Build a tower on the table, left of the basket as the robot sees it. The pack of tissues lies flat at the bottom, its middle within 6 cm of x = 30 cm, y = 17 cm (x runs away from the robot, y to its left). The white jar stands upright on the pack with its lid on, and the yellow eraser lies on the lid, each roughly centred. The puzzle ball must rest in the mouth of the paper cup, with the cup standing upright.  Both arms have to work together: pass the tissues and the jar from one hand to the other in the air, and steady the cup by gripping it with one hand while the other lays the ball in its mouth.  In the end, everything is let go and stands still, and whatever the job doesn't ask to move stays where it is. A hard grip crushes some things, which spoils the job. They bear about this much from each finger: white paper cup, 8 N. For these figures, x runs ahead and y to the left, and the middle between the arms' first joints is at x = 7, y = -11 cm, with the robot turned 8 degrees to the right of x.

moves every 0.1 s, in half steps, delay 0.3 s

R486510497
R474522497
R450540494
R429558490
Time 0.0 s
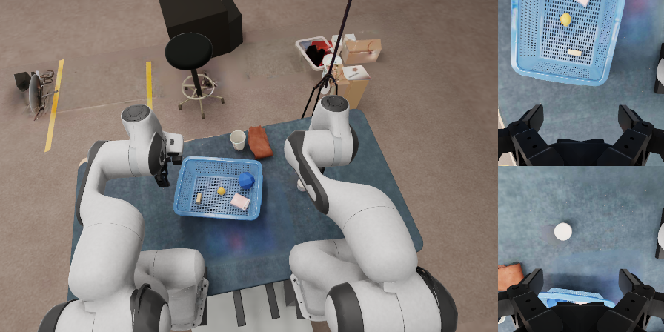C562 R551739376498600499507500400085e560654258 L426737368498600500507500400085e436653250

R415572488
R411580485498506502500
R413582487497510504500
R415580488497512504500
R437564490497512504500
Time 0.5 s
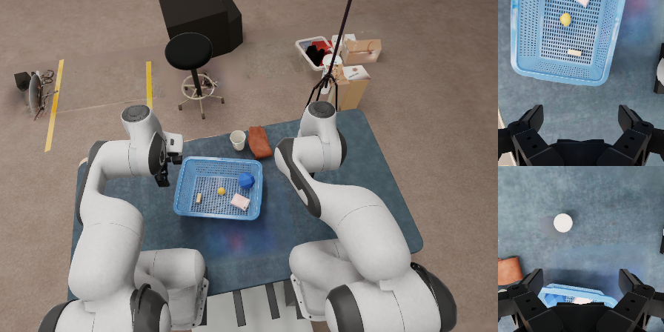C562 R542744375499600501508501400085e560653259 L426737368498600500507500400085e436653250

R437564490499516506500
R433566489498520508500
R423572487500524508500
R437562488499520506500
R434564485499520506500
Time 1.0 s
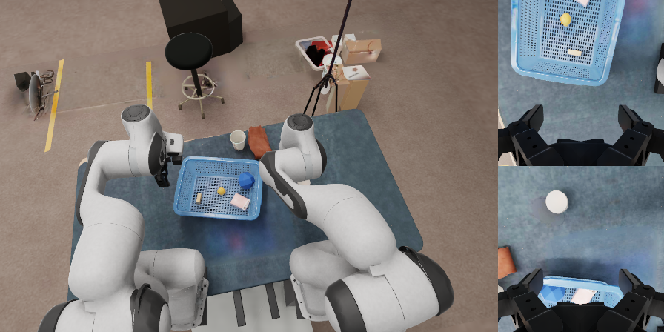C562 R529754373497600501502501400085e560651264 L426737368498600500507500400085e436653250

R431566487498522508500
R423572487498526508500
R438564486497522506500
R436566486497522506500
R432568485497524507500
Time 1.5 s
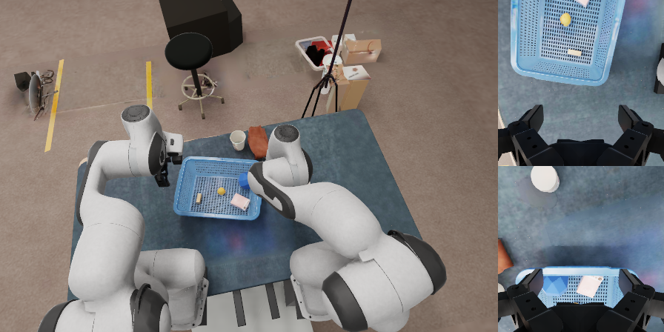C562 R517763372494600503490502401085e558649270 L426737368498600500507500400085e436653250

R425574486498526510500
R440564484498520508500
R440570484497522506500
R440574484497524506500
R434578485498526508500
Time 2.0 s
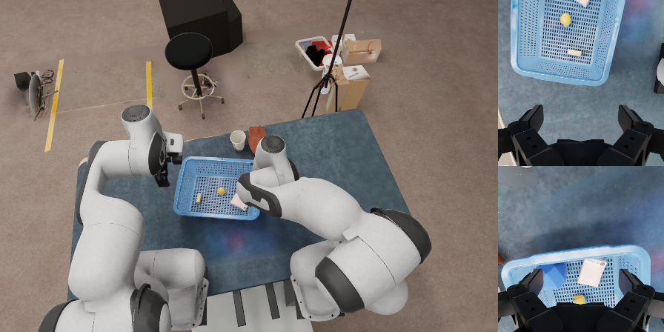C562 R505773371490599505477502403085e554646280 L426737368498600500507500400085e436653250

R440586486498526508487
R451586489497522507487
R465580491495520507488
R475568493495516507500
R480556496495514505500
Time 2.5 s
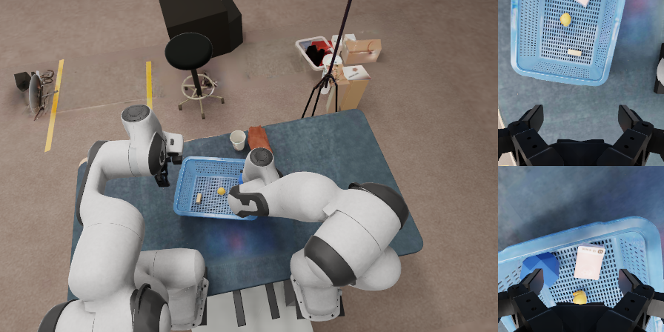C562 R495784370487599508465503406079e549646292 L426737368498600500507500400085e436653250

R482546499497512504500
R482538499497510504500
R484534501498506502500
R485532501
R487530502498504502500
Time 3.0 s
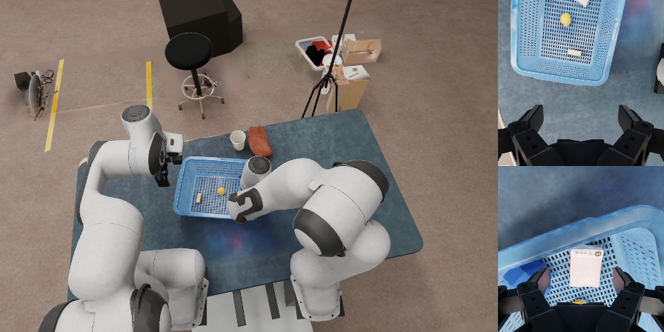C562 R492793369486599508458501409072e545647305 L426737368498600500507500400085e436653250

R489528502
R491528502
R493524503
R493520503
R495516503
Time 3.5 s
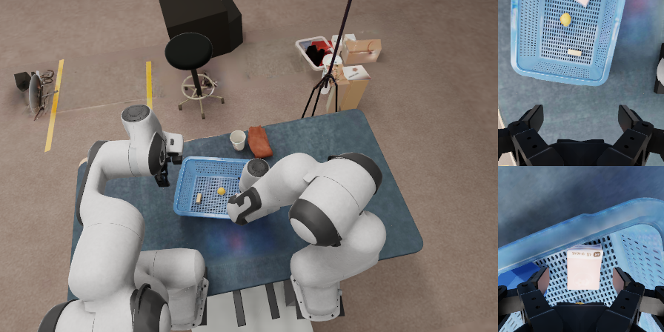C562 R491797369485599508456501410072e543648310 L426737368498600500507500400085e436653250

R497512504
R497512504
R497512504
R497512504
R498510502
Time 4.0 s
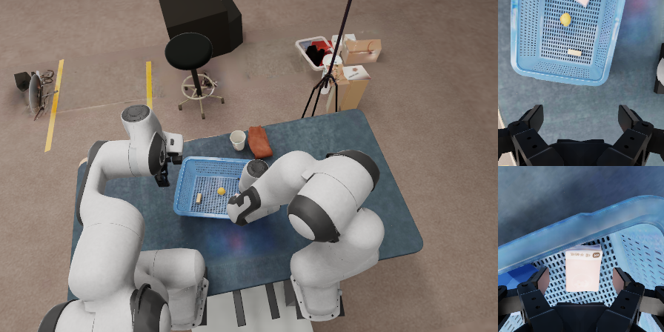C562 R490798369485599508456500410072e542649312 L426737368498600500507500400085e436653250

R498506502
hold
hold
R502496500
R502496500
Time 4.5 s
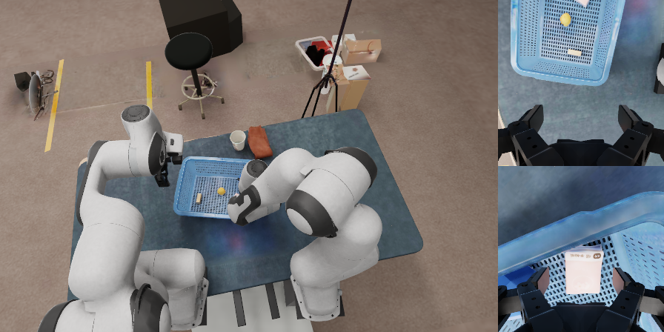C562 R490800369485599507455499411072e542649315 L426737368498600500507500400085e436653250

R502496498
R502496498
R502496498
R502496498
R502496498
R502496498
R498504502
R495512503
R490532508
R484552509500502500500
R483564505
R480572500
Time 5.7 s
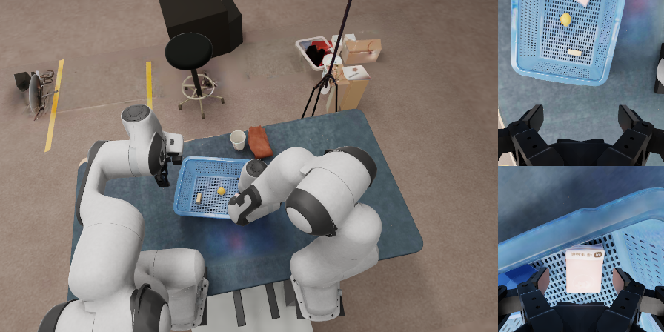C562 R490800370485599508455500411072e541650316 L426737368498600500507500400085e436653250

R484560497 L504504501499502496500
R490544498 L508508502499502494500
R494528499 L518518501497506483500
R494516499 L528528503497510475500
R494510501 L540538504494512466500
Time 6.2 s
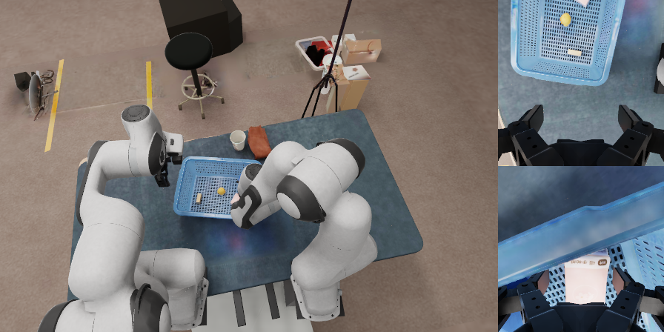C562 R489808370485599508455500411072e538653324 L426737368498600500507500400085e436653250

R494508501 L546546507495514462500
R494508501 L551548510493514460500
R494508501 L553546510493514460500
R494510501 L555542511493514460500
R496510501 L555540511493514460500
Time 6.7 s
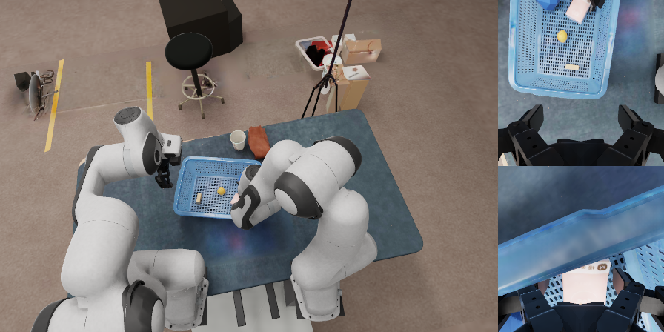C562 R489809370485599508454500411072e537654326 L429739368509600499503498400085e433652251

R496508499500502500460 L553540510493514462500
R498506500500502500460 L553540512493514462500
R500502500500500500460 L551542512493514462500
R500498500500500500460 L548542513493514462500
R502498498500500500460 L542544514495514462500
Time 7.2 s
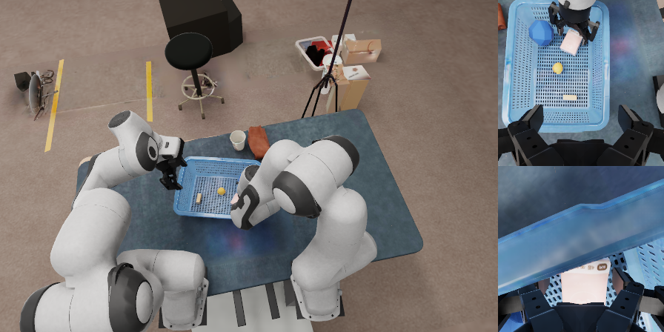C562 R488810370485599508454500411064e536655327 L439745369533594493492496400085e427649259

R502496498500500500460 L538546515495514462500
R504480499500500500460 L534548515495514462500
R505464497 L530550516493514462500
R505434495500498500490 L530550514493514464500
R508406491500496500490 L528550512491514464500
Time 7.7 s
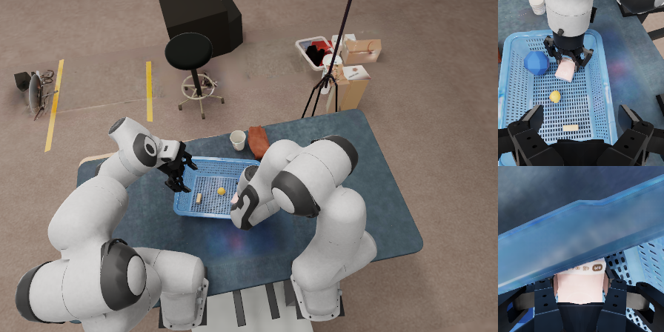C562 R488810370485598508454500411047e536655327 L446752369553584487483496402085e424647269

R514410492 L522538510491510474500
R510402490503490496490 L520532510492510476500
R508402481503488494490 L523528508494510477500
R503404474501486494490 L527524507495510473500
R490406469501486496490 L527526505495508475500
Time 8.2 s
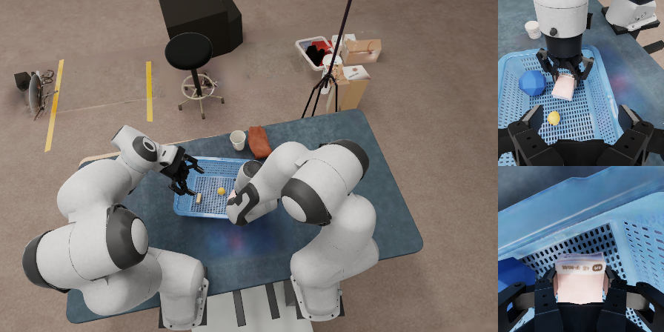C562 R485803370482598507454498411047e540652322 L450760369566573482475498403085e423645283

R481412472502486498490 L528526503494506478500
R475424471502488498490 L526526503495506483500
R475438473500488500490 L526522505497504485500
R478450475500490500490 L522516504496504487500
R488464479498494500490 L517510505498502489500
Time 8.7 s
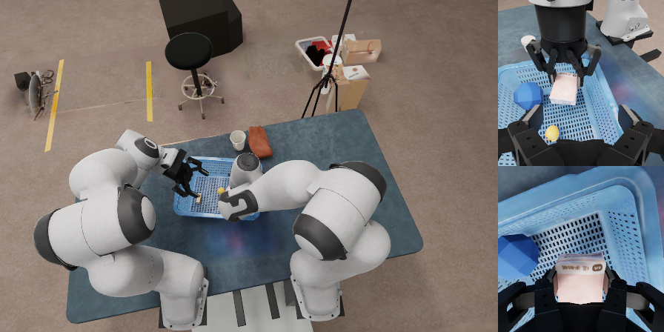C562 R483789368484599506460499408047e544647303 L454764368573564477470499405085e425645294

R491470482 L515508505498502489500
R494474480498496500490 L515508505498500491500
R494474480 L517510505498500491500
R492472480 L517512505499500494500
R492472480498496500490 L518512503499500494500
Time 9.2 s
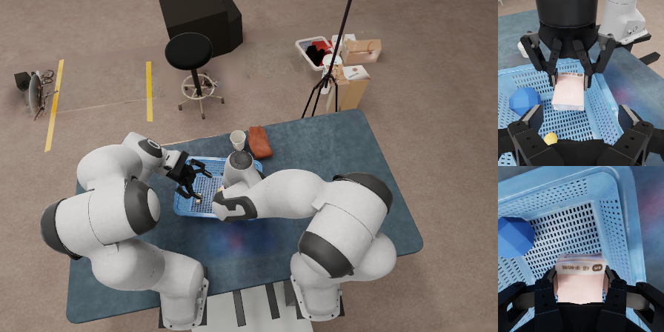C562 R477781366484598507465501406047e545646296 L457767368575561474468499405085e426645299

R492470480 L518514501499500494500
R494474480 L518512503499500494500
R499478482 L514512503499500494500
R503482482 L512512502
R505484483 L512510502
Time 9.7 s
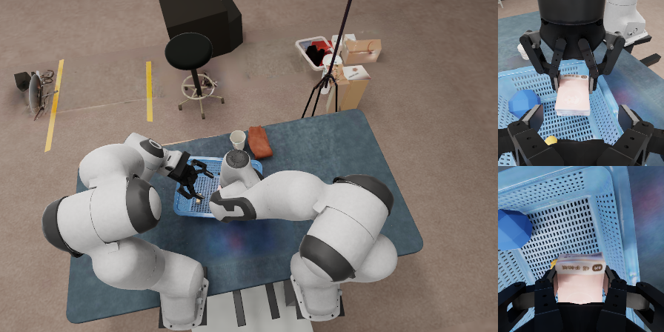C562 R475779365484598506467500406047e546646294 L458767368576559474468500405085e427645300

R505486483 L511510504
R505486485 L511508504
R505486487 L508508502
R506490491 L504506501
R507494495
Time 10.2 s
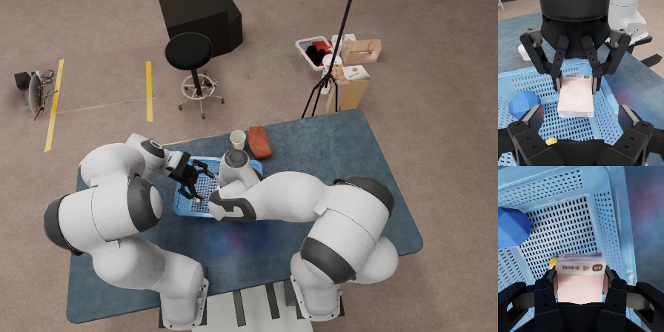C562 R474778364484599505467500406047e546646293 L459768368577559474468500405085e427645301

R509502498
R508506500 L499494504
R508508500 L499494504
R504506501 L500496502
R502504502
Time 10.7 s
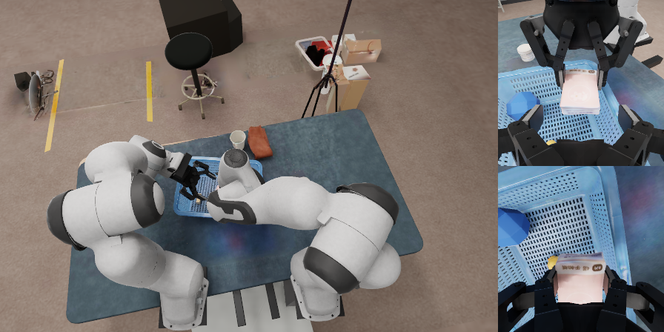C562 R474775363484599505466500406047e547646289 L460769367577557473468500405085e428646303

R499502504
R497500506
R497500506
R497500506
R497500504
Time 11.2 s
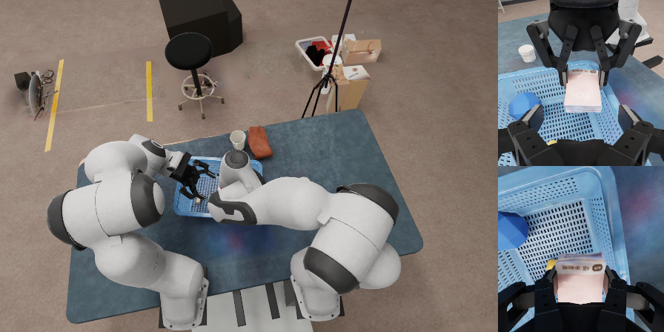C562 R475776362484599505467499406047e547646289 L460769368578557474468500405085e428646303

R499502504
hold
hold
hold
hold
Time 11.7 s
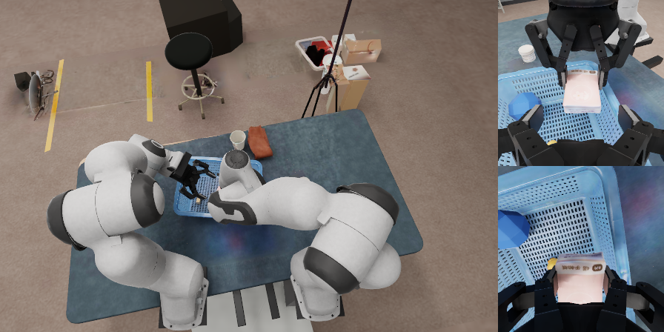C562 R475776363484599505467500406047e547646289 L460769368578557473467500405085e428646303

L507506495
L516512493502498500500
L531524488
L542536484506498501500
L538536485506500501500
L529534485506500503500
L516524493
L506518499
L502514500
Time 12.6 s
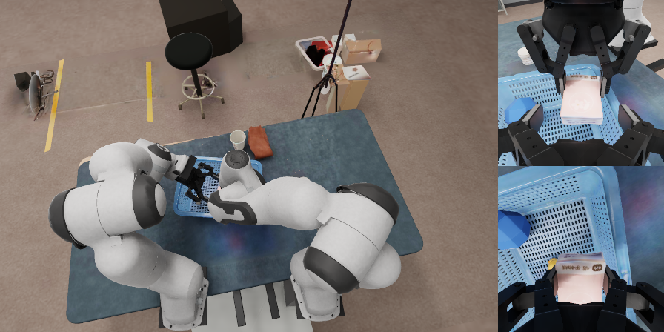C562 R475776363484599505467500406047e547646289 L465771366579556475469501405085e428646304

L502514502
L502514500
L500512500
L500508498502502500460
L498504500502500500460
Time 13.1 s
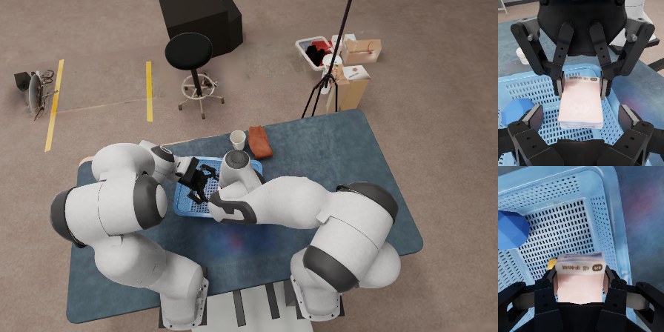C562 R475776363484599505467500406047e547646290 L467773366579557475469501405085e429646304

L498502502500500500460
L496500501500500500460
L496498501500500498460
R496498499 L498498502500500500460
R498496500500500500539 L498498500500500500460
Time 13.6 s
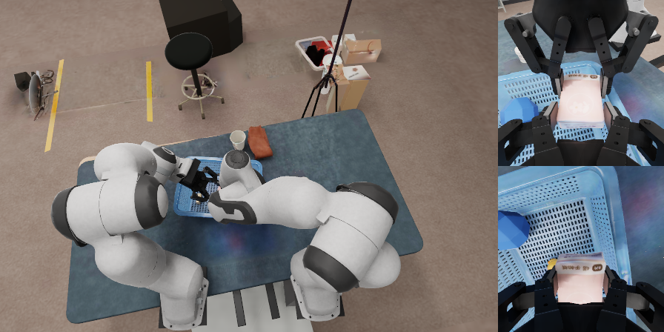C562 R475776363484599505467500406047e547646290 L467774365578558475468502405048e429646304

R498494500500500500539 L498498500500500500460
R504474499500496500539 L489498502
R512456500500492500532 L483498503
R538448503500480498520 L456498498
R562444506501472496508 L430498493
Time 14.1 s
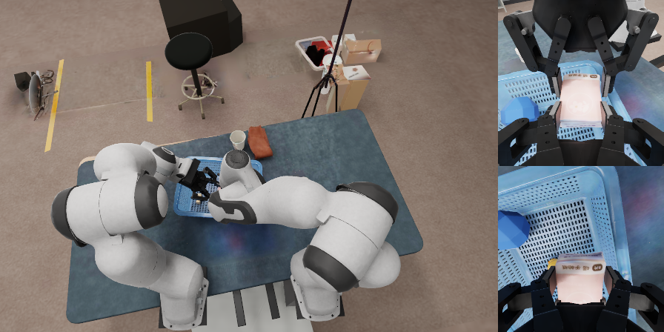C562 R475776363484599505467500405059e547646290 L467774366578558476469502405043e429646304

R567448503501472494500 L421498489
R575468504501472494500 L409496474496506499490
R579488501503470494500 L407496466496506501490
R589506503503466493500 L404496459496508501490
R576512496502474492500 L425494465496508501490
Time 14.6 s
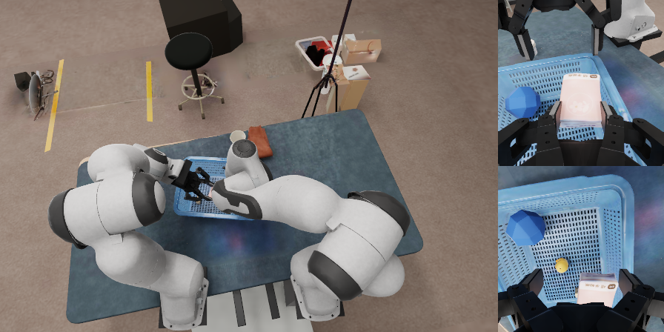C562 R481770367484599504480500402085e550646286 L459775366579558479471504404043e428646304

R580514499502474492500 L426494461496508501490
R583514504502472490500 L423494457494508501490
R592514510502468490500 L412494450493508503490
R578510507502474490500 L425492457494506501490
R580512507502474490500 L423492457496506501490
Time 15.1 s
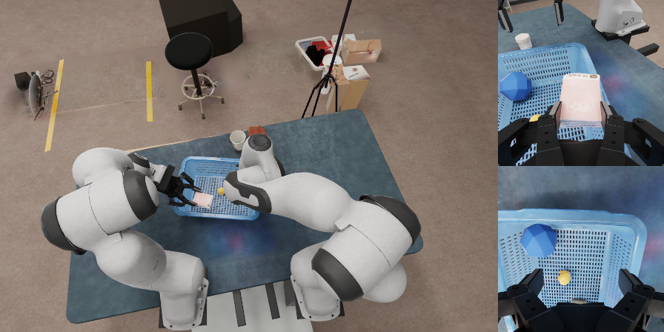C562 R493771371485599502498501400085e553646284 L445775360579557479471504404042e424646303

R582514508502470490500 L419494454496508501490
R590516509502466490500 L410494448495508503490
R575514504500474492500 L425494457493508503490
R576516507500474492500 L421498456493506503490
R578518509500470490500 L419500454494508501490
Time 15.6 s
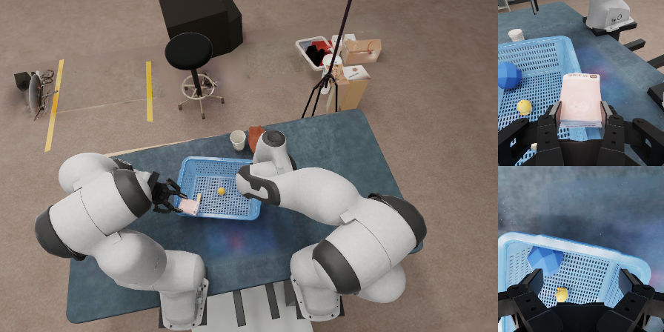C562 R504773374487599501514503401085e554646286 L433775354579557479471504404042e422646302

R585522512500466490500 L409504446493508503490
R570522507500474492500 L423502455492508500490
R573526510500472492500 L427518455491508502490
R579528513500468490500 L429534458491508502490
R586530519500466490500 L427546455491510502490
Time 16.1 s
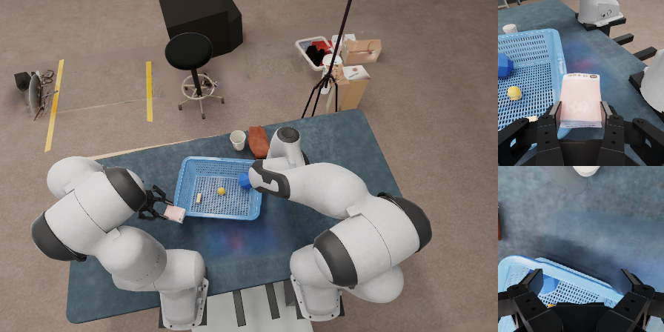C562 R519775379490599501533504406085e556645287 L418775347579558479471504404042e419647303

R590532521502464490500 L439568460489510502490
R591534524502464492500 L449584468489510502490
R589536525502464492500 L462596476491508502490
R564528518500474492500 L475576491491506502490
R561534520500472492500 L484576499493506503490
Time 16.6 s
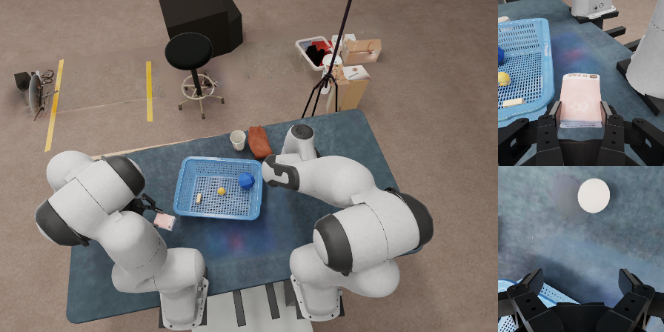C562 R533779383493600500551503414085e556645292 L408782341579557478471504404042e417650312

R557538521500470492500 L487570506495504503490
R558540526502468492500 L488566508
R551536522500476492500 L488552508
R539538518499480494500 L489542506
R528538514499484494500 L488530508
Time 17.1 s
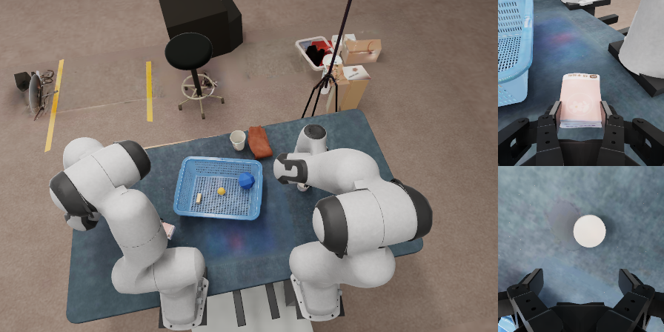C562 R545784385496600500565503424085e557645298 L406795338578557474468501405042e414657328

R520536512499486496500 L488524510
R517534509499488496500 L490518510
R517528509499490496500 L490516510
R515524509501492496500 L490514510
R515522509501492496500 L490514510
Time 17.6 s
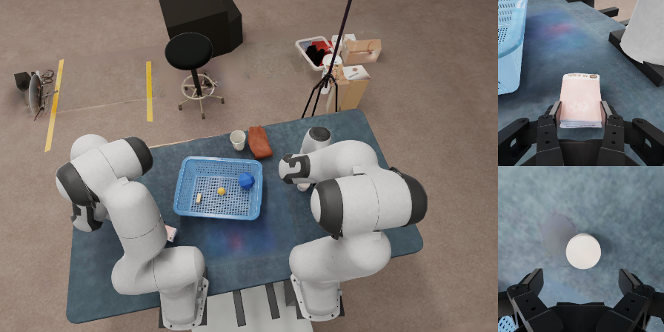C562 R552791388498600500574502433085e557646307 L405804338578557474468501405042e412663335

R513516507501494496500 L490512510
R511516506499494496500 L490512510
R509516506499496496500 L490512508
R507514505 L490508508
R507510505 L490506508
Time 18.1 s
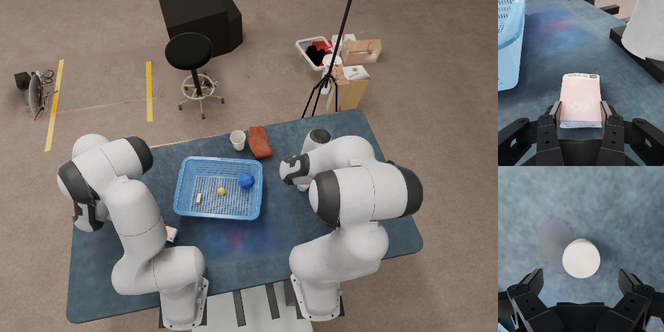C562 R553795389499600500576501436085e557647312 L405806338578557474468501405042e412665337

R505508505 L490504510
R505504505 L490504510
R505502505 L492504511
R505502505 L492502509
R506502503 L495502505
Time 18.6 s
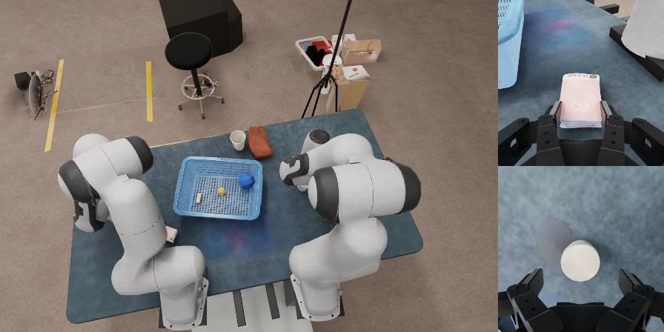C562 R554796389499600500577501436085e557647314 L405807338578557474468501405042e412665338

R504502503
hold
hold
hold
hold
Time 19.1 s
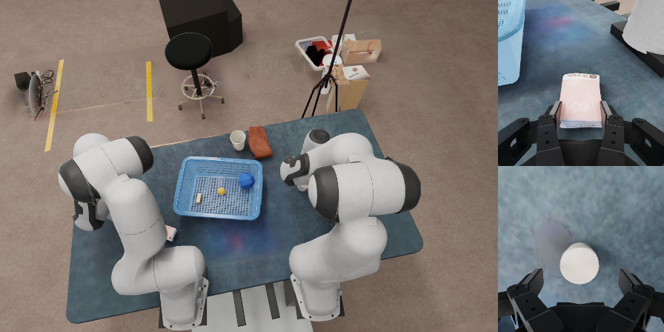C562 R555796389500600500578500438085e557647314 L404807339577558474467501405042e412666338

hold
R498514500 L502500500
R498528502 L502502500
R497554504 L502504500
R497574504 L502506500
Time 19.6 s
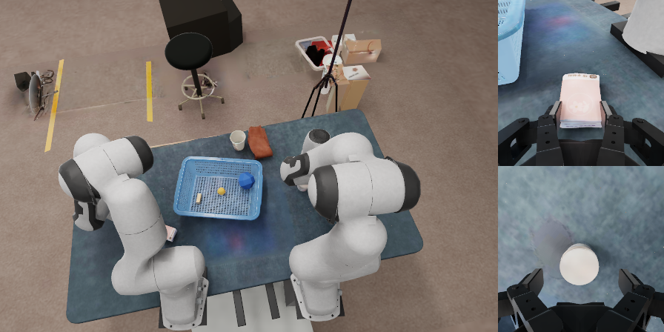C562 R555797389500600500578500437085e557648315 L404807339577558474468500405042e412666338

R498574502 L502506500498500500534
R496568501 L502504498498500500534
R493544503 L500502500500500500534
R493522505 L498502500500500500526
R493506507 L498500502500500500514
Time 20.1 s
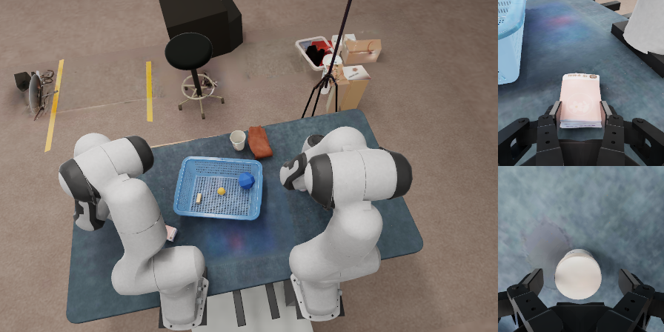C562 R555805389501600500578499437085e556650324 L404808339577558474468500405046e412666338

R493496505
R493494503
R494494501
R494496501502500502460 L498496500
R498496500502498502460 L496492499
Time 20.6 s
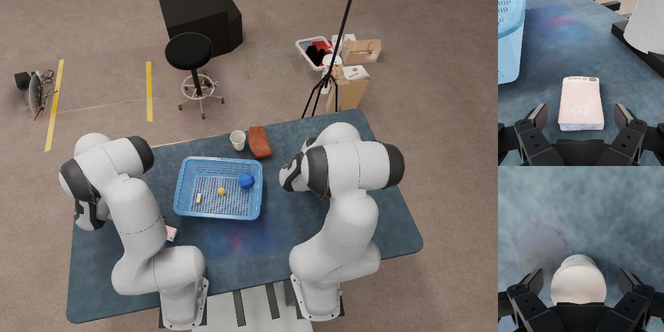C562 R555810390501600499578498437085e555653330 L404808339577558474468500405076e412666339

R500496500500498502460 L489468504500500500509
R502496498500498502460 L482446509500500498509
R502496498500498500460 L486416511500500498508
R500496498500498500460 L491390513
R500496498500500500460 L499402506
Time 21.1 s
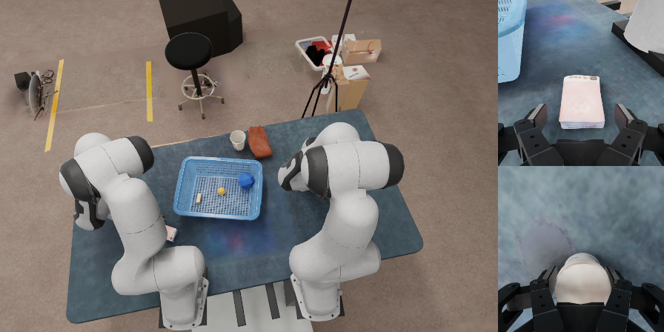C562 R554810390500600500577500437054e555653330 L404808339577558474468500405077e412666339

R498484498500500500460 L515394507
R498472498 L530394504
R498472498 L532412494500506500500
R488438489498496500490 L544410494498506498500
R479408484498492500490 L554406494499506494500
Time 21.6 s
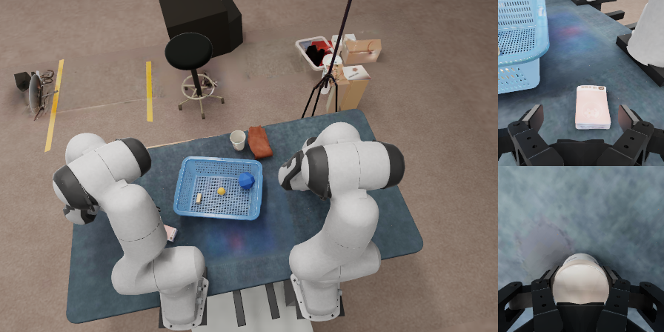C562 R554810390500600500578500437048e555653330 L401797345578557475470500405085e413661333

R464394477498490500490 L560414495498506491500
R452388472500488498490 L560422497496506489500
R448394465500488498490 L560434497496506489500
R460426464501492496490 L547450491496506491500
R457438461501494496490 L549460497498504489500
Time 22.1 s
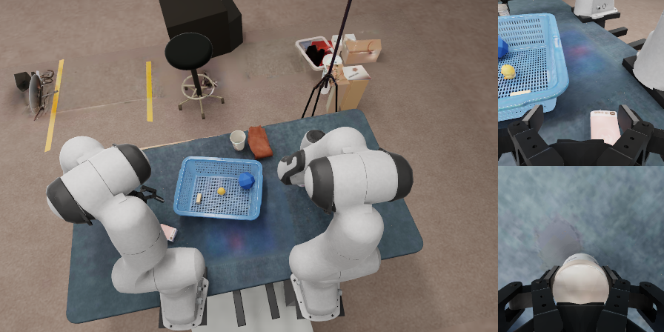C562 R551799392499600499579501439048e556649319 L409783350580554475470500405085e416654322

R451446460499494496490 L555466502496502489500
R441444458499494496490 L565466513496500487500
R452454464499496496490 L555470511498500489500
R444460465501496496490 L557474513498500487500
R436466461499496496490 L558476515498500487500
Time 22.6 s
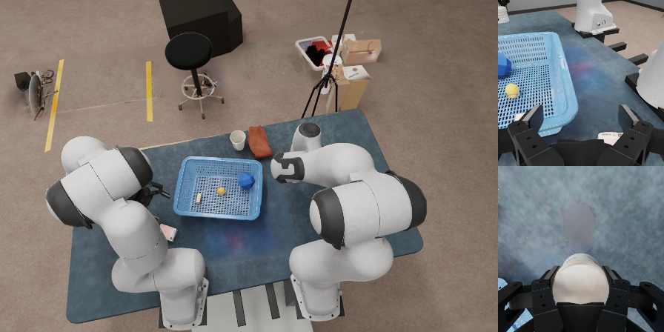C562 R542785388498600500584502445048e556645302 L417778352582549472468499405085e418653320

R423470457499496496490 L564478518497500485500
R438478462 L551484510496500487500
R432484460498498498490 L551488512494502487500
R430490462498498500490 L553492512494500487500
R419494458498496500490 L557492519493500484500
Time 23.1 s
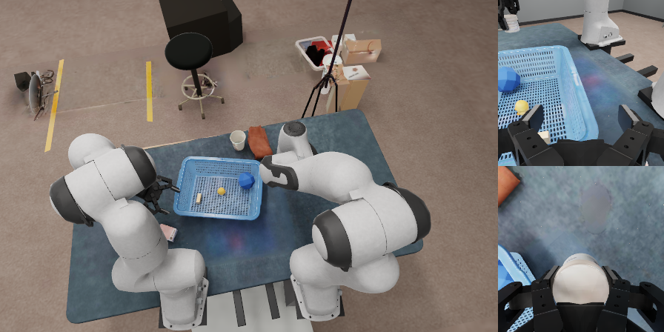C562 R530778384500600500587500450048e556645293 L426775357586543471468500405085e420653321

R433496465 L546492515494502489500
R427496466498498500490 L546492517494502489500
R423494467498498500490 L547488519494502487500
R413494467498498500490 L552486524493502484500
R428494474 L541488518494502489500
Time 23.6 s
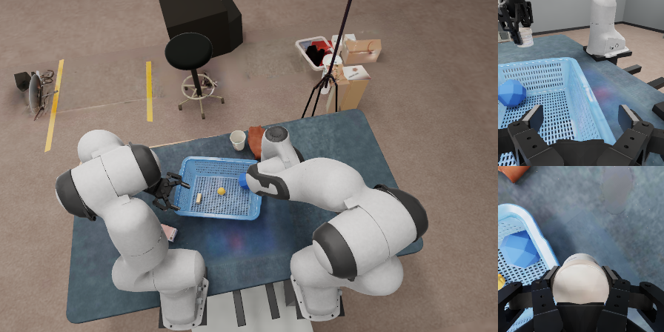C562 R516776379500600500589500455048e555645291 L436775360588537471468501405085e421654324

R424498473498498500490 L543488519494502489500
R420500472496498499490 L547486519494502487500
R408502470496496499490 L553480520493502484500
R421504475 L542484516494502489500
R417506474494498497490 L545486511494504489500
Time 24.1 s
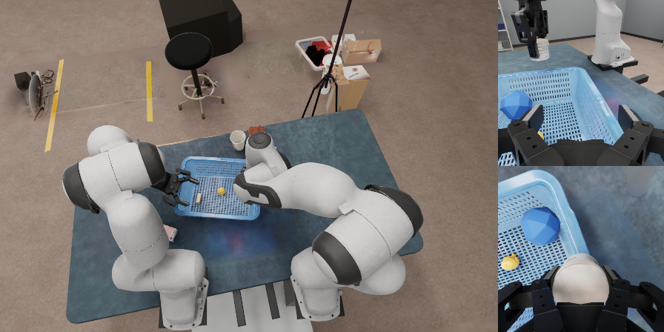C562 R503775373499600502592501460048e554645290 L444774365591530470469500405085e423656328

R417508476494498497490 L548488507494502489500
R415508475494498497490 L550486504494502489500
R421508479494498497490 L547488501496502489500
R432508481494500497490 L540490495496502491500
R444508485494500497490 L532492492497502493500
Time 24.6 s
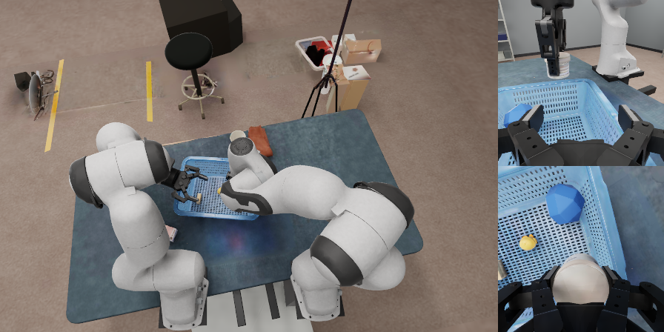C562 R490774369499600503594502465048e552645291 L453773368592523469468500405085e425658331

R455508489494502497490 L527492489497500495500
R461506490494502497490 L523492488
R467506492497502495490 L521492486
R471506492497502495490 L519492485
R473508493497502495490 L517492485498500498500
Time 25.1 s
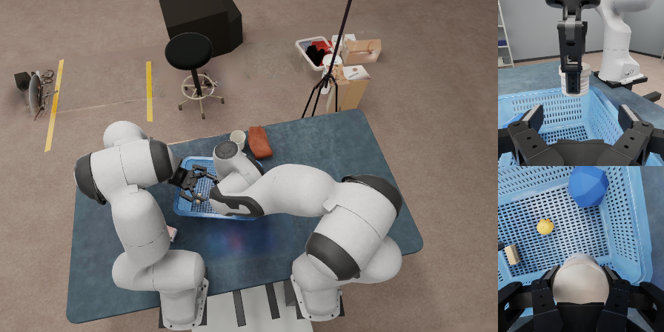C562 R480774365498600502595502468048e549645294 L460773369593520468467500405085e426659333

R473508493497502495490 L517492487
R475508493497502495490 L517494487
R478508496497504495490 L514494489
R484508497497504495490 L511494488
R490508500497504495490 L508494489
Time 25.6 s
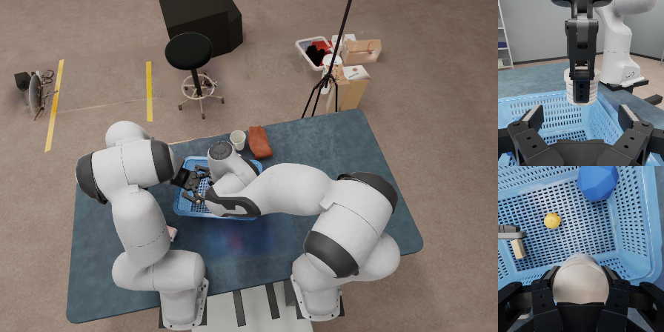C562 R475774364498600501595502469048e548646296 L462773368593518468467500405085e427659333

R494508501499504496490 L506494489
R494508499499504494490 L506494491
R494508499499504494490 L506494491
R494508501499504496490 L506494491
R496506501 L503494493
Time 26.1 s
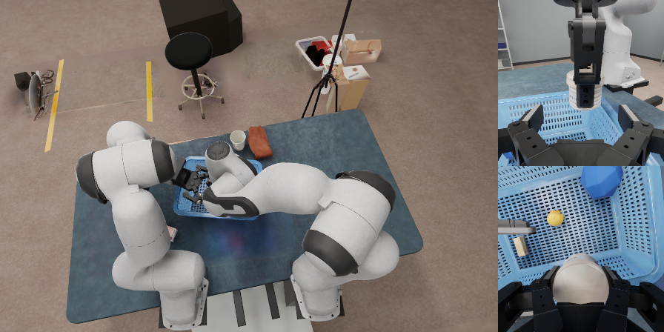C562 R473774363498600501595502469048e547646297 L463773368593518468467500406085e427659333

R499504504 L503494496
R503502505 L500492498
R504498503 L500492500
R502496500 L500492500
L500494500
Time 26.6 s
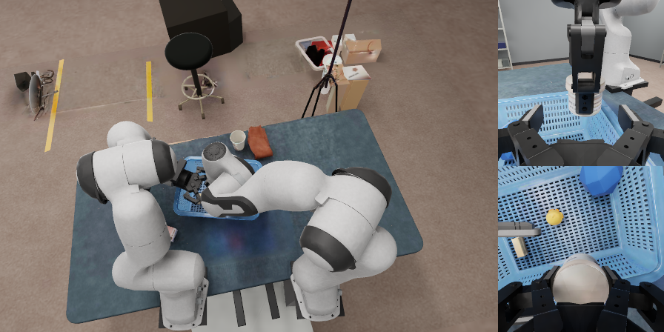C562 R472775363500600500595500467048e546646299 L464773367593517468467499405085e427659333

hold
hold
hold
R504498501
R504498501
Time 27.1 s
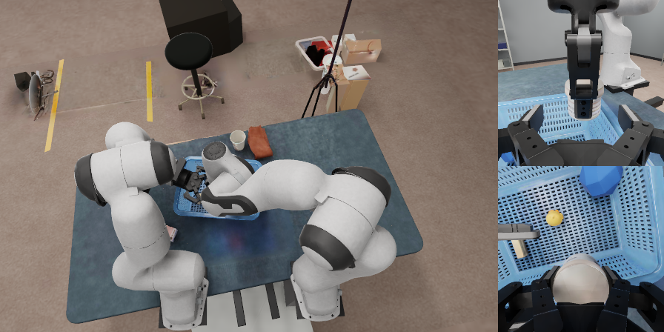C562 R472775363500600500595500467048e546646299 L464772367593518468468500405085e427658331

R504498501
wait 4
L507506495
L518508489
L536512483
L554516476502502500500
L553512478
R503502496 L545508480
R502502498 L527500489
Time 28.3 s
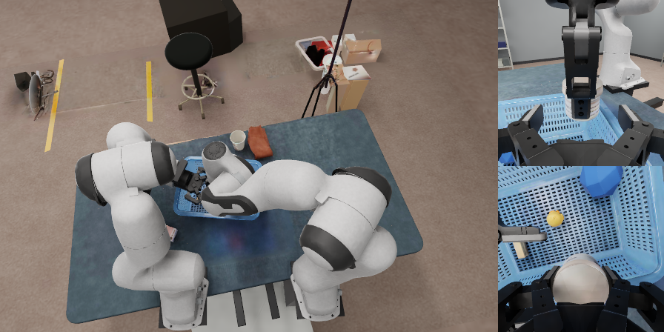C562 R472775364500600500594500467048e546646299 L466773365593518468468499405085e428657331

L513496494507498497500
L504494499507498497500
L504494501507498497500
L502494500506498499500
L502494500506498499500
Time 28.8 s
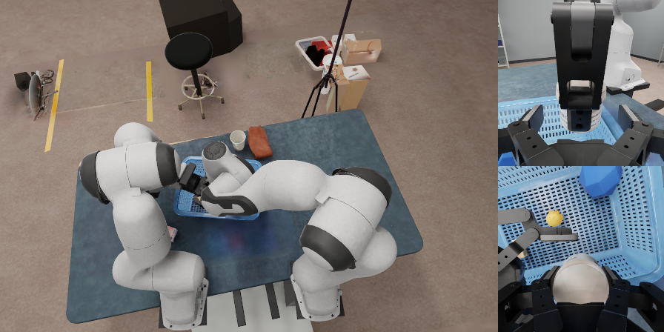C562 R472775364500600500594500467048e546646299 L472775363592518466466498406085e430658332

L502494498504498499460
L505494497504500499460
L502496498502500498460
L500498500500500498460
L500500500500500500460
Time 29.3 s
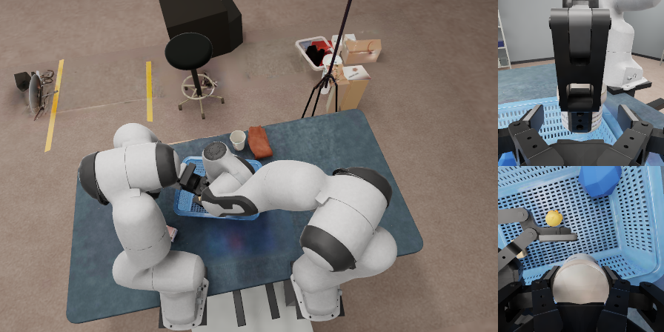C562 R473775363500600500594500467048e546646299 L473775363593519467467500406076e430657331

L500502500500500500460
R500496500500500500523 L500502500500500500460
R500490500500500500523 L500502500500500500460
R500464500500500500523
R500438500500500500518
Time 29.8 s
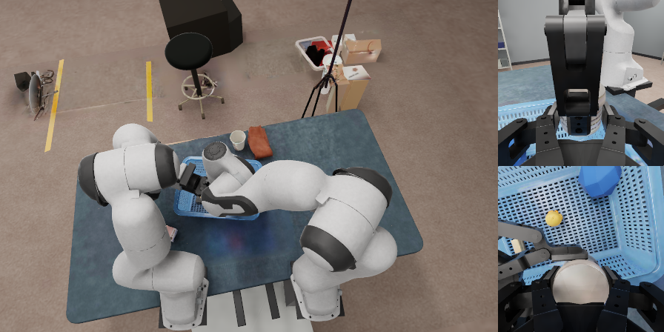C562 R473775363500600500594500467048e546646299 L473774363593519468467501406045e430657330

R500422500498498500506
R496412501
R495432503498494502500
R493456505496492501500 L498500502
R493484503494490501500 L487498504
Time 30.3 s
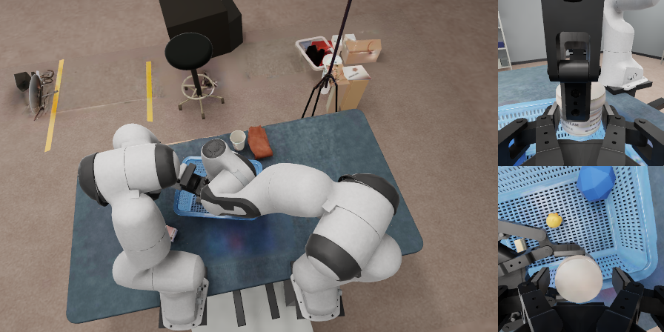C562 R474768364501600502594499467071e549645294 L473774363593519468467501406045e430657330

R493500505492488498500 L474498507
R493506507492488498500 L447498502
R492508509492488498500 L422496495
R492508511492490498500 L409496488
R492510511493490497500 L399494474496506497490
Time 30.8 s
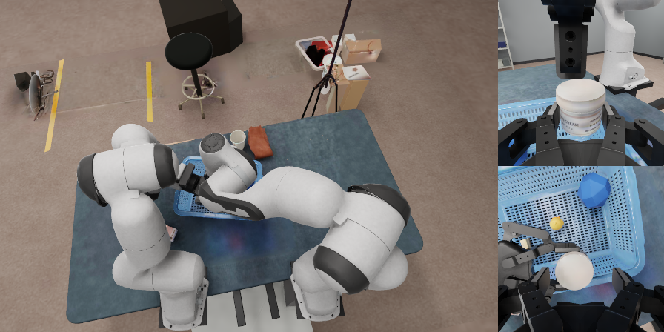C562 R475761364502600504596499471071e552645289 L472774363593519469468501405045e429657330

R491512513494490497500 L397496464496508497490
R491514515494490497500 L397498454496508499490
R491512515494490497500 L420500462496510499490
R491514515494490497500 L420500460496510499490
R491514517494490497500 L417500455494510499490
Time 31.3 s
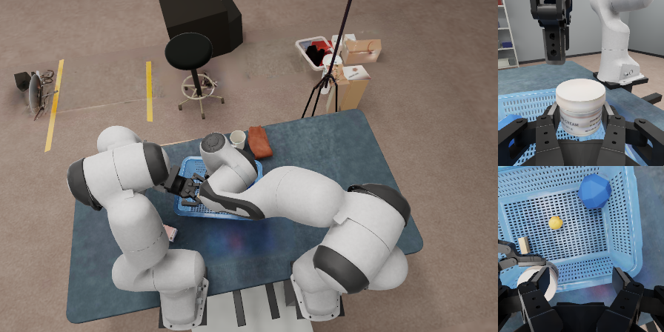C562 R475761365503600503597498474071e552645289 L459774362594519472471502404045e425656329

R491516517494490497500 L406502449494510499490
R489514516494492499500 L419502458494510497490
R489516516494492499500 L413502457494510497490
R488516518494490499500 L409504454494510497490
R488516520494490497500 L400506450494510499490
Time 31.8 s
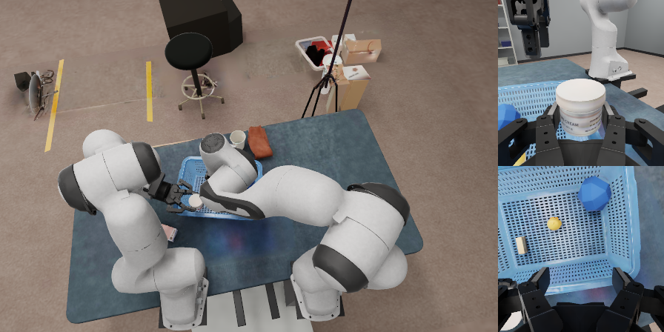C562 R476761365504600504597497478071e551645290 L445773354594520472471502404045e419656328

R486514518494490497500 L415506457492510498490
R486514520494490499500 L411508456493510497490
R486516520494490499500 L409512454493510497490
R488516520494490499500 L400516448493512497490
R486514518494492499500 L417514455493510497490
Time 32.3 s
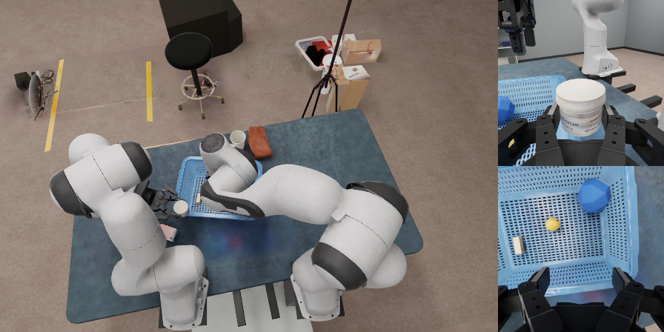C562 R477762366505600504598496481071e551645290 L432773348594520473472503404045e414657327

R486516520494492497500 L421532458491510496490
R486516520496490497500 L424550459491510496490
R486516520494490497500 L426562459491512496490
R488518522494488497500 L438582464491512496490
R487520524494484497500 L449596470490512498490
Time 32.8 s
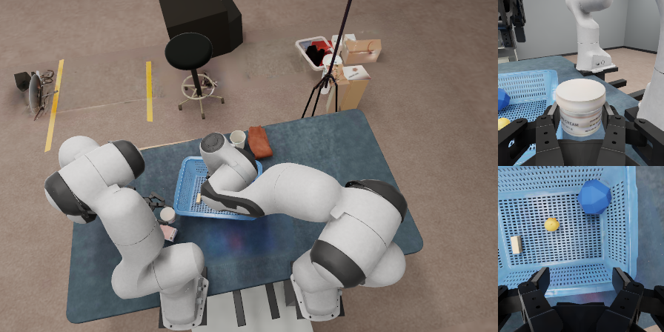C562 R478763367506600504599494484071e551645291 L420776343594520473472503404045e409661330

R489522526494484497500 L460600476490512498490
R493532535495474493514 L471602482492512498490
R498542544496464489514 L478598490493510497490
R502554553496454487513 L481580494494508497490
R503562558496450487500 L482562499494506497490
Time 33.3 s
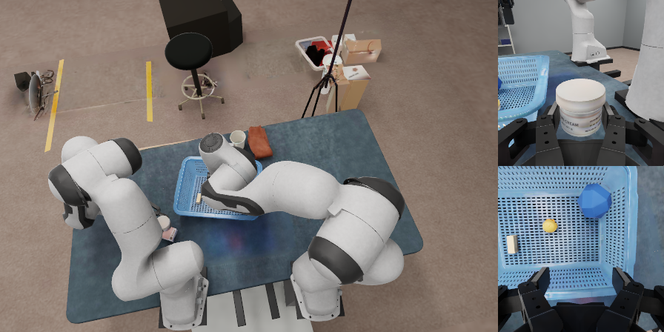C562 R479764368509600505599492491071e550645294 L413789338594519472472502404045e403670339

R503566560497448485500 L484542501496504499490
R503568560497446485500 L483526503
R501566559497446485500 L483516503
R501566559497446485500 L485512503
R501568557497446485500 L485510501
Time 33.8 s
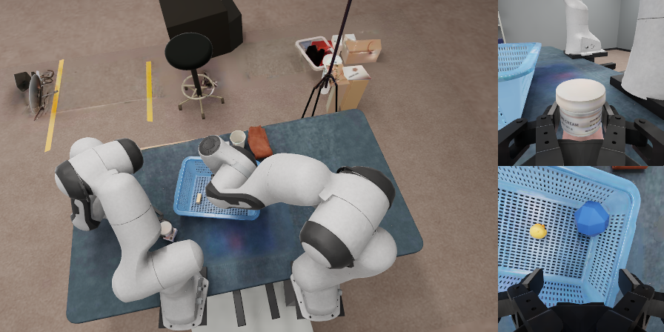C562 R483771375517598510597481517085e546646300 L412800337593517469468501405045e399680345

R501570557495446485500 L488510500
R500570551494450487500 L490508498
R498566544494458489500 L494506497
R495560538495466493500 L497502495
R490550531495474495500 L498496498
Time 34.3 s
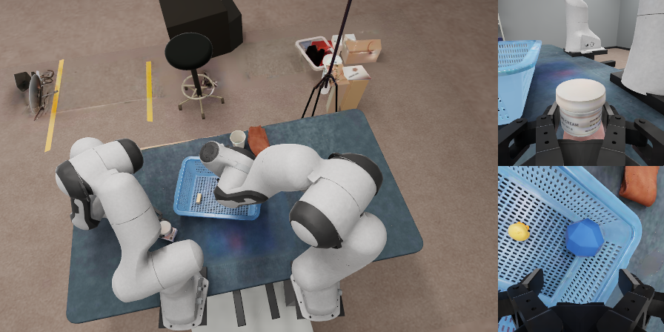C562 R488780383524595518583470547085e543648310 L411801338593518469468501405045e399681346

R489544526496480497500 L500492498
R489540524496486499500 L500490500
R489538524496488499500 L500492500
R490540522496490501500 L500494500
R490540522496492501500 L500496500
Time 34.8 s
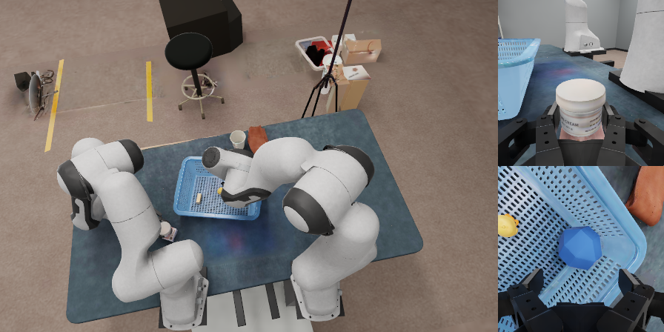C562 R490787387526594522572466560085e540650316 L411802337593517468468500405045e398683347

R490542522496492501500 L502496498
R490536520496494501500 L502496498
R488532518496496501500 L502496498
R486526518 L502496498
R484522517 L502496498
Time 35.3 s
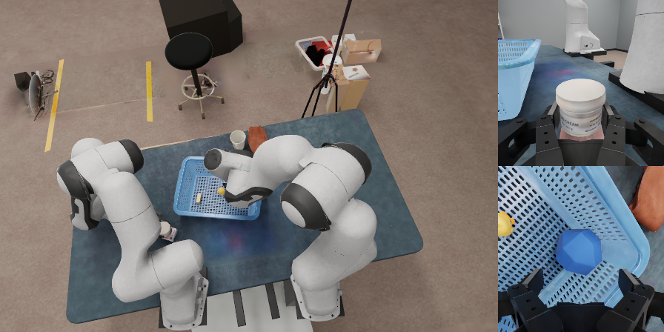C562 R490790388526594524568465564085e540651319 L410802337593517468468500405045e398683347

R484522517 L502496498
R485522515 L500496498
R487522514 L500496498
R492518511
R495512505
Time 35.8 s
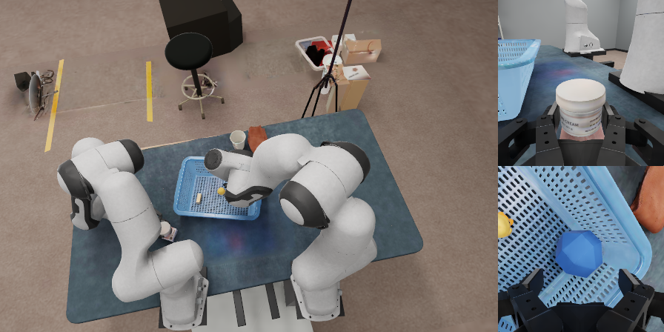C562 R490791389526594524568465564085e539651320 L410802337593517468468500405045e398683347

L503498496
R500496500 L503498496
R502492498
R503490496
R503492496
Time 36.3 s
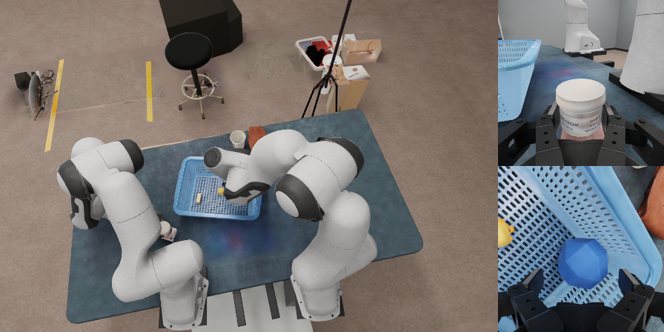C562 R489795391525594522568467565085e537653324 L410801338593517468468500405045e398682347

R503492496
R503492496
R503492496
R503492496
R505494495
R505498493
R506500491
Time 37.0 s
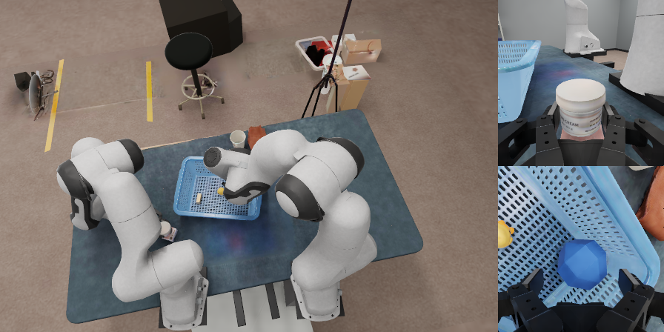C562 R488794391525594522568467565085e537653324 L411801337593517468468500405045e398682347

R506502491
R503502494
hold
hold
hold
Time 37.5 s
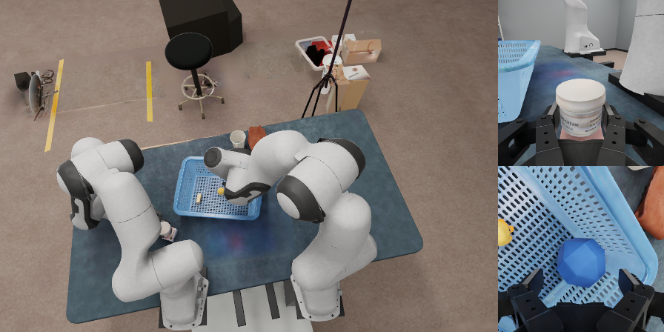C562 R489794391525594523568466565085e538653323 L411801337593517468468500405045e398682347

hold
R499510506 L498504502
R502522511 L498508502
R505544517 L494516501
R510566524500500502500 L494520501
R510578524 L494520501
R508584522 L494518501
R505570517 L496516501
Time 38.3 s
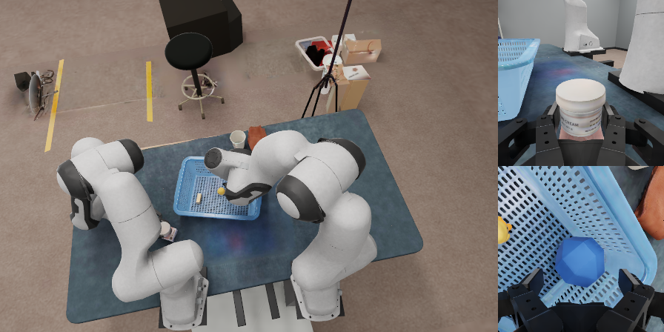C562 R490794391526594524566465566085e538653324 L410802337593518468468500405045e398682347

R499554514 L496516501
R493534515 L496516501
R493524515 L496516501
R493520515 L496516501
R493520515 L496514501
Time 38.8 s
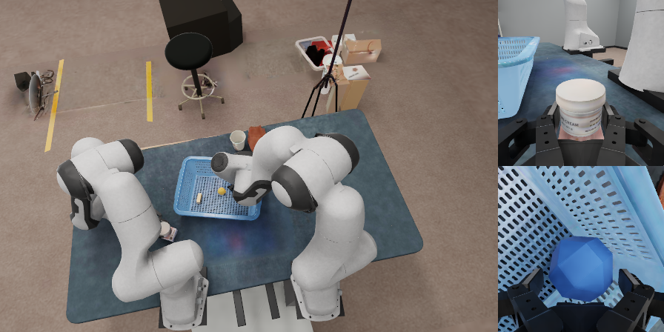C562 R493804392525594522566466567085e536657330 L410802337593519468467500405045e398682347

R493520515 L494508501498500498534
R493520515 L491502502500500498534
R493518515 L467490512500500498534
R494516511 L441480521500500498526
R495512507 L430454525500500498513
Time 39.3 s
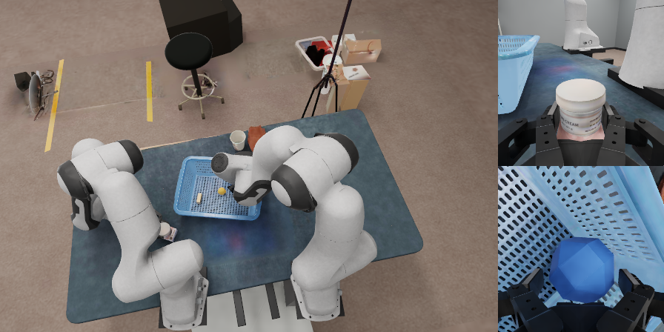C562 R493804392525594523567466567085e536657331 L410804337593518468467499405049e397685347

R495504503 L428434525
L437424520
R498494500502498500460 L463410521
R498494500502498500460 L487396524
R500494498502500500460 L507386528
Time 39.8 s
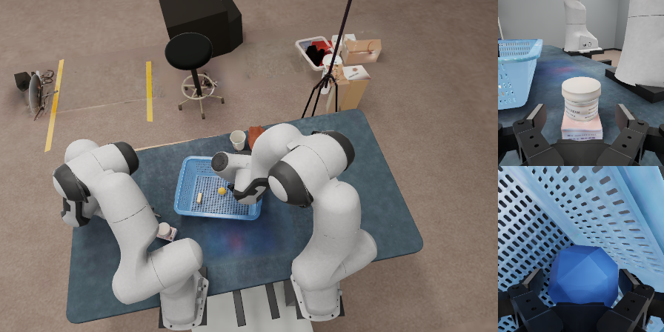C562 R492807394525594522568467566085e535659334 L400800341593517468467500406078e394685346

R500494498500500500460 L529396542501500504506
R503494496500500500460 L547410554501500504506
R503494496500500500460 L562426561501500504506
R503488496500500500460 L576448572502496502500
R501482494 L584464581504492501500
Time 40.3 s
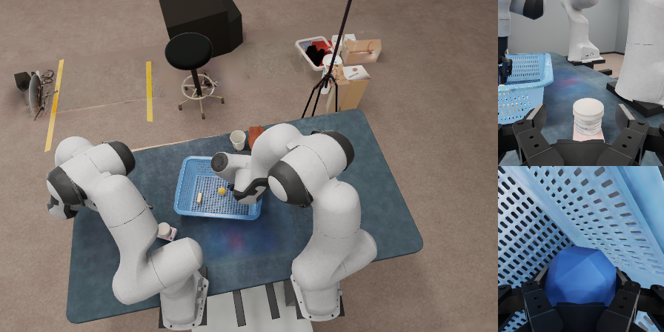C562 R492807394524594523568467566066e534659334 L396787346593516468467499405082e395680342

R501476494 L585474586504488501500
R502476492 L569478564504488501500
R500462488 L565482565504484503500
R499448482496498501490 L564482571503482505500
R500436478494496501490 L568482582503480505500
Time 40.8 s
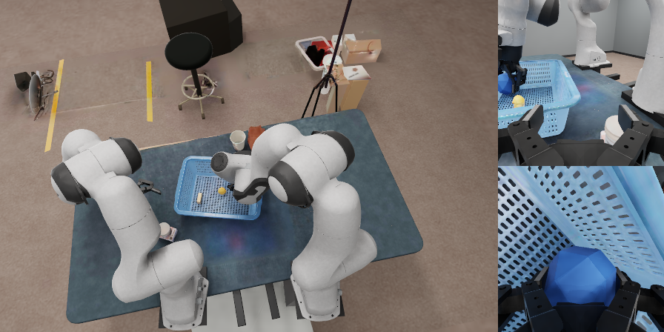C562 R492807394524594523568467566066e535659333 L406781359593517466466499406085e401675342

R505442476494496499490 L560480569503482505500
R512430478492494500490 L562480571505484505500
R514422480487492502490 L565480576505482507500
R515412485485488503490 L569482585505480507500
R517426487487490502490 L560480569503482505500
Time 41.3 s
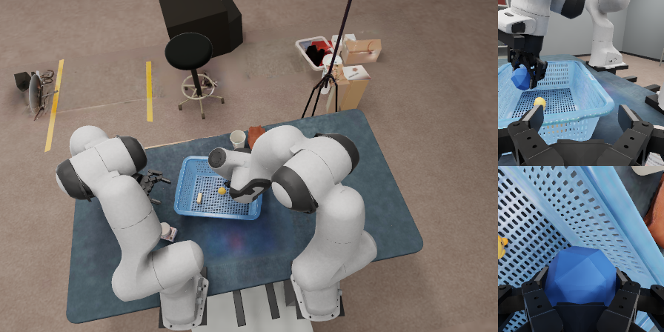C562 R488800395521595524568468566066e536656330 L414781369594517471471498404085e403675343

R517424497487488504490 L562480569503484505500
R515426507485486505490 L563480573503482505500
R513422519482484507490 L567480584503480505500
R511436516485486505490 L556480570503482505500
R504444533485486505490 L557480572503484505500
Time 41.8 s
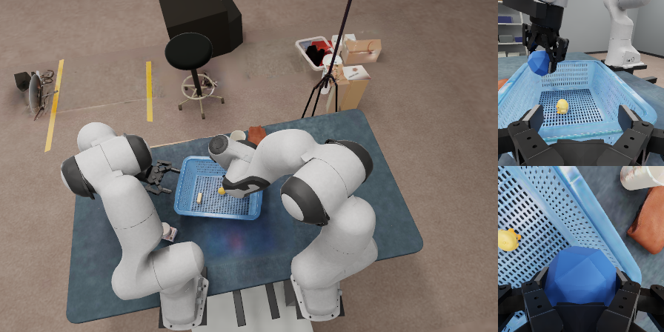C562 R487786396516597519565475572066e541651321 L423781382595519477477498403085e407674344

R497452546482486507490 L557480576503482505500
R493456560480484508490 L563480586503480505500
R492468551482486507490 L554480569503484505500
R486482560482486509490 L555480572503484505500
R481498568480486510490 L557478576503482505500
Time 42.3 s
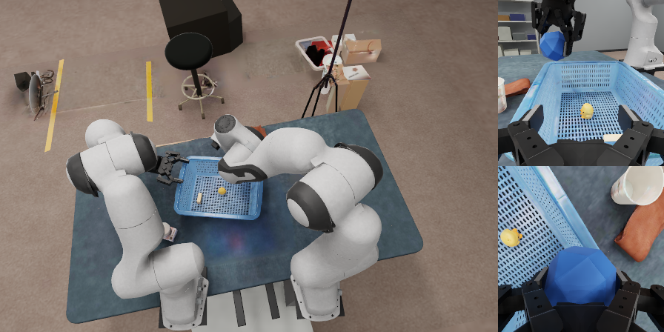C562 R488776402511598515560482578066e544649317 L431782393596521483483499401085e410674345

R479506579477484512490 L561480585501480504500
R481510568480486510490 L552480569501484504500
R480512573480488508490 L553480571501484504500
R477514577482490507490 L555482576501484504500
R473512584482490507490 L559484585501482504500
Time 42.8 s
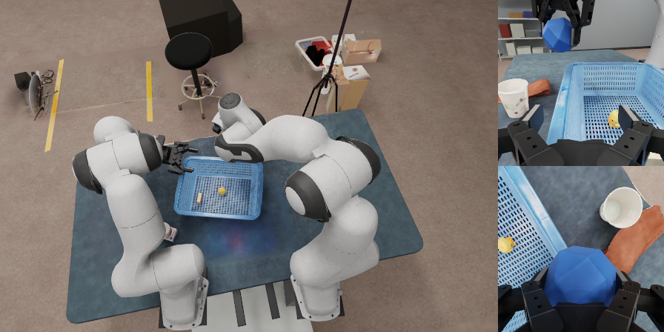C562 R487770416505599509554490584066e543652324 L441781407597523491491499400085e414674347

R477510569486492508490 L549484571502484502500
R478518569486494508490 L553488571502488502500
R481524568489494506490 L555492576502488500500
R480528572489496504490 L559494587500488500500
R483522558491496504490 L549498575500490500500
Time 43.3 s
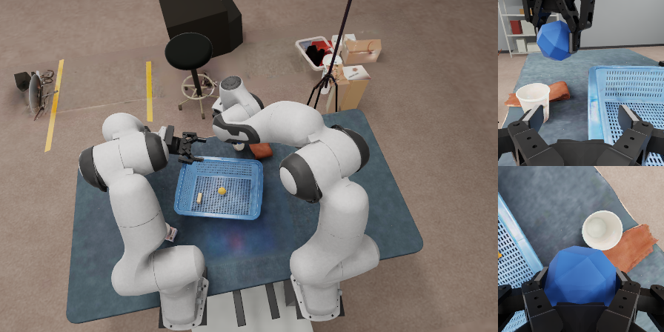C562 R485771430503600505550495586066e542658336 L450780419597525496497499400085e417674348

R485522546491496502490 L551508575500492500500
R488520532493494503490 L552518579500494500500
R492516523494494501490 L557522586500494500500
R493510513494494501490 L553546582500494498500
R497504507494494499490 L546564570500494498500
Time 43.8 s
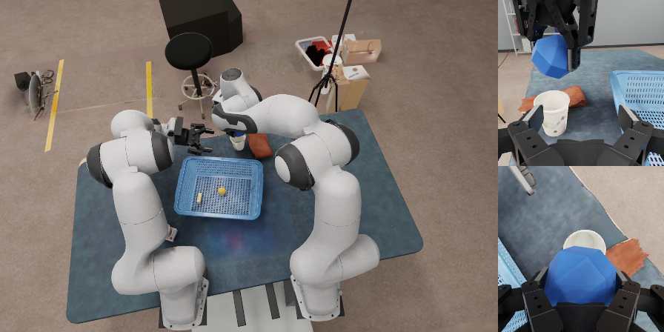C562 R483776441500600503551498586066e540665345 L459780430596526499499500400085e420677351

R497502504494494499490 L536572558500494498500
R498500502494494499490 L524560543500494498500
R498500500496494499490 L516550536500494498500
R498500500496494499490 L513540529502494498500
R498500500496494499490 L512532525502494498500
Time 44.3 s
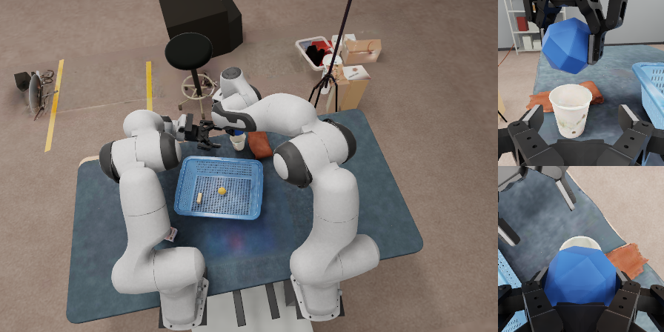C562 R482777444500600502551498586066e539668348 L466789440596527499499499400085e422687358

L510526522504494499500
L510520520504494499500
L510516520504492499500
L510514520506492499500
L510512520506494499500
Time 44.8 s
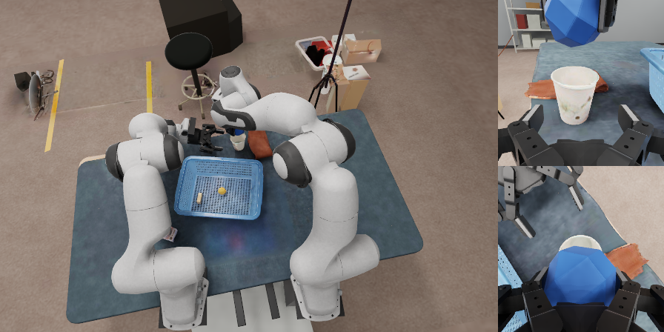C562 R482777444501600500548499587066e539669349 L467798441596526498499497400085e421694361

L509510518506494499500
L509510518506494499500
L509506518506494499500
L509502518506494499500
L509498518504494499500
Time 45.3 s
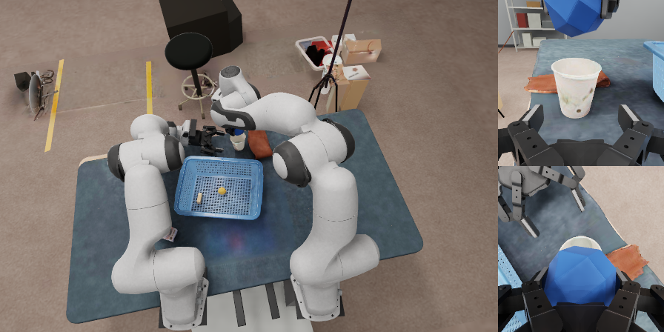C562 R482777444501600500548500588066e539669349 L467801442596526499499497400085e421697362

L509496518504494499500
L509494516504494499500
L508496512504496499500
L507498507
L504500503
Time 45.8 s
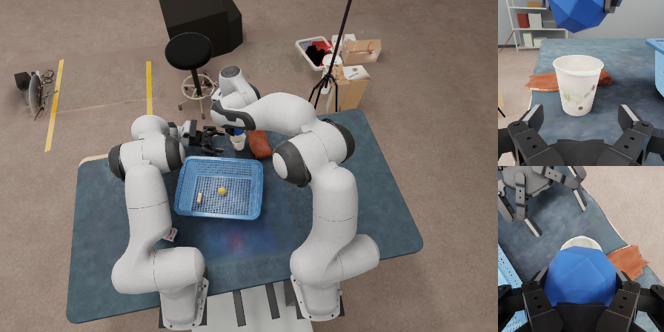C562 R482777444501600500548500588066e539669349 L467803442597526500500498400085e421698363

hold
hold
hold
hold
hold
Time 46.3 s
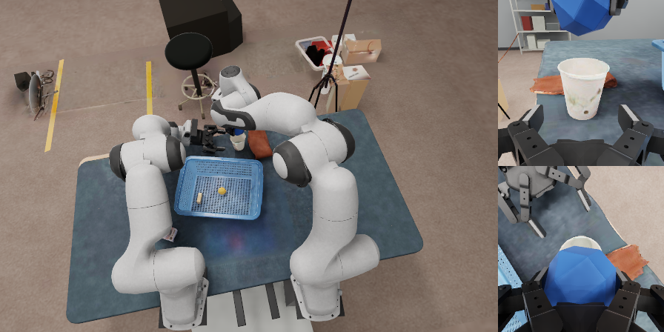C562 R482777444501600500548500588066e539669349 L468802444597525501502500400085e422698363

hold
hold
hold
hold
hold
hold
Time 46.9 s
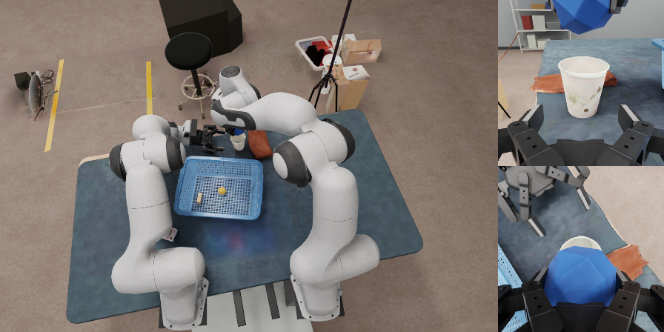C562 R482777444500600500548500588066e539669349 L468802444597526502502500400085e422698363

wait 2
L516502499
L533506498
R500506498 L558512497
R502510498 L574518498
R502512498 L576522498
R502514498 L558520497
R500524500 L545516497
R500532502 L535514499
R499538504 L535516499
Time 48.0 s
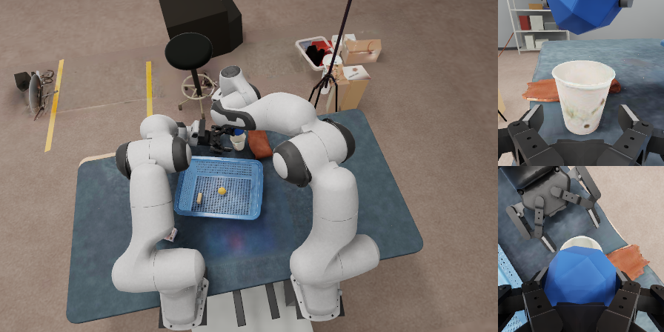C562 R482778444500600500548500588066e539669349 L478804444597526500500499400085e426699364

R499540506 L539518499
R496538509 L539520497
R495534513 L538520495
R497534514 L536522495
R497534514 L536522495
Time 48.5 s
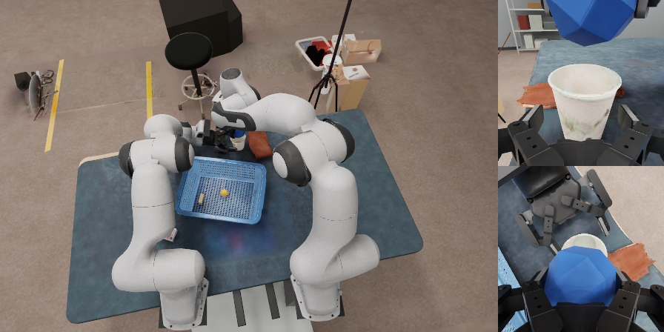C562 R482780442501600498548501588066e539670350 L482804444597526500500500400085e428699364

R497534514 L534524494
R499530514 L529524495
R499524514 L523524494
R499520514 L520524494
R499516514 L518524493
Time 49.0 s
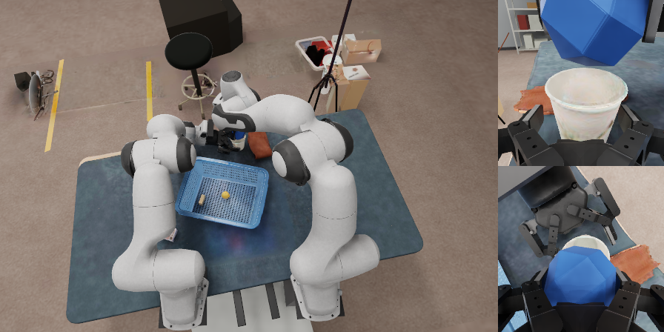C562 R482784442500600497548502588066e539671351 L486805444597526500500500400085e430699364

R499516514 L518524493
R500516512 L518524493
R500512508 L518522493
R501508504 L512520492
L505518493
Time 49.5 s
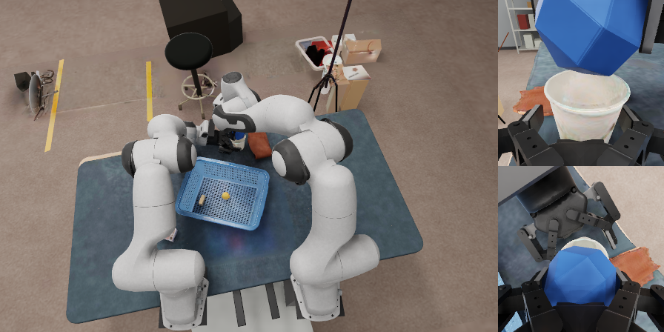C562 R482785443499600498549502587066e539672352 L487805445596527500500500400085e430699364

L501516494
R498496500 L497516493
R498496500 L499516494
R500494500 L501516494
R502494502 L502518492
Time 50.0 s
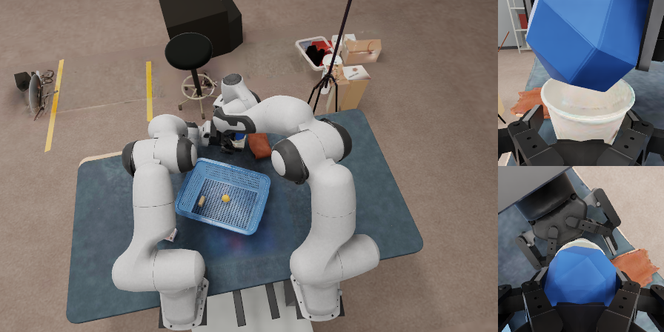C562 R482787444500600500548500588066e539673352 L489805445596526501501500400085e430699364

R502494502 L502518492
R502494502 L502518492
R502494502 L502518492
R500494500 L502518492
L502518492
L500518492
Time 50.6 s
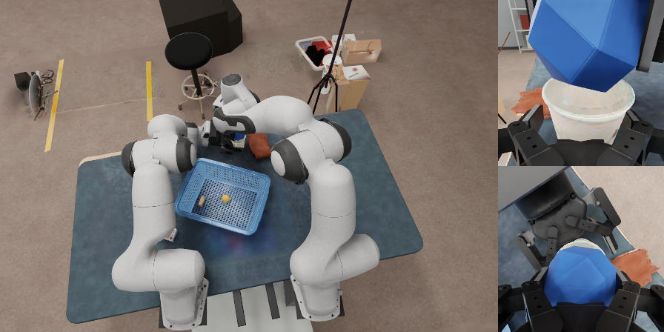C562 R482787444500600500548500588066e538673352 L489805445597526502502500400085e430699364

L500518492
L500518492
L500518492
L502518492
L502516490500504500500
L500514490500510500500
L500514488500516500500
L501512486500524500500
L501510484500530500500
L499512485500530502500
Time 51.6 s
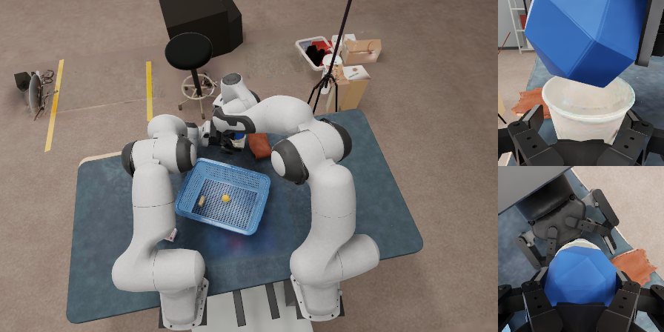C562 R482786444500600500548500588066e538672352 L489805445597526502502500400085e430699364

L494512489498526502500
L492510490497520504500
L489504492495518505500
L489494496497514506500
L487480502499514506500
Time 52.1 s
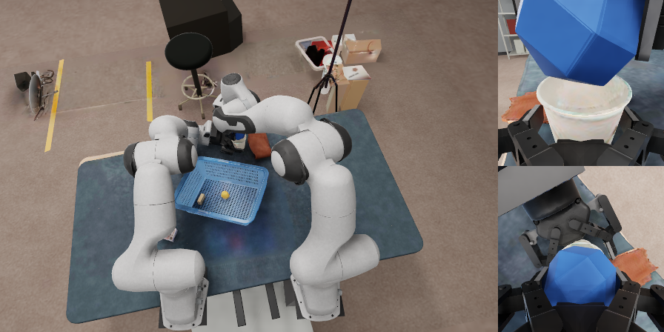C562 R482786444501600500548500588066e538672352 L490806443597524494493502400085e430703365

L484472507500512508500
L484470507500508508500
L486474508501504506500
L489482502
L495488495
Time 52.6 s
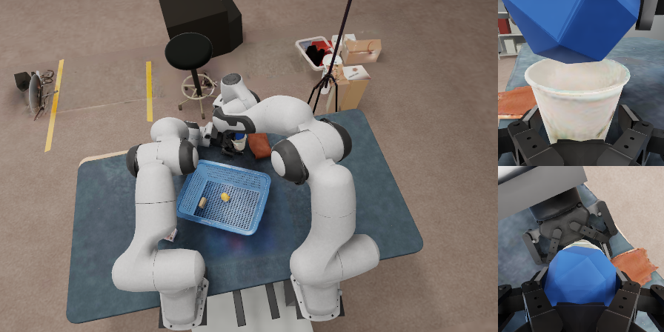C562 R482786444501600500548500588066e538672352 L490809442596524488488500401085e430708366

L500492492
L502494490
L502496490
L502498492
L499500496
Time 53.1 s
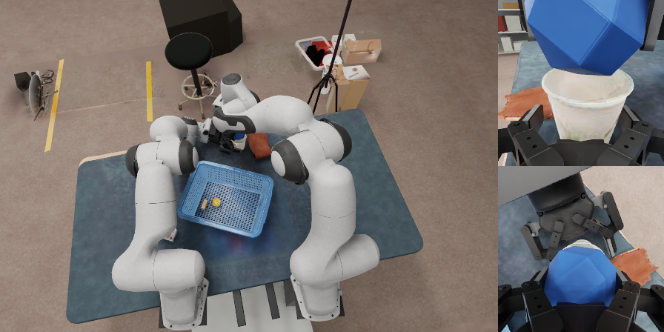C562 R482786444501600500548500588066e538672352 L488807444596526487486500401085e429707366

hold
hold
L499502504
L501502504
L501502504
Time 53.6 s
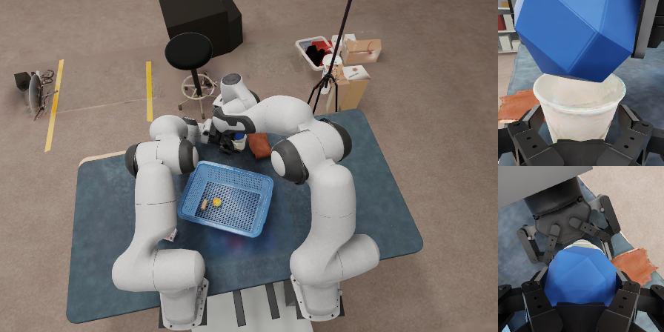C562 R482786444501600500548500588066e538672352 L489806442596526486486499401085e430705366

L501502504
L501500504
hold
hold
R502502500 L506500503
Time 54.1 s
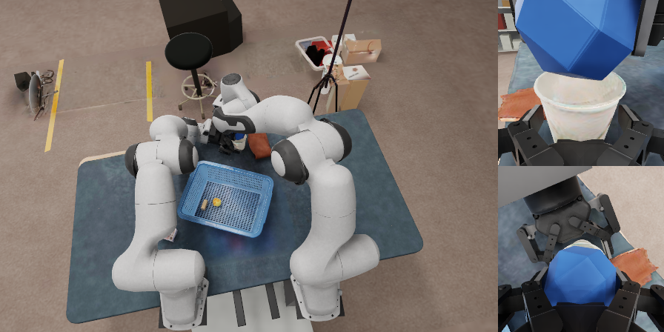C562 R482786444501600500548500588066e538672352 L488806442596526487486499401085e430705366

R506502501 L507500503
R506502501 L509500504
R508502502 L512500502
R506502501 L511500504
R506502501 L509500504
R504502499 L507500503
R504502499 L506500503
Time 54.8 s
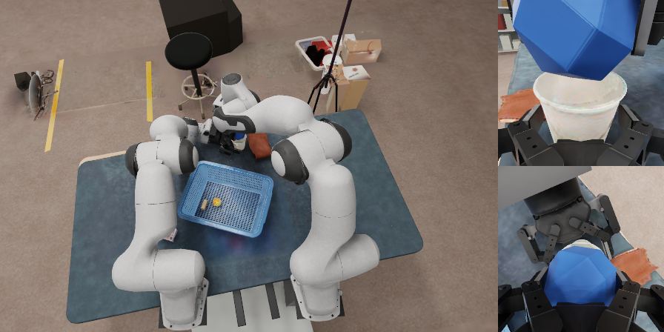C562 R482786444501600500548500587066e538672352 L489807442595527487486500401085e430705366

L503500505
L503500505
L506500503498500498472
L506500503498500498472
R500508498 L503500505498500498474
R500514498 L499500504498498500489
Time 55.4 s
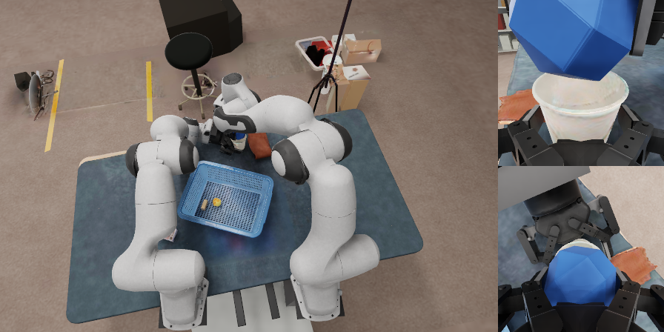C562 R483786444501600500549500587066e539672352 L490807442595527486486500401084e430705366

R500522500 L497500506
R498530502 L497502506
R497526506 L497500504
R497522507 L497500504
R496514511 L497500504
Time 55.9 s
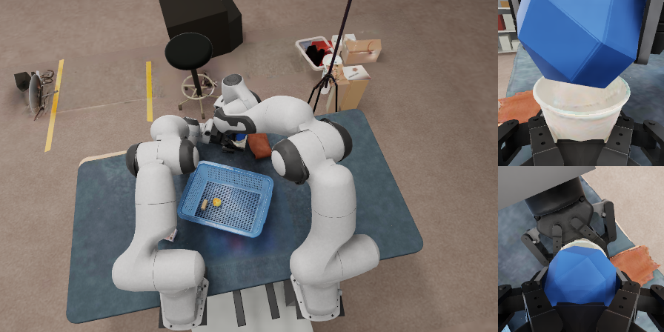C562 R483788443501600499549501587066e539672352 L490806442595526486486500401057e430705366

R498508512 L497500504
R498504512 L497500504
R498504512 L497500504
R498504510504500501519
R500504508502500500519
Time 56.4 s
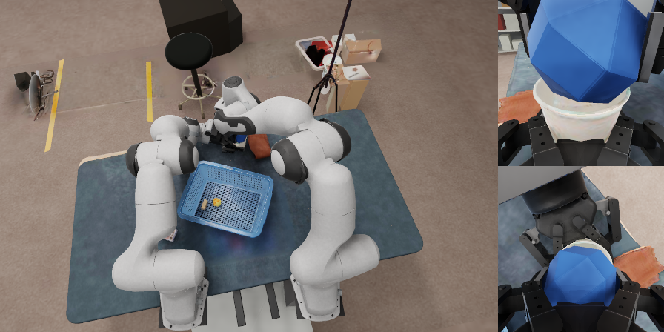C562 R483790442501600498549501587066e538673353 L490806442596526487486500401057e430705366

R501488504502500500519
R502474502500500500514
R504444499
R507416495
R508414491
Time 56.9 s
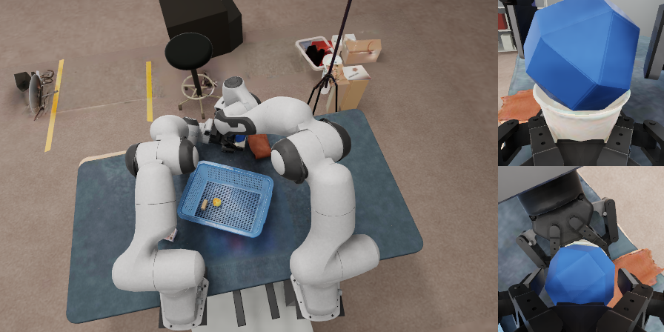C562 R483791444500600500549500587084e539673353 L490806443596526487487499401057e430705366

R522410472
R533414454
R544422439
R558436422494500501500 L502500500500502498528
R566446409494500501500 L502500500500502498528
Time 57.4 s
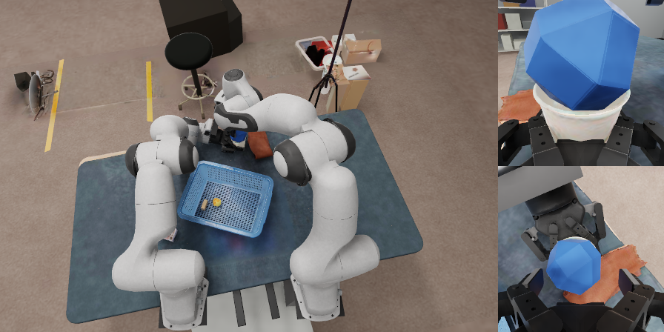C562 R485780445500600502548498588085e540669349 L490806443596526487487499401057e430705366

R559458414494502501500 L500500500500502498527
R543470427493502503500 L487498502500502498514
R525478444495502503500 L475494501
R510486459497502506500 L446486506500502500500
R500492469497502506500 L419478507500502502500
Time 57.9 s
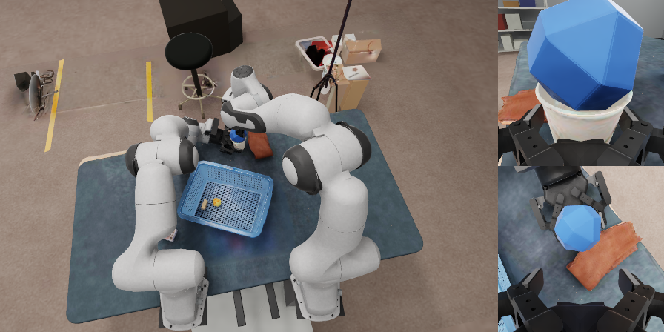C562 R495770437502600502548498588085e545660340 L490806443596526487487499401084e430705366

R497494475497502506500 L428482504
R494494478497502506500 L422474493500502512500
R496492481497502506500 L422466483500504522500
R494490480497502506500 L422458473501506529500
R497490483 L424438459502506533500
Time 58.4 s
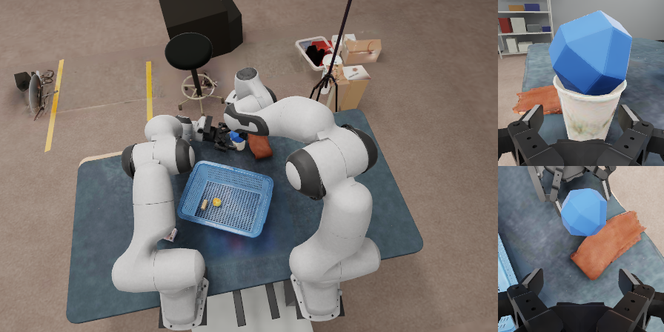C562 R497769434502600501548498588085e546657336 L483804445596525489489500401085e427705366

R500492488 L429426444501504537500
R502494492 L434420430500502541500
R501498496 L452438432499502535500
L458442421501502537500
L458446412501502537500
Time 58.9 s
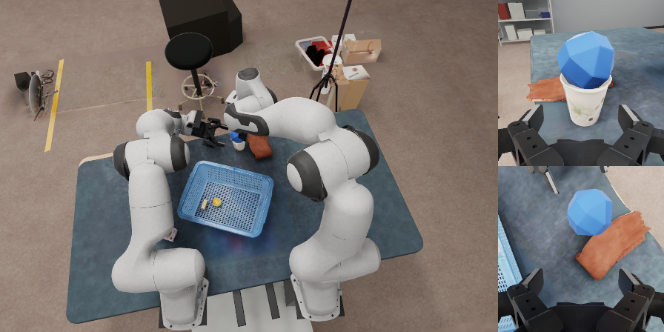C562 R497768432500600500548500588085e546657335 L469796446593536490489501401085e425696362

R500504502 L451446405500502541500
R499502504 L457454416500502533500
R497502504 L452458409501500535500
R497502504 L446468400501500537500
R497502504 L438474388501500539500
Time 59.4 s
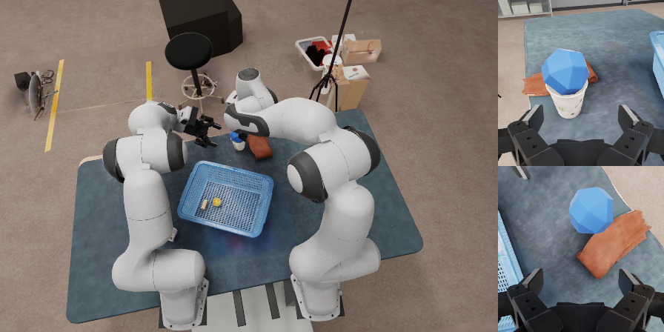C562 R497768431500600500548500588085e547656334 L462786438585552491489500401085e428678353

R497502504 L450476403500502531500
R497502504 L448478398502502531500
R497502504 L445486396501502535500
R497502504 L438492388503502539500
R497502504 L450490403502502531500
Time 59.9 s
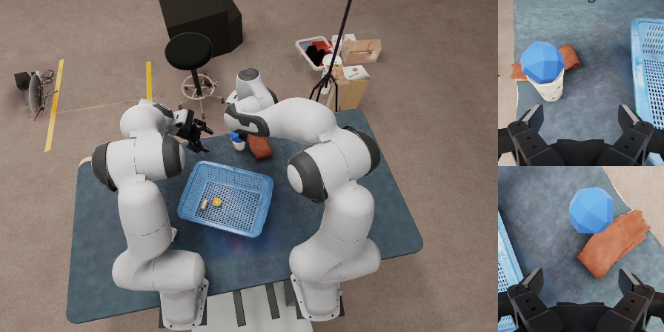C562 R497768431500600500548500588085e547656334 L454781427576565493491500400085e430665341

R497502504 L450486399502500531500
R497502504 L445486396502500533500
R497502504 L438488388503502537500
R497500504 L452486401503502529500
R499500504 L452480399503502529500
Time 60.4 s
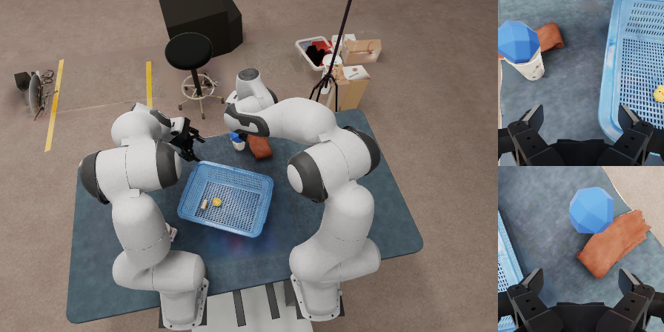C562 R497768431500600500548500588085e547656334 L446781416564577494492499400085e431656330

R499498504 L449478396504502531500
L444476391503502535500
L455478406505502527500
L462472411505502525500
L465474418506502523500
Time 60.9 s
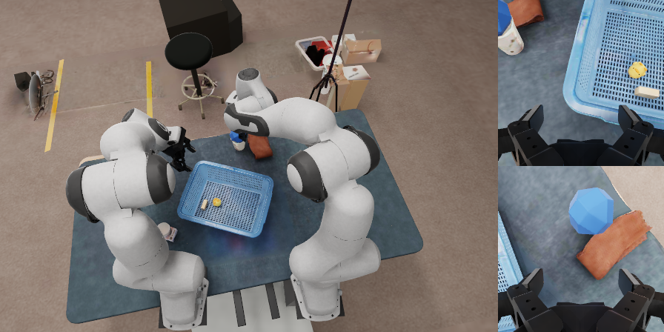C562 R497768431500600500548500588085e546656334 L437780404551586495493498400085e430650318

L466476422506502523500
L471478429504504519500
L474480436505504517500
L475484442505504515500
L477488451504504513500
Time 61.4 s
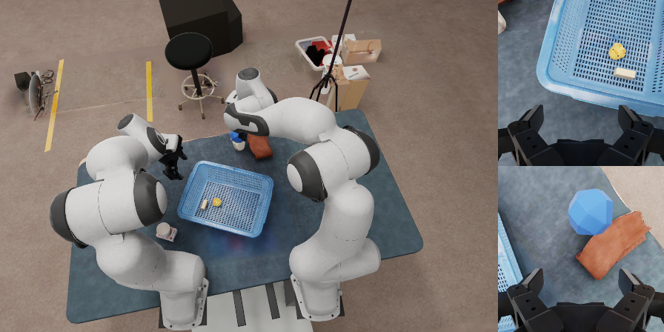C562 R497768431500600500548500587085e546656334 L429777393537593496494498400085e429646304

L480490453504504513500
L482490456504504513500
L482490458504504513500
L482490456504504511500
L485490460504504511500
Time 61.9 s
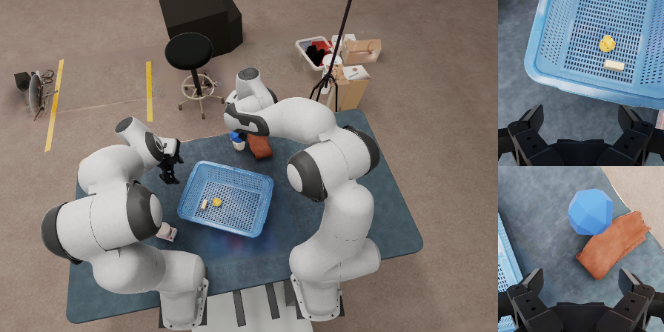C562 R497768431500600500548500587085e546656334 L426774388532595497494498400085e428645296

L488492465504504509500
L492494468504504509500
L495496471505504507500
L495498473503504507500
L495498473503504507500
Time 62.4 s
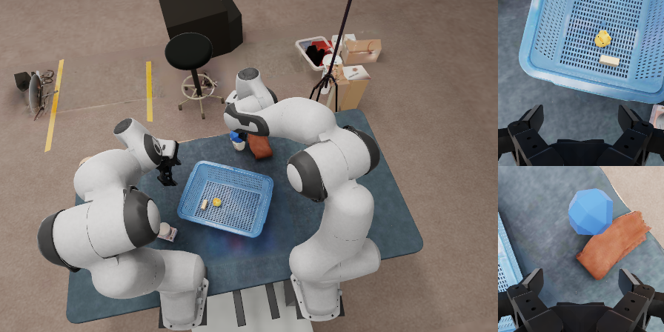C562 R497768431500600500548500588085e546656334 L424773385529596497495498400085e427644292

L496496477503504507500
L499494484
L500494490
L501496496
hold
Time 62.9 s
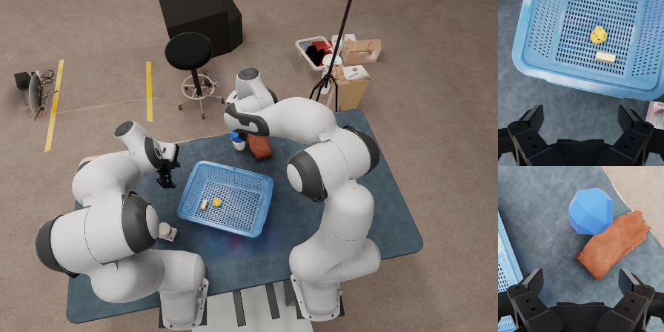C562 R497768431500600500548500588085e546656334 L424773383526596497493499400085e427644290

L497504504
L497506506
L497506506
L499506506
L499506506
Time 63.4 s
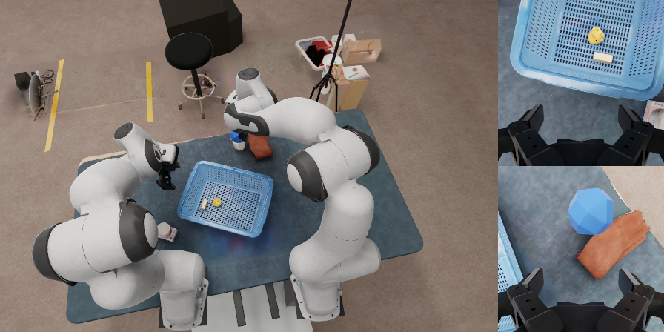C562 R497768431500600500548500588085e546656334 L424772381526597499493501400085e427644286

L499506506
L499506506
L499506506
L499504506
L499502506
L499500504
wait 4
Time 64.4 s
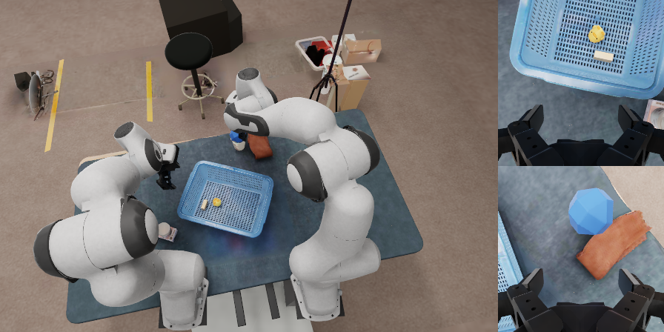C562 R497768431500600500548500588085e546656334 L423773382525597498493500400085e427644288

hold
R488504488498498500477
R477506473496494501477
R458512453491488504478
R441516436487486506493
R432520422484484507500
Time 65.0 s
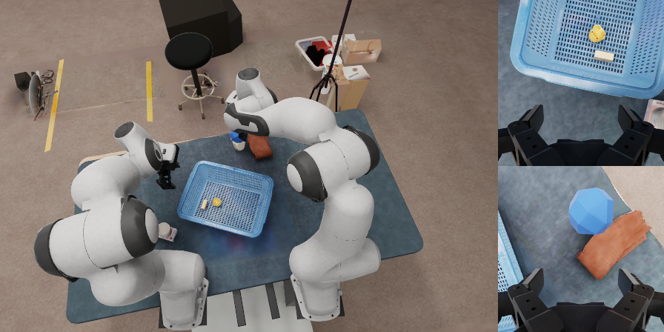C562 R497768431500600499548501588077e546656334 L423773382525597498493500400085e428644288

R429524415484484509500
R431528415484484509500
R433530416484484509500
R451524436488488508500
R455534438488490508500
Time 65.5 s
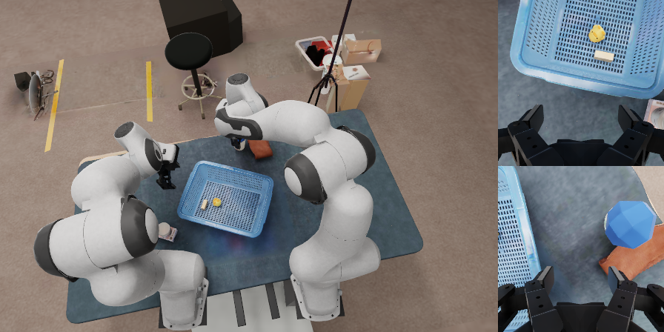C562 R486770420498600492539508592062e544656334 L423773382525597498493500400085e428644288

R455544436486490508500
R455550436486488508500
R460568443488492508500
R466582453493494507500
R476586465497498507500
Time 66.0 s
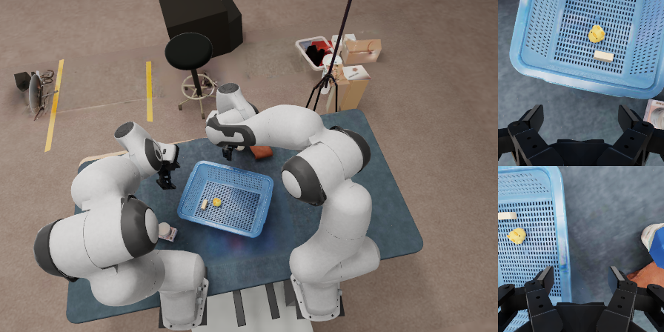C562 R477775409497599484530516594062e542657334 L423773382525597498493500400085e428644288

R483584474499500506500
R489564484
R492546490
R494526497
R496514499
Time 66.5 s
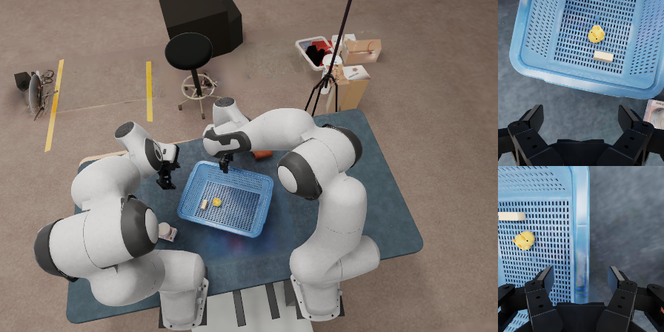C562 R473787401496598479526522594062e540660339 L424773382525597498493499400085e428644288

R498508500
R498508500
R500508498504502501460
R503506496502500500460
R502504498502500498460
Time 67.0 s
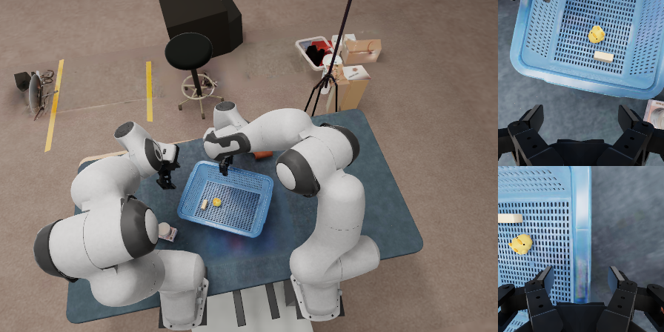C562 R472791401495597478526522594062e540662341 L424773382525597498493500400085e427644288

R502498500500500498460
R502496500500502498469
R502496500500502500479
R502496500500502500481
R502496502500502500481
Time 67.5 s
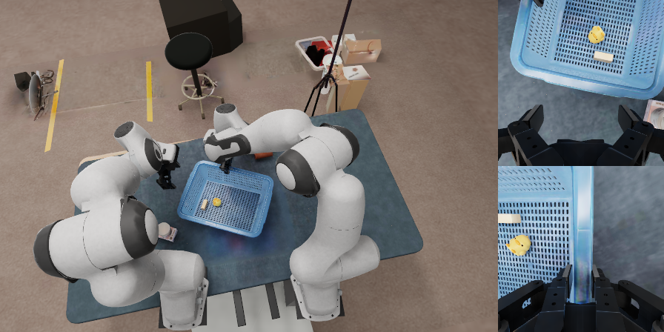C562 R472792400494598480525521594020e540662341 L424773382525597498493500400085e427644288

R500496502500500500481
R497496504
R492496509500498500490
R485496513500496500490
R478496520500492500490
R468496528500488500490
R459498533500484500490
R452504538498484500490
R450508537496482501490
R452510538494482501490
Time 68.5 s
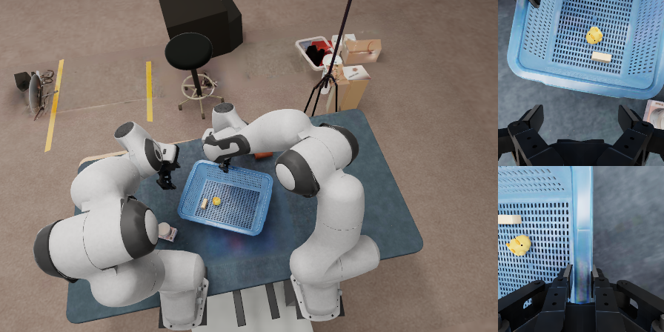C562 R471792401495598481524520595019e539662341 L424773382526597498493500400085e427644288

R461512531494486501490
R466512530494488501490
R468510526494488501490
R471508525494488499490
R475508522494490499490
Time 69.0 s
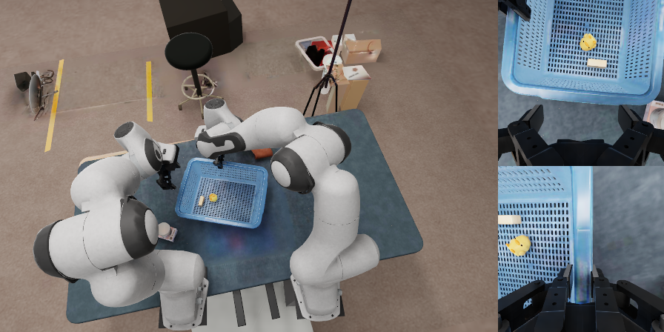C562 R465791406497598482516518597019e537666344 L424773382526597498493500400085e427644288

R476508520496490499490
R476508520496490501490
R478508518496492501490
R480508517496492499490
R482508517496492499490
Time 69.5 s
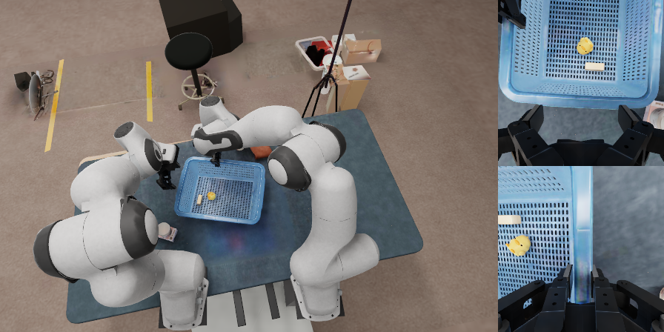C562 R461791409498598481512519597019e535669347 L424773382526597498493500400085e427644288

R485508513496494499490
R488508512496494499490
R492508511494496499490
R492508511494496499490
R492508511496496499490
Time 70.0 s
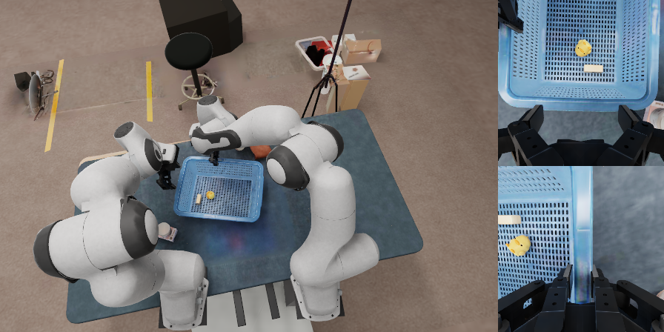C562 R459791410498598481510519598019e534670348 L424773382526597498493500400085e427644288

R492506509
R495504507
R497502506
hold
hold
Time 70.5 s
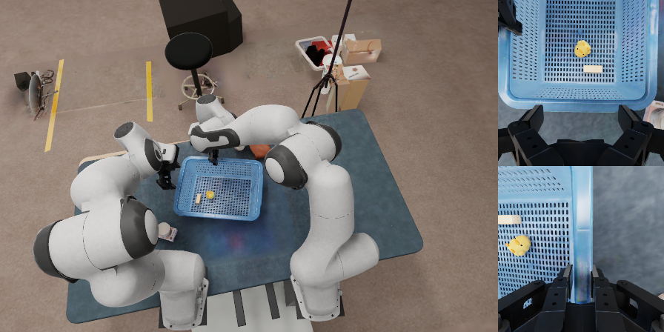C562 R458792411499598479509521597019e533672350 L424773382526597498493500400085e427644288

hold
hold
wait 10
R502500498500500500536
R502500498500500500536
R502494500500500500536
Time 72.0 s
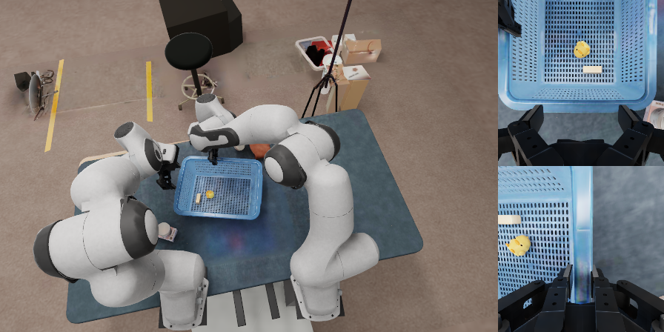C562 R458792411499598479508521597019e533673350 L424773382525597498493500400085e427644288

R500488498500500502527
R498462502498500502515 L502502500
R499438504
R513416507 L514510501
R527404505 L525516499
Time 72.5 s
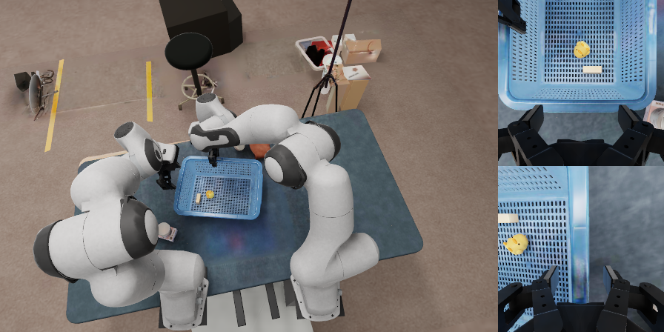C562 R459792412499598480508520598052e533673350 L424773382525597498493500400085e427644288

R529420499494500501500 L527518499
R546440493491500502500 L537526497500502498481
R562458487489498506500 L547532499498502498481
R579472483487496506500 L555538498498504500482
R594480479487496506500 L559544499
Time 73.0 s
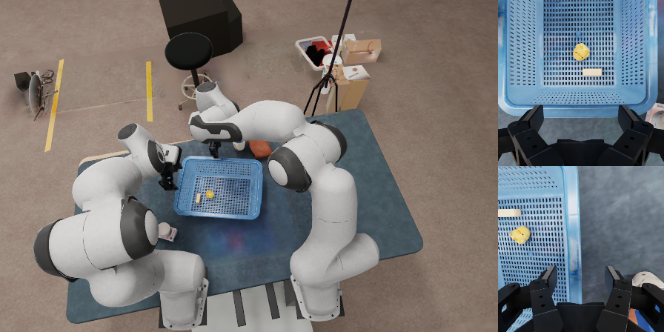C562 R462779417501599484510516598055e536667346 L426774381525597498492500400084e428644288

R598482476489496506500 L559550501498504502500
R597484472489496506500 L557556503496504501500
R569486469490496508500 L542548506
R567486470490496508500 L538552505496504501500
R570488473490496508500 L539556508
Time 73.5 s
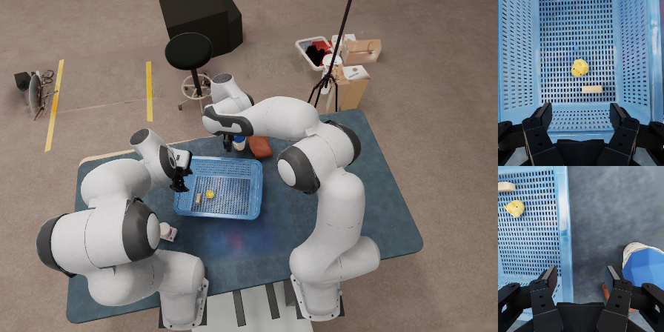C562 R478774420501599483510517598055e541663342 L436779380526597499489502401066e428644289

R578488476492496509500 L542560506496504501500
R565490478492496509500 L536554505496504501500
R559490479492496509500 L529554506496504501500
R547492477492496509500 L523552507
R537494477492496509500 L519550508
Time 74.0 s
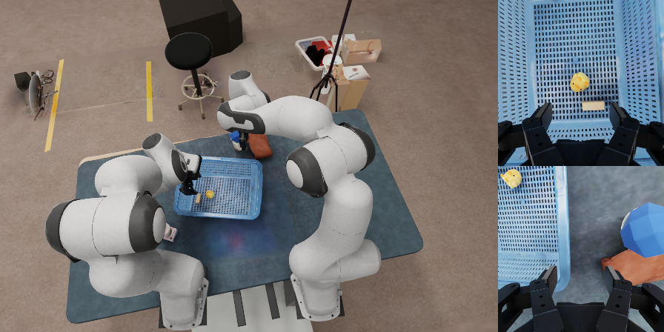C562 R493772421501598482510518598055e546659338 L443785379526597498487502401066e430644295

R531494475492498509500 L517546507
R525494476492498509500 L517542507
R519496477494496509500 L515538509
R515496476494496509500 L515534509496502501500
R507496475494496509500 L512530511
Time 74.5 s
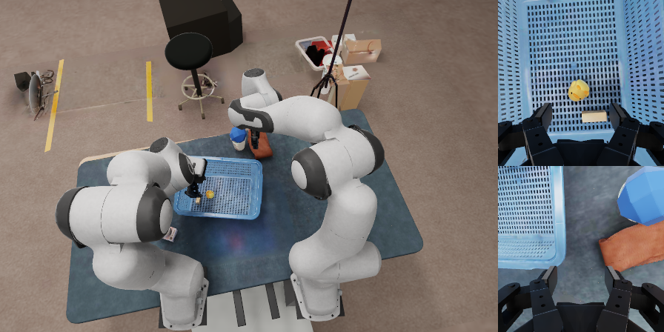C562 R504771421502598482510518598055e549657335 L447790378526597498486502401066e433645301

R507496477494496509500 L512530511
R507498477494496509500 L512530512
R508498479494496509500 L512532512
R506498479492498511500 L512530512
R500498480494498511500 L510528514
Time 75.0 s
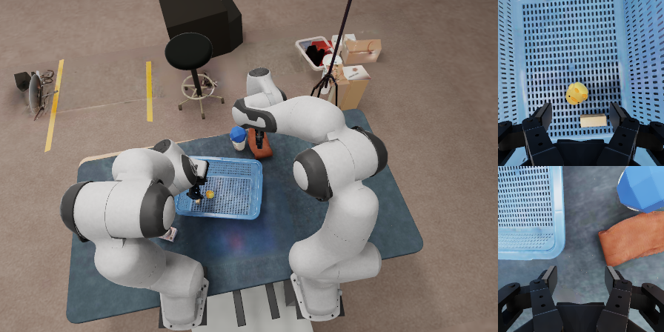C562 R508770421502598482510518598055e550656334 L448793378526597497485501401066e434646303

R496498479494496511500 L510524514
R492500476494496509500 L510522514
R490500476494496509500 L509520516
R490500478494496509500 L509520516
R492498480495498507500 L508520514
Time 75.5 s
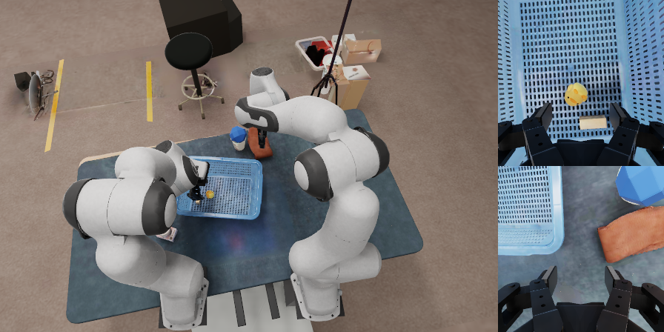C562 R510770422502598482510518598055e551655333 L448794377525597497485501401066e434646305

R494498487497498506500 L504518509
R497498493 L499514504
R497498495 L496506499
L496498499
L496492497
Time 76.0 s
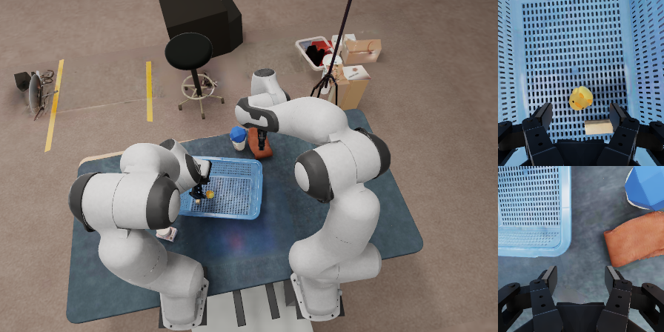C562 R509770419499598480508520598055e551655332 L449796379526597496485500401066e435647308

L496490497
L498490498
L501490496
L503492496
L503492496
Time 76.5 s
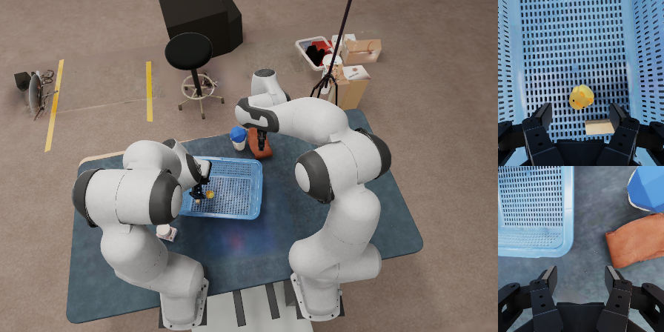C562 R509770418498598480507521598055e551655332 L449798380525597495485499401066e436648311

L503492496
L501492496
L501494494
L500498492
L500500492
L500500492
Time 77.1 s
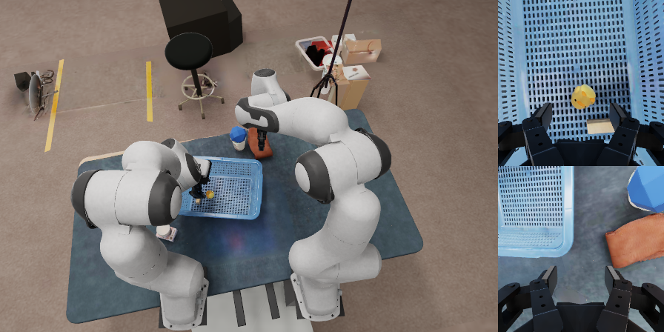C562 R509770418498598480507521598055e551655332 L449797380525597496485500401066e436647310

L501500496
hold
hold
hold
L504514501
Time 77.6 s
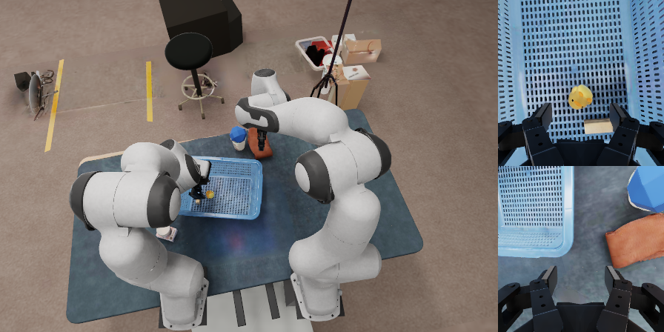C562 R509770418498598480507521598055e551655332 L449797379525597496485500401066e436647309

L508526502
L512550500
L514574501
L510582502
L503582505499502506500
L500564510499502506500
L497546518499502506500
L496532522
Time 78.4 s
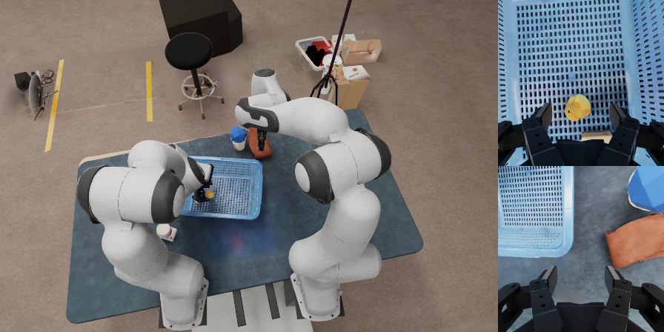C562 R509770418498598480507521598055e551655332 L452802377528596497485501401066e437648313

L494524521
L494522519
L493522517
L493524513499500504460
L496522509499500504460
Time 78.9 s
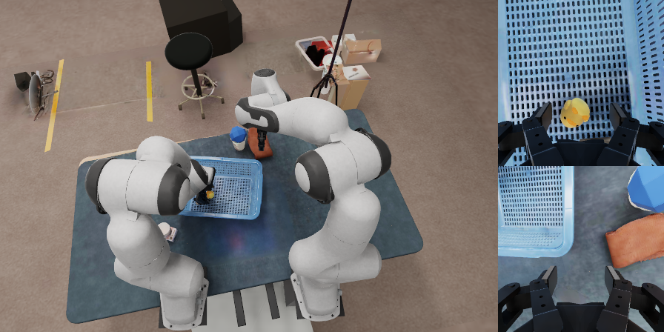C562 R509770418498598479507521598055e551655332 L453806377527596496485500401066e439650318

L497516504500500502460
L500506502500500500460
L502498500500500500466
L502498498500500500467
L504486501500500500467
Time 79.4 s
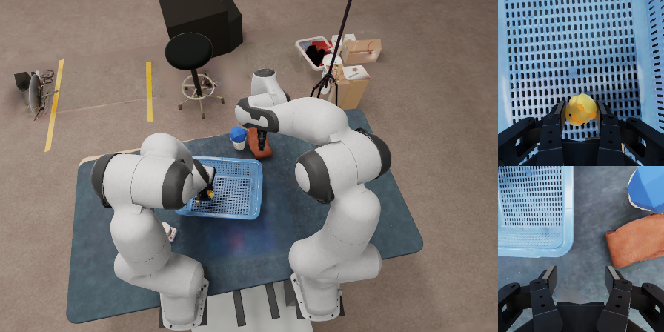C562 R509770418498598479507521598055e551655332 L452809379525597496485500401033e440652322

L506476501
L520466504
L531454506
L548456507
L554458504
L553464500
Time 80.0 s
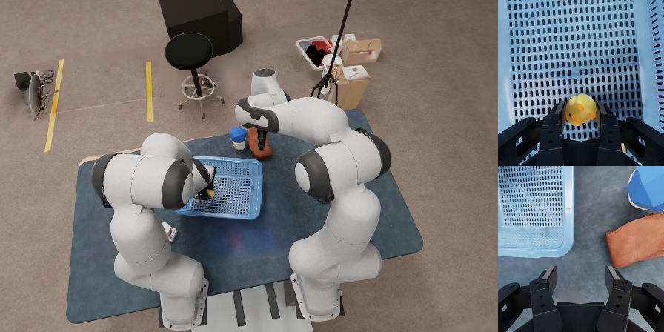C562 R509770418498598479508521598055e551655332 L452808380525597496485500401033e441652321

L542474496
L532482494
L522488494
L517492495
L517496497
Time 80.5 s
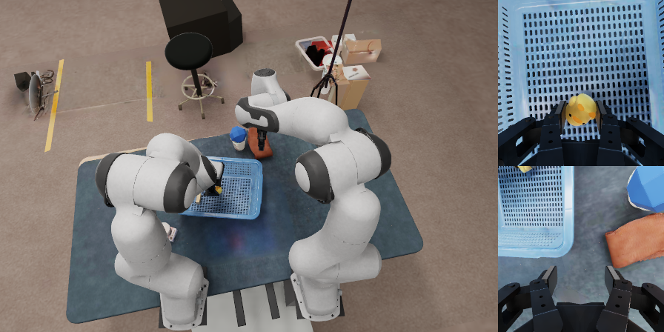C562 R509770419498598479508521598055e551655332 L461806383525597497485501401033e443652321

L515502497
L513508498
L509506498
L506504499
L504498499
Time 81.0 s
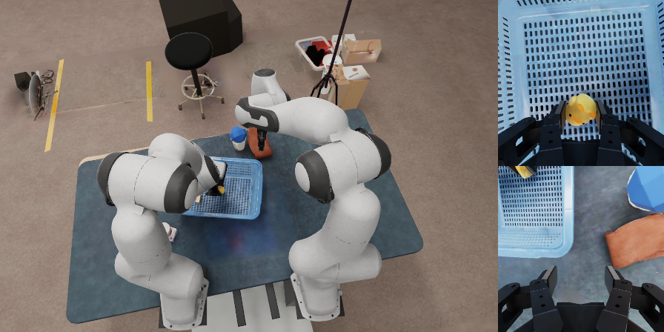C562 R509770419498598479508521598055e551655332 L463806383526597497483501401033e443652321

L504494499
L504492499
L504492499
L504492499
L504492499
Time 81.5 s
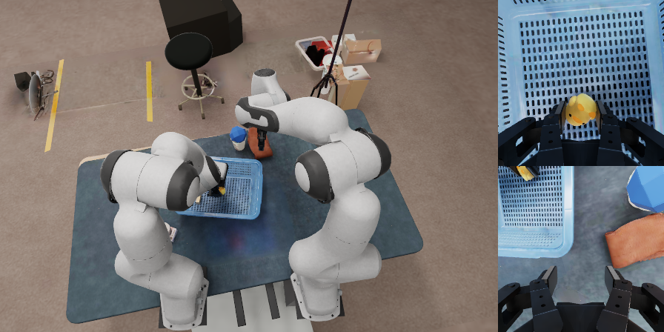C562 R509770419498598479508521598055e551655332 L464808383525597495483500401033e444653323

L502492498
L502492498
L500492498
L498492498
L498492498
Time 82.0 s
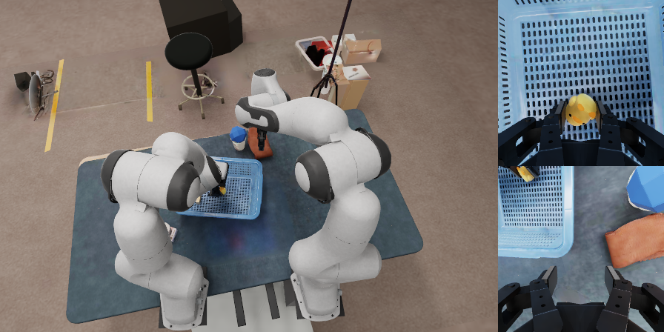C562 R509770419498598479508521598055e551655332 L464808383525597496484499401033e444653323

L498492498
L498494498
L497496495
L497500493
L497500493
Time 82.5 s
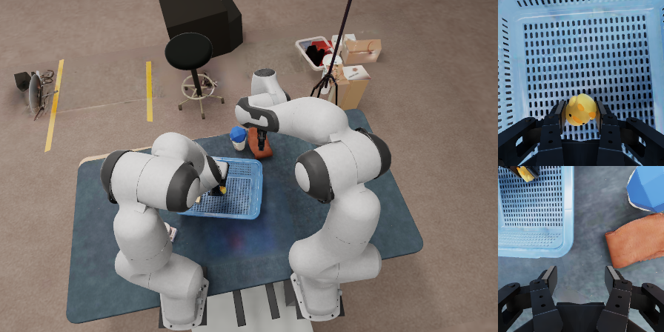C562 R509770419498598479508521598055e551655332 L465807383525597496485500401033e444653322

L497500493
L497500495
hold
hold
hold
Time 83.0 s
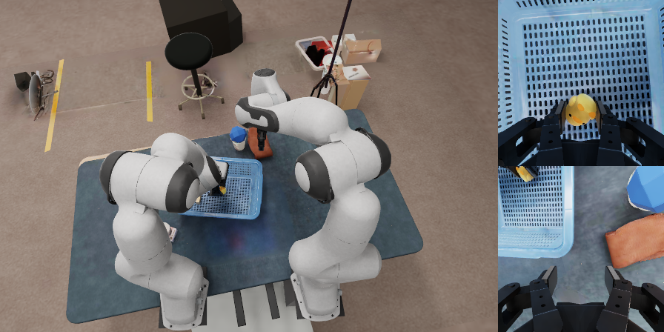C562 R509770419498598479508521598055e551655332 L465807383525597496485500401033e444653322

hold
L500504502
L500506502
L500510502
L500514502
L500514502
L500514502
L500514502
L500514502
L500514502
L500514502
L499514504500502500527
L499510506500500500527
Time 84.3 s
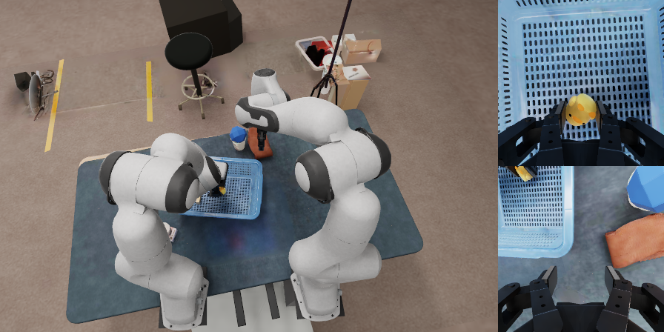C562 R509770419498598479508521598055e551655332 L464807383526597496485500401033e444653321

L498500510502500502527
L498488512502500502520
L490466508501498515506
L483448505499498524500
L478434500501496539500
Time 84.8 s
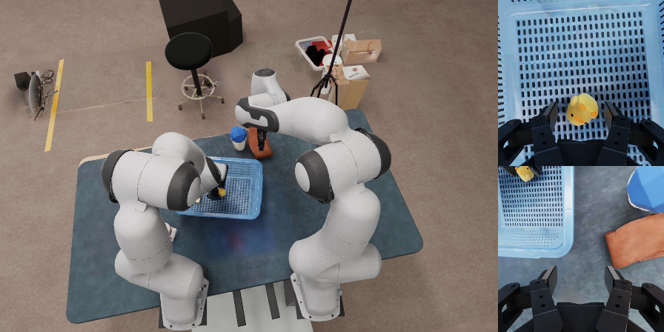C562 R509770419498598479508521598055e551655332 L464808382526597495485499401057e444653323

L477426492501494545500
L476426475501492549525
L473432460500492551525
L464442454500492553524
L458448453502492553511
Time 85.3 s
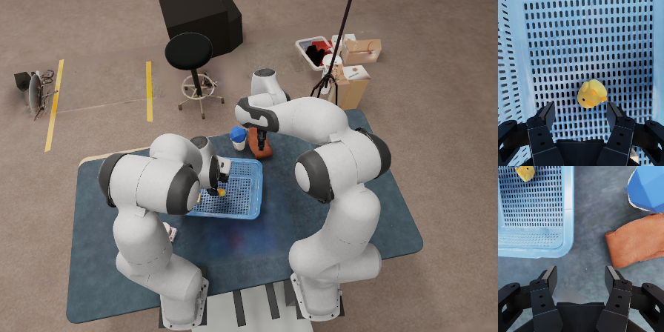C562 R509770419498598479508521598055e551655332 L461804385506600495486496401060e444652319

L451458456502492555500
L448466461503492556500
L450478474504494552500
L454488483506496544500
L461496492505496538500
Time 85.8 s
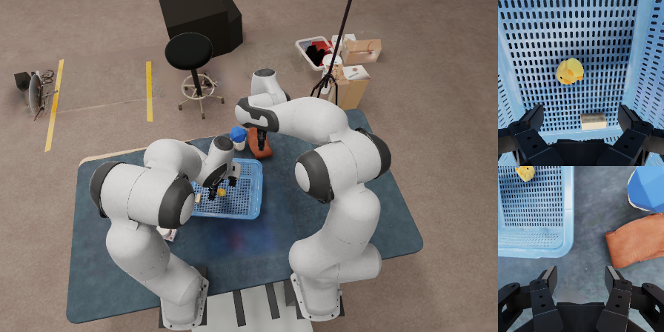C562 R509770419498598479508521598055e551655332 L455797378474596492492490401084e443649312

L466502497505498529500
L471506503506498523500
L474508507506500520500
L476508508507500518500
L476506508507500518500
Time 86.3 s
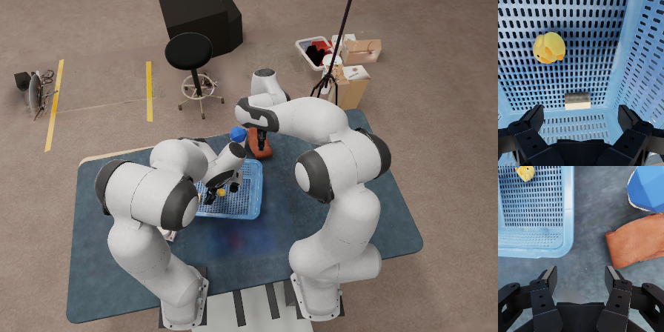C562 R509770419498598479508521598055e551655332 L449797374455589490497487401084e445649313

L478504508507500516500
L482500509508500514500
L484494511508500514500
L486490511508502512500
L488490512508502512500
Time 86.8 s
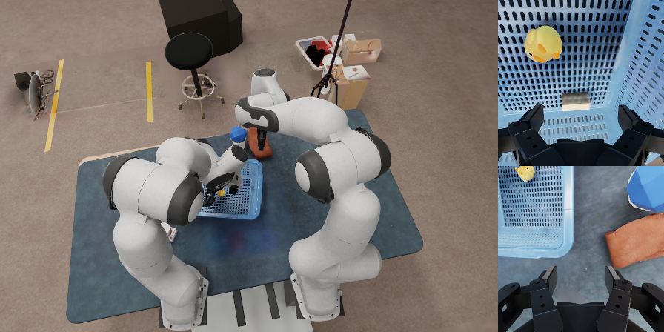C562 R509770419498598479508521598055e551655332 L447800373451587489498487401084e447651316

L488488510508502510500
L488488510508502510500
L490490508506500509500
L493492505505500507500
L495494503
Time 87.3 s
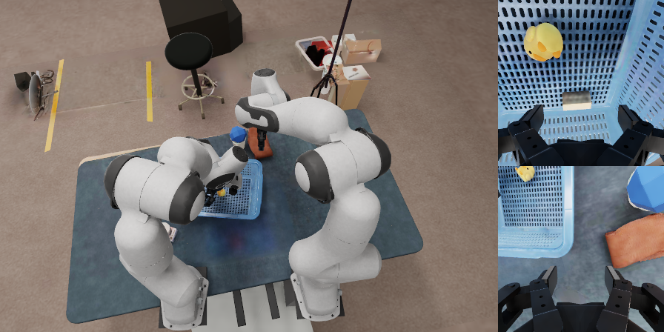C562 R509770419498598479508521598055e551655332 L446800374450586490498487401084e448651316

L496498501
hold
hold
hold
hold
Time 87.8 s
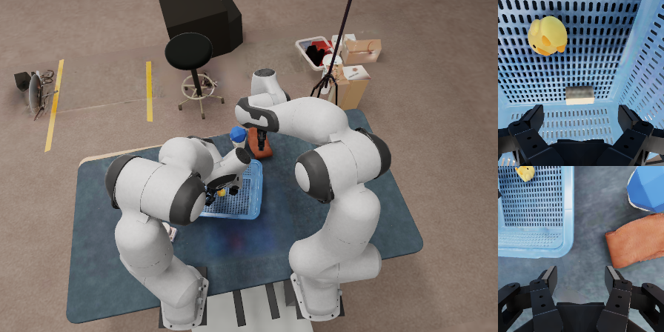C562 R509770419498598479508521598055e551655332 L446799375446584493498490401084e448651316

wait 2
L496510497
L492520498
L482540497
L472558497
L473560495
L476554495
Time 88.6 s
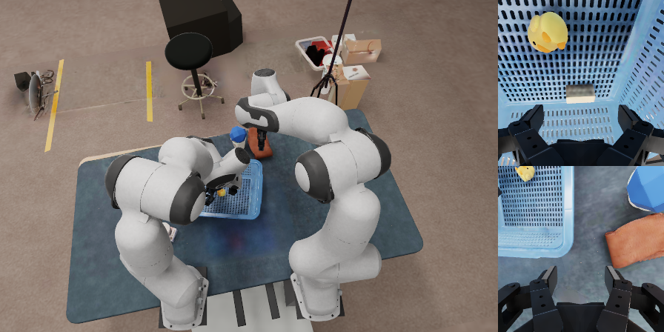C562 R509770419498598479508521598055e551655332 L444799375445583493498490401084e449651317

L486538497
L494524501
L499512504
L501508506
L499508506501500494460
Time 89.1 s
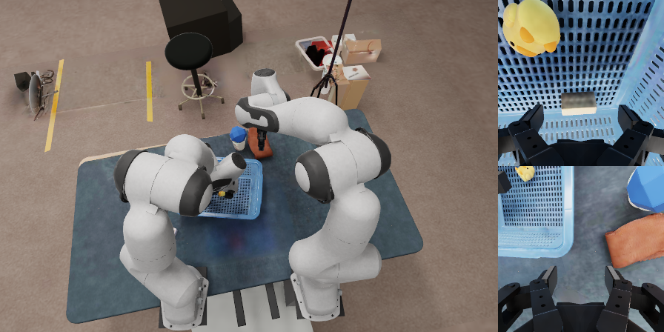C562 R509770419498598479508521598055e551655332 L440807374445583492498489401084e451654322

L499508506501500494460
L499506504501500496460
L498506500500500498460
L501504496498502500460
L503504494498502500460
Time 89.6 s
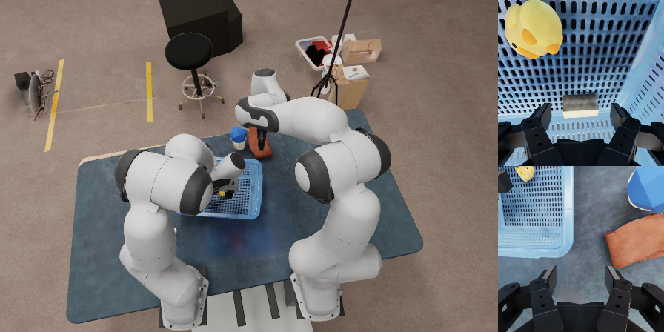C562 R509770419498598479508521598055e551655332 L440807374446584493498490401059e451654322

L505498495498502500460
L509490496498500500460
L519460496500496500460
L529430497500490500490
L534392492502474500490
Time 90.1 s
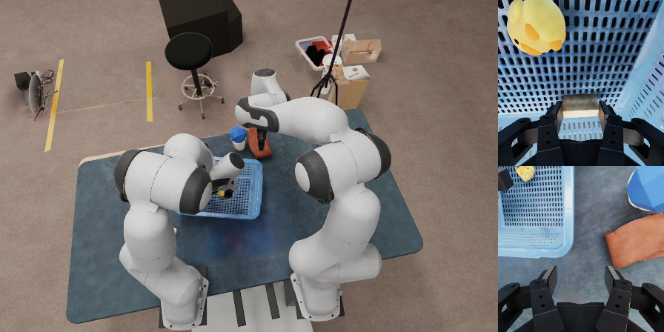C562 R509770419498598479508521598055e551655332 L440807375446584493498490401040e450654322

L533360486502460500490
L512348470504450499490
L493350452505444497490
L467372428505440497490
L450394413505438495490
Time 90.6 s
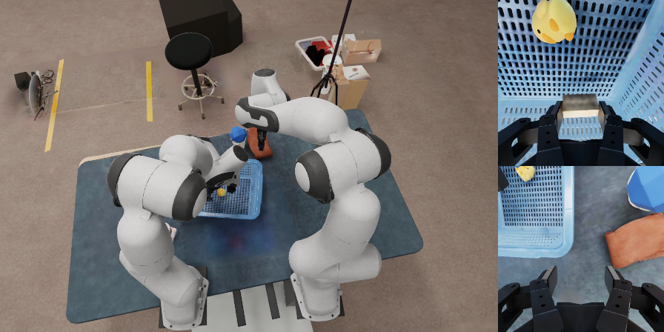C562 R509770419498598479508521598055e551655332 L443797375445583488508491401040e447651316

L440428401503442494490
L439452396502446492490
L452468403502454492490
L455478404502454492490
L457482404502454492490
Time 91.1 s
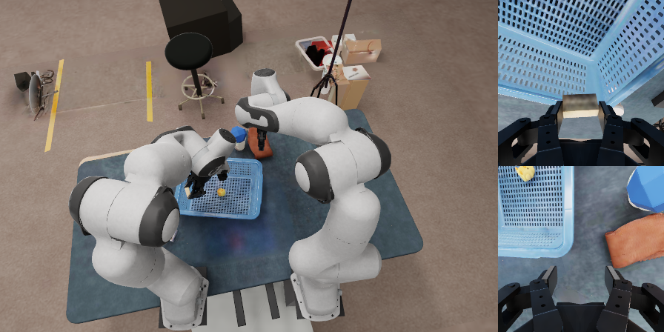C562 R509770419498598479508521598055e551655332 L434779368448582475540497408040e436645301

L462484411502458492490
L460490411502456490490
L458492410504456491490
L463494417503460493490
L463508419503458493490
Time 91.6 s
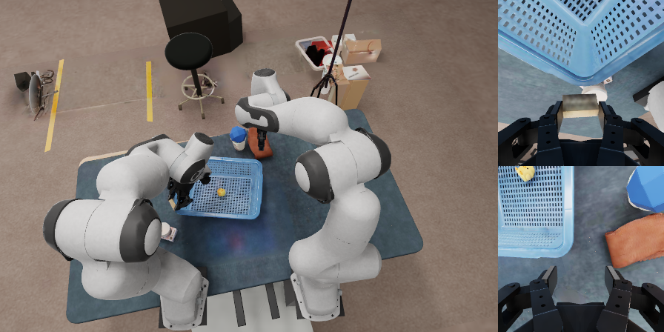C562 R509770419498598479508521598055e551655332 L421777355455582465562500421040e428644291

L467518428505460495490
L471524437505464495490
L482532454505472495490
L492532468505480497490
L498530477505486497490
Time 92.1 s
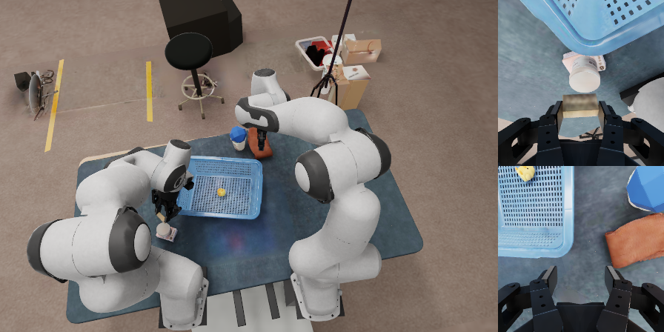C562 R509770419498598479508521598055e551655332 L412779344465583456578500438040e424644285

L501528484502488498490
L500528488500490500490
L500522490500494500490
L500522492
L500522492
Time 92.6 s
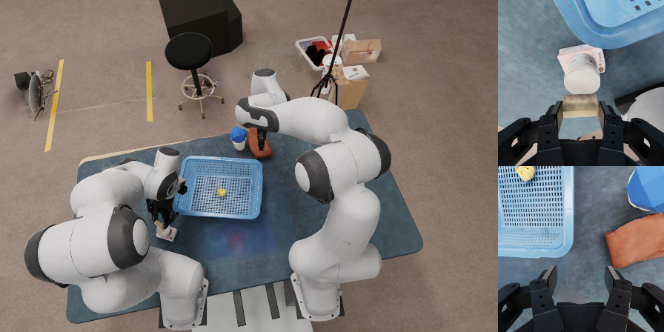C562 R509770419498598479508521598055e551655332 L409785338473585455586500449040e424645285

L500522492
L500522492
L499516494
L499510494
L499506494
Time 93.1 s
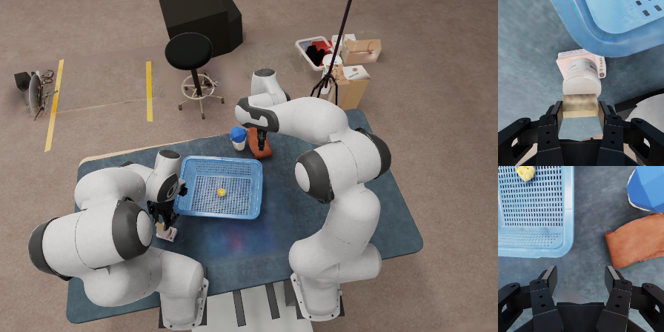C562 R509770419498598479508521598055e551655332 L409789338474585455587501450040e424644288

L499502496
L501502496
L501502496
hold
hold
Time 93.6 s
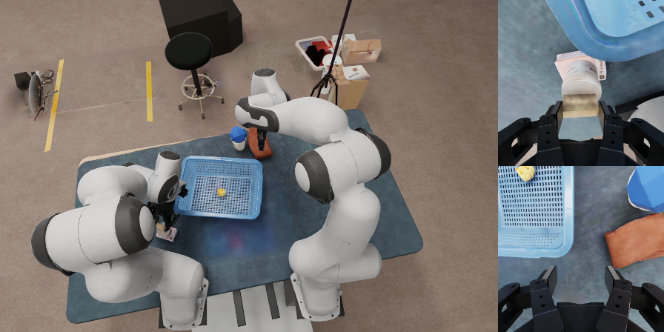C562 R509770419498598479508521598055e551655332 L409790338474585454587500450040e425644290

hold
hold
hold
hold
hold
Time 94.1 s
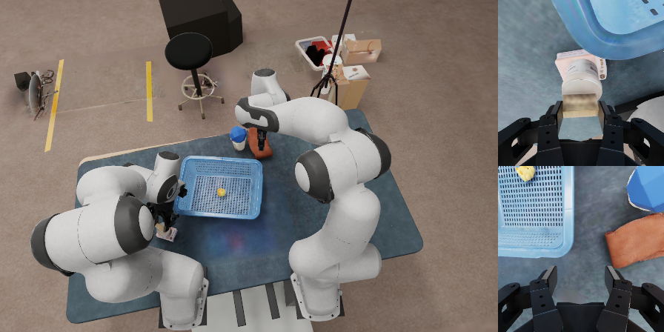C562 R509770419498598479508521598055e551655332 L409791337474585454587500451040e425644290

hold
hold
hold
hold
L498502500
L500506500
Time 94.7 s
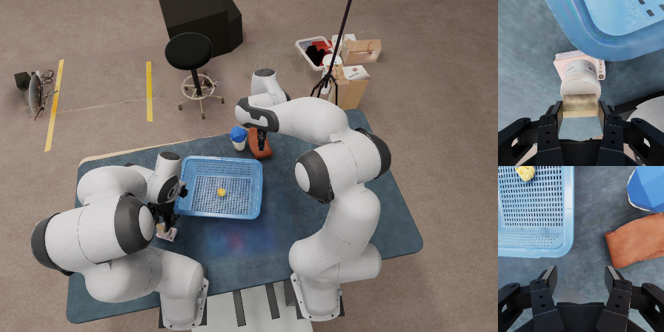C562 R509770419498598479508521598055e551655332 L409791337474585454587500451040e425644291

L500510500
L500512500
L500510500
L500508500
L500508502
L500508502
L500506502500498500530
L500502502500498500530
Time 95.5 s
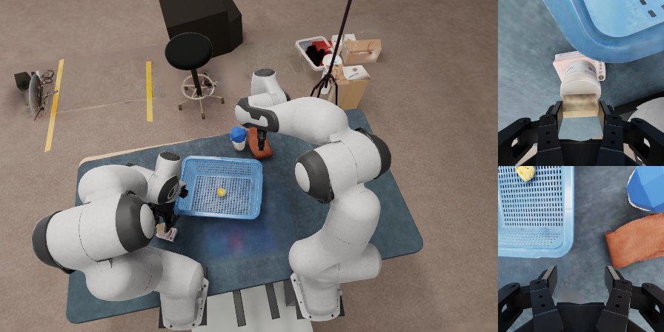C562 R509770419498598479508521598055e551655332 L409791337474585454587500451040e425645292

L503482507500498500530
L504460511500498500522
L510422520500498500510
L515388525
L521382527
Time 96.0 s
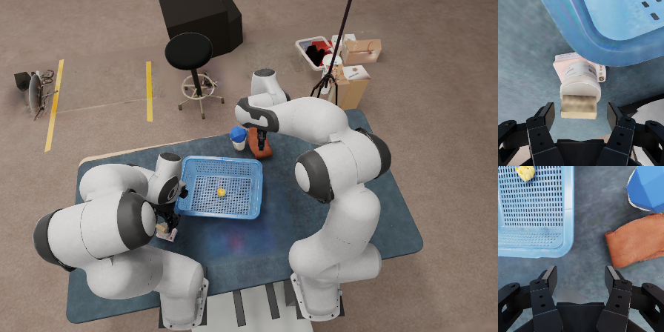C562 R509770419498598479508521598055e551655332 L409792337474585454587500451065e425645292

L531388520503498494500
L529418506502498492500
L527444495500498490500
L525462488498498489500
L523472486498500491500
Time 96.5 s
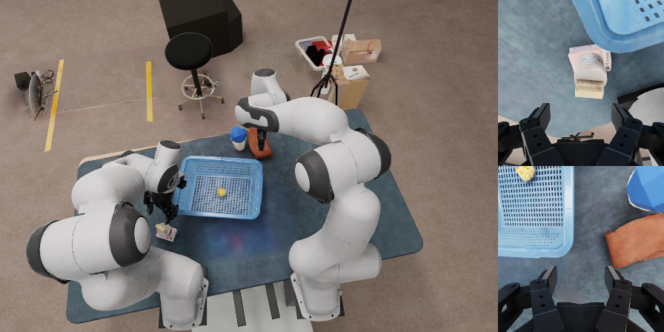C562 R509770419498598479508521598055e551655332 L408780343471584454587504451070e424645285

L521472488498500491500
L521472488498500491500
L518474489498500491500
L511478494501500494500
L504486499
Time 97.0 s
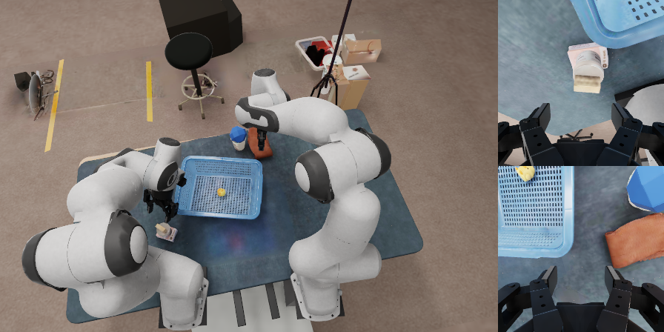C562 R509770419498598479508521598055e551655332 L409778343471584454588503452070e423645282

L500494500
hold
L497506495
L497508495
L499508496
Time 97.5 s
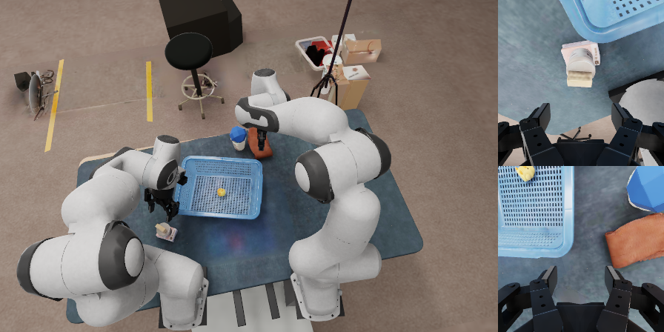C562 R509770419498598479508521598055e551655332 L412773342474585454587500451070e422645277

L498506498
L500506502
L499504504
L499504504
L499504504
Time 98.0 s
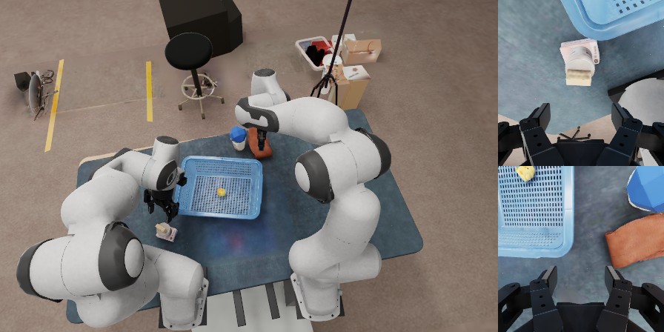C562 R509770419498598479508521598055e551655332 L412774341475585454588500452070e422645276

L499504504
L499504504
L497504504
L498504502
hold
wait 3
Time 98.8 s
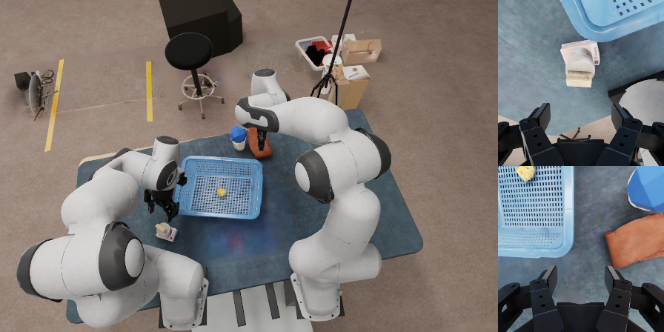C562 R509770419498598479508521598055e551655332 L412774342475585454588500452070e422645277

hold
hold
hold
hold
hold
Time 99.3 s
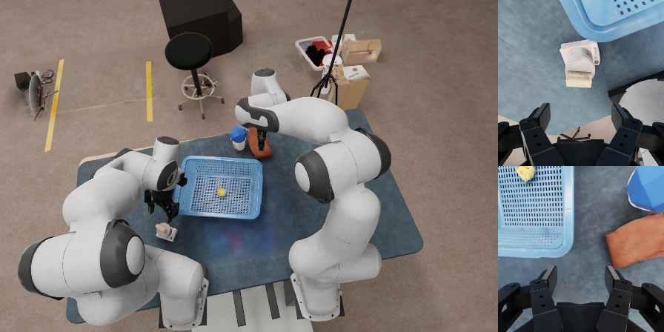C562 R509770419498598479508521598055e551655332 L412775341474585454588500452070e422645278

done
